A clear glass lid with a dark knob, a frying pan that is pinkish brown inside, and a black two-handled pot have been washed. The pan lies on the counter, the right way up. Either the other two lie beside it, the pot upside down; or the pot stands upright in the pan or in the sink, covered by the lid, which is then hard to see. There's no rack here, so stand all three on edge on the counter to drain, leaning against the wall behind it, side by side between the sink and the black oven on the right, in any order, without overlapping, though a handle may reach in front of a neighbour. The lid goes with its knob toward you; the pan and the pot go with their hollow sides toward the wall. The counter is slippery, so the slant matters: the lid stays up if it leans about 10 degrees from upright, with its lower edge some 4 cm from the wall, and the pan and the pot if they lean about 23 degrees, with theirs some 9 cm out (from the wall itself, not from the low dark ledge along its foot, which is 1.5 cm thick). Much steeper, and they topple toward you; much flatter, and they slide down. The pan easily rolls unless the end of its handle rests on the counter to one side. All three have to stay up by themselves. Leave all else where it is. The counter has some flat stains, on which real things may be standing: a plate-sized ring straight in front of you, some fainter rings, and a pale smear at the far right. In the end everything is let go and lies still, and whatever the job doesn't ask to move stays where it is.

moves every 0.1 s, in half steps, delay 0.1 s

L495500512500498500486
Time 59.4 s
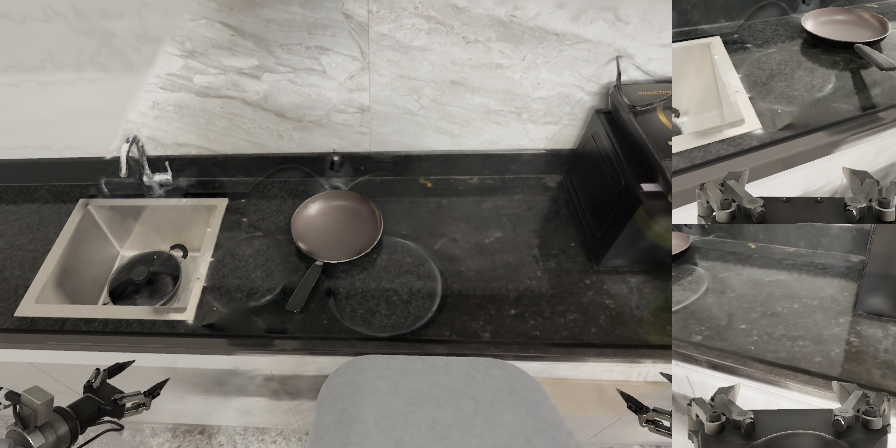C549 R618697324478558578596500528088e598668183 L394701340535560572590499456088e387661199

L489500523502496499486
L475502553504490498491e466476531
L460506576504484496500e454468546
L452516591503480496500
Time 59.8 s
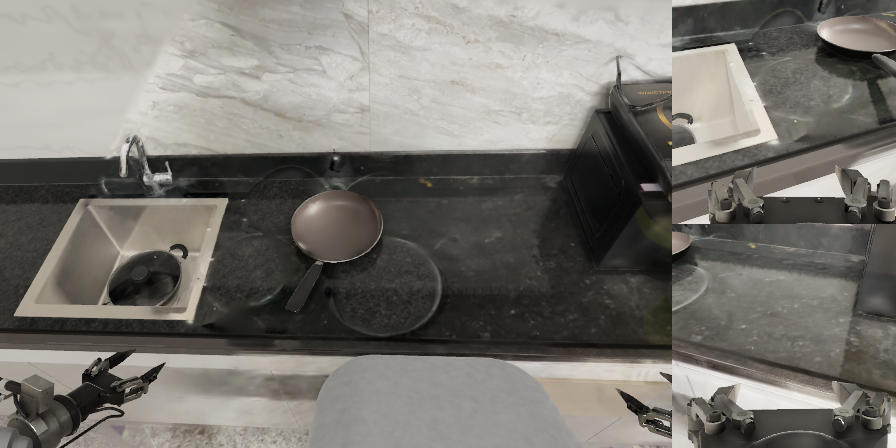C549 R618697324478558578596500528088e598668183 L390701349532558575592499462075e383660204

L445516604504478498500
L446516610504478498500e441484588
L442518612502478499500e444470593
L441530606497478499500
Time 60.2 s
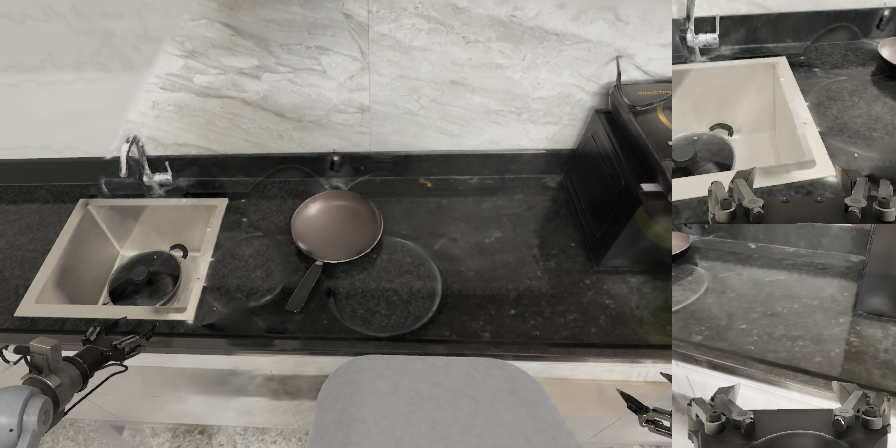C549 R618697324478558578596500528088e598668183 L377704374518555582598499479075e370657222

L439530605497476499500
L436534604494476501500
L438538603492478502500
L434546600490476503500
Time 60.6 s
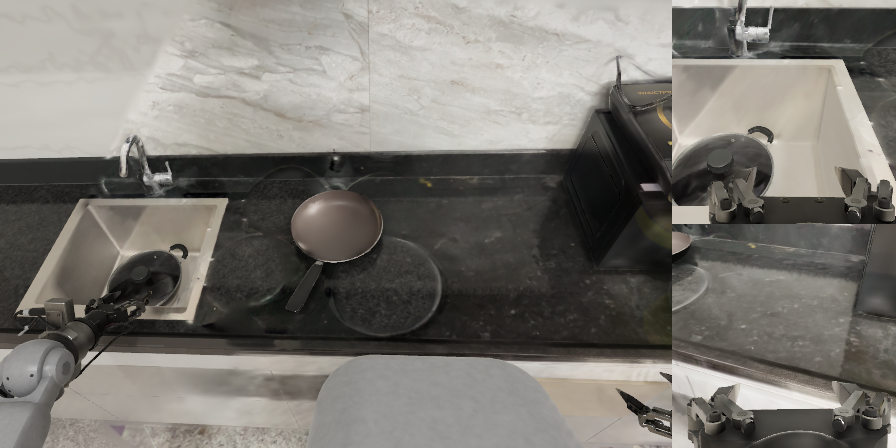C549 R618697324478558578596500528088e598668183 L365710395504558582600498496075e363652245

L431554593486476503500
L431562586479478502500
L429566581476476501500
L430576569471476501500
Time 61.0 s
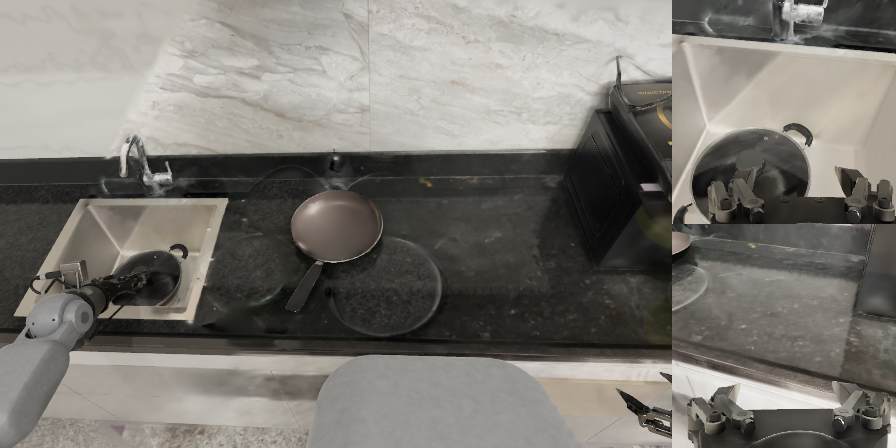C549 R618697324478558578596500528088e598668183 L354720412493566575599498511075e361645268

L430584557468478498500
L437578543468480498500
L440572532470482497500
L458550519481488498500
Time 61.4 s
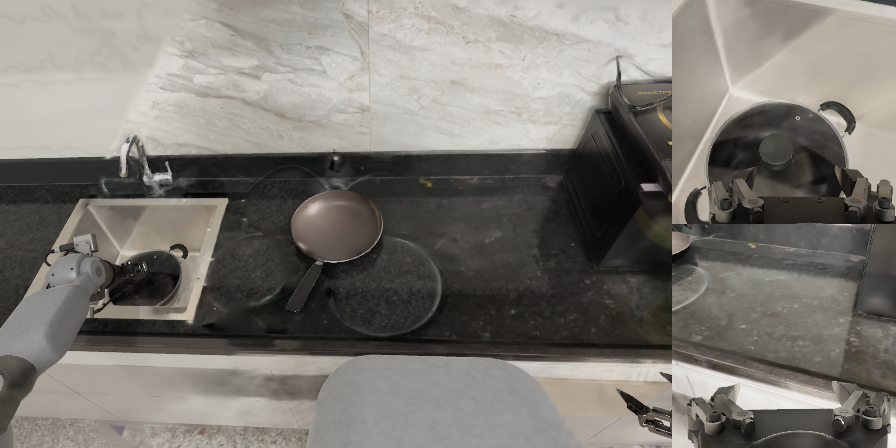C549 R618697324478558578596500528088e598668183 L344736423486582556597499525075e368641296

L466530508489492501500
L481516498493496499500
L492504502
L496502500
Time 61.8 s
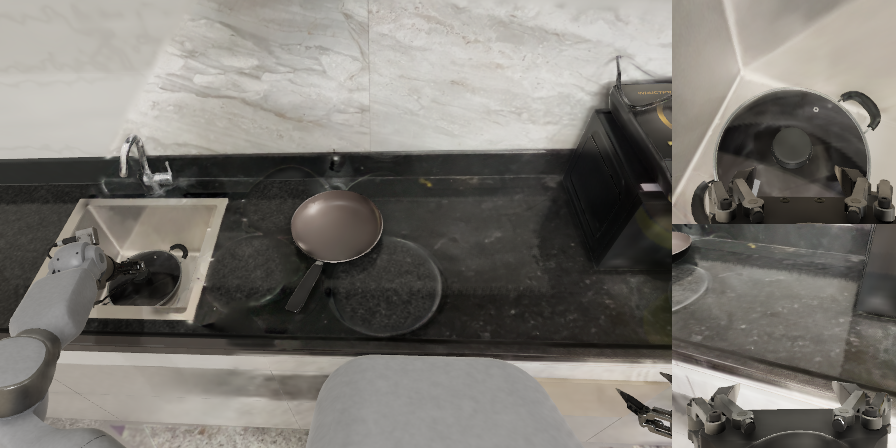C549 R618697324478558578596500528088e598668183 L339741425485586549596500530075e374643307

hold
hold
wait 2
L499506503500496500500
L499510507
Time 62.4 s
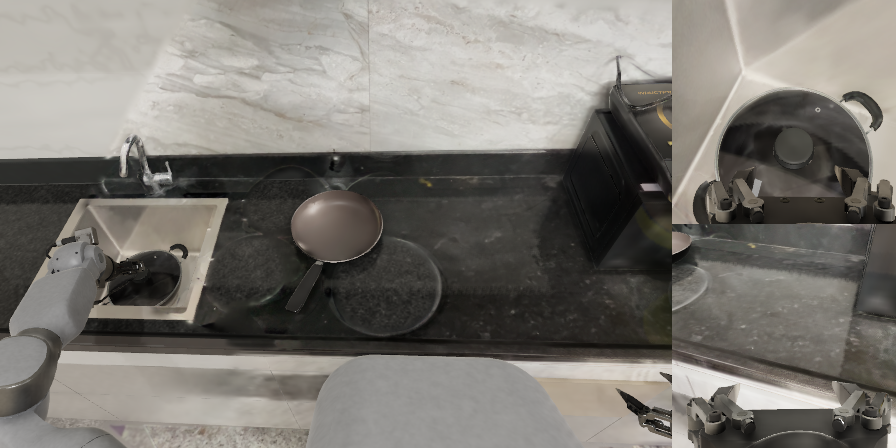C549 R618697324478558578596500528088e598668183 L339742425484586549595500530075e375643308

L499524521501490502500
L496534531503484501500
L497544533501486502500
L487546531501488502500e549532558
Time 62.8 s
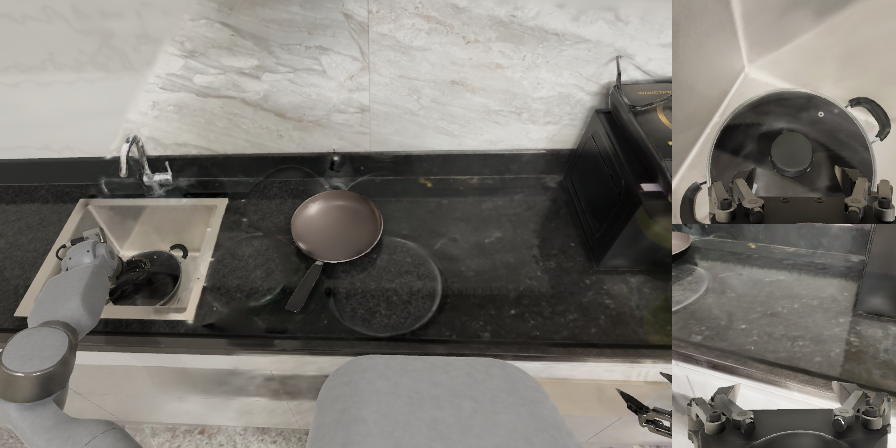C549 R618697324478558578596500528088e598668183 L339748429481585548593500538075e379647314

L484544526501494502500e549534554
L476540519
L476532514
L483524511
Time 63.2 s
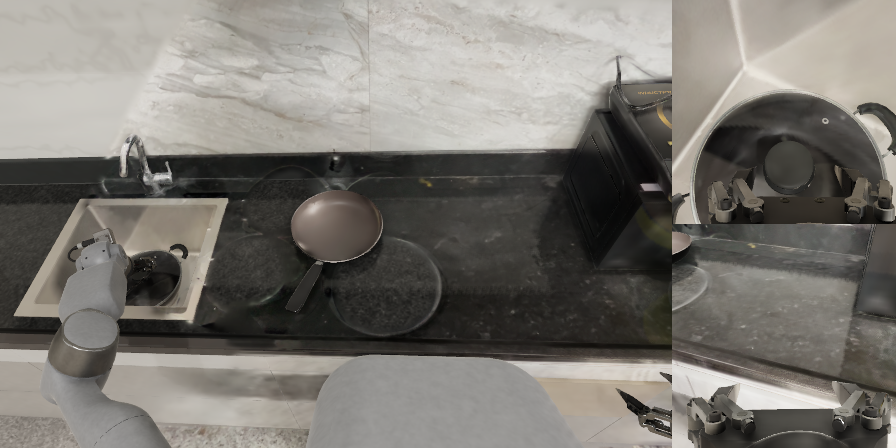C549 R618697324478558578596500528088e598668183 L338756435479585548591500541075e388655323

L487514506
L490508503
L495502503
hold
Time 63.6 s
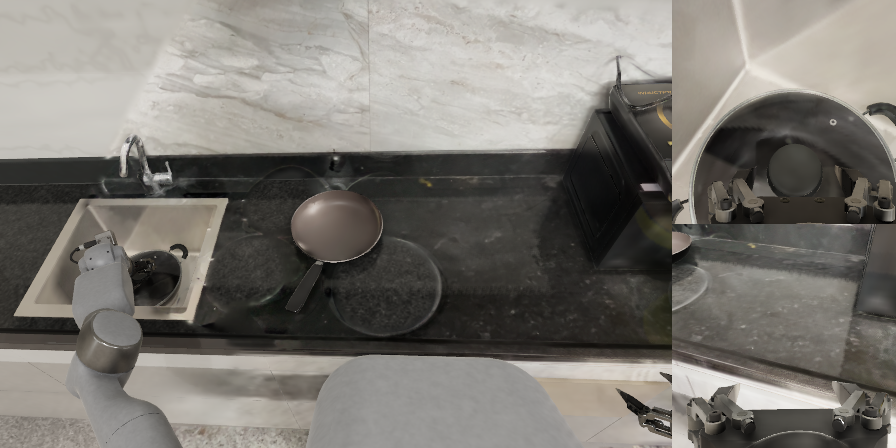C549 R618697324478558578596500528088e598668183 L336759436478585548591501541075e392661327

hold
hold
hold
L500500500500498500460
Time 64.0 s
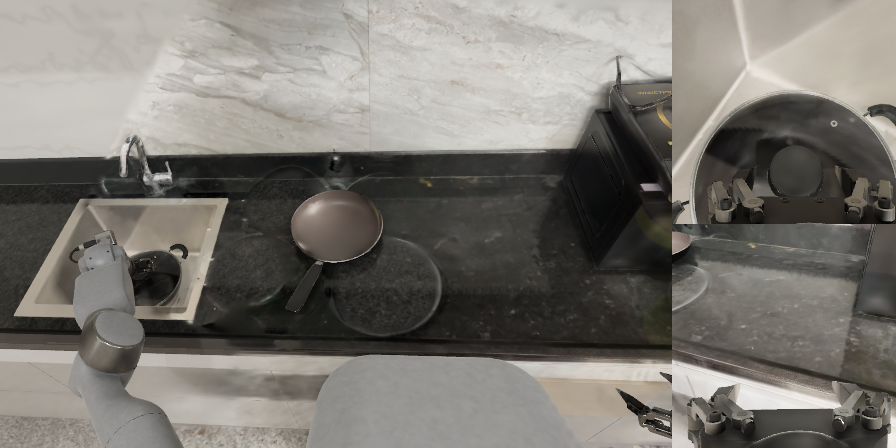C549 R618697324478558578596500528088e598668183 L335759436478585548591501541075e393661327

L500500500500498500460
L502502499500500500460
L502500499500500500460
L500500500500500500460
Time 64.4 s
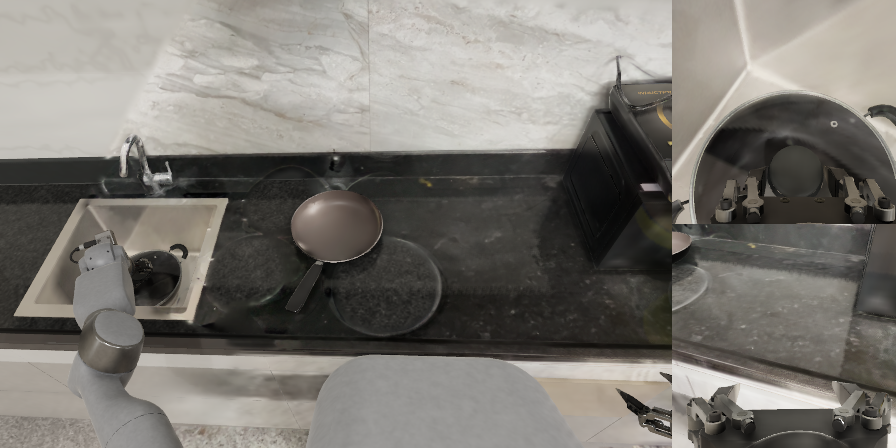C549 R618697324478558578596500528088e598668183 L335759436478585548591501542053e393661327

L500500500500500500460
hold
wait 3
L500494500
L500488500
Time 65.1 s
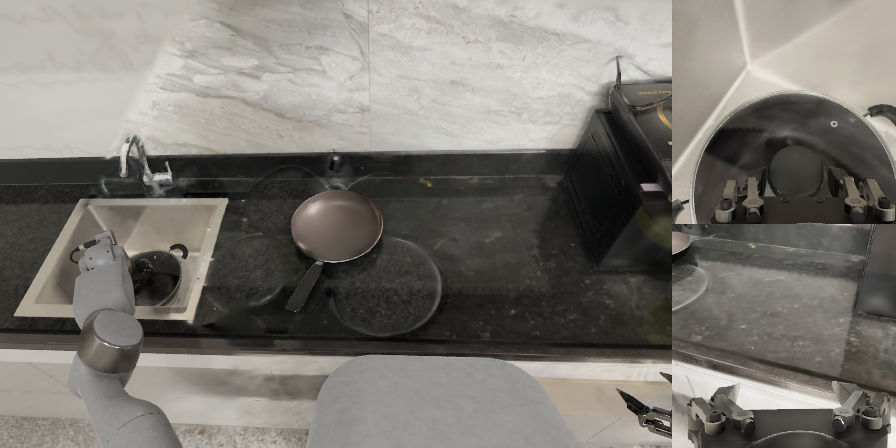C549 R618697324478558578596500528088e598668183 L336759436478585547591501542053e392660326

L503466501
L502444504502502504490
L512420510501508511490
L526412512498514514490e477412480
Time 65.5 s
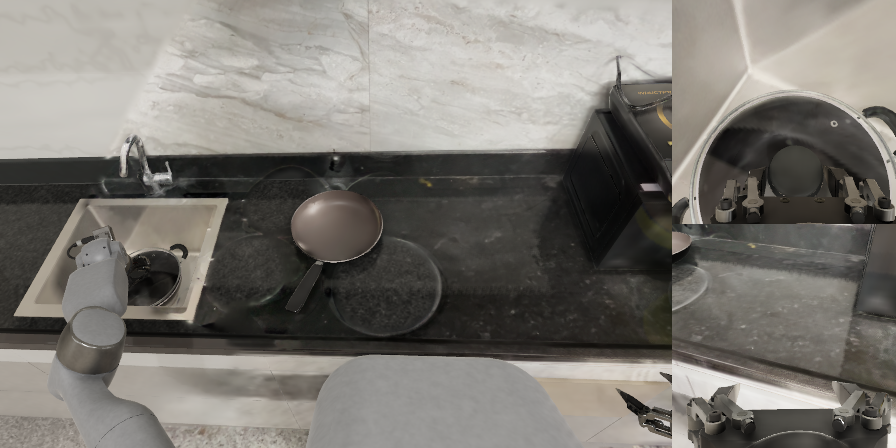C549 R618697324478558578596500528088e598668183 L336751435475585546592505540053e388651323

L547406514500520518490e479406477
L550404511501524524490
L555408508504526525490
L560410512505528524490
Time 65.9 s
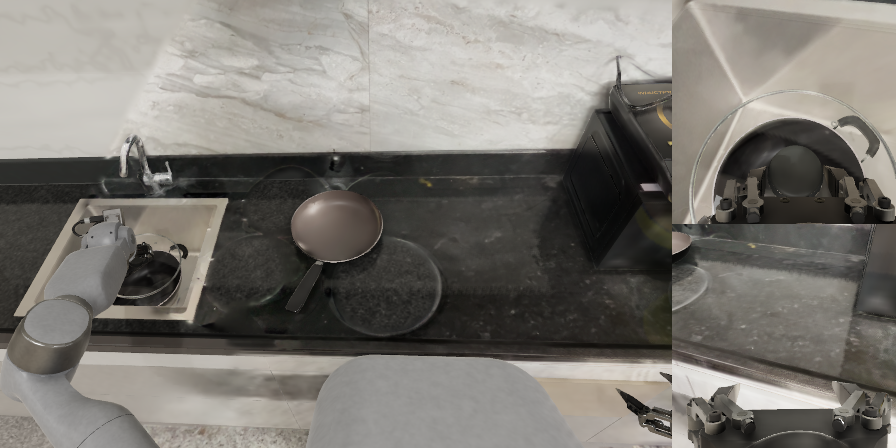C549 R618697324478558578596500528088e598668183 L345734436469581550595521525053e383635317

L562414511509528522490
L557416511512528523490
L558422509513530522490e489448465
L559424511515530521490e492452466
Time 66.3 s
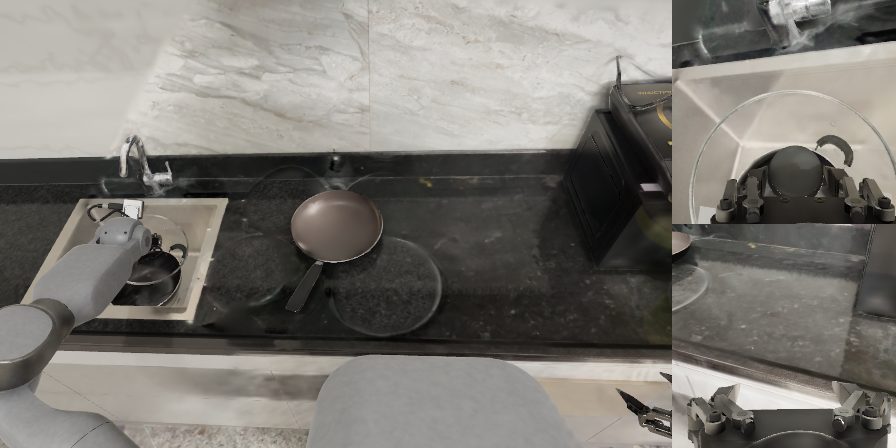C549 R618697324478558578596500528088e598668183 L356720438468573560594534509053e379626310

L555428511517530521490
L553430511519530520490
L553436511520532517490
L554436513520532517490
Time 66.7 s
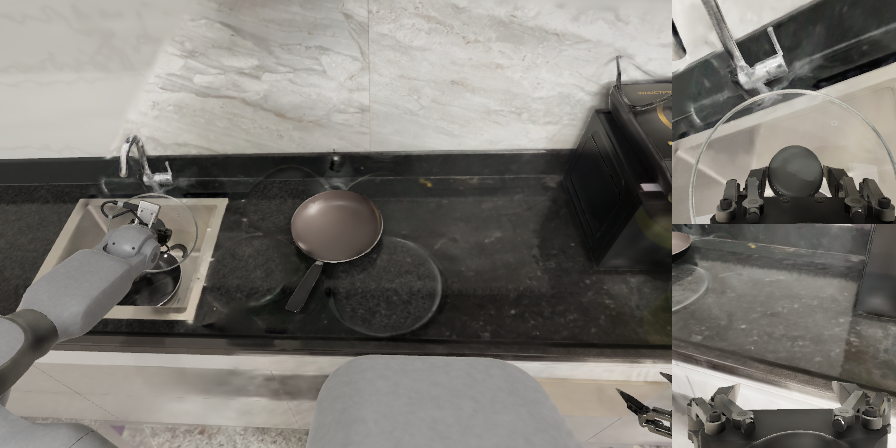C549 R618697324478558578596500528088e598668183 L367707440473561575588548492053e377620303

L552442514520532517490
L554444518521532514490
L552450519520532512490
L550452520521534514490
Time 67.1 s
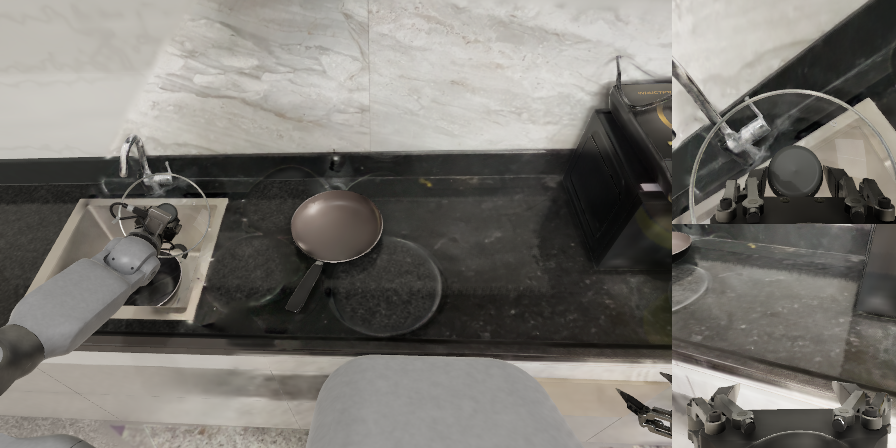C549 R618697324478558578596500528088e598668183 L379697442487548587578559479053e374619298

L549454522521534514490
L547458523519532515490
L545462527519532515490
L544466529519532515490
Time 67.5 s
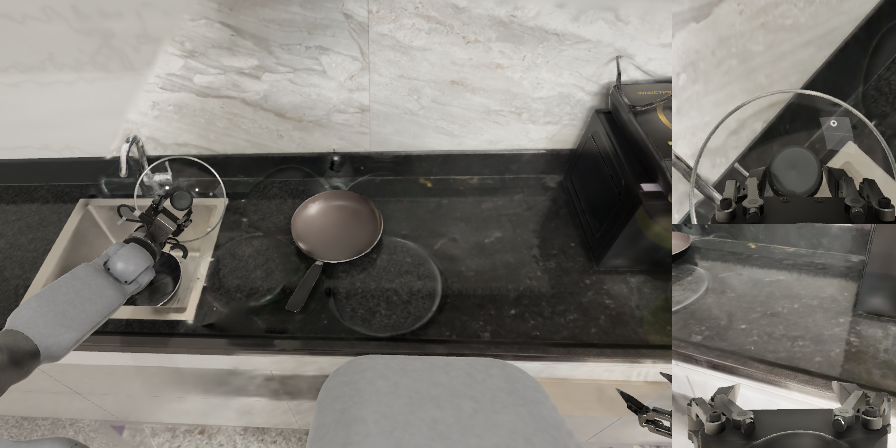C549 R618697324478558578596500528088e598668183 L391690446506535593565570469053e374619297

L543472532520530517490
L545474536518530518490
L548476538519530520490e518514540
L548476543522530521490e523516545
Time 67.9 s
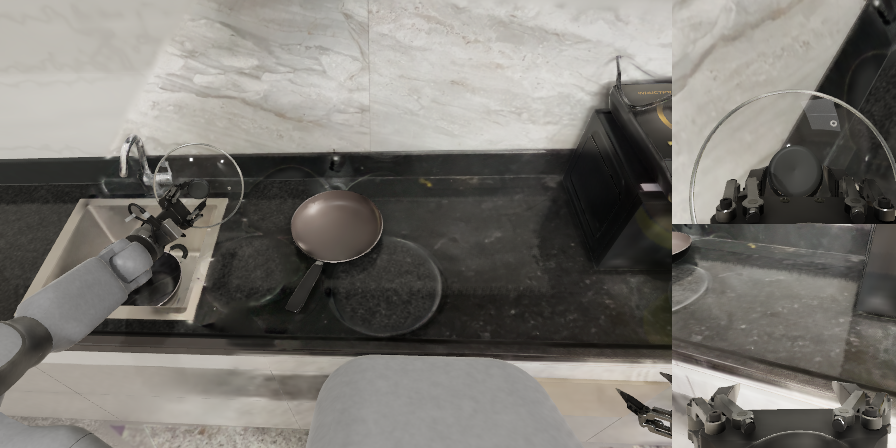C549 R618697324478558578596500528088e598668183 L404687452528526593544582464053e378620305

L549480545521528519490
L548484547520526521490
L549486549520526526490
L550490551520524526490
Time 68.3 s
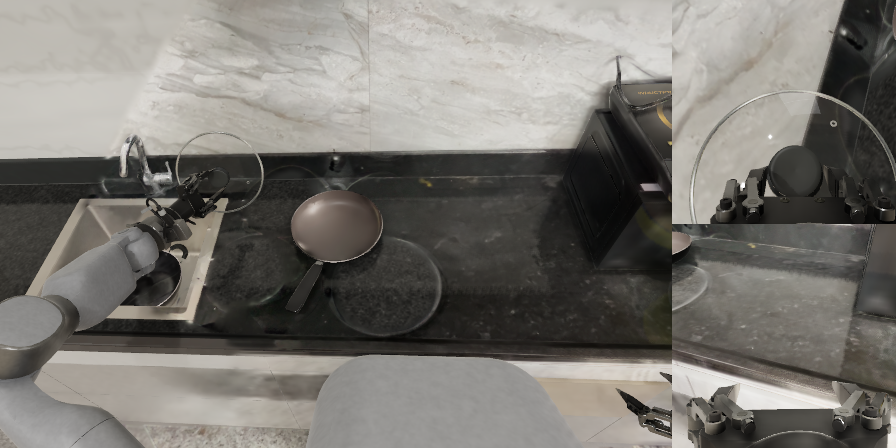C549 R618697324478558578596500528088e598668183 L415686459542520588525591467053e383623314

L549494554520522526490e541536555
L552498554521520528490e542542553
L550496555522518527490
L553498556523516529490
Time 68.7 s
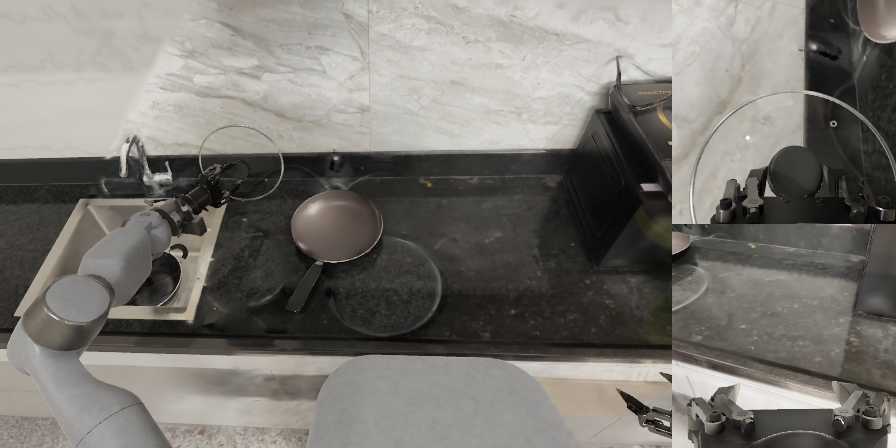C549 R618697324478558578596500528088e598668183 L427689468553520582501597476053e393630326

L545502554521512528490
L540502547517510525490
L524496535513506516490
L513488525509504509490
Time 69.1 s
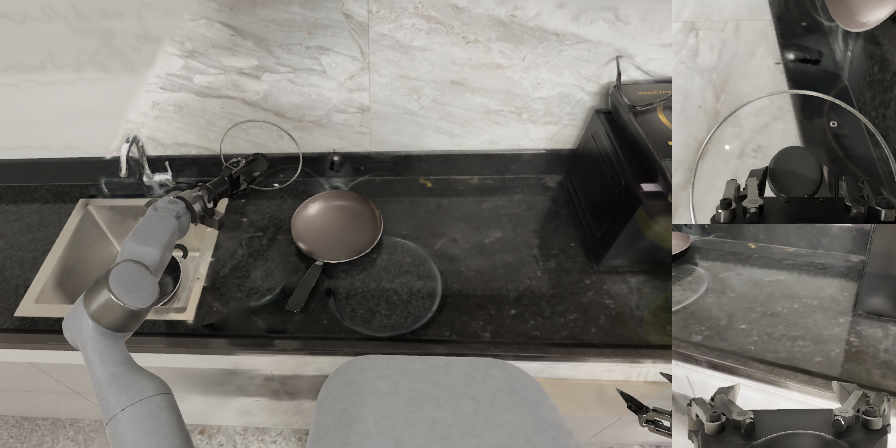C549 R618697324478558578596500528088e598668183 L437692476557521579480597488053e404636335

L498486514507500505490
L496482509e495506498
L496482506e492504497
L496478506
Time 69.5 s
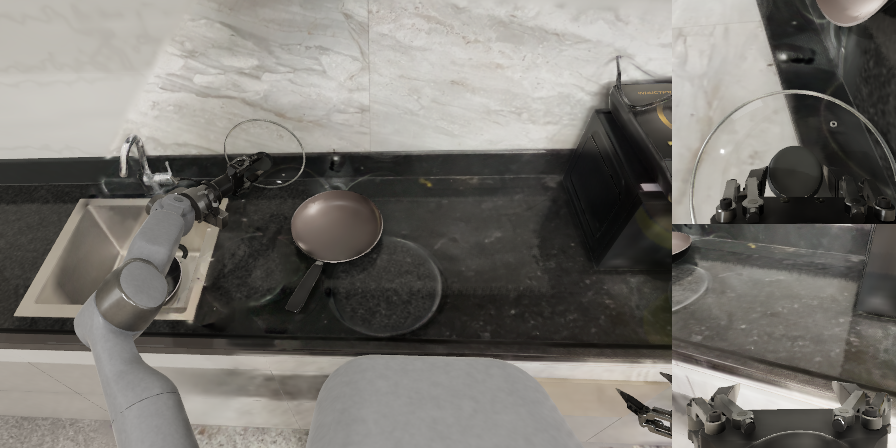C549 R618697324478558578596500528088e598668183 L438693478557522579476597490053e406638336

L496482506
L496482506
L496484506
L498486505
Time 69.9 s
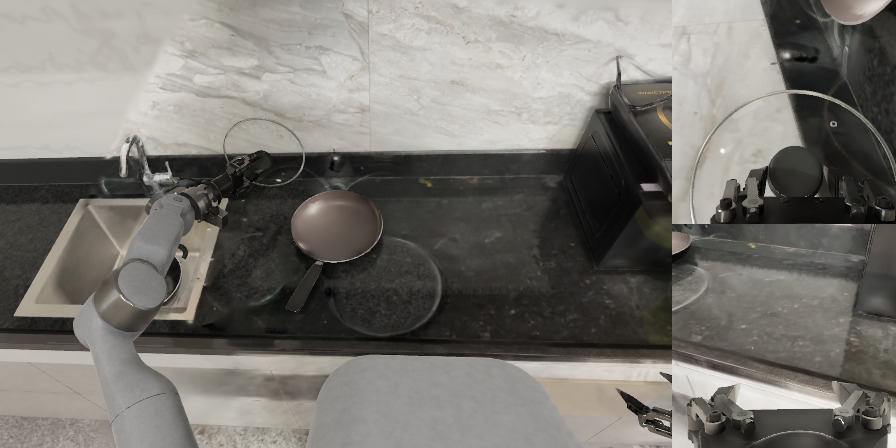C549 R618697324478558578596500528088e598668183 L438692479557521579477597491053e405638336

L499492503
L500496500
hold
hold
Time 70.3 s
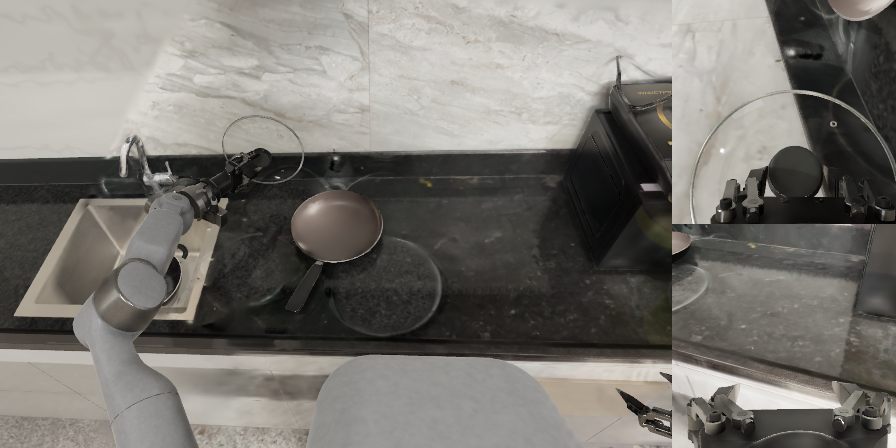C549 R618697324478558578596500528088e598668183 L438691479557520580477597492053e405638336

hold
hold
L501506502
L503508505497500499490
L503516510
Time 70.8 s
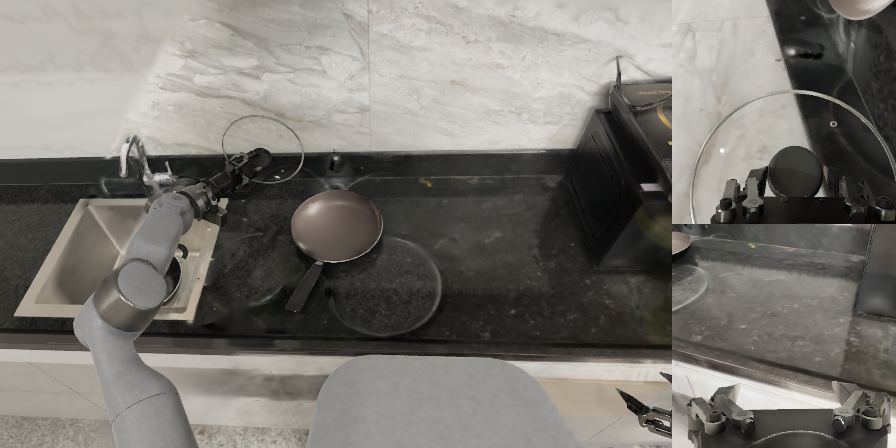C549 R618697324478558578596500528088e598668183 L438691479557521579477597491053e406640337

L503518514496500500490
L500520513494500501490
L497514513494500501490
L498508510
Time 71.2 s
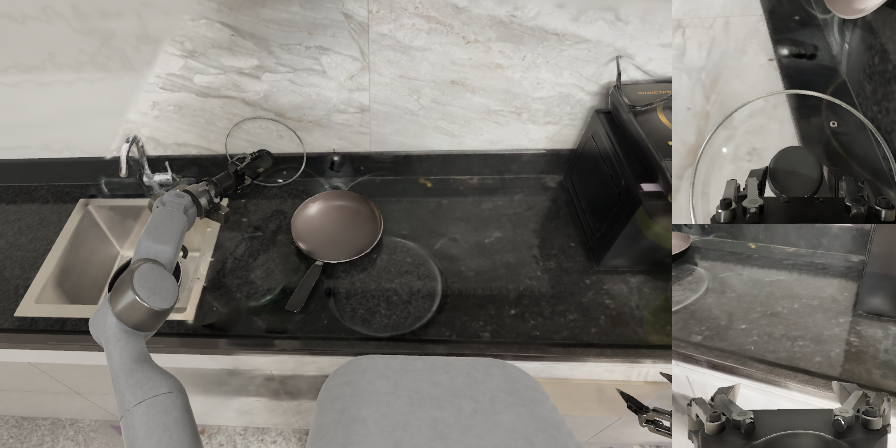C549 R618697324478558578596500528088e598668183 L439695482557524578478597487053e409643338

L498504505496500502490
L501504502
hold
hold
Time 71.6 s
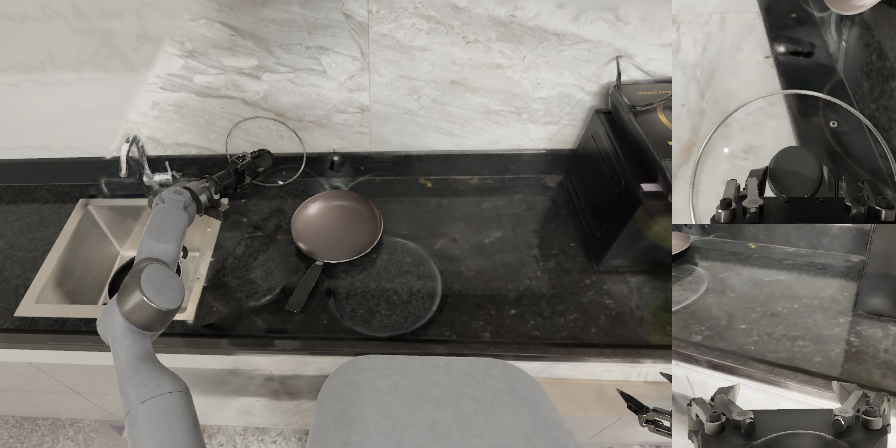C549 R618697324478558578596500528088e598668183 L438695482557525578477596486053e410645339

hold
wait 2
L500502500500500500523
L500500500500500500523
L500500500500500500520
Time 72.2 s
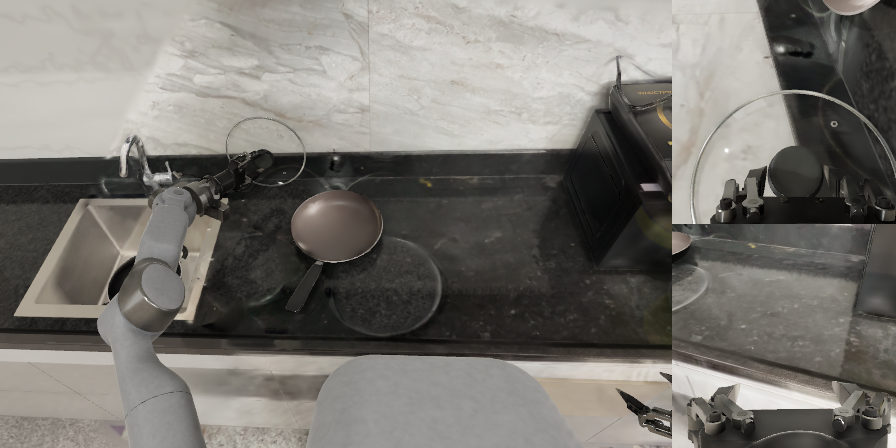C549 R618697324478558578596500528088e598668183 L438694483557524578478597487069e410645339

L501512497498500501506
L500512496
L501510497
L499506498
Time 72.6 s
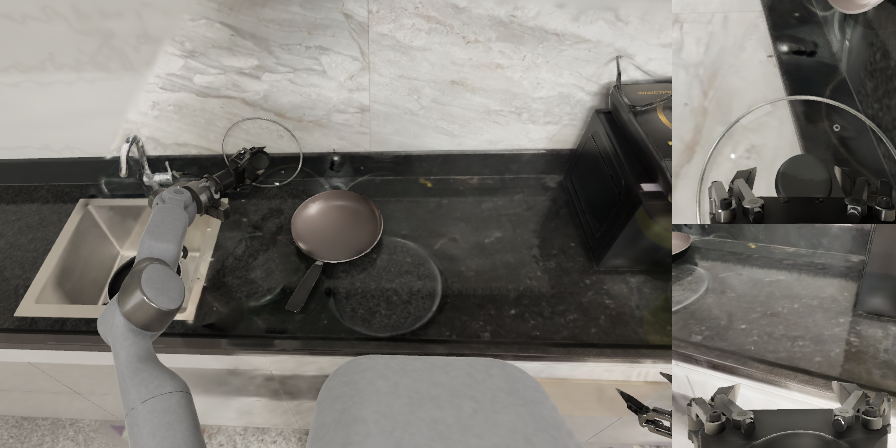C549 R618697324478558578596500528088e598668183 L438694483557524578478597487075e410645339

L497504499
hold
L497500495
L493496490
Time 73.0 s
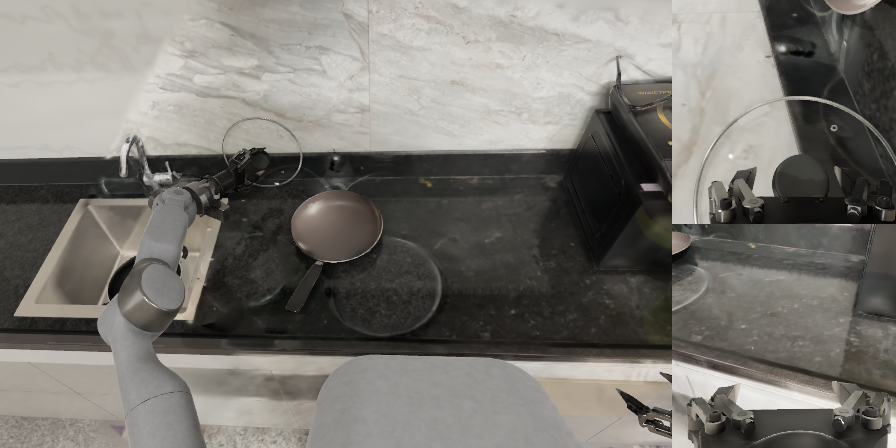C549 R618697324478558578596500528088e598668183 L438695482557525578477596486075e410644339

L482490478
L477488467
L479490454496502502500
L487492444494504505500
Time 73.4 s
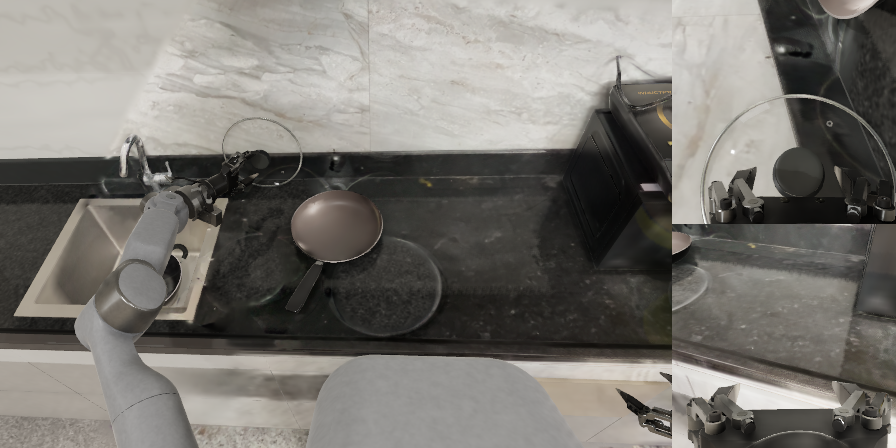C549 R618697324478558578596500528088e598668183 L434694476557526578476596485075e403637334

L508498431486508512500
L527508419477512516500e457436455
L550512408473518522500e466436454
L559510403471518523500
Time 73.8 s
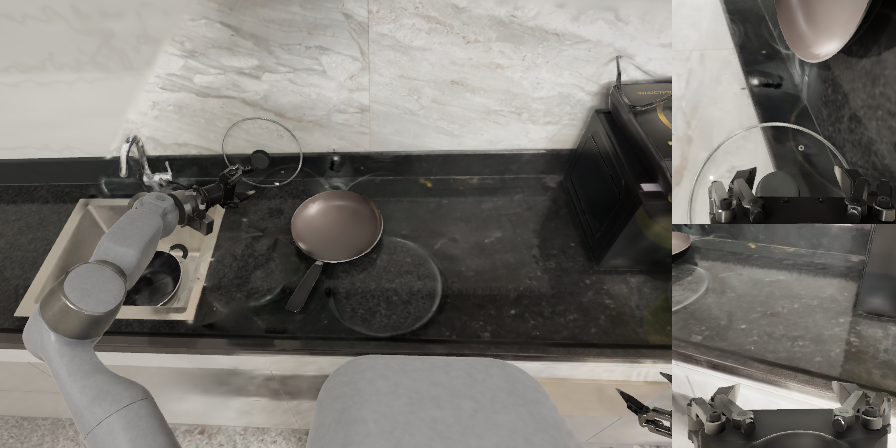C549 R618697324478558578596500528088e598668183 L436697462558542570464590475075e396625328

L565512398469518527500
L560518396467518528500
L560516396467520528500
L556516398468518530500e516456487
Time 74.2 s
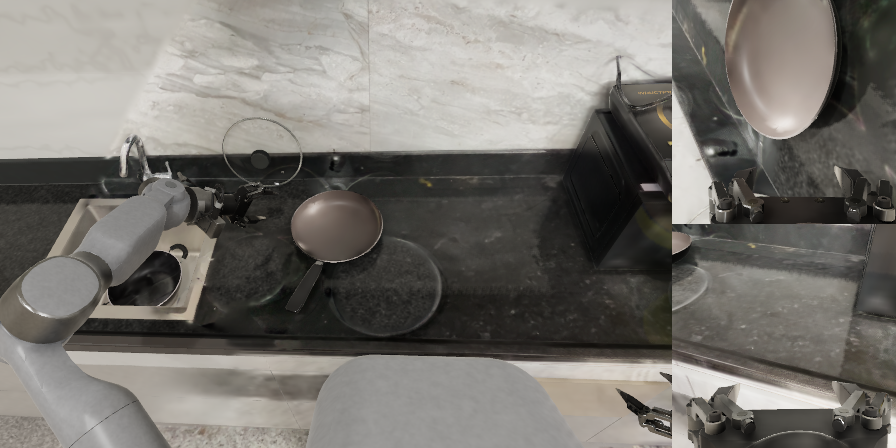C549 R618697324478558578596500528088e598668183 L447701441554568549444573461075e396612322

L549514410471516528500e514468493
L551508423475514522500
L537504448483510515500
L521502467491506509500
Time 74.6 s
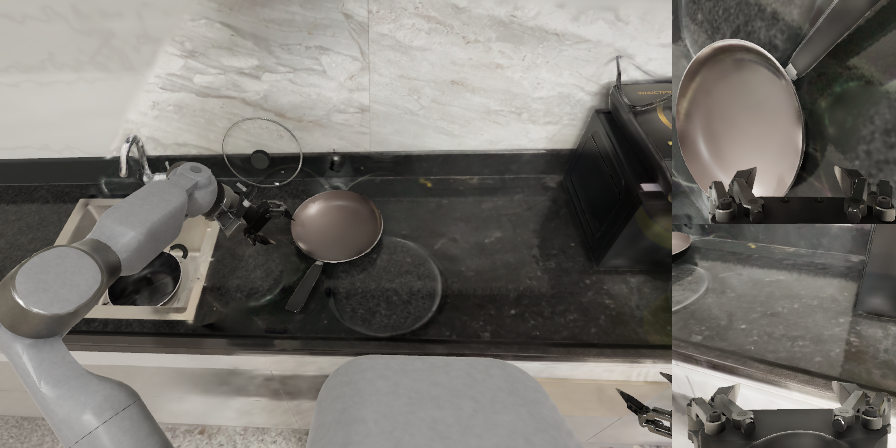C549 R618697324478558578596500528088e598668183 L456705424544585528428552455075e401605321

L505504484496502504500e495504498
L502502495e491508500
hold
hold
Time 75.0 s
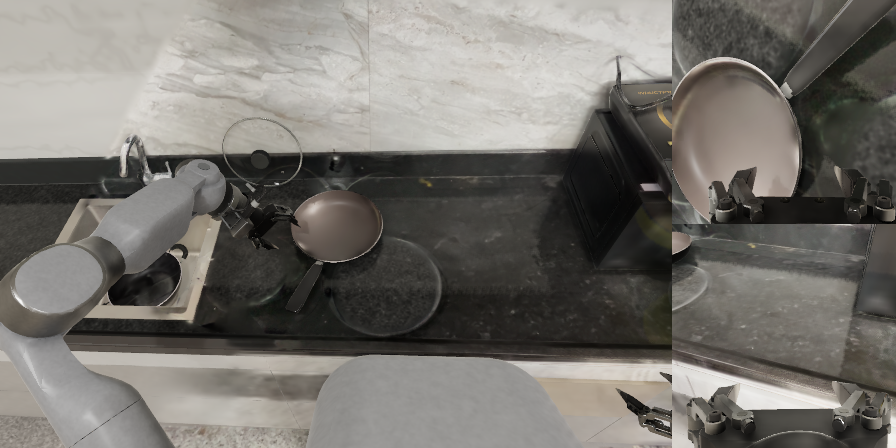C549 R618697324478558578596500528088e598668183 L457705420541588525425548455075e401604321

hold
L501506502499500498460
L499514503499502498460
L504530504499504498462
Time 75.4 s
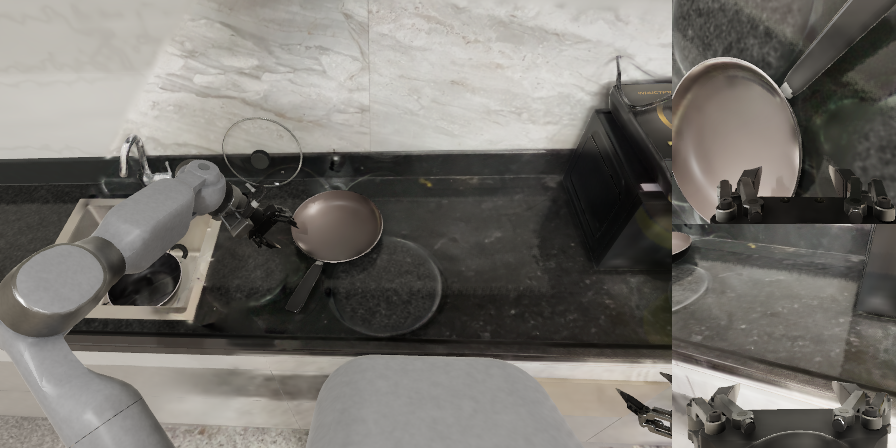C549 R618697324478558578596500528088e598668183 L457706421542587524425548455055e401605322

L511542508501504497480e493536517
L518552509500502500492e496542522
L524552512
L525540510
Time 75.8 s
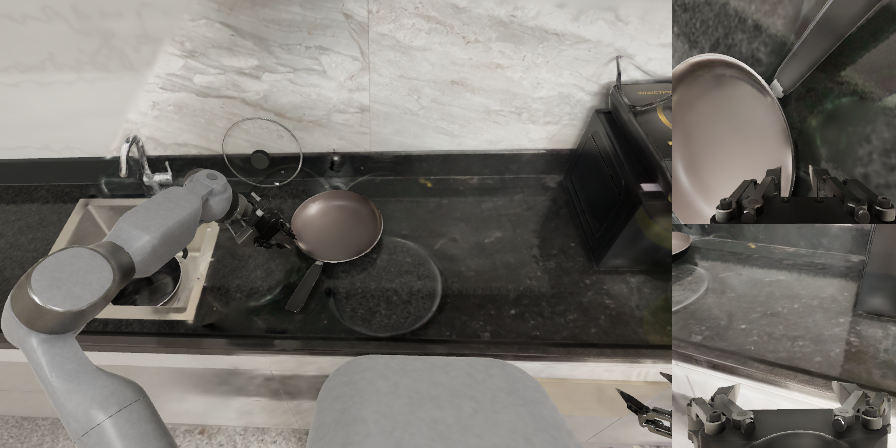C549 R618697324478558578596500528088e598668183 L459715422543587524425549456026e401611325

L518532509
L509520509
L507512505e494520505
L504504504e492516502
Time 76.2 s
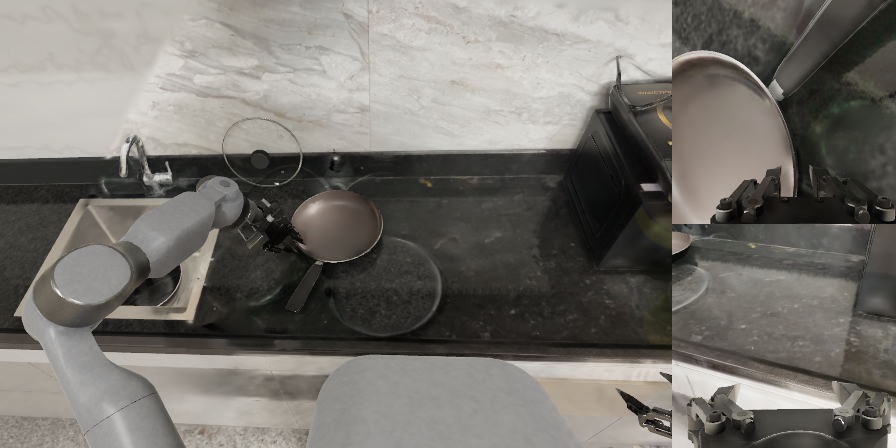C549 R618697324478558578596500528088e598668183 L462721424543587523424548456026e403615328

hold
hold
hold
hold
L498500501500500500473
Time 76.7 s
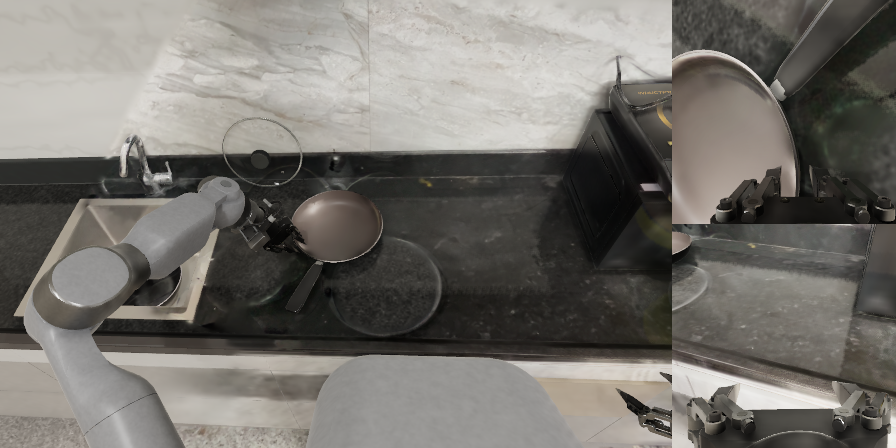C549 R618697324478558578596500528088e598668183 L463721424543587523425549456026e402616329

L500500500500500500473
L500500500500500500484
hold
hold
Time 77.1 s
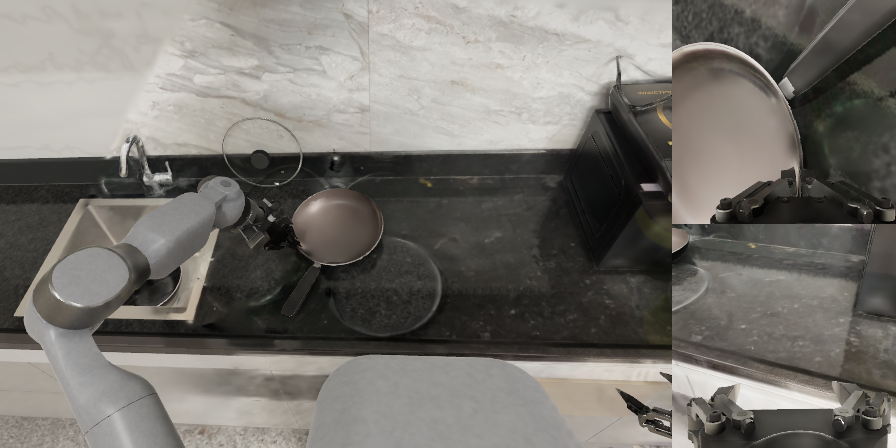C549 R618697324478558578596500528088e598668183 L463721424543587524425549456002e402616329

hold
hold
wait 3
R495500507502496504465 L499494498
R489500514503492505465 L499486498
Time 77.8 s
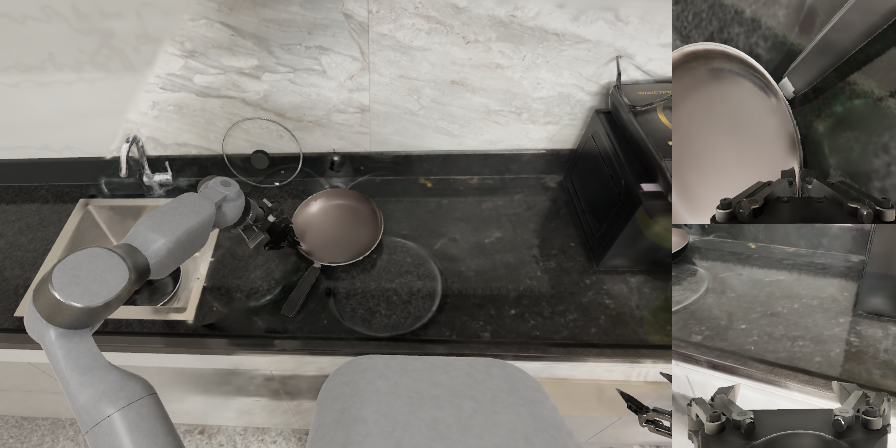C549 R617697325476557578596500529078e600667185 L463721424543587523424549456002e402616328

R473498531505480515475e546466524 L500466500
R459496543509472522492e564460542 L504450503
R454502546508470529500 L519432502506500490498e476492479
R443496551509468536500 L531428495508500485498e463496471
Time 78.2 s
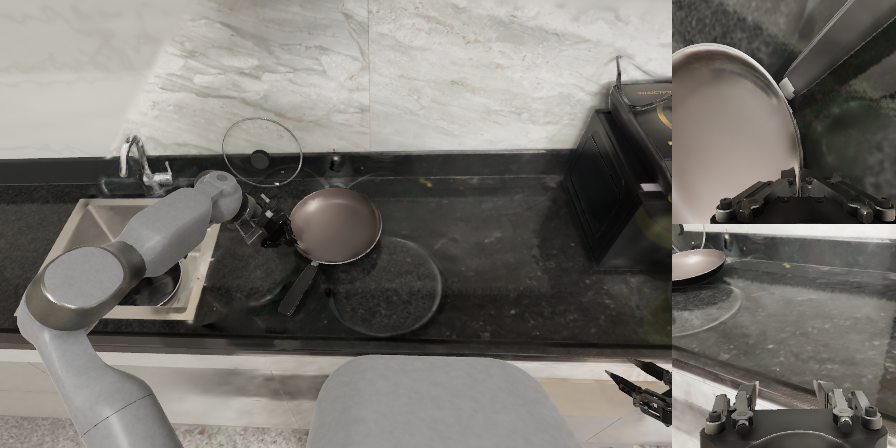C549 R610696332457549576589510544053e609664191 L462716423542588523424548456002e401614327

R437488552506468539500 L555434481511500477498
R432484548505470540500 L575440471513502469498
R427480541503474541500 L585448459514504461498
R422480537499476543500 L586452457513504460498
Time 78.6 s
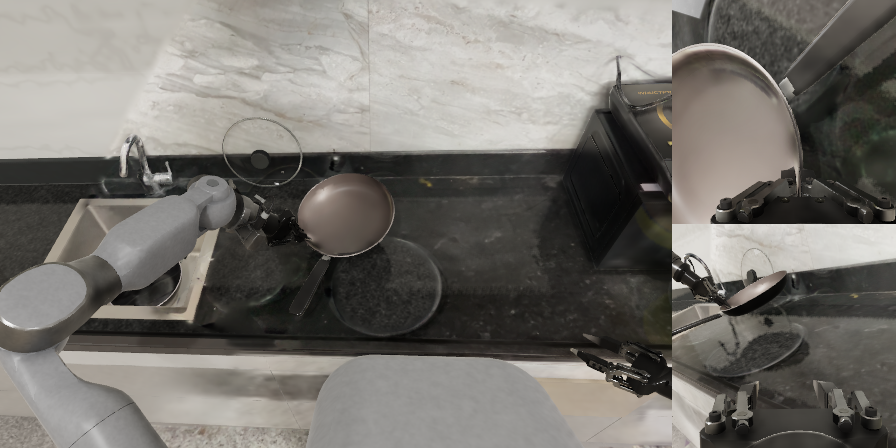C549 R594692342429528565571531564053e622663207 L472705418556577529434563460002e393615320

R416476533496476545500 L588452456511504459498
R414474530493478544500 L588454456508506458498e461548480
R411472527488478542500 L583456456507508456498e467554488
R406472523485478541500 L582454459506506454498
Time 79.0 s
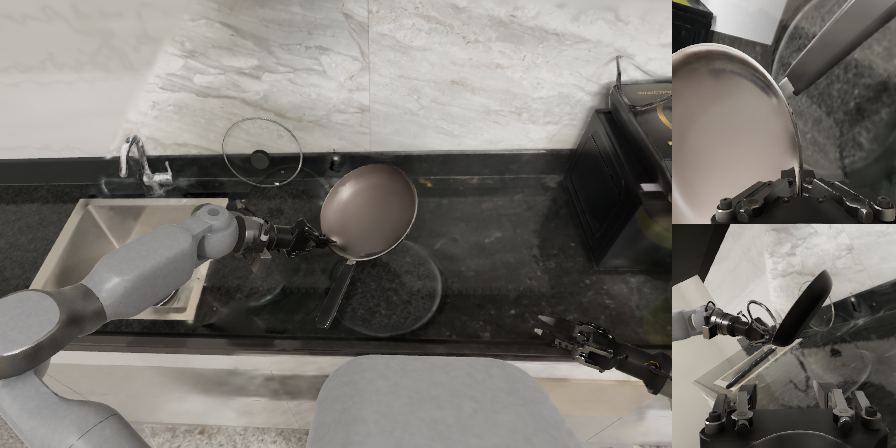C549 R574685350413500549541556572053e632657228 L490697408579553531456584468002e384623315

R403470520484478539500 L579454458504508455498
R399472517481478539500 L577456457503510456498
R395472515480478535500 L573456459501510457498
R393478509476476532500 L572456457501510457498
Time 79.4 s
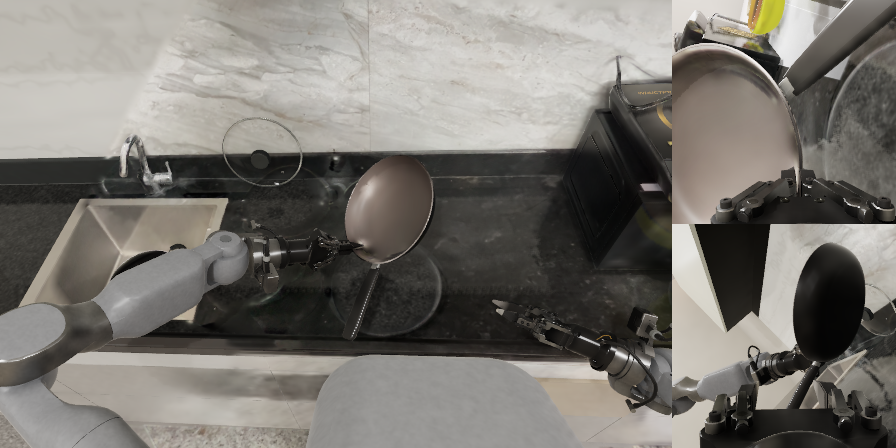C549 R556677354410481539515570569053e637645249 L504691401592529527479593471002e382631316

R402482505477478530500 L573452454501510457498
R411484505480480526500 L573452454498510456498
R438488502487486518500 L571450453498512456498e521558528
R462494499494490510500e494514528 L566452453498512456498e526562529
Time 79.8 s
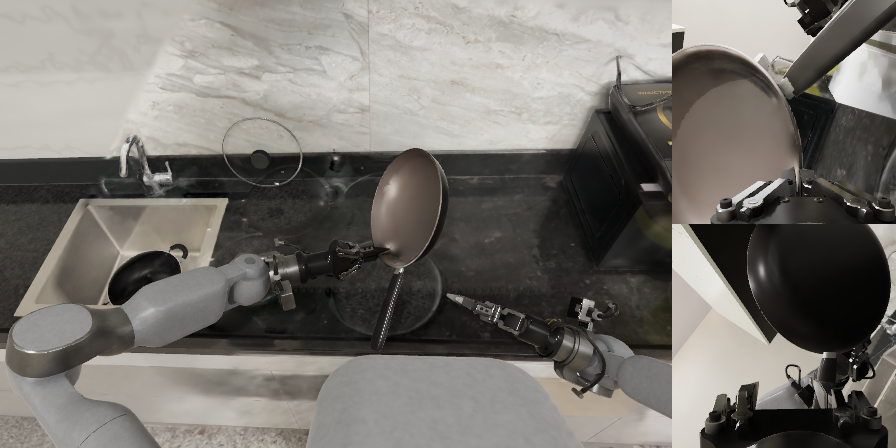C549 R537673356410468530490581558053e634636273 L518683391598501520505596471002e385640321

R485498501497496504500e503518501 L555452463498510461498
L548456467498508465498
L534464478499506476498
L522476487499504485498
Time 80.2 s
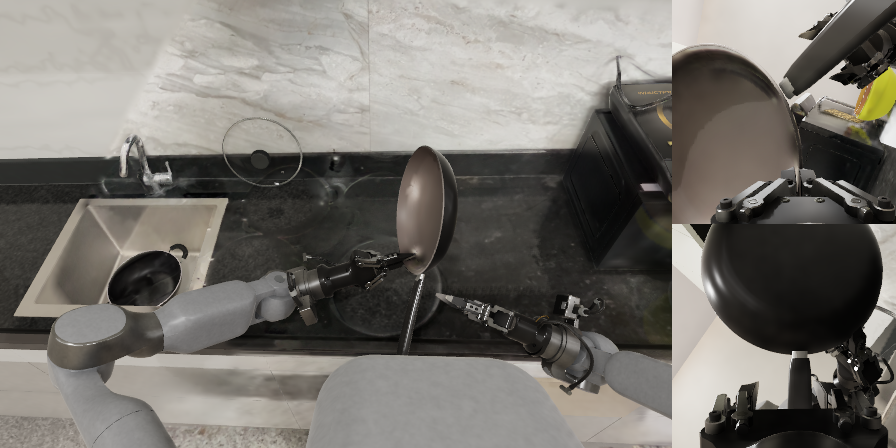C549 R534672356410465527486581557053e634638276 L529676383597477513526591468002e390649326

L506480499502500490498
L501482502e508488507
L500484504e505484506
L500486504
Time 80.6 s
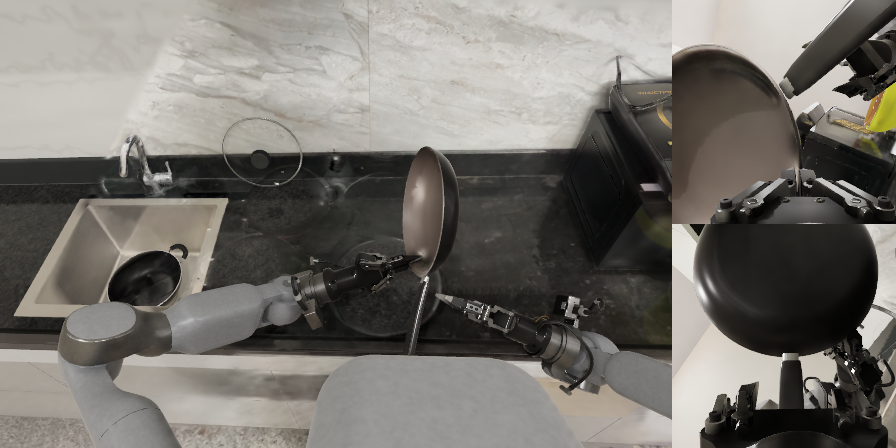C549 R534672356410466527486581556053e634638276 L530675381596473512529590468002e392651328

L500486504
L500486504
L500488504
L501492502
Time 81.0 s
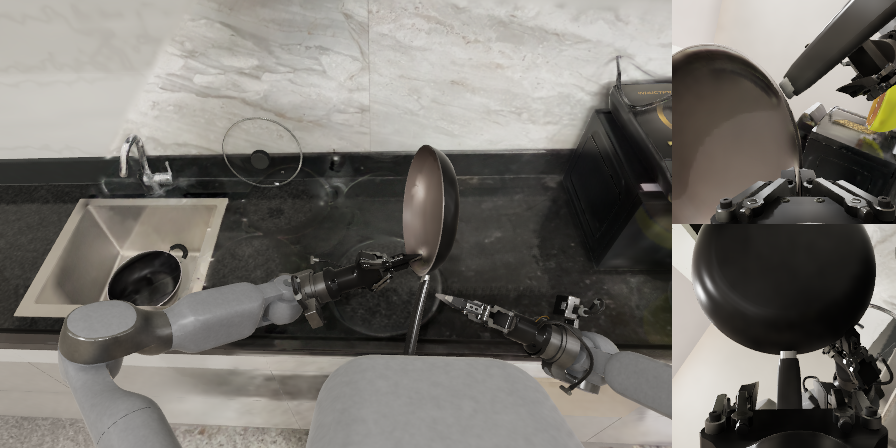C549 R534672356410466528486581556053e634638276 L530674382595472512530590468002e393650328

L501494502
hold
hold
hold
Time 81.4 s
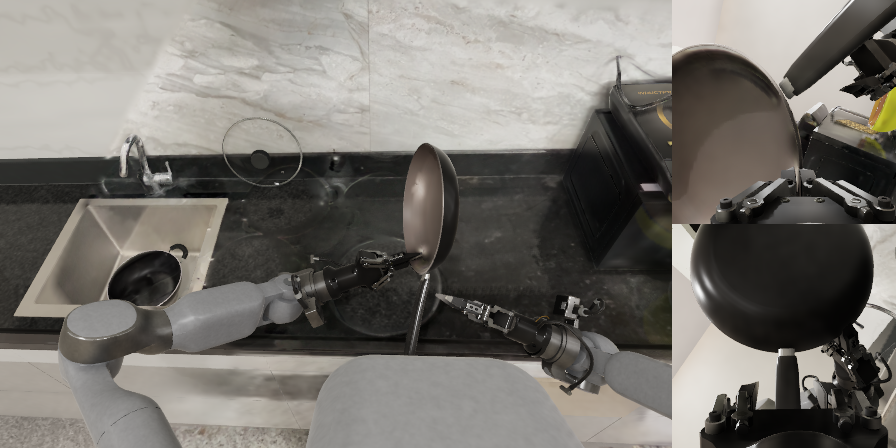C549 R534672356410466528486581556053e634638276 L530673382595472512531590469002e393650328

hold
R500500500501498497500
R498500501500494496500
R496496509504484491500
R489494510508476485500
R481490516508478485500e487494536
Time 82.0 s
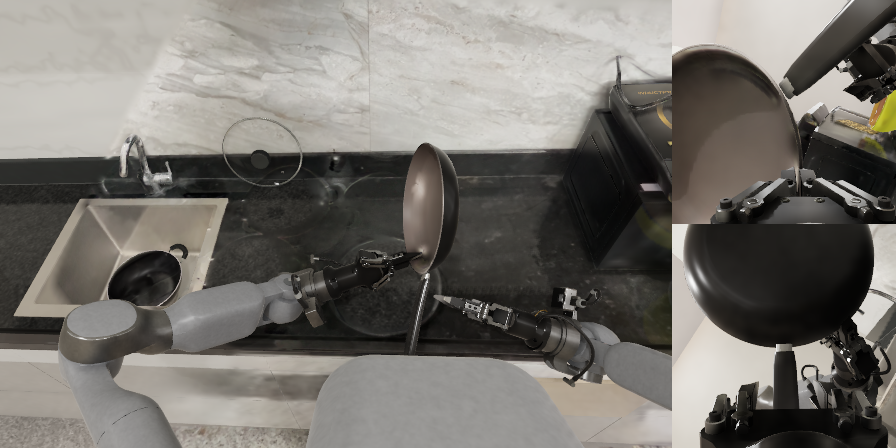C549 R533673356407470519485582556053e633637279 L530673382595472512531590469002e393650328

R473488514507480487500e488498533
R458490510504488491500
R450486507503494496500
R453486499
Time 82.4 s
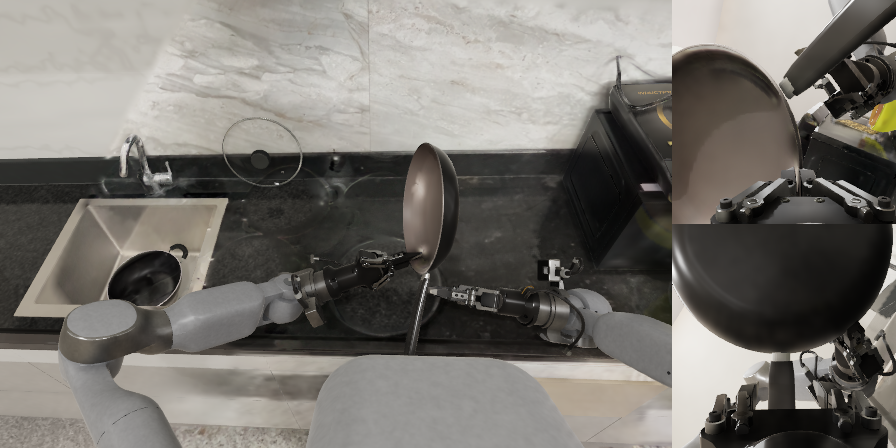C549 R525670359403477508486581557053e630635287 L530673382595472512531590469002e393650328

R459488498
R473492500e501512502
R484494499e504514496
R495498498
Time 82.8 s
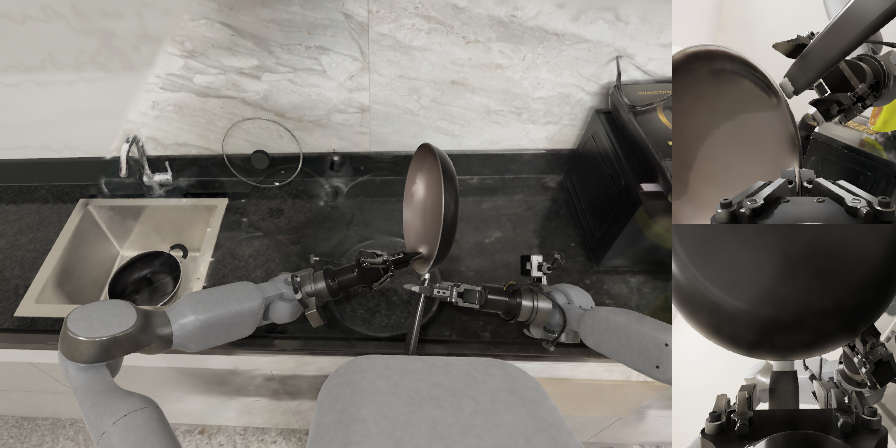C549 R519669360403477507485580558053e629636289 L530673382595472512531590469002e393650328

R496500497
hold
hold
R499500498500500500460
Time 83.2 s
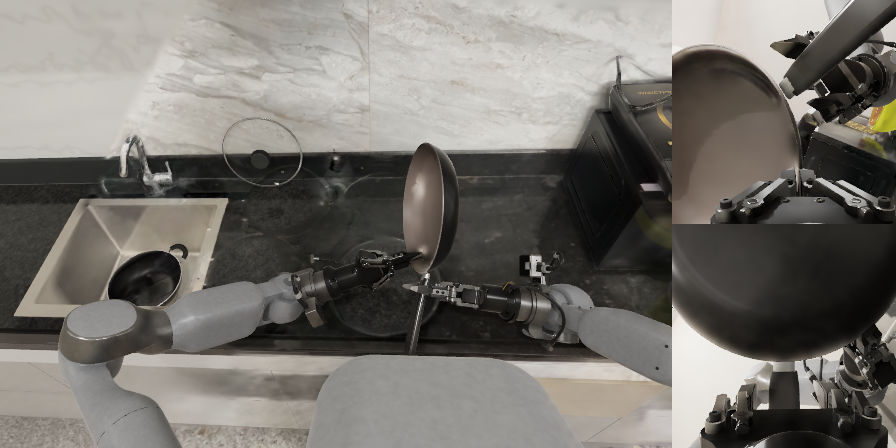C549 R519668360403477507485580558053e629636288 L530673382595472512531590469002e393650328

R499500498500500500460
R499500498500500500460
R500502500499500498476
R500502500499500498476
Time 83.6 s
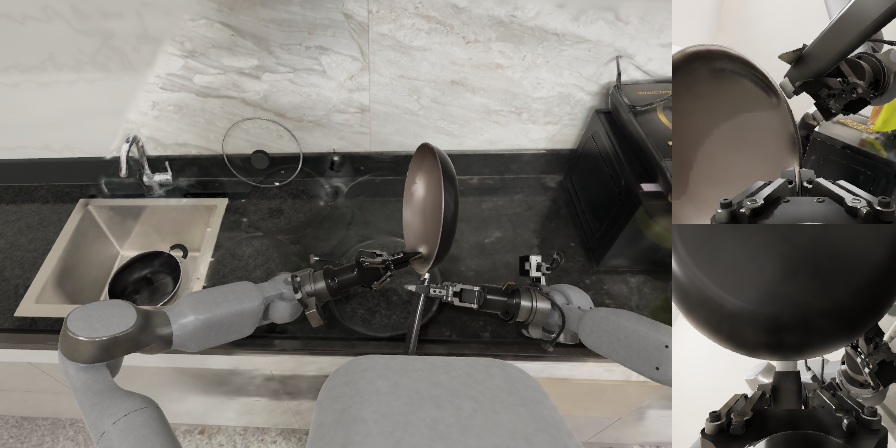C549 R519668359403477507485580558025e629636288 L530673382595472512531590469002e393650328

R500502500500500500476
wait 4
L499500498500500500526
L499500498500500500526
L500502500500500500520
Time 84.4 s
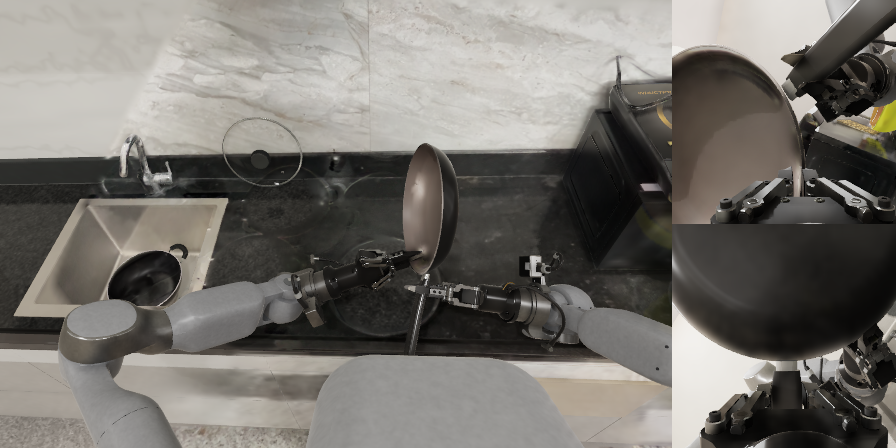C549 R519670359403478507486581557025e629636288 L531672382595471512532590469023e393650328

R500490500 L498508501499500503505
R500490500 L498512501
R500490500 L500510500
R500492500 L500508500
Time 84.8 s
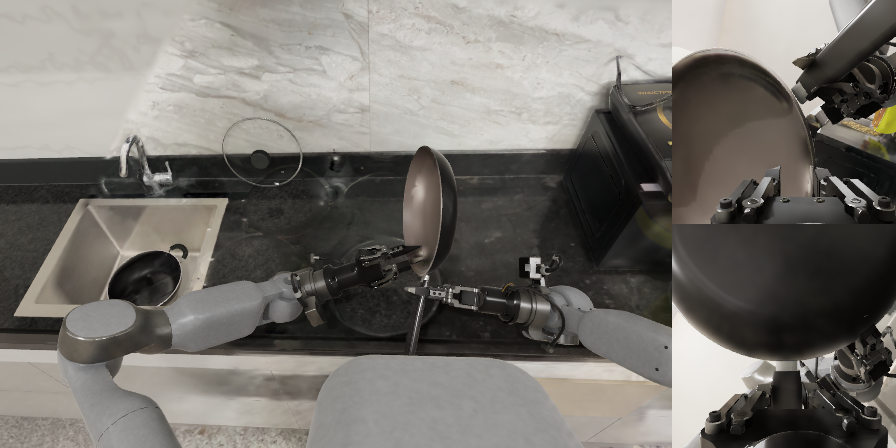C549 R519670359403478507486581557025e629637288 L530672382595471512531590468027e393650328

R500492500 L500506500
R500494500 L500504500
L494504501
L488506499
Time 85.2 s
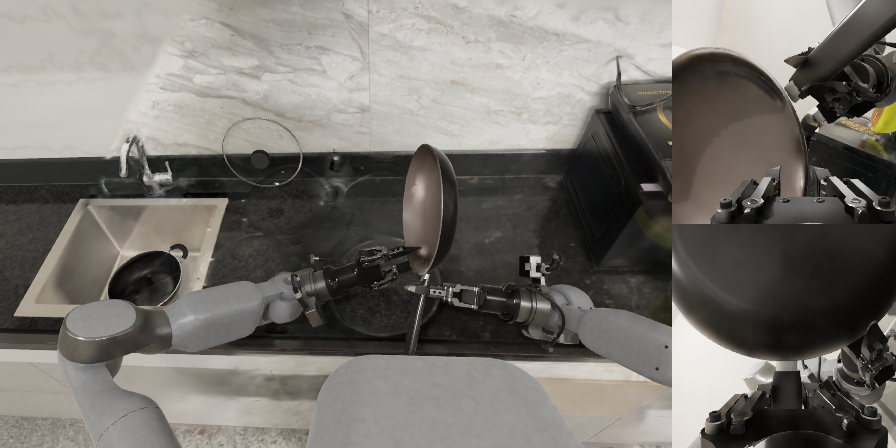C549 R519669359403477507485580558025e629636288 L530673382595472512531590468027e392650328

L474510497
L462510495
R505502509499504498490 L446516496496498502500e476482479
R509506518499508498490 L439518495495496503500e470478472
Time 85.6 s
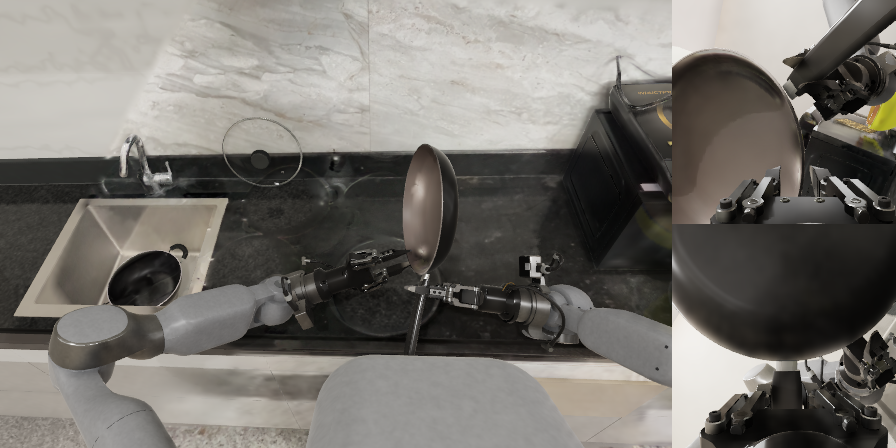C549 R519669360403477508486580558025e629637288 L523675381595472513530590468027e388649324

R519514542496518497490e508516485 L428522498487488509500
R529522562496526496490e509518482 L419526503479482513500
R537528578496532496490 L411526505474478515500
R540532588496536496490 L408528508469474518500
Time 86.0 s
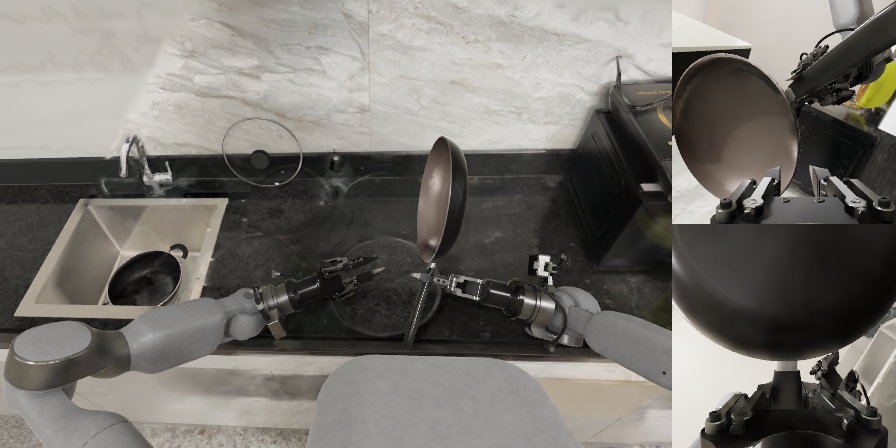C549 R523671369405479522495582557025e631638285 L508681383595482525527588461027e379644314

R541534589493538495490 L405526507469472518500
R540534588490538494490 L407522507468470516500
R536532585491538496490 L406520509468470516500
R534532581491536496490 L410518507471472517500e459512388
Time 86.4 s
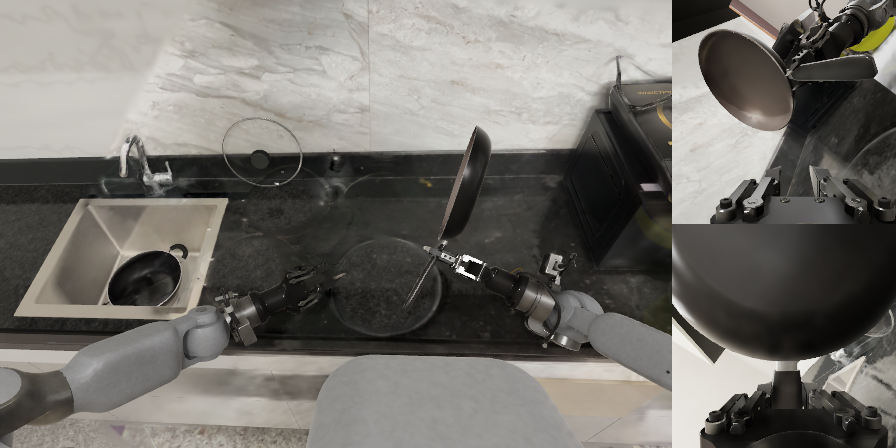C549 R532677389414484549514584552025e631640285 L488689386588505548525580445027e368639293

R532534580491534496490 L408516513471470517500e469522395
R531530583491536496490 L409510515471468514500
R532532585489536496490e494518519 L411508514471468514500
R530532581487534497490e491522522 L413510515471470517500
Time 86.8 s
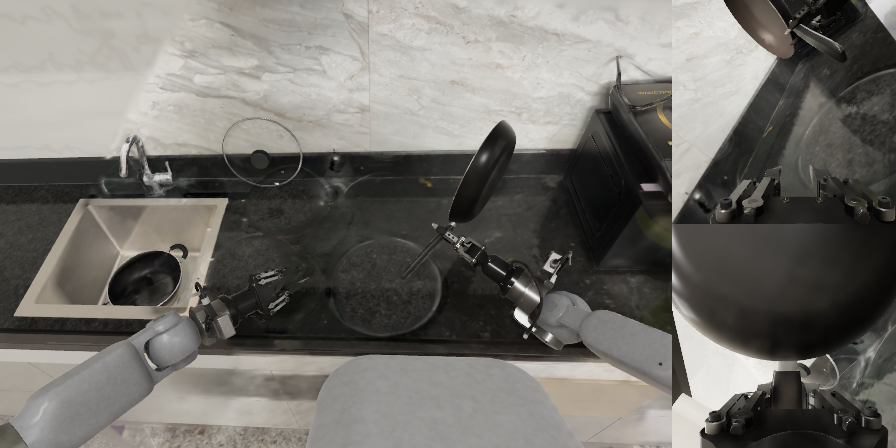C549 R541683409433491574530587538025e629641288 L464697389570533564530567432027e361643272

R532532582487536497490 L412506517472470516500
R533530584490536498490 L411504518472468516500
R531530583488536499490 L412506517471468519500
R533532584488536499490e478536540 L416504520473468518500
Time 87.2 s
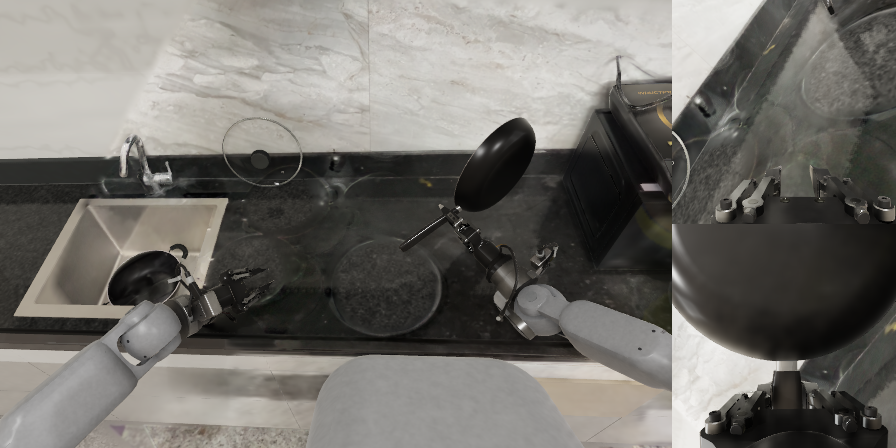C549 R547688425453497588538590523025e627644294 L447701392550554567538556426027e361645266

R533528584488534499490e475546539 L413506524473468518500
R539530586489536501490 L411508523471468519500
R540526588490536503490 L411504523471466519500
R539528586487536502490 L412504524472466521500
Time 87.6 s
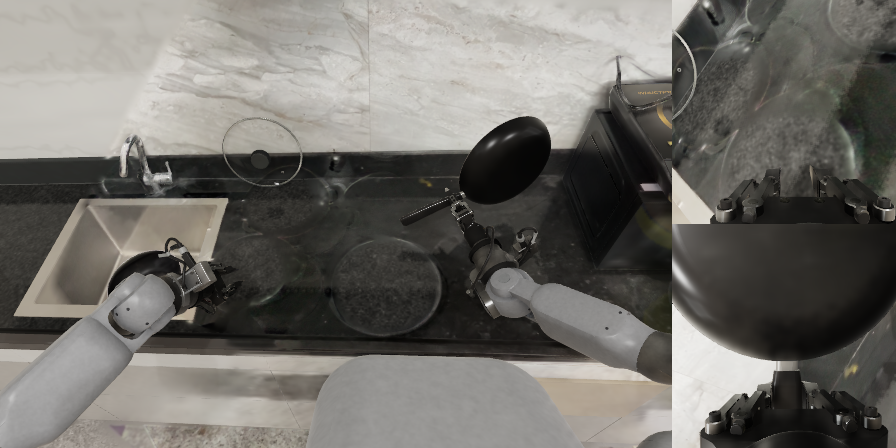C549 R556695445481507598540592501025e619652306 L427705396524576561550544425027e364634274

R543526586487536502490e452550551 L398506524468464525500e573280578
R545524585490536503490e445560550 L369506524464458531500e607270587
R548526577492534506490 L359496531470458533500e627316588
R543524568491530505490 L387506525469464527500
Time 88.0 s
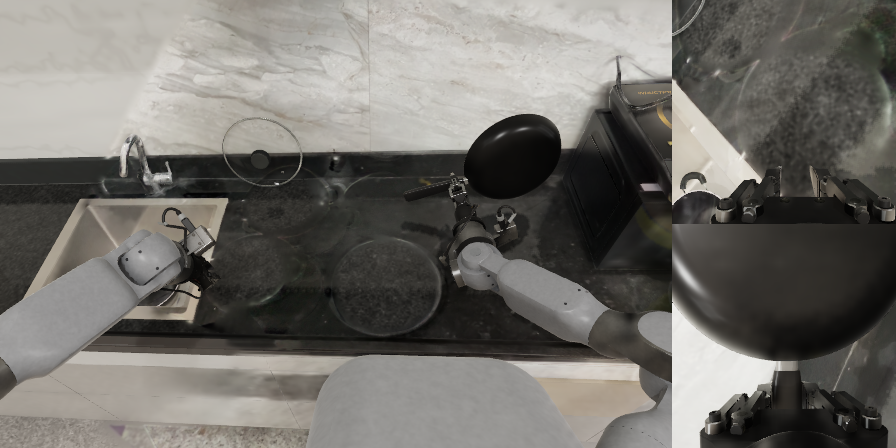C549 R562700460503514599535592486025e610658315 L411707399501589545561535429027e377606288

R532514546494522501490 L408506522472470525500
R522506531497514499490e472538512 L420506520475474522500e635444595
R514502515499506498490e490544498 L443504515483482515500e603468571
R509506504 L458500514490488512500
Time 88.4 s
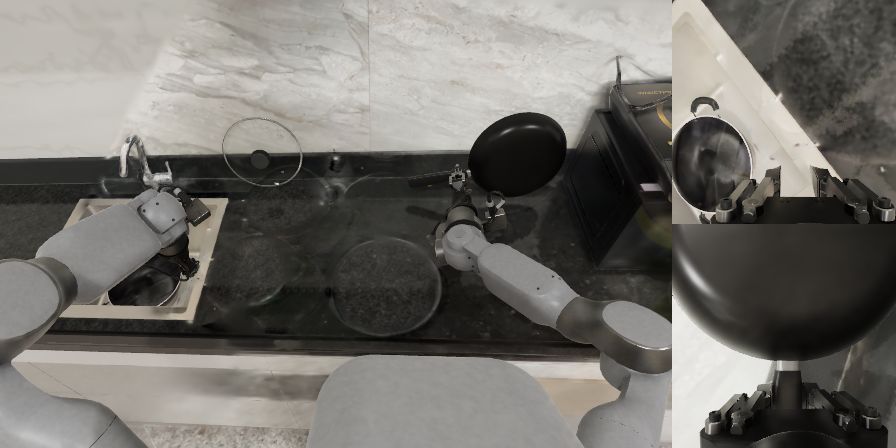C549 R567702468516518597531592478025e601663321 L395709402480595525570531436027e401589306

R504506500 L480502505496494504500
L495500503e513496507
Le510494502
hold
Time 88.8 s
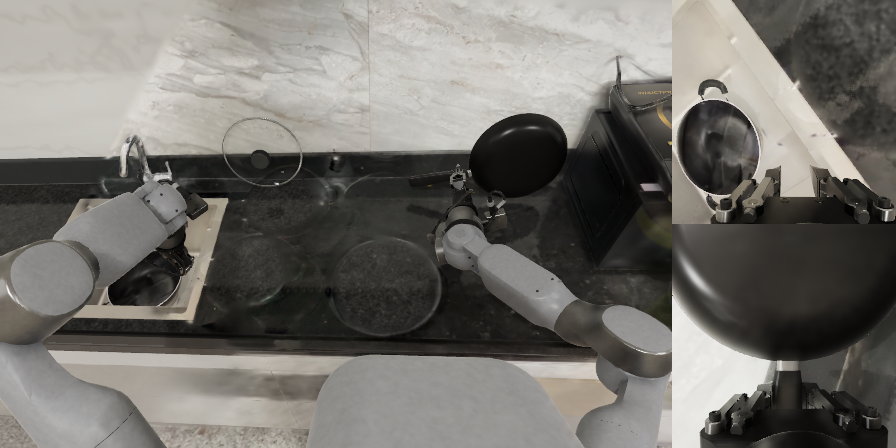C549 R568703469516518597530593477025e601665321 L391709403476595521572532438027e408588311

hold
hold
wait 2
R501504502
R502508504501502497490
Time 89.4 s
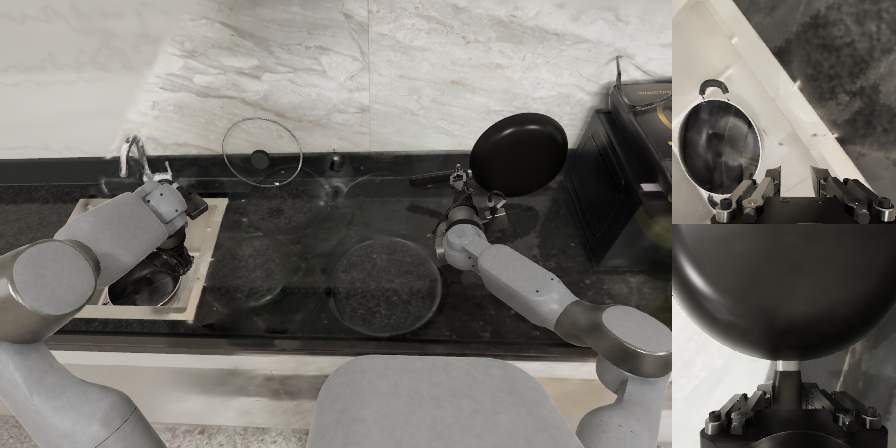C549 R568703469516518597531592477025e601666321 L391709403476595521571532438027e408588311

R501516506500504496490
R498520510497502495490e481524507
R501522511494502496490e484522504
R505522511493504499490
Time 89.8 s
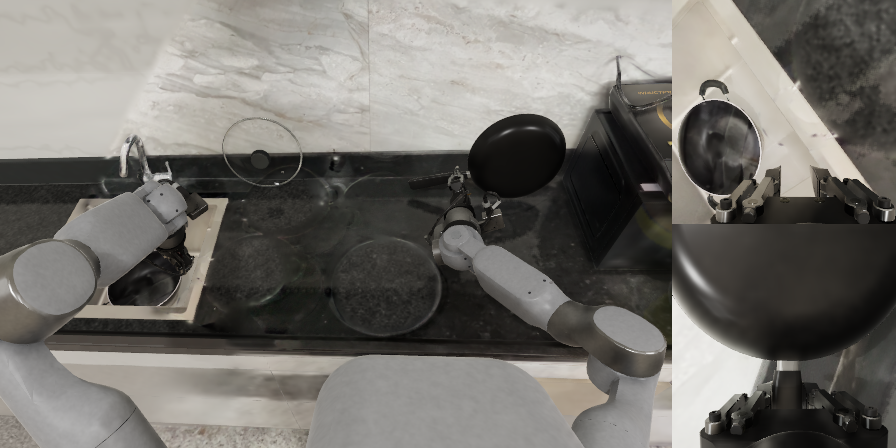C549 R569707470519520596534591474025e598668322 L391709403476595521571532438027e408588311

R501514511489502501490
R498510510485500501490
R498508510485500501490
R499508507485500501490
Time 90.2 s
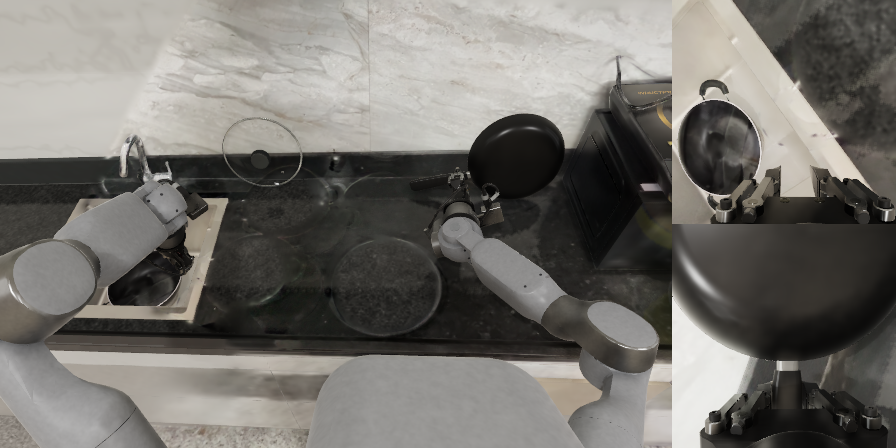C549 R569709472520529594534588466025e596667324 L391709403476595521571532438027e408587311

R498506505489500501490
R499504503494500501490e495506503
R498504501e497510499
hold
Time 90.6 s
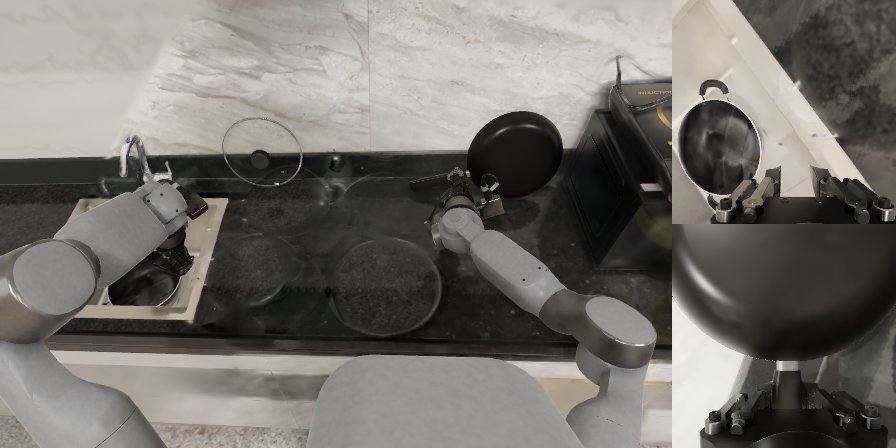C549 R569710473519534592534586462025e595666325 L391709403476595521571532438027e408588311

R496502500
R496502500
R496502500
R497502499
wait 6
R497502499500500500524 L491510505
R499502498500500500524 L483518506500502500500
R500502500500500500521 L462540513497504499500e519518533
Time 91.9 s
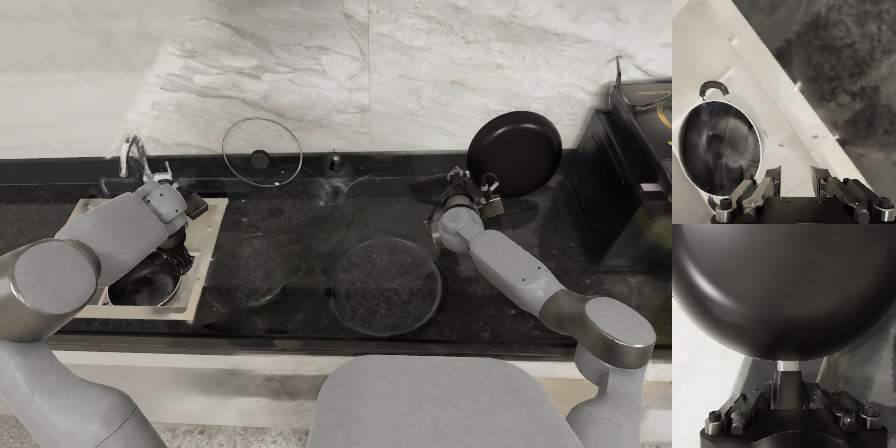C549 R569710473519534592533586462035e595666325 L391710404476595522571532437027e408589312

R504502500500500500506 L449558519496506497500e522530547
R504500494 L428576521496504502500
R501498488 L422588524496504500500
R495494473 L424598523
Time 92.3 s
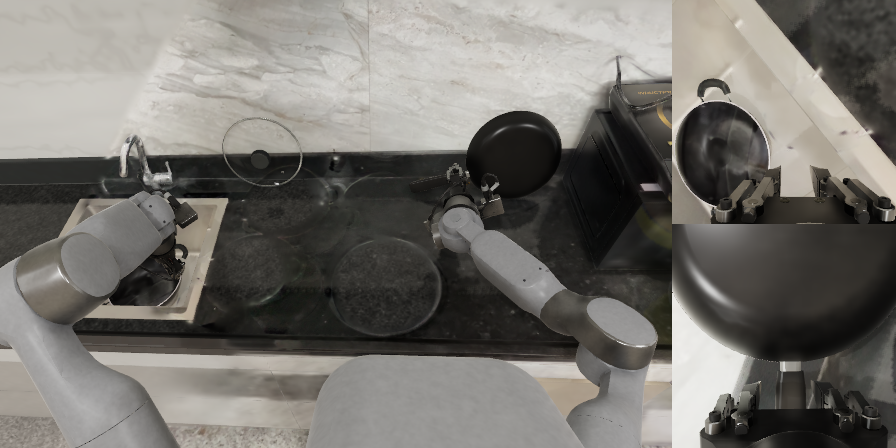C549 R569709473519533592533586462048e596666324 L381722408479595521568530434027e410596320

R491488460 L425598524
R486484455 L435600522501498502500e489590546
R482482455 L438602520501496502500
R486490467 L445594514501494502500
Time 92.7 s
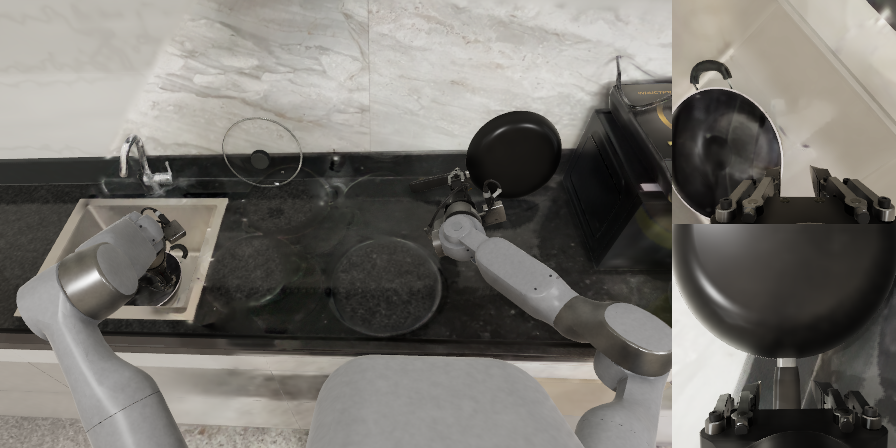C549 R568707465520534592533586462048e601664321 L367742413479595521569530434027e406613329

R490494480 L453586513501494502500
R497498490 L470558511501496502500
L481538507503496501500
L490514507
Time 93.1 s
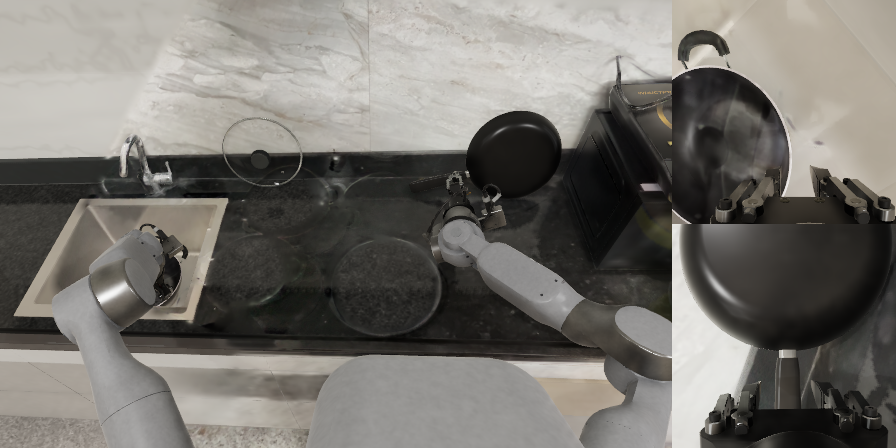C549 R566705461519534592533586462048e604663320 L359757415477595521570531436027e405628334

L496506500
hold
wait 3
L497500499498504501500
L494500496497508499500
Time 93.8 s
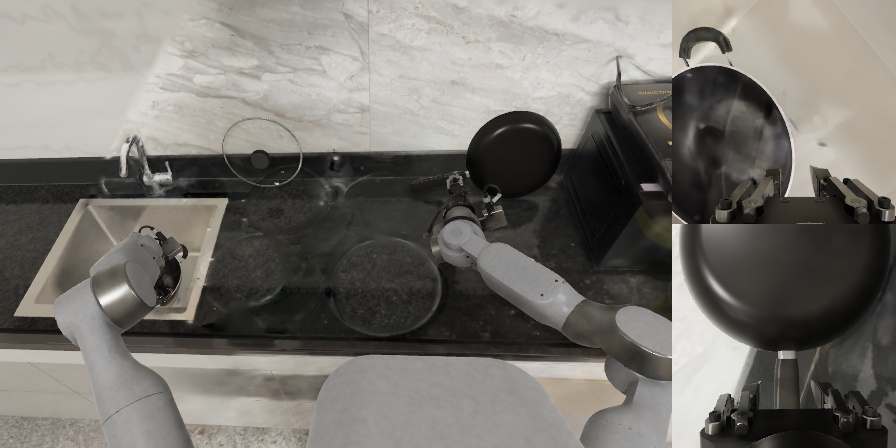C549 R566706461519534592533586462048e604663320 L358758415477595522570531436027e404630334

L484506490496514497500
L475512486496520497500
L471530488497518499500
L475544495497514499500
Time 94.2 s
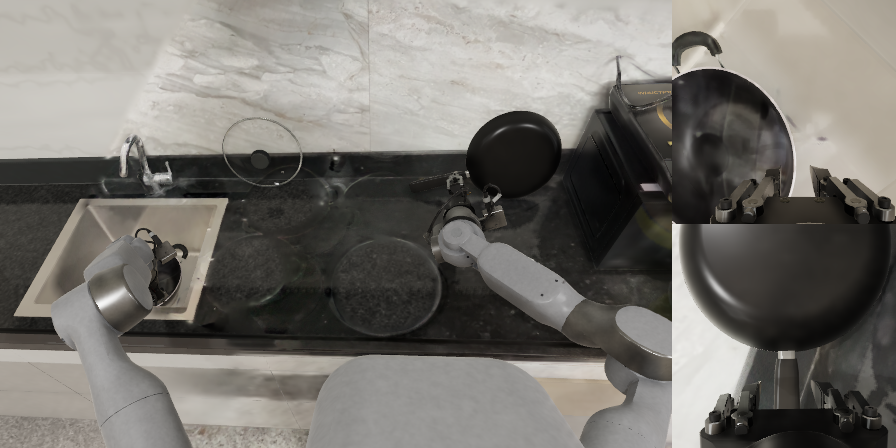C549 R566706461519534592533586462048e604663320 L356760414481596523564529429027e403632334

L482556500497508499500
L484558508
L489550510
L494540510
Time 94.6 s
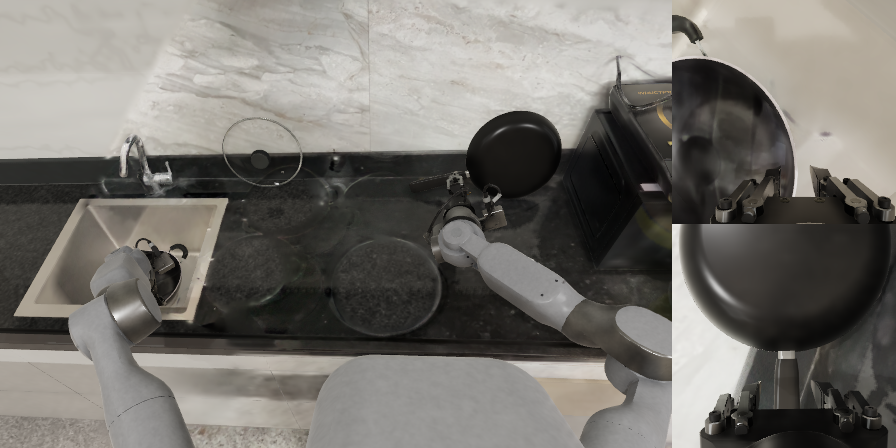C549 R566706461519534592533586462048e604663319 L352772415483596522561528425027e402645335

L497524508
L500514504
L501504502
hold
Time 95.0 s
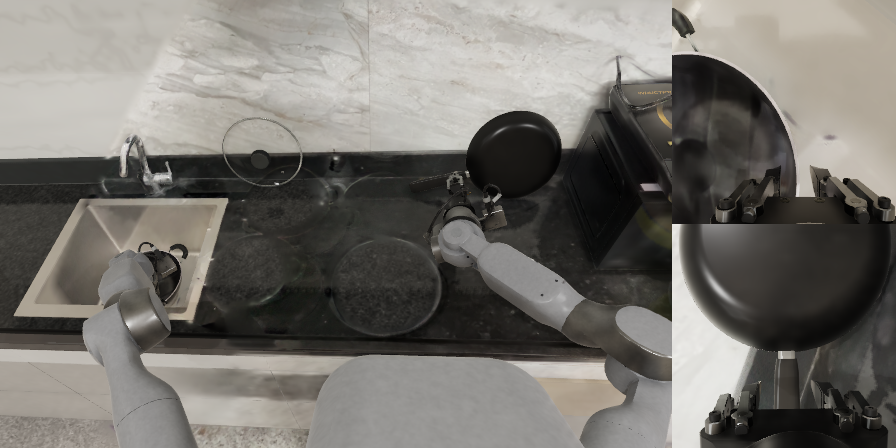C549 R566706461519534592533586462048e604663319 L351775416483596523560528426027e403651335

hold
hold
L503500501498500501473
L502500499498500501473
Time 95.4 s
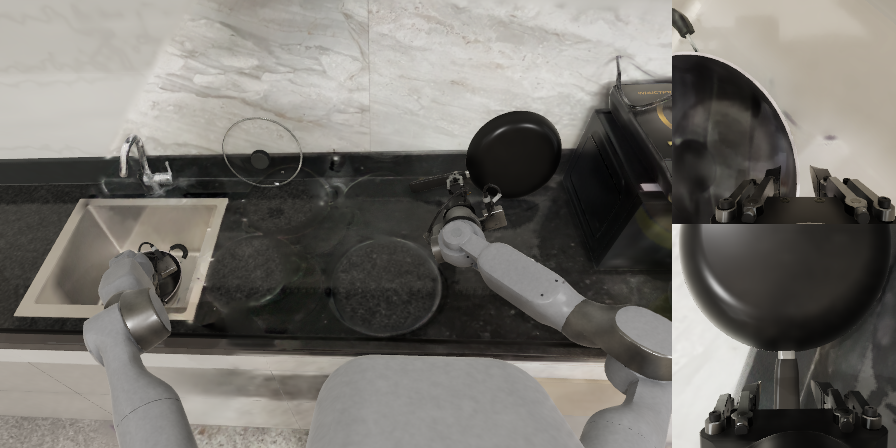C549 R566706461519534592533586462048e604663319 L351775416483596522560528425022e403651335

L500500500500500500483
L500504496500500500493
L501504497500500500493
L501502497498500501493
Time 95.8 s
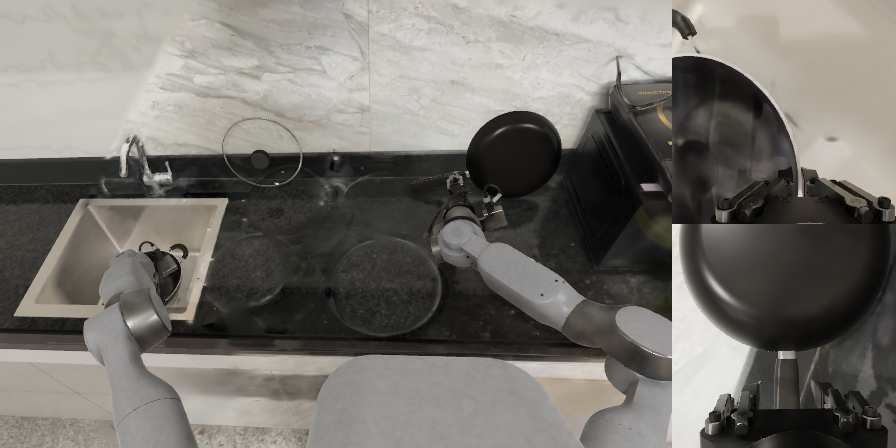C549 R566706461519534592533586462048e604663320 L351775417482596523560529426007e403651335

L501502497
L501502497
L501502497
L501502497
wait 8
L501496497
L503490496
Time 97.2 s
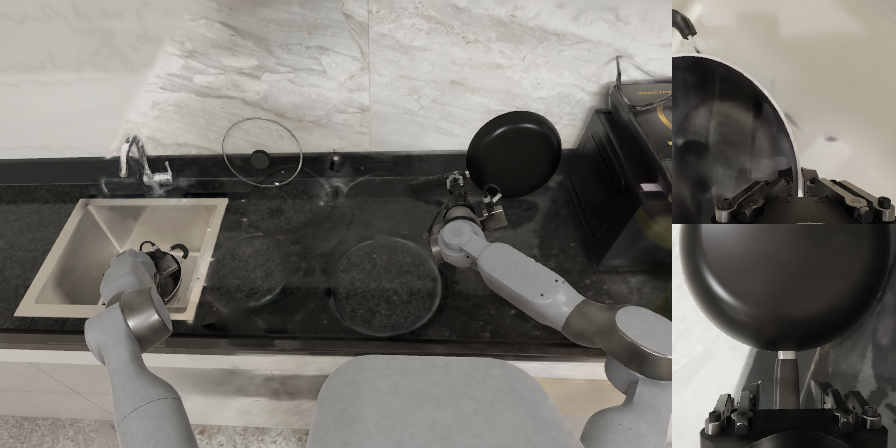C549 R566706461519534592533586462048e604663320 L351775416482596522560529425007e403650335

L505468497
L507450501
L510422506
L515404508504500500496
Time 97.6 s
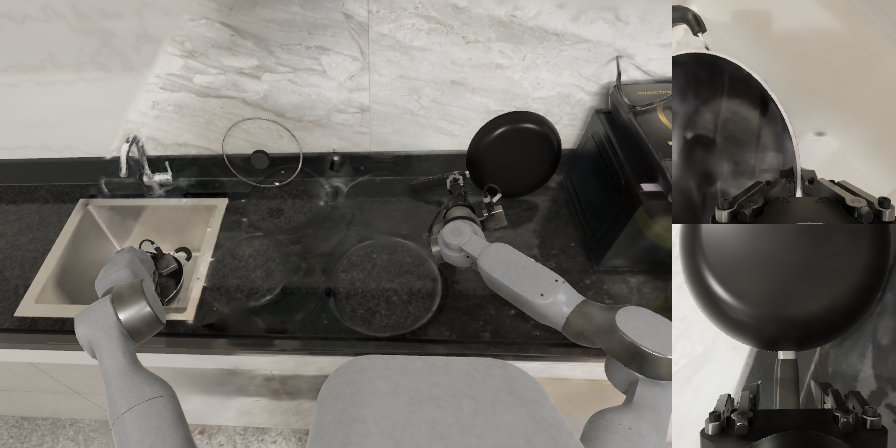C549 R566706461519534592533586462048e604663320 L355768412483597519560526424005e403639334

L512382514507502501500
L507368519510504502500
L508364516510508502496e484396454
L509364513508512503496e482402446
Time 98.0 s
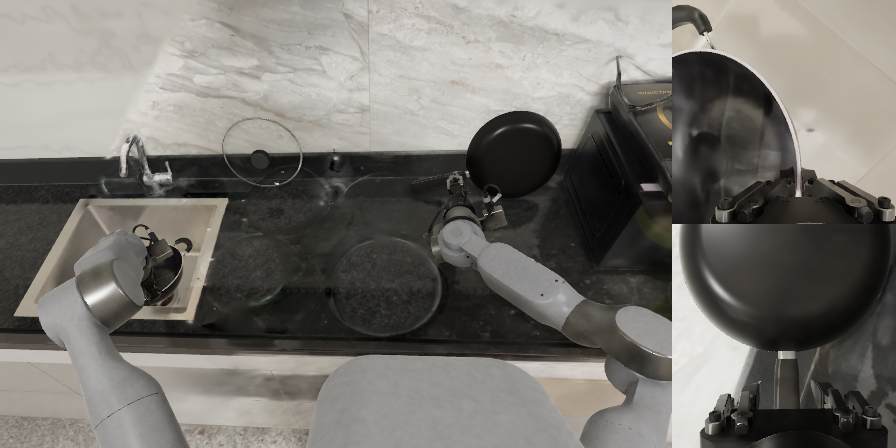C549 R566706461519534592533586462048e604663320 L358750411484597520558526423005e402623331

L519364511510516502496
L524364512513522503496
L533370508513524503496
L543378505510524502496
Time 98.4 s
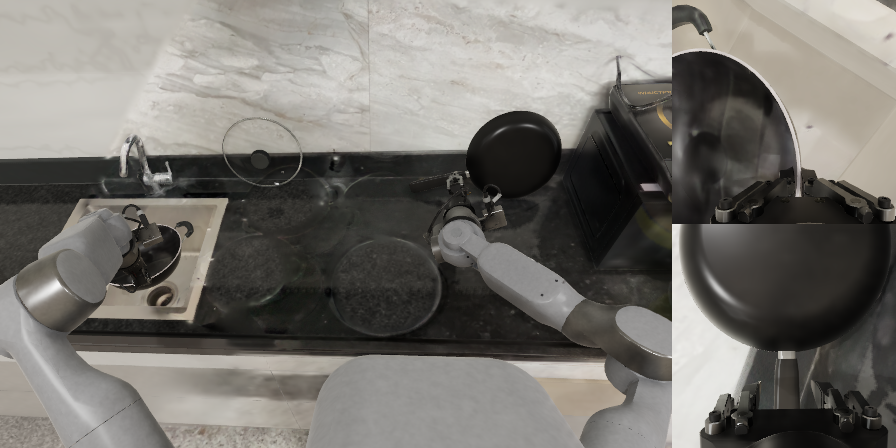C549 R566706461519534592533586462048e604663320 L364725408486596524545528415005e401602318

L560388503510526502496
L569398503513528503496e502434432
L581414502512530501496e498444434
L594426504513530498496
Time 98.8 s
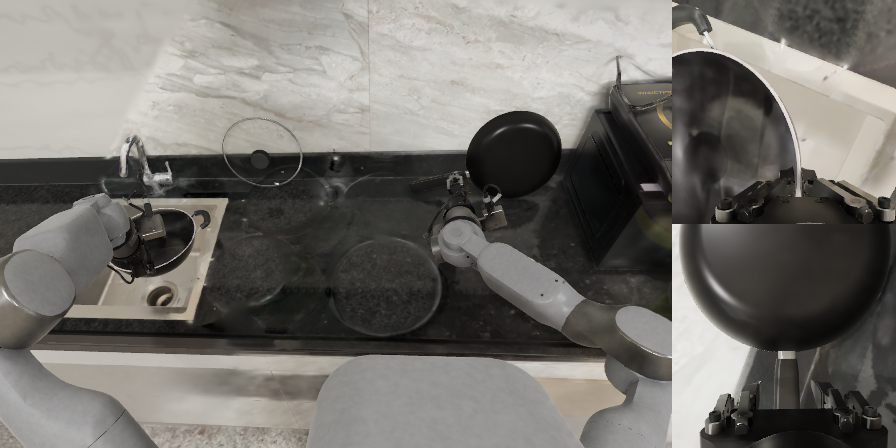C549 R566706461519534592533586462048e604663320 L378709403491595528527530408005e403589308

L605442503513530498496
L607454504513528500496
L611470502512528501496
L615478502511528499496e502484477
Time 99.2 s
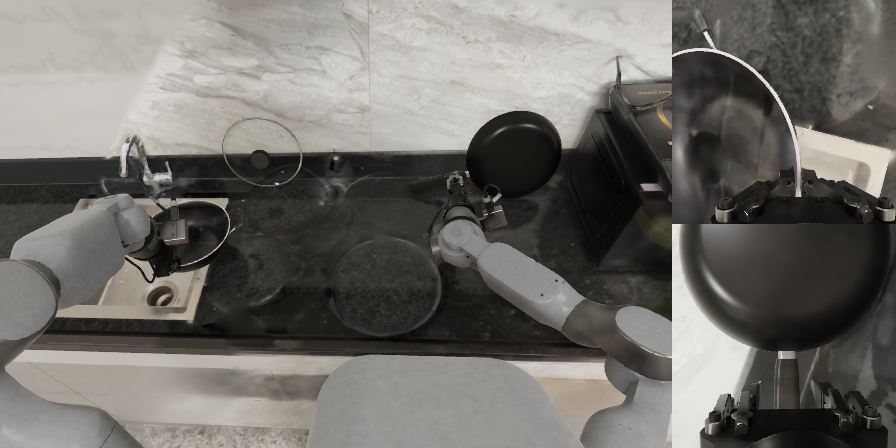C549 R566706461519534592533586462048e604663320 L400704400497594533508533406005e405582300

L618488503510526497496e496492484
L617494506510524497496
L617500506511524499496
L617508506511524499496
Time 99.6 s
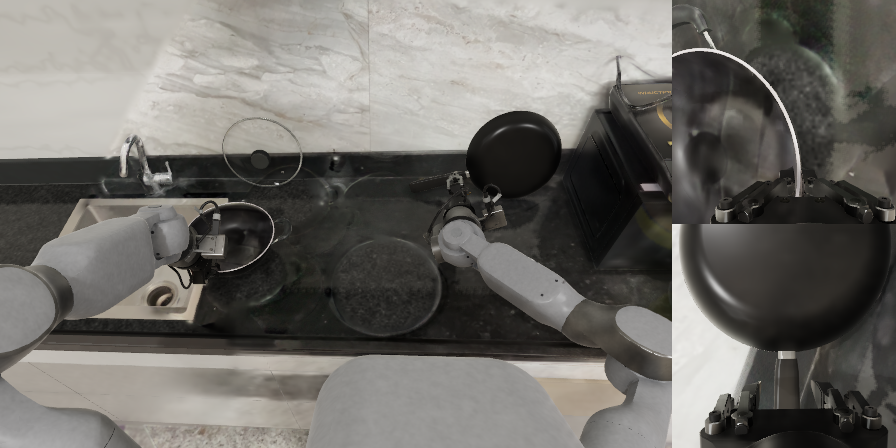C549 R566706461519534592533586462048e604663320 L423706396504594535491535407005e407580300

L606512505508522498496e505508518
L593510507508518498496e500512518
L566500516509512495496
L545492518507508496496
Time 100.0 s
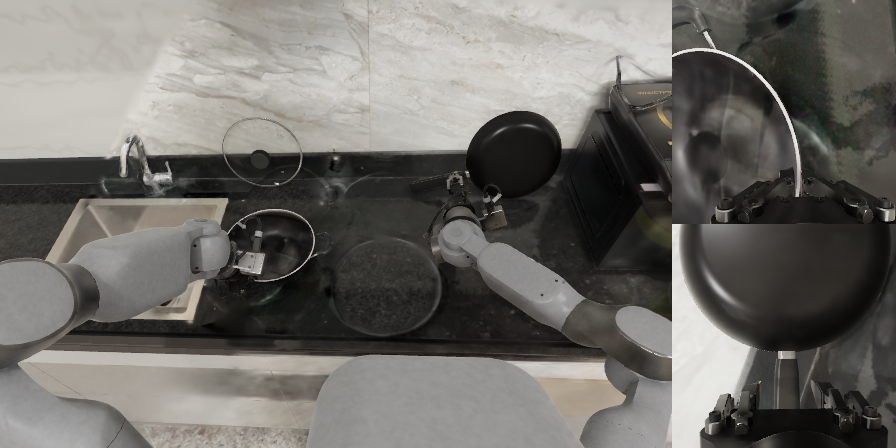C549 R566706461519534592533586462048e604663320 L439712393509593535480536409005e409581303

L519486524508502498496
L511480526508500498496
L504480525508500498496
L504478525508500498496
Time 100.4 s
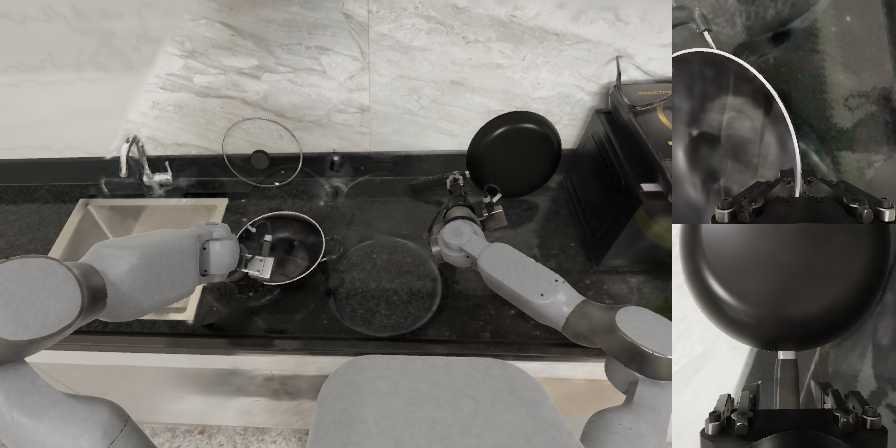C549 R566706461519534592533586462048e604663320 L443713393510593535478536409005e410581304

L504478525508500498496
L505478527508500498496
L502482521
L502490513
L501494506
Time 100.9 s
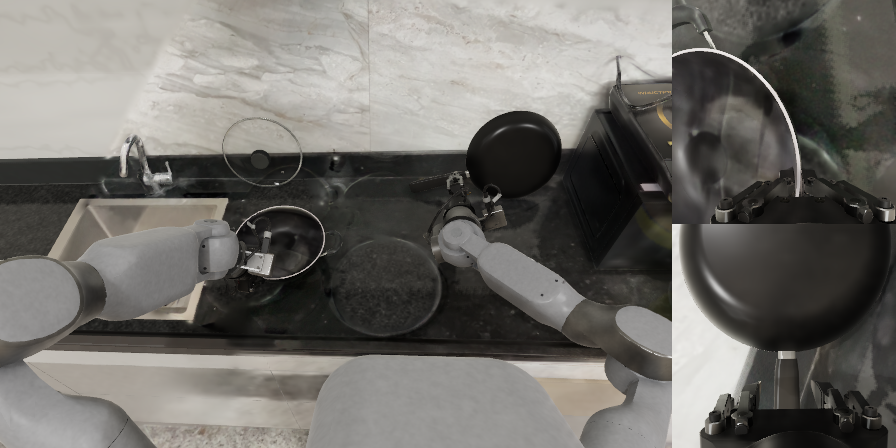C549 R566706461519534592533586462048e604663320 L443711395510592537478539410005e410581304

L500496504
L500498504
hold
hold
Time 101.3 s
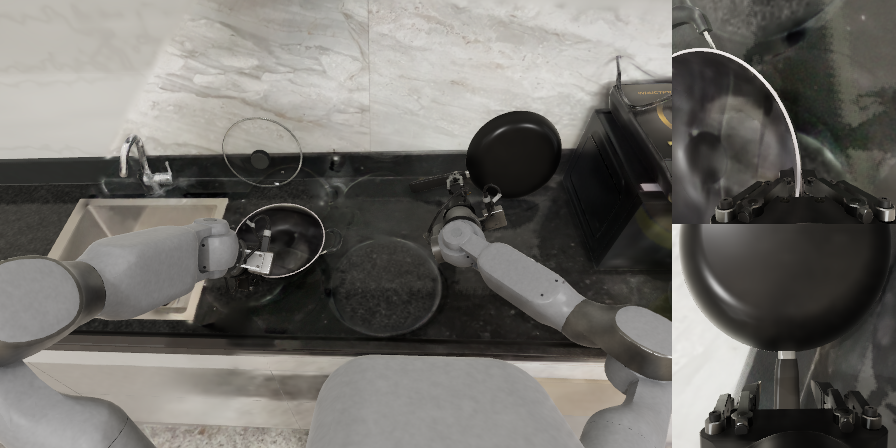C549 R566706461519534592533586462048e604663320 L443710396511592538478539411005e410581304

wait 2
L500504500
L500508500
L501516497
L501522497497500499496
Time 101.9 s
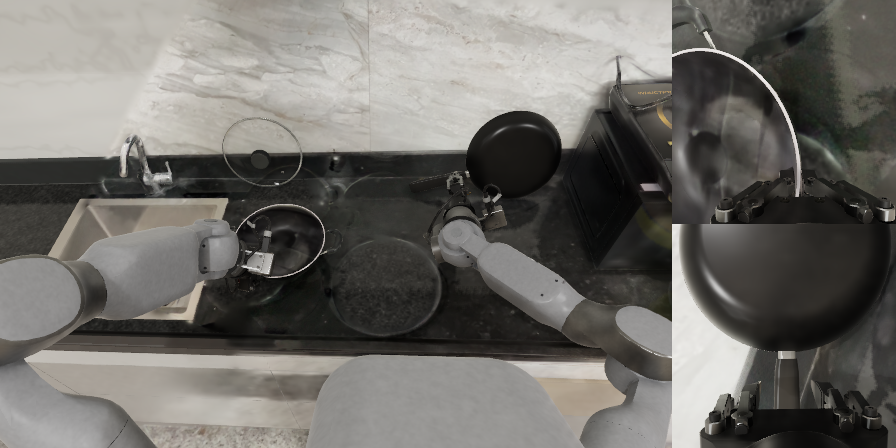C549 R566706461519534592533586462048e604663320 L444711396511592538478540411005e410582304

L500524496
L499522498
L500514500
L500508500
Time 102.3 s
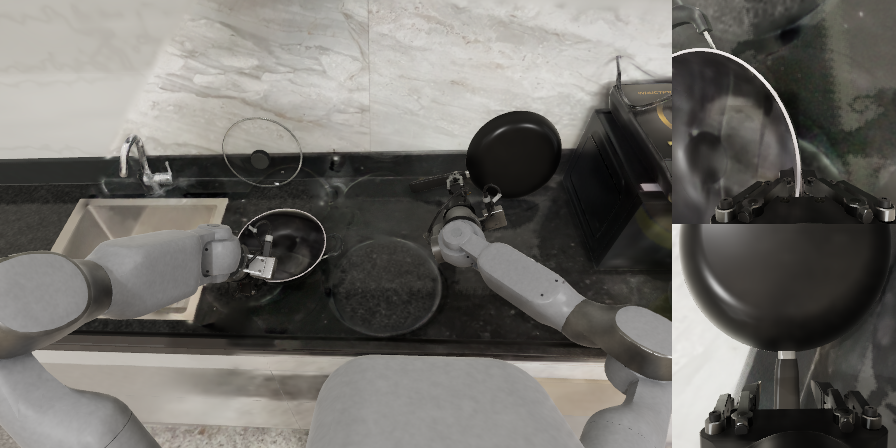C549 R566706461519534592533586462048e604663320 L444715396511592537478539410005e409583307

L499504498
L497504499
L496504497
L498504496
L498504496
L498504496
L498504496
L498504496
L498502496
L498502496
L498502496
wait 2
L499502498499500498524
L499502498499500498524
L502500499500500500519
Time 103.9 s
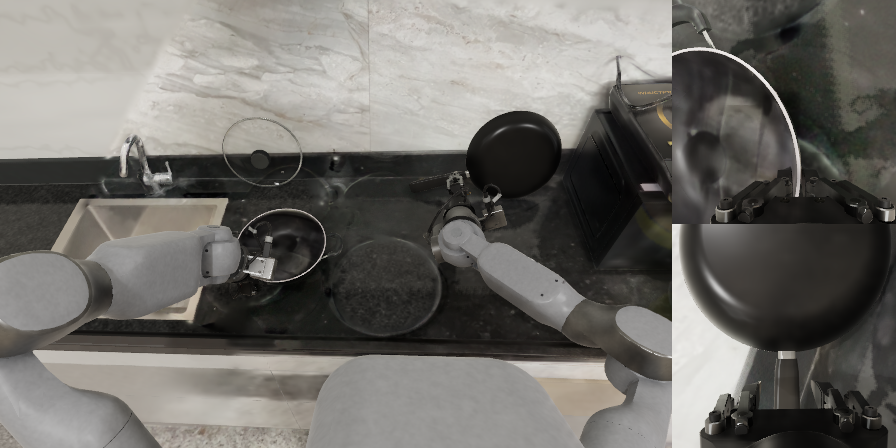C549 R566706461519534592533586462048e604663320 L444716396511592537479539410015e409584307

L502500499500500500505
hold
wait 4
L501494497
L500490496
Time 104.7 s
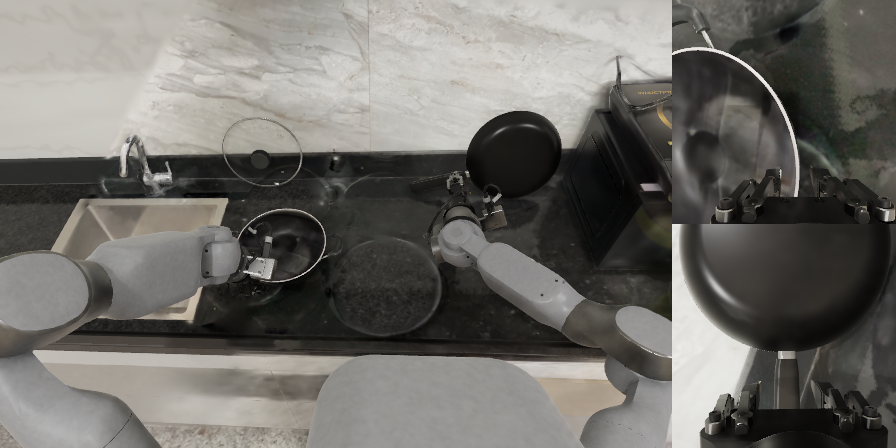C549 R566706461519534592533586462048e604663320 L444716396511592537479539410027e409583307

L495476491
L493466486
L490456485500502500500
L489454483498504501500
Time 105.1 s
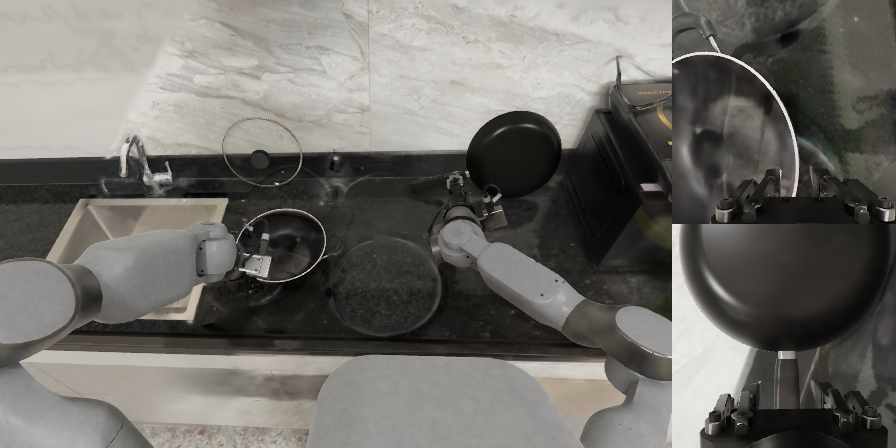C549 R566706461519534592533586462048e604663320 L443709393512592537478539410027e408581302

L478456488494514505500
L470460493490524507500
L454466510493532508500e478510491
L448470517493540508500e470520502
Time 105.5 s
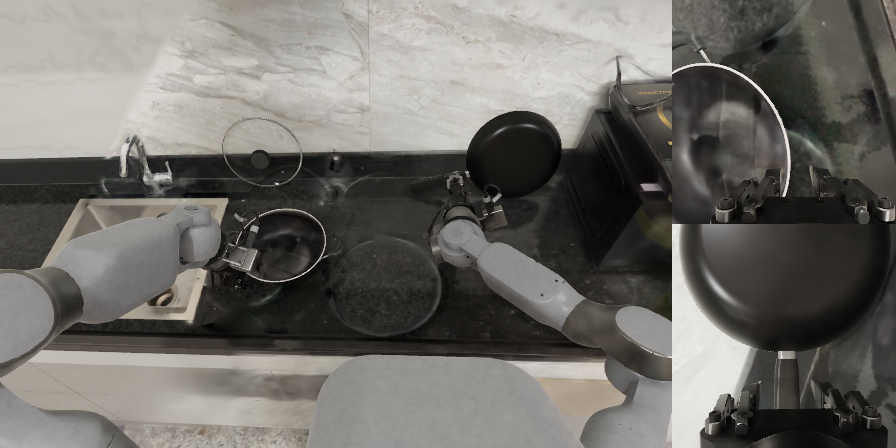C549 R566706461519534592533586462048e604663320 L439703390514595529464532413027e407579297

L450480525497544504500
L454486534504544498500
L461498533508538494500
L468502534511532490500
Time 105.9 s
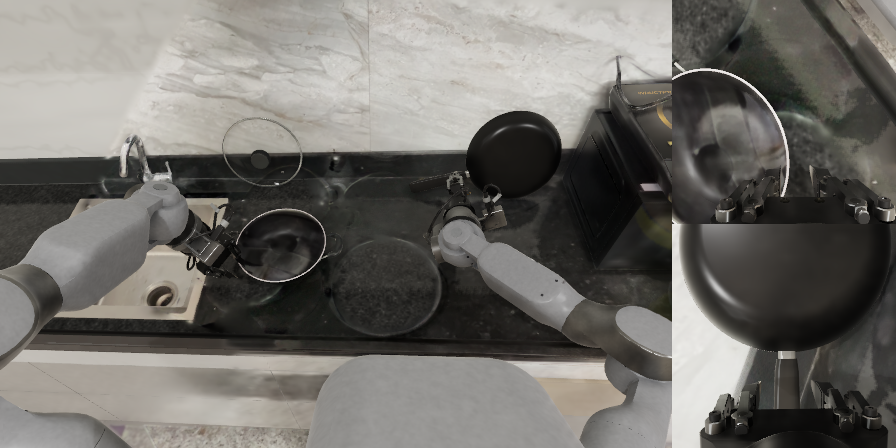C549 R566706461519534592533586462048e604663320 L431699394521595523436531429027e399585298

L480504523507520492500e447548502
L488502520506510495500e454544498
L499498512504506496500
L499498507
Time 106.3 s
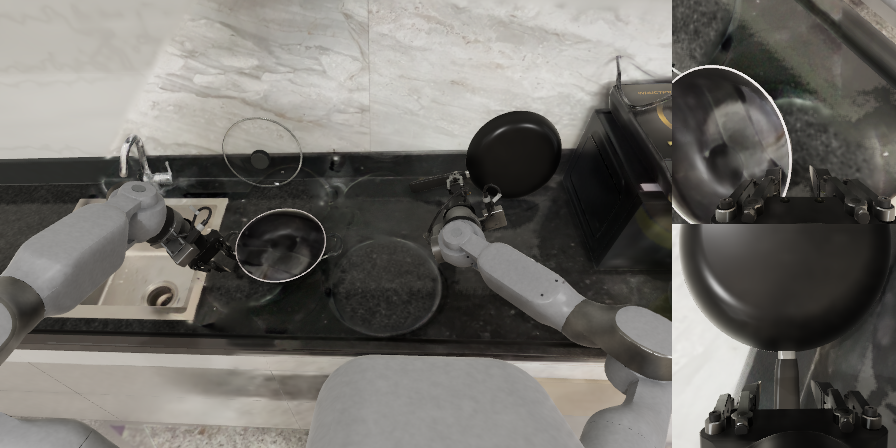C549 R566706461519534592533586462048e604663320 L427700398530592524429538441027e391592298

hold
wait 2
L502508504
L504516504
L508534507
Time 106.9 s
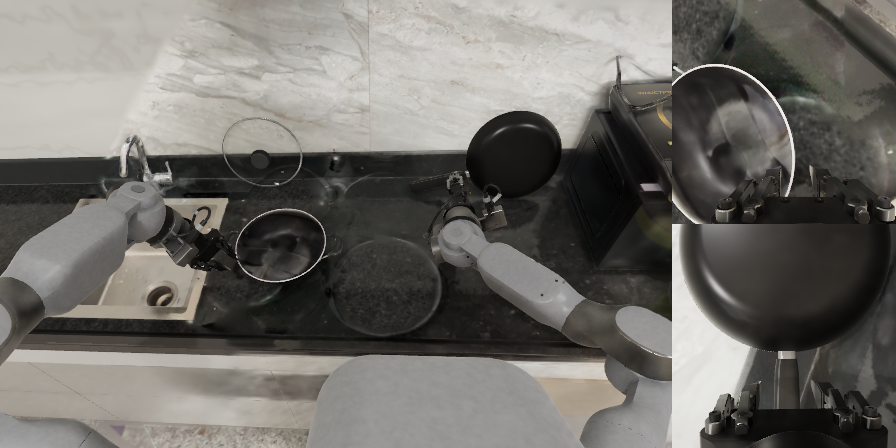C549 R566706461519534592533586462048e604663320 L427700399530592525429539441027e390594299

L513546512e489532523
L514554511e487538527
L517554512
L516544510
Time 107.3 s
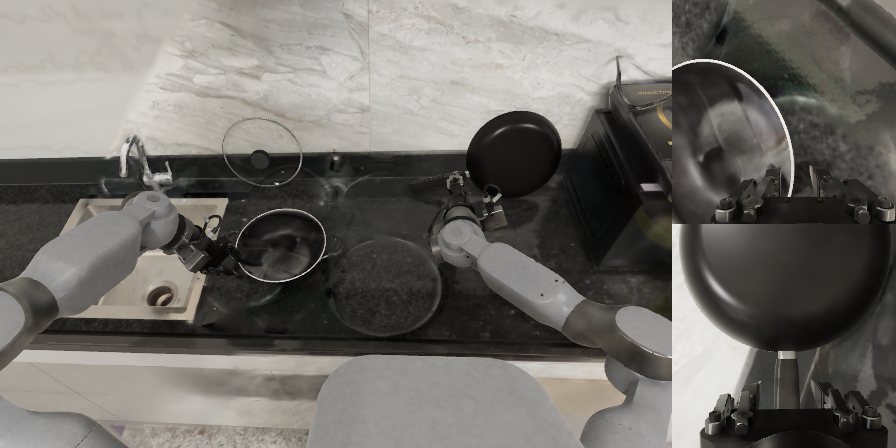C549 R566706461519534592533586462048e604663320 L431711402530592525429539441027e389599304

L511536508
L505520506
L502512504e492516506
L500504504e489514501
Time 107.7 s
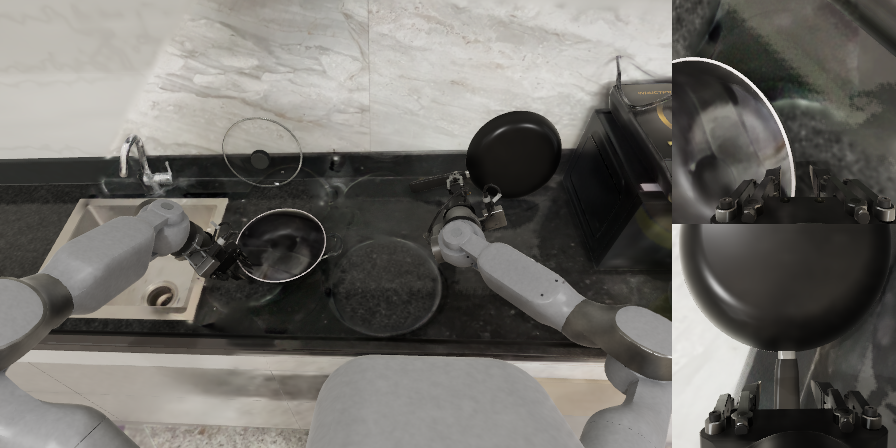C549 R566706461519534592533586462048e604663320 L432716402530592524429538441027e390601307

hold
hold
hold
hold
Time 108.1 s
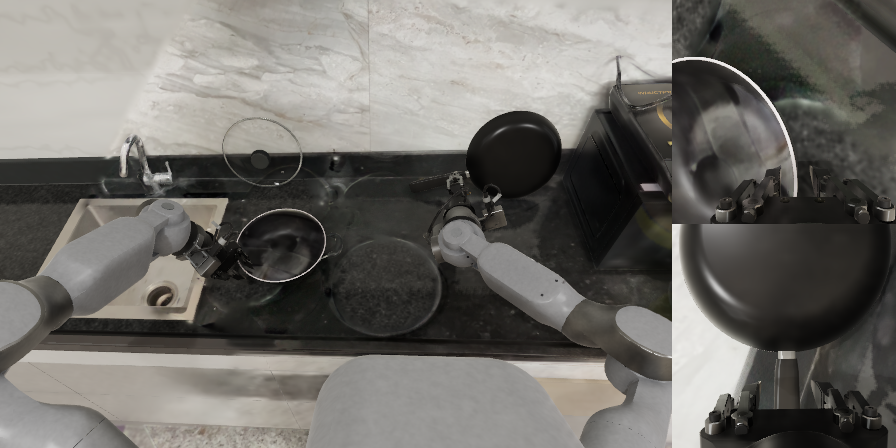C549 R566706461519534592533586462048e604663320 L432716403530592524429539441027e389603307

hold
L498500501500500500473
L500500500500500500473
L500500500500500500483
L499502498500500500496
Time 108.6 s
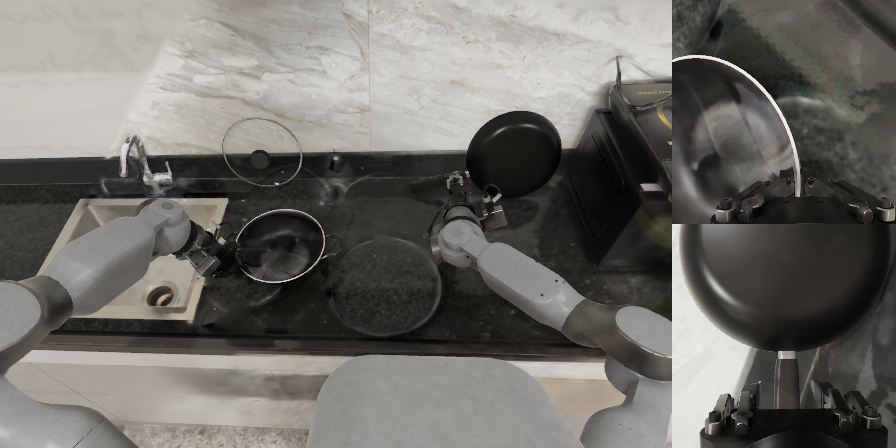C549 R566706461519534592533586462048e604663320 L432716403530592525429539441005e389603307

L499502498500500500495
L499502498500500500495
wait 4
R498494496501498497540 L500494500
R495488491504494494540 L500488500
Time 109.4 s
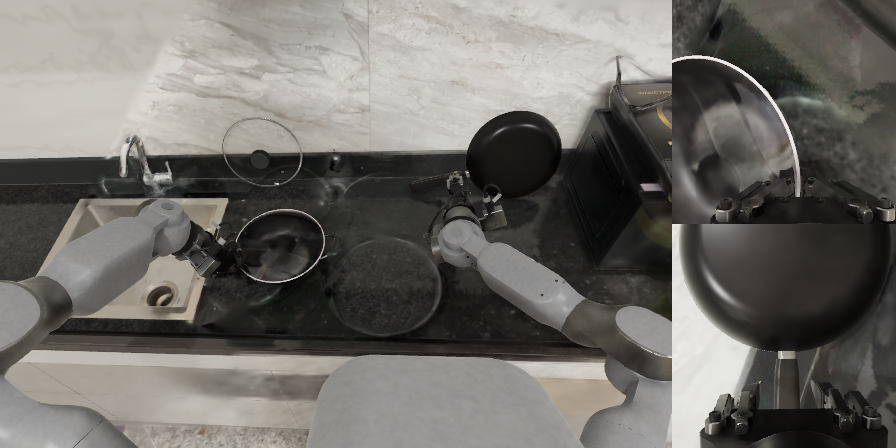C549 R566705461519533592534586462054e604663319 L432716403530592525429539441005e388602307

R488470481510484484528 L500470500
R480456474514476475510 L504452503
R476446465519472470500 L520436508504502496496
R469440460523468466500 L534426514508502489496e480502474
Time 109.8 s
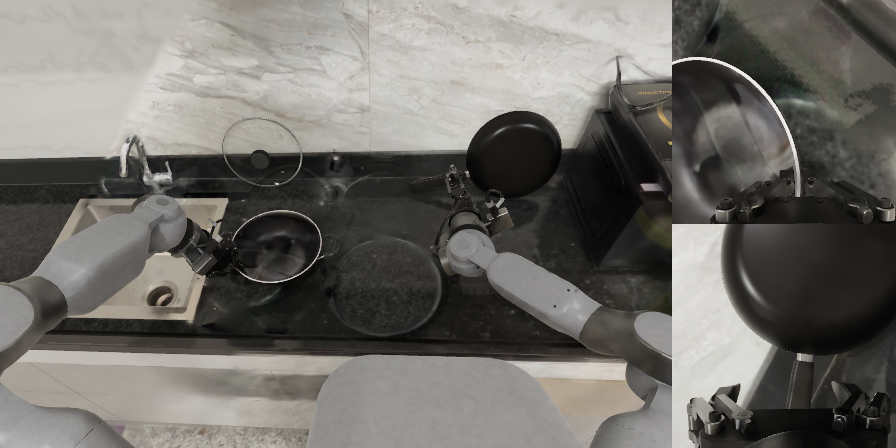C549 R565698457512523597549583474087e610660315 L431712401529593523429537440005e388601305

R470442454522468464500e542456463 L561434514515504481496e467518470
R470444454522470464500e537454463 L583440514520506472496
R470438454525470465500 L598450507519510466496
R470444454523470466500 L600456508520510463496
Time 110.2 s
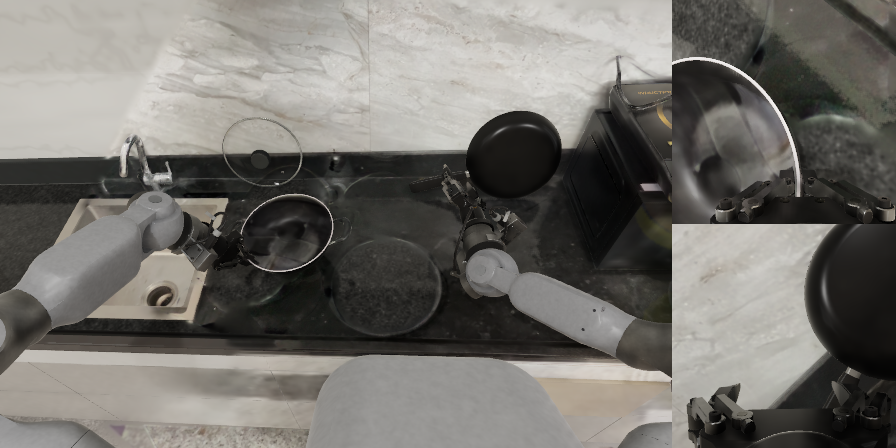C549 R559685448493505600573568502087e618652307 L442702402541586529433550446005e383604300

R474446453524470468500 L599466506519508461496
R474444453526470467500 L599470501516510461496e470554497
R476448452526470467500 L597472501514510461496e476556505
R475446450527470469500 L598470502515510459496
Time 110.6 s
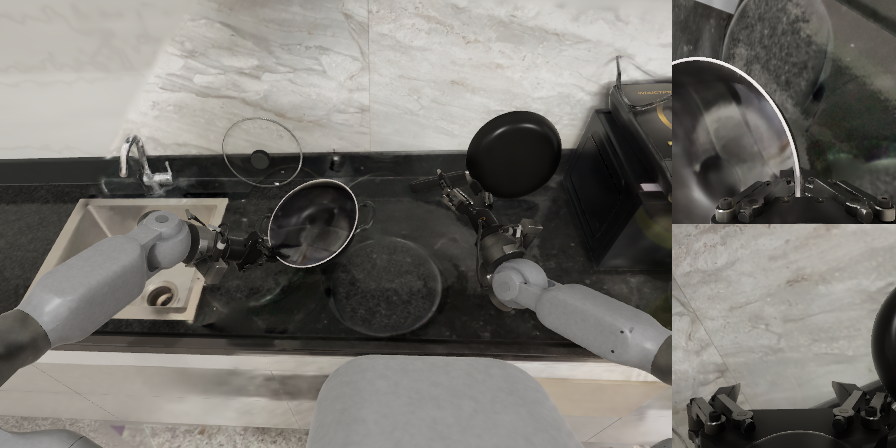C549 R553674438470491595584545531087e625648298 L460699402563570535445571456005e377612299

R477448449529470468500 L597470501512510458496
R477450449529470468500 L593474498511510459496
R482450451528472470500 L591476499511510461496
R482450451528470470500 L593474498511512459496
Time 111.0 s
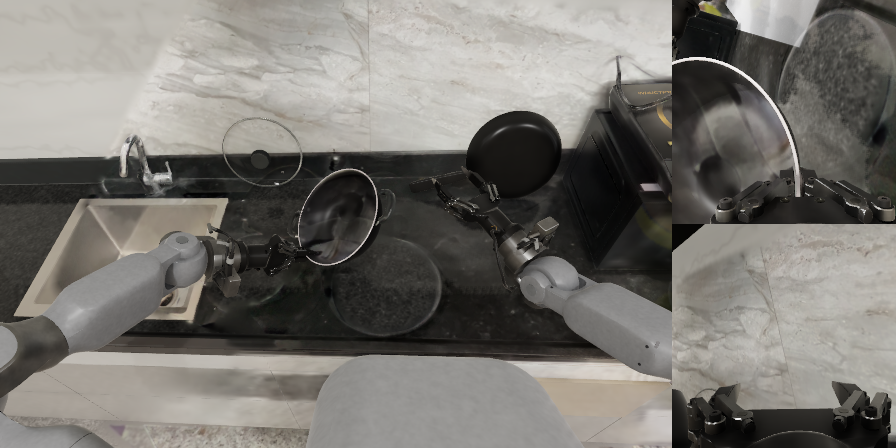C549 R547663427446482582581516557087e628644291 L478696401582547534465587466005e377621304

R480452447528468470500 L591474499511512459496e515554548
R483452448529470472500e509500482 L587474499509510460496e520558548
R482454446529468472500e505502488 L589470498508508458496
R481458445527468473500 L590470497510510457496
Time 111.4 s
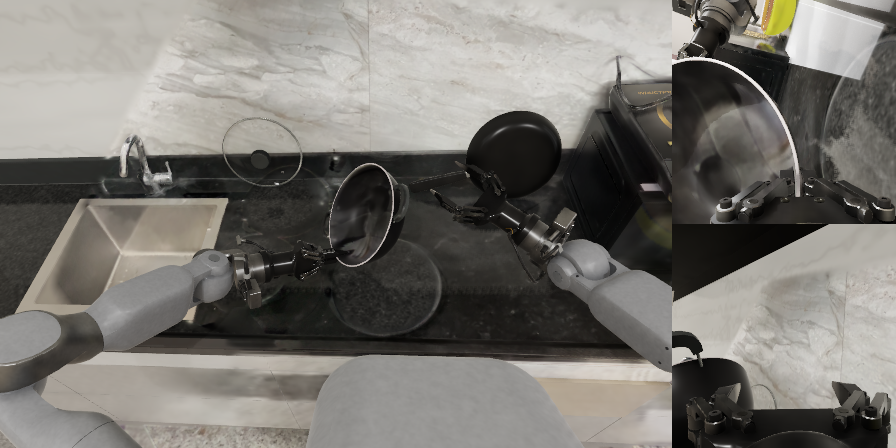C549 R540652413421482558561482577087e630642287 L498694399594517529491596475005e382633315

R483460444525468474500 L579472496508508462496
R479456441525466474500 L566476498505506466496
R478458439524464472500 L547474503505504475496
R477460437522462473500 L531476504505502484496
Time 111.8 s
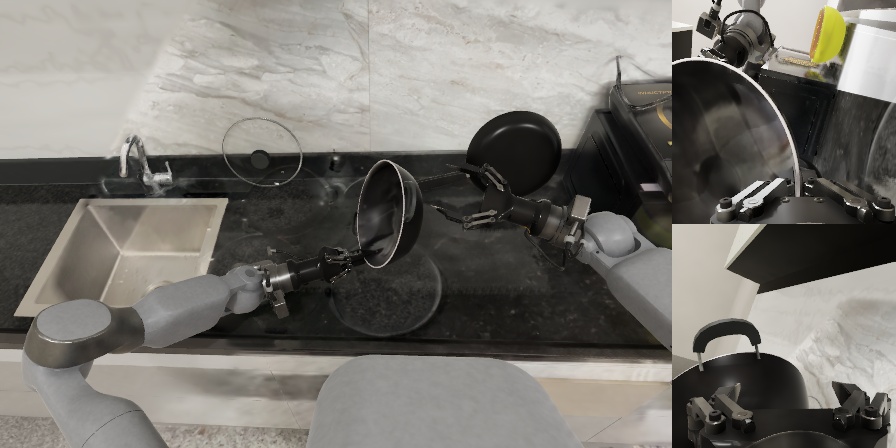C549 R536646401407489536537461584087e630640288 L511692397597497524508597478005e388641323

R481466445519466475500e490494521 L513474509504500489496
R482474451516472478500e490496521 L505474509503500492496
R490482467509482487500 L502476508
R492490479504488491500 L504474507
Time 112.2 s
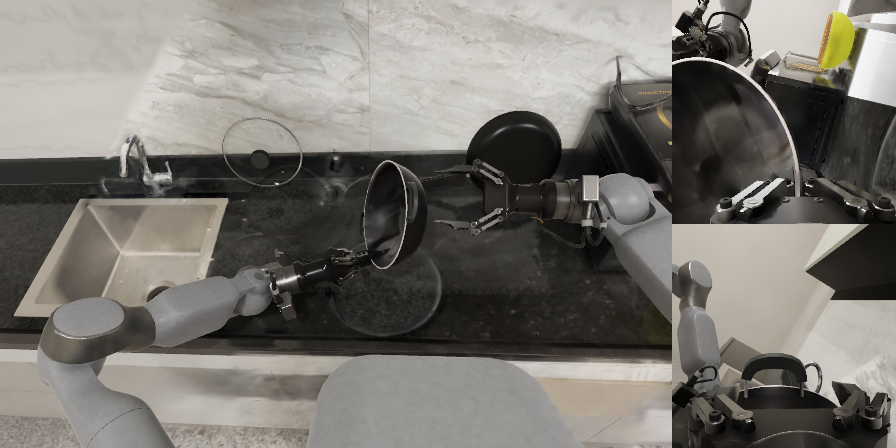C549 R532641389401503513510447584087e628638291 L513692397597493523512597479005e390644326

R498492492503494496500 L504474507
R499496498 L504474507
L501482506
L500488504
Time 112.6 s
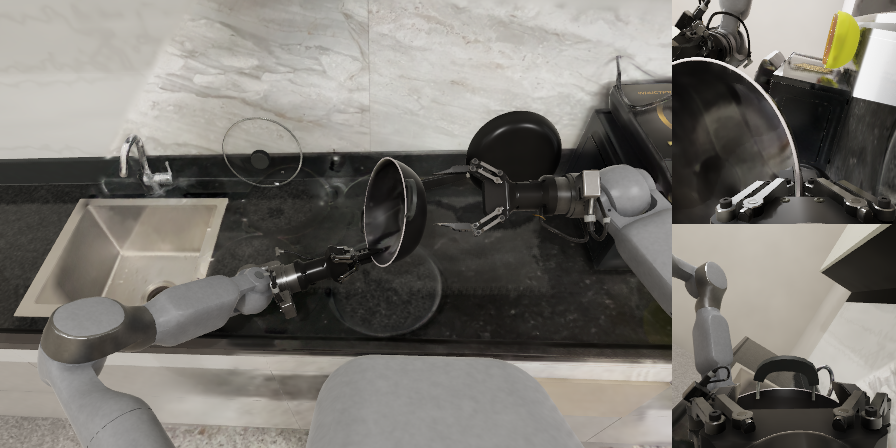C549 R531640387401505509505446584087e627637292 L514690398597491523514597479005e390644326

L501494502
L500496500
hold
hold
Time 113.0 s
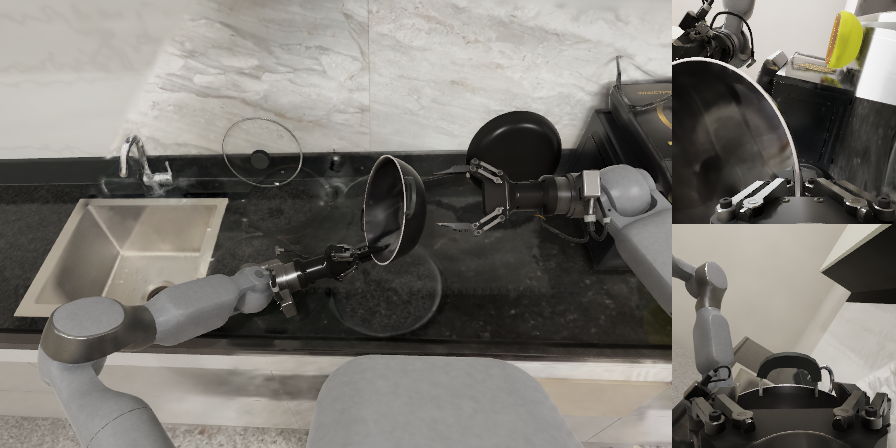C549 R531640387401505509505445584087e627637293 L514689398597491523514597480005e390644326

hold
R493500504
R485500505
R469502509498498501500
R458504510496498502500
R451506509
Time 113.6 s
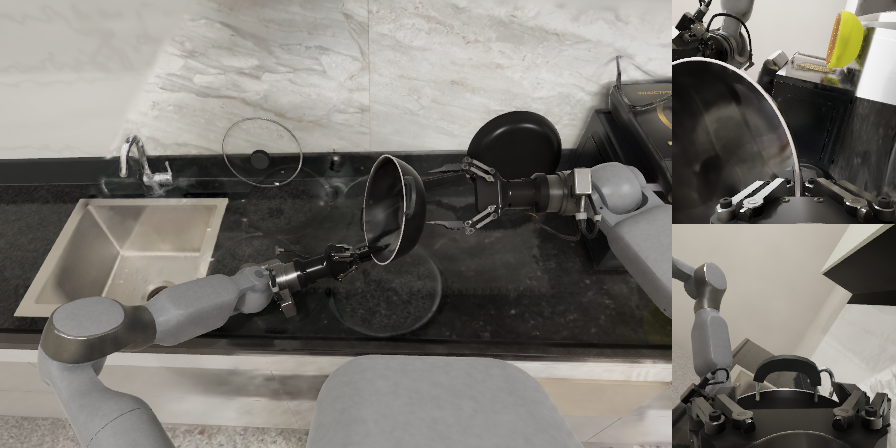C549 R527639388400505508504445584087e626637295 L513689398597491523514597480005e390644326

R450510507
R456510502e492516515
R466508499e495518512
R480504501
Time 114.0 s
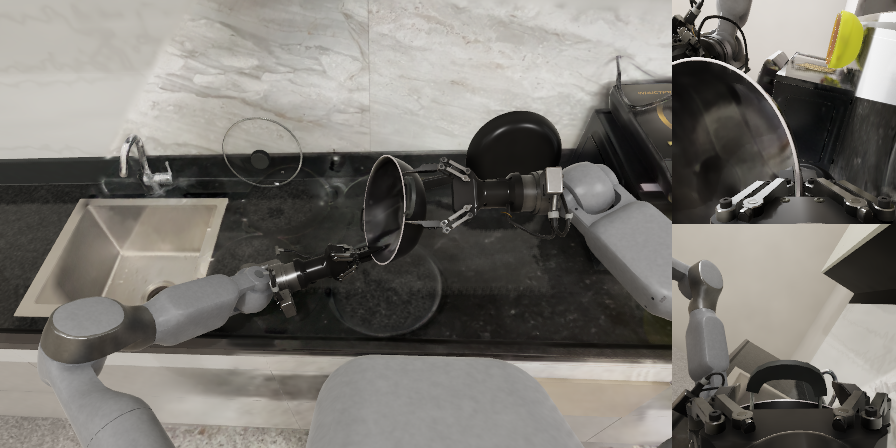C549 R518640389400505508504446584087e624637298 L513689398597491523514597480005e390644326

R487504500
R495504503
R496504502
R498504501
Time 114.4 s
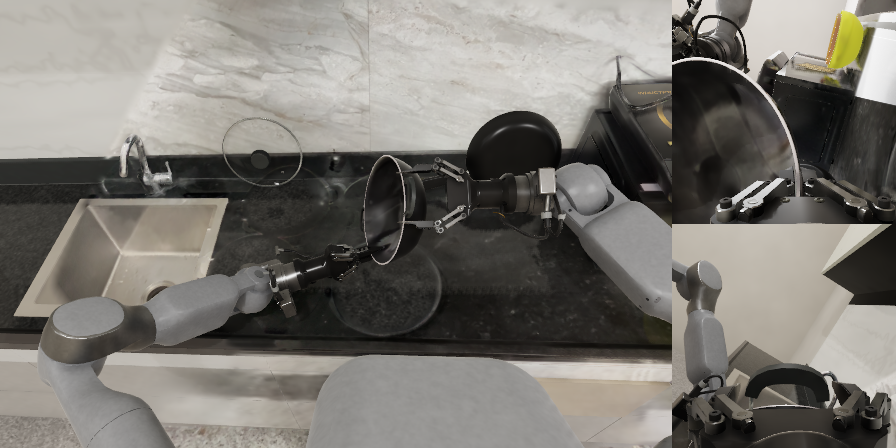C549 R515640389400504508504446584087e623638299 L513689398597491523514597480005e390644326

R499504503
R499504503
R499504503
hold
R500502500500500500460
R500502500500500500460
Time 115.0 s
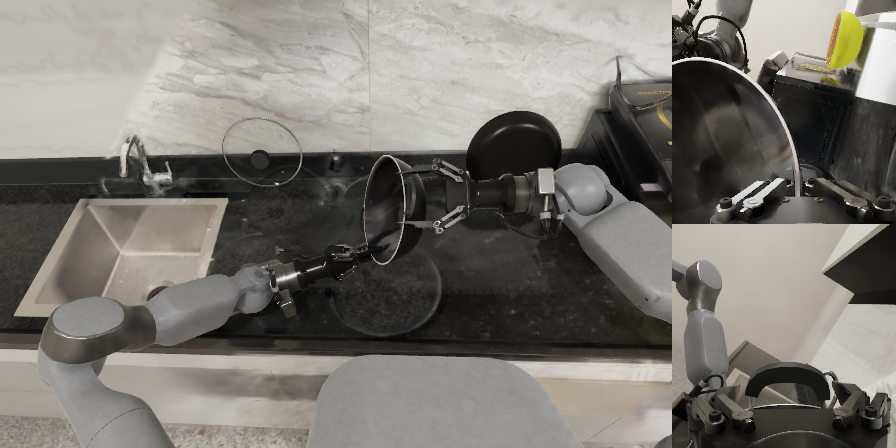C549 R515640389400504508504447584082e623638299 L513689398597491523514597480005e390644326

R500500500500500500460
R500500500500500500460
R500500500500500500460
R500500500500500500460
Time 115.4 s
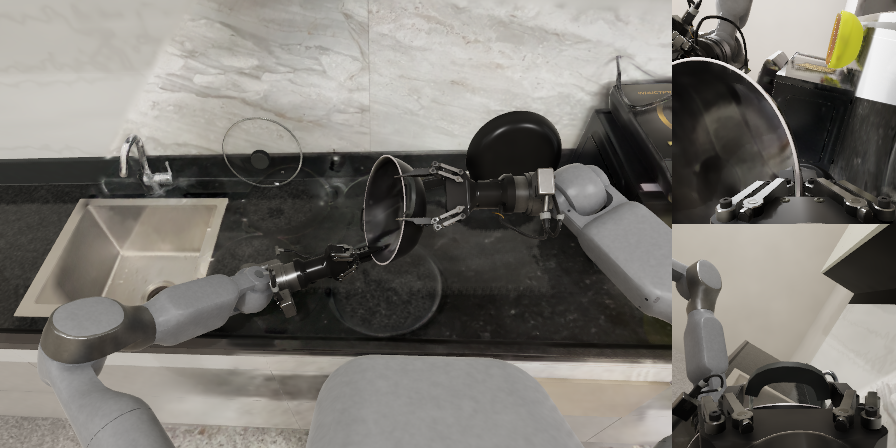C549 R515640389400504508504447584075e623638299 L513689398597491523514597480005e390644326

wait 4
L500500500500500500524
L500500500500500500524
L502502499498500501518
R499494498 L502508499
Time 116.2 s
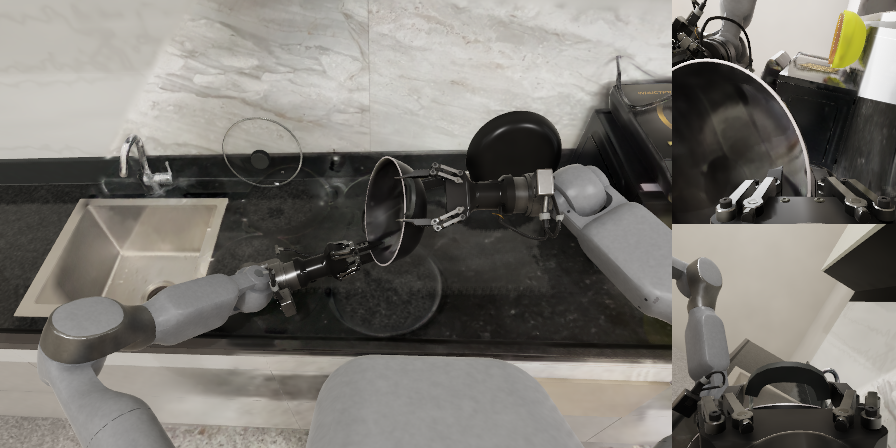C549 R515641389400505508504447585075e623638299 L513688398597490524515597480025e390644326

R499492498 L501510497
R499492498 L499510498
R500494500 L499508498
R500494500 L499508498
R500494500 L500506500
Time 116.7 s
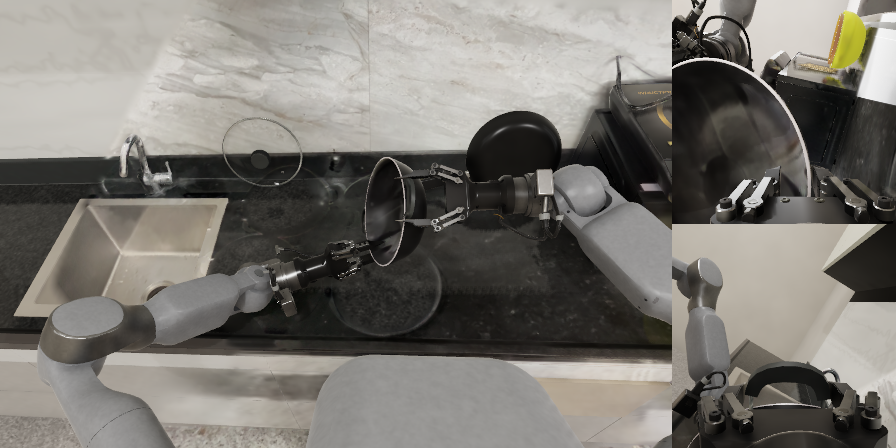C549 R515641389400505508504447585075e623638299 L514688398597490523515597480027e390643326

R500494500 L493504499
R500496500 L487504497
L470504493
L459504489
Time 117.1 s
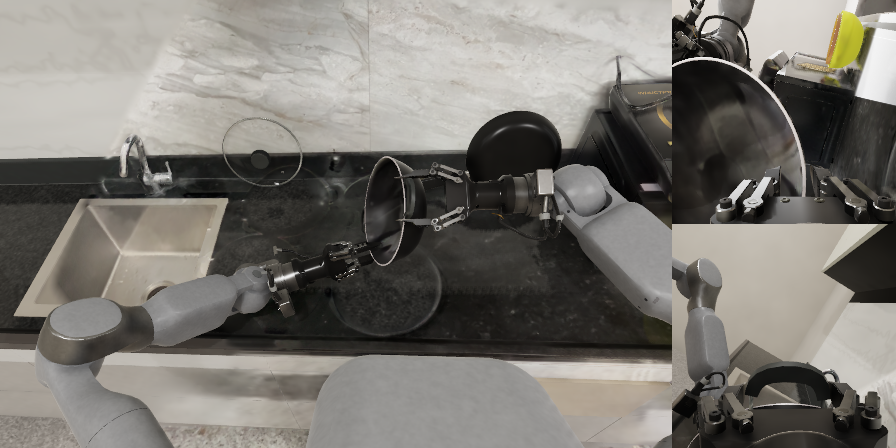C549 R515641389400505508504447585075e623638299 L512689398597491523514597479027e389643325

R503500505498504501490 L451504491
R504502512494508501490 L453502490
R509508527487516500490 L465502493
R512514537482522500490 L479500495
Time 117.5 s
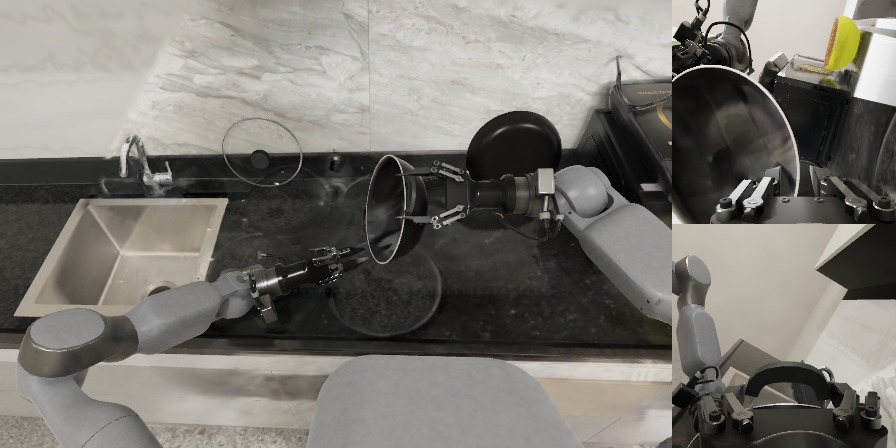C549 R516641391401504512508450586075e624638298 L503690396597491523514597479027e384643320

R514518546479526502490 L492500497
R514522551475530504490
R514522554473532505490
R513522552474530506490
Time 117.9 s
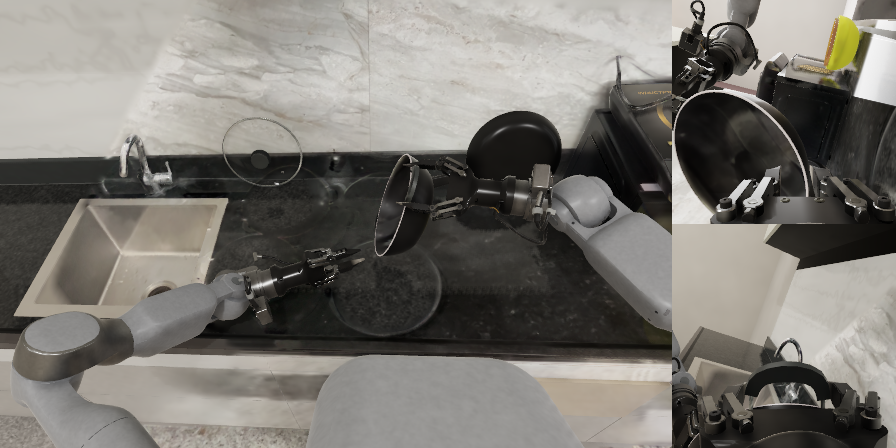C549 R519643402405505532528465589075e626638295 L501690395597491523514597479027e383643319

R509522554477530507490e503512496 Le505488506
R508524556475530508490 Le505488506
R506524557476530510490
R504524556479530511490
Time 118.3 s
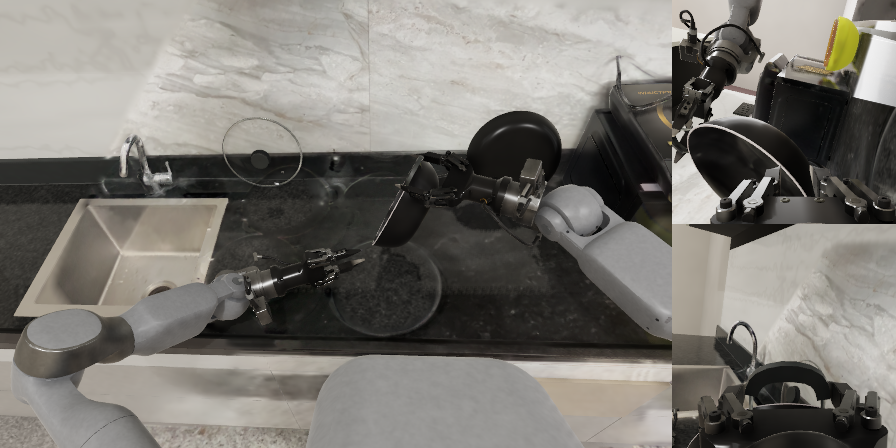C549 R522647415415507552551484584075e626639295 L501690395597491523514597479027e384642320

R501524555478530513490
R498526555478528513490
R494526555480528514490
R495524556480530514490
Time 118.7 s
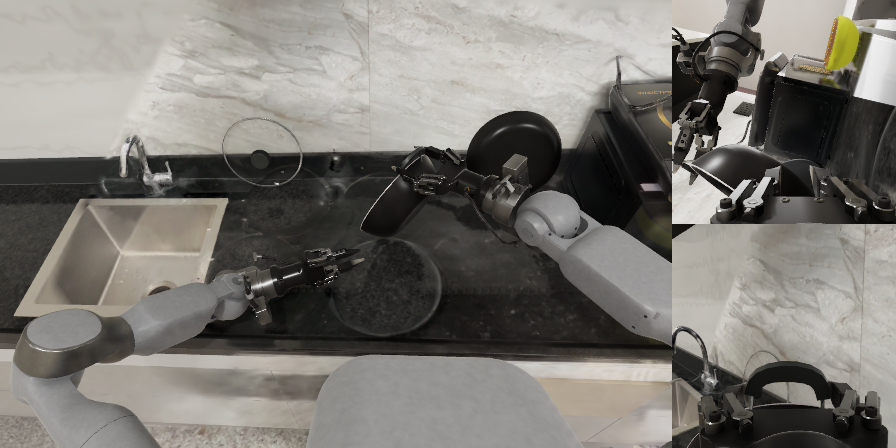C549 R524651430431509572572505569075e624641299 L501690395597491524514597479027e384642320

R491526554481530516490
R489522553484530517490 Le507488505
R486524552485528519490 Le507486505
R483522551485528519490
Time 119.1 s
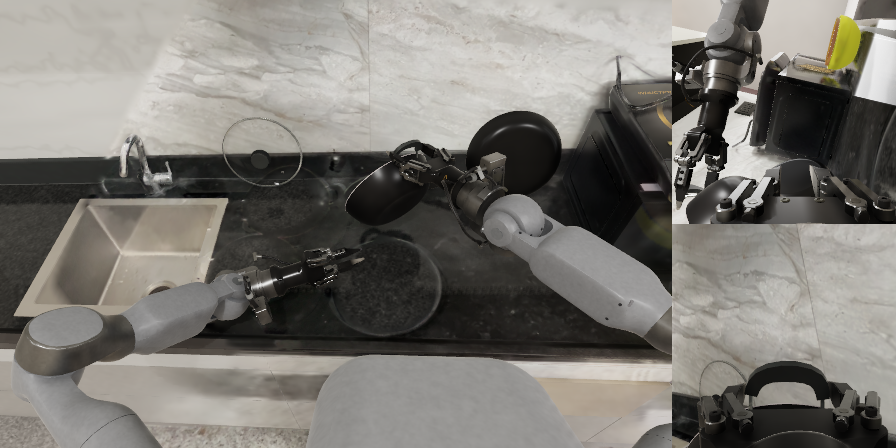C549 R523655441446511584584522551075e619643306 L501690395597490524515597479027e385641320

R484520553488530520490
R481518552489532519490
R476520550490530521490
R472520547491530522490
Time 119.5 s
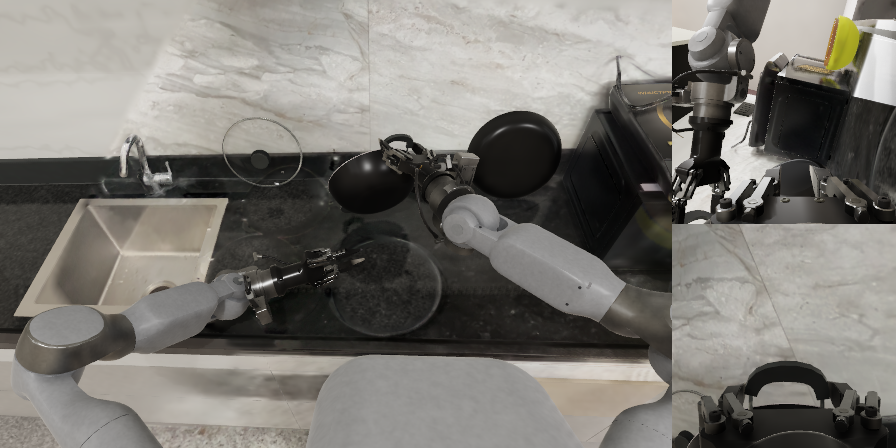C549 R520659452466513593588539527075e609646317 L501690395597491523514597479027e385641321

R475518544492528520490
R474514538495524516490
R485508528499516512490 Le507488505
R490506516501510506490e471492519 Le507488505
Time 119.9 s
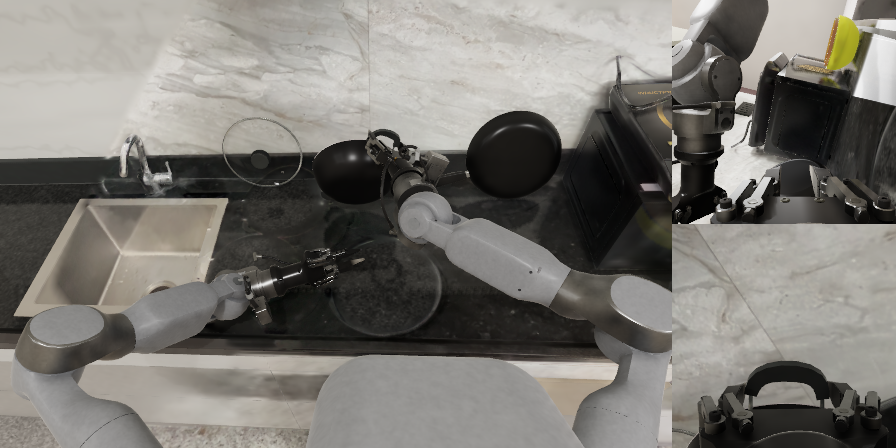C549 R514662460483515597584553506075e597649327 L501690395597490524515597479027e385640321

R500504509e488488508
R496494504
R499492503
R498494501
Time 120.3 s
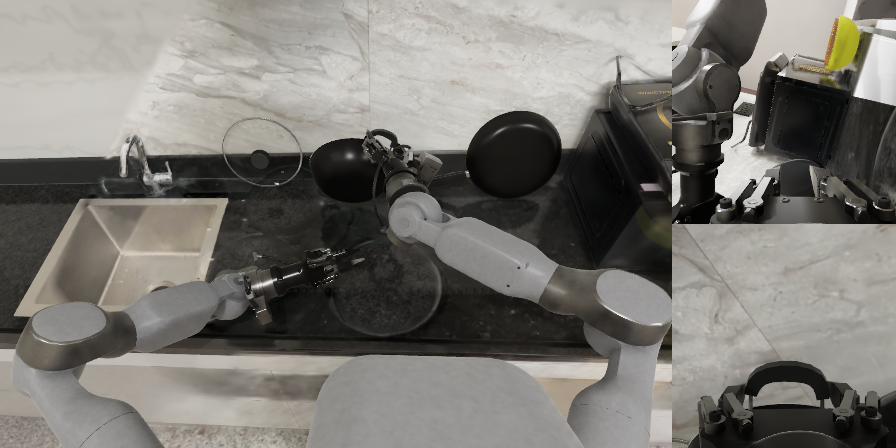C549 R515664461486516598584555503075e594648328 L501690395597491523514597479027e386639321

R496494500
R496494500
R497494499
R497496499
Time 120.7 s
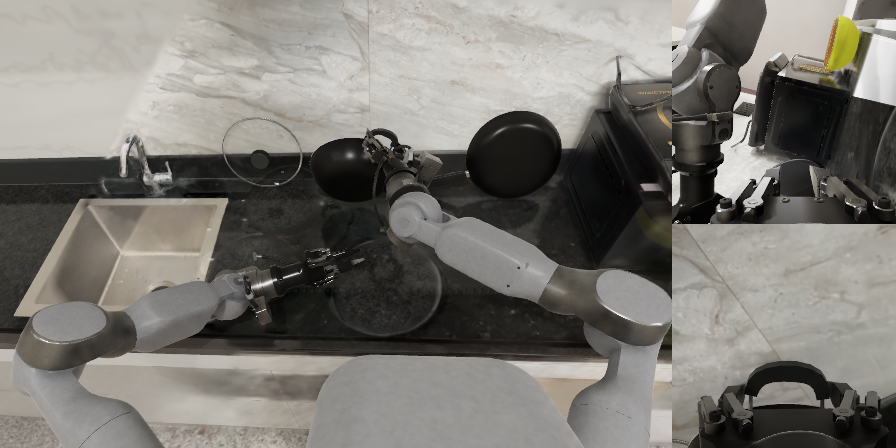C549 R515663461486515598584554504075e594648328 L501690395597491523514597479027e386639322

hold
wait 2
R500502500
R501506502
R504516503498498501490
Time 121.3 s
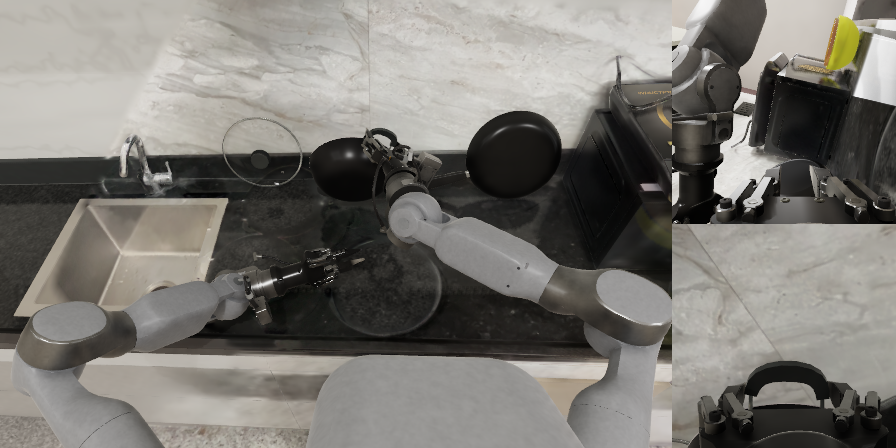C549 R514663461486515598584554504075e594648328 L501690395597491523514597479027e386639322

R504528504497498504490
R513540513492500511490
R519542520488498517490e502508499
R525538528487498522490e504506498
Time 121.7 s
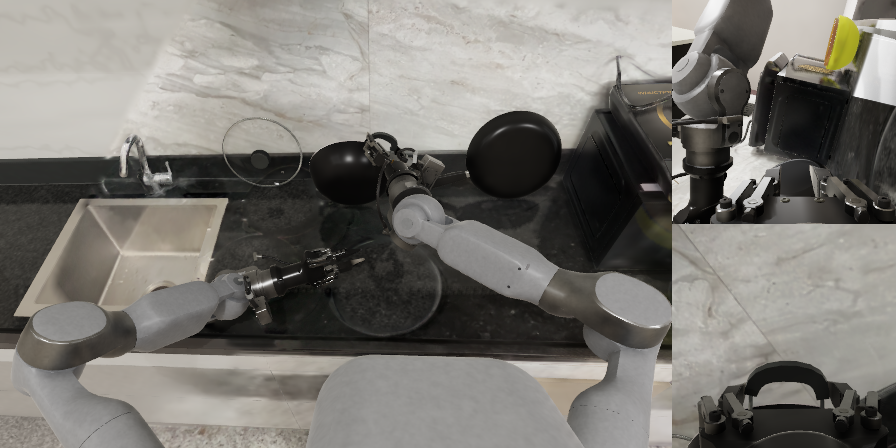C549 R515668463483517597581559504075e594651328 L501690395597491524514597479027e386639322

R531540534484498526490
R531544536483500529490
R533548535481502530490
R527546531482500531490
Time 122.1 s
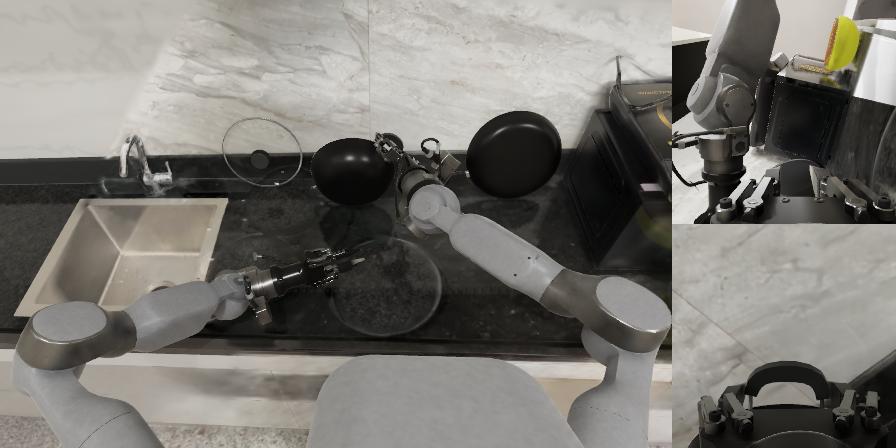C549 R520676469477524594568573498075e594653328 L501690395597491524514597479027e386639322

R522540529484500530490e491508505
R522540527482502531490e489504505
R520536526483504529490
R516534523485506532490
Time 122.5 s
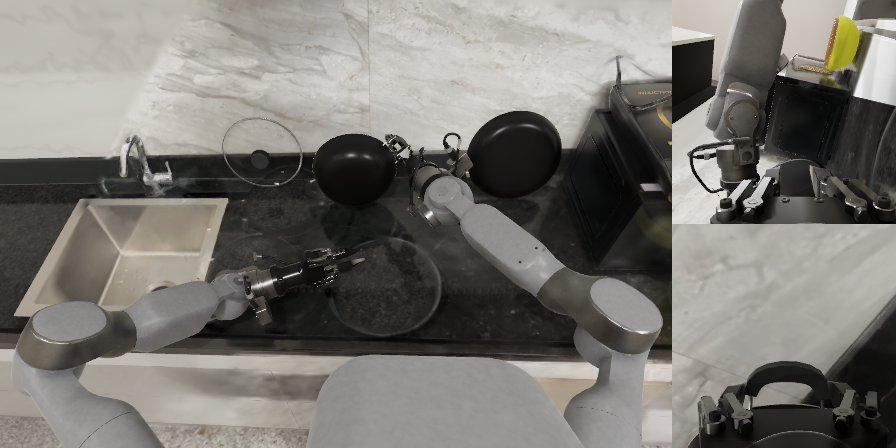C549 R524683475472529591550585488075e593657328 L501690395597491524514597479027e386639322

R513542518483504533490
R510542515484504530490
R511538517485506528490
R505534513483504524490
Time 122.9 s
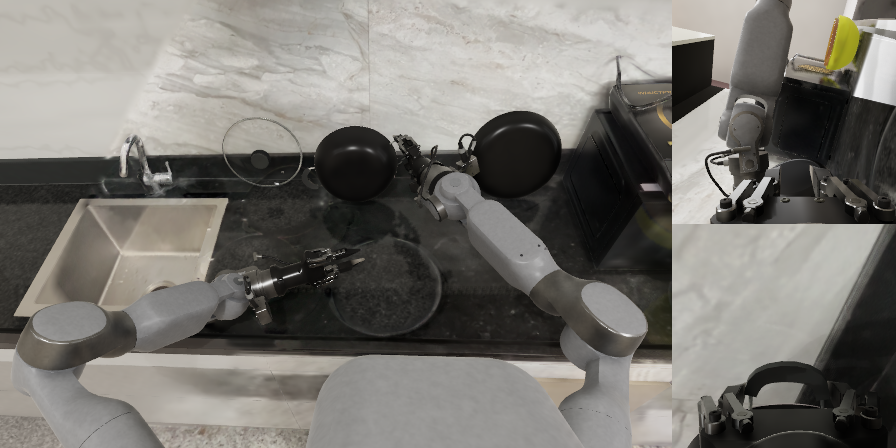C549 R528691479469533589528593475075e588662330 L501690395597491524514597479027e386639322

R502530513483504520490e470534506
R503522514484502513490e466530508
R497522513483500511490
R498514510487500506490
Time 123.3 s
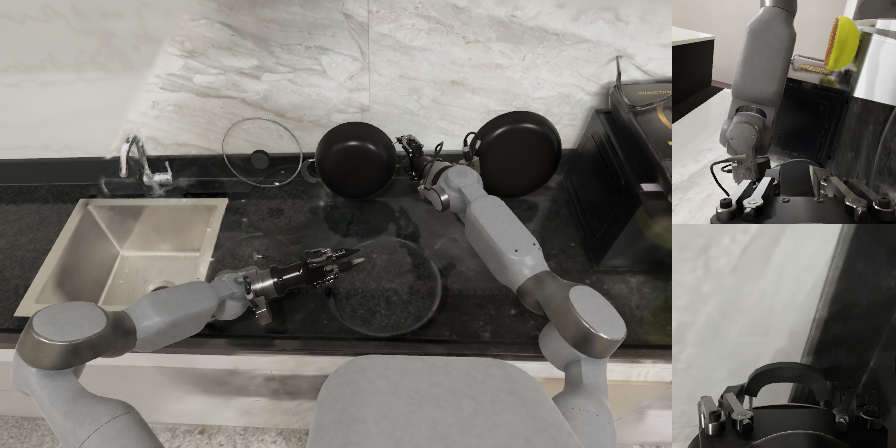C549 R528695482467540586519592464075e583666331 L501690395597491524514597479027e386639322

R498508505493500504490
R496506500e489510501
R495504498e493512499
R491508496
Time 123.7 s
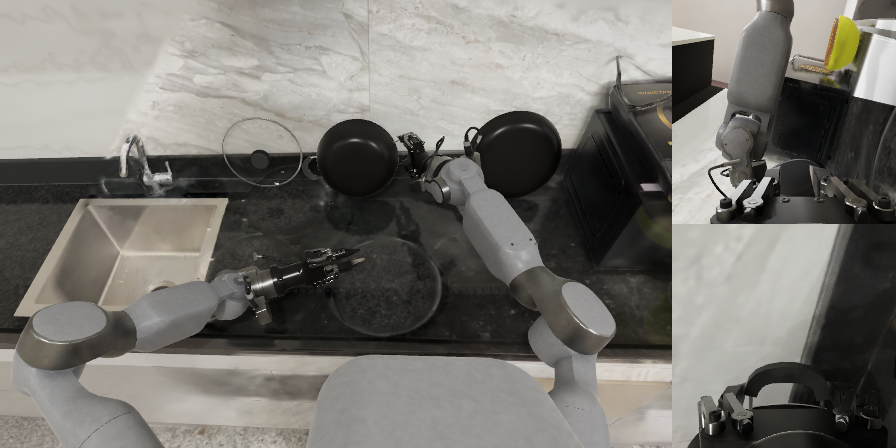C549 R529695483468542585518591462075e580666332 L501690395597491524514597479027e386639322

R491508496
R491508496
R492506497
R494506496
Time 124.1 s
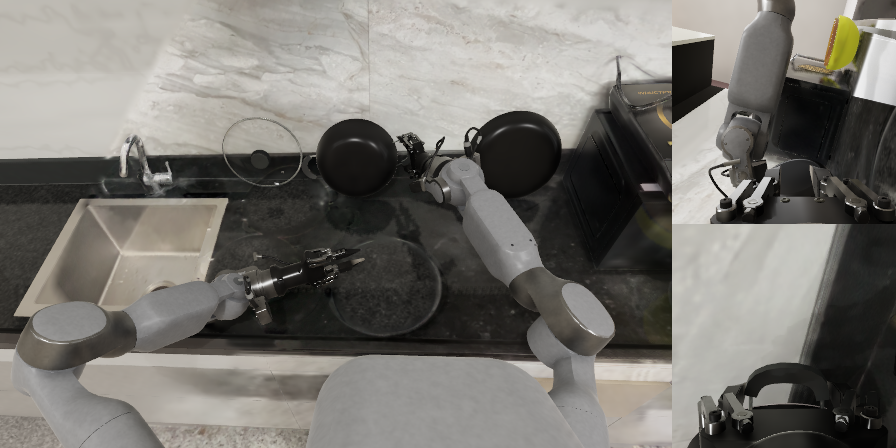C549 R529696483467542585517591462075e580666332 L501690395597491524514597479027e386639322

R496506497
R499504498
R501504497
R502504499
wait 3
R500502500499500498514
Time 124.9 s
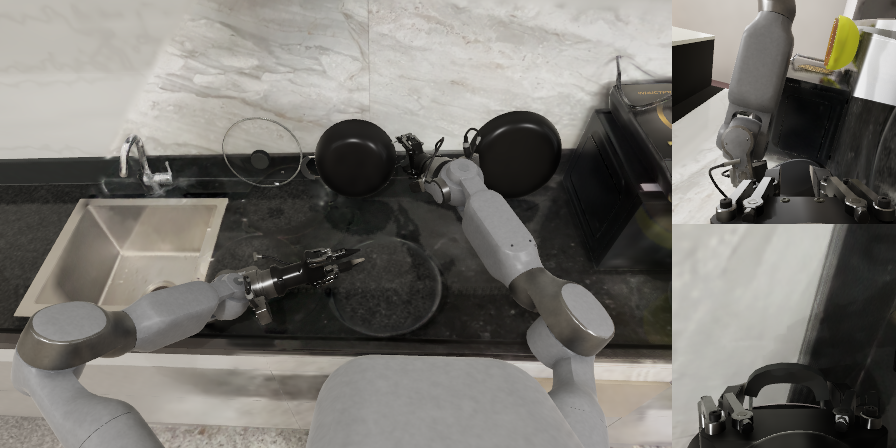C549 R528696483466542584517591462075e580666332 L501690395597491524514597479027e386639322

R500502500499500498514
R500502500500500500512
hold
hold
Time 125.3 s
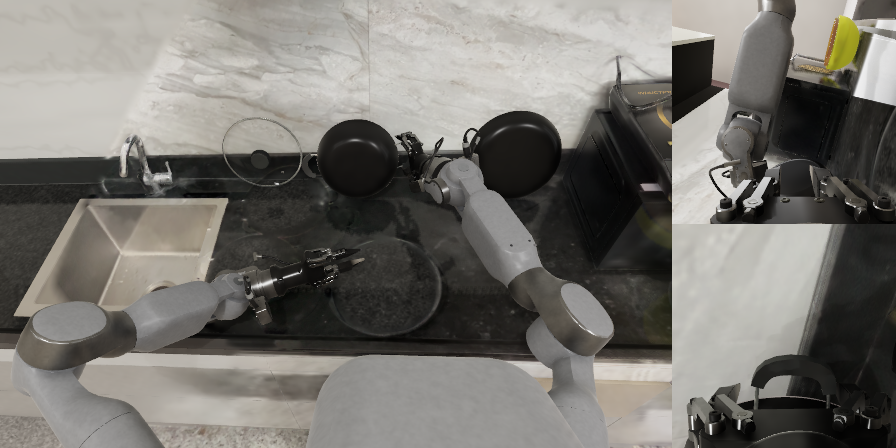C549 R528696483466542584517591461087e580666332 L501690395597491524514597479027e386639322

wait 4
R504498494
R505494488
R509488473
R511482461
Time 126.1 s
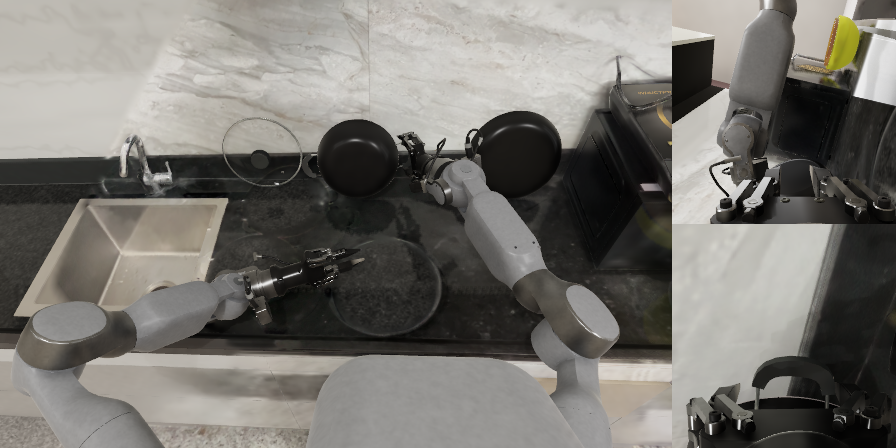C549 R529695481467542584517591462087e583667331 L501690395597491524514597479027e386639322

R509478460
R503476465
R497482477
R498492487
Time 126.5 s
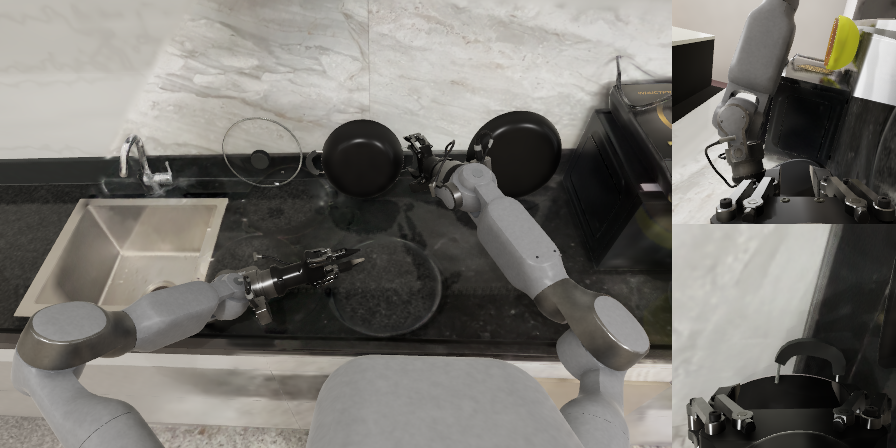C549 R532691474467542585517591462087e591667327 L501690395597491524514597479027e386639322

R497500495
hold
R502504499
R502504499
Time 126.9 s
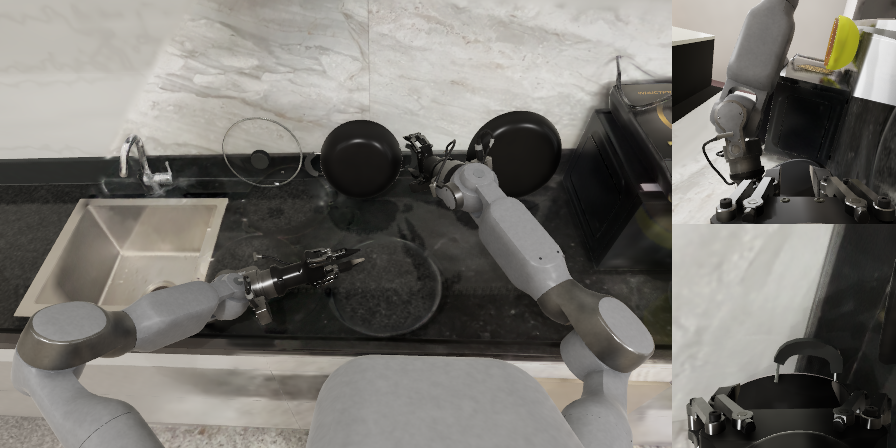C549 R532690473466541584517591462087e592667326 L501690395597491524514597479027e386639322

R500504500
hold
hold
hold
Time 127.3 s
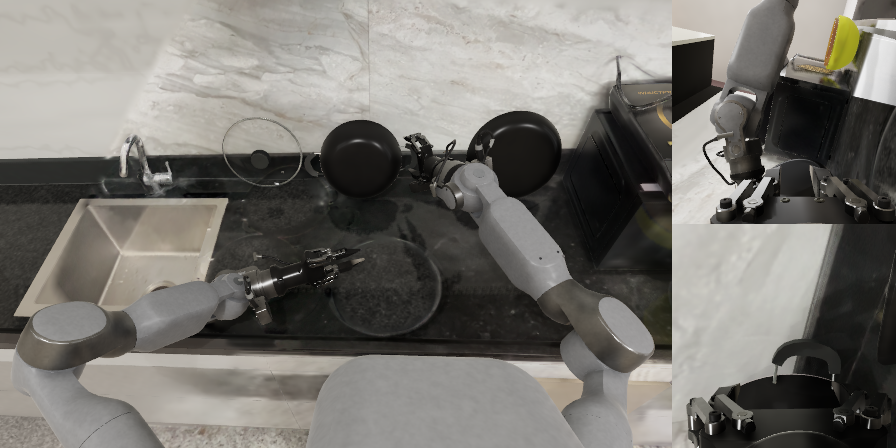C549 R532690473466542584517591462087e592667326 L501690395597491524514597479027e386639322

hold
hold
hold
hold
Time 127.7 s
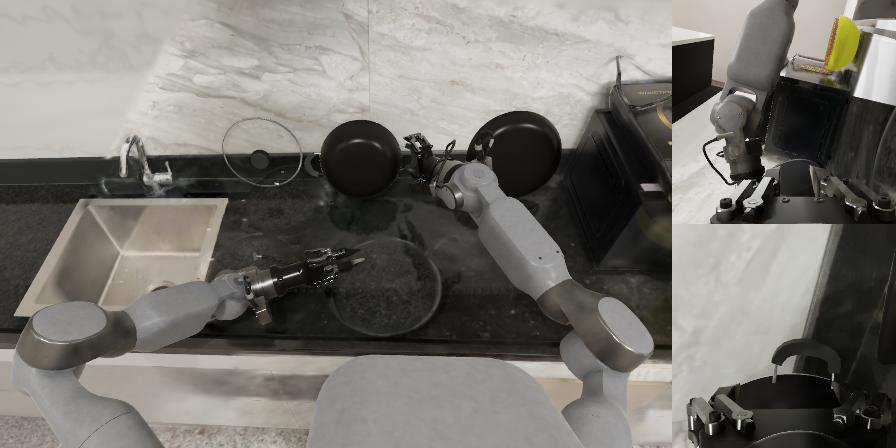C549 R532690473466542584517591462087e592667326 L501690395597491524514597479027e386639322

hold
hold
hold
hold
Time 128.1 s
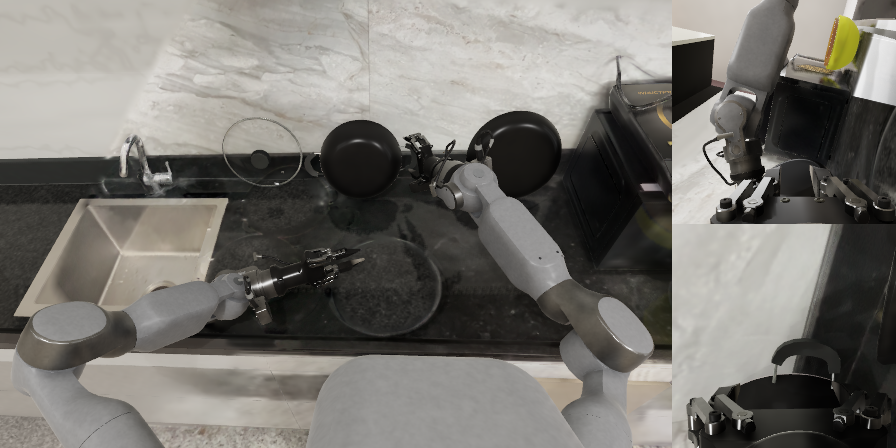C549 R532690473466542584517591462087e592667326 L501690395597491524514597479027e386639322

hold
hold
hold
hold
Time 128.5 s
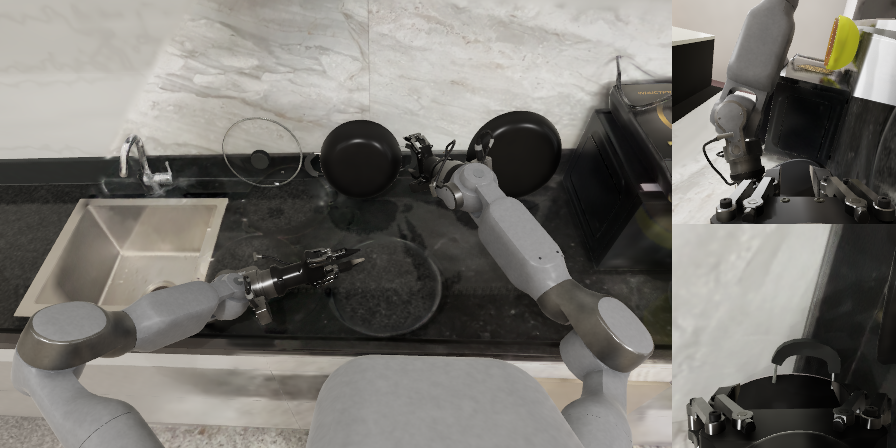C549 R532690473466542584517591462087e592667326 L501690395597491524514597479027e386639322

done
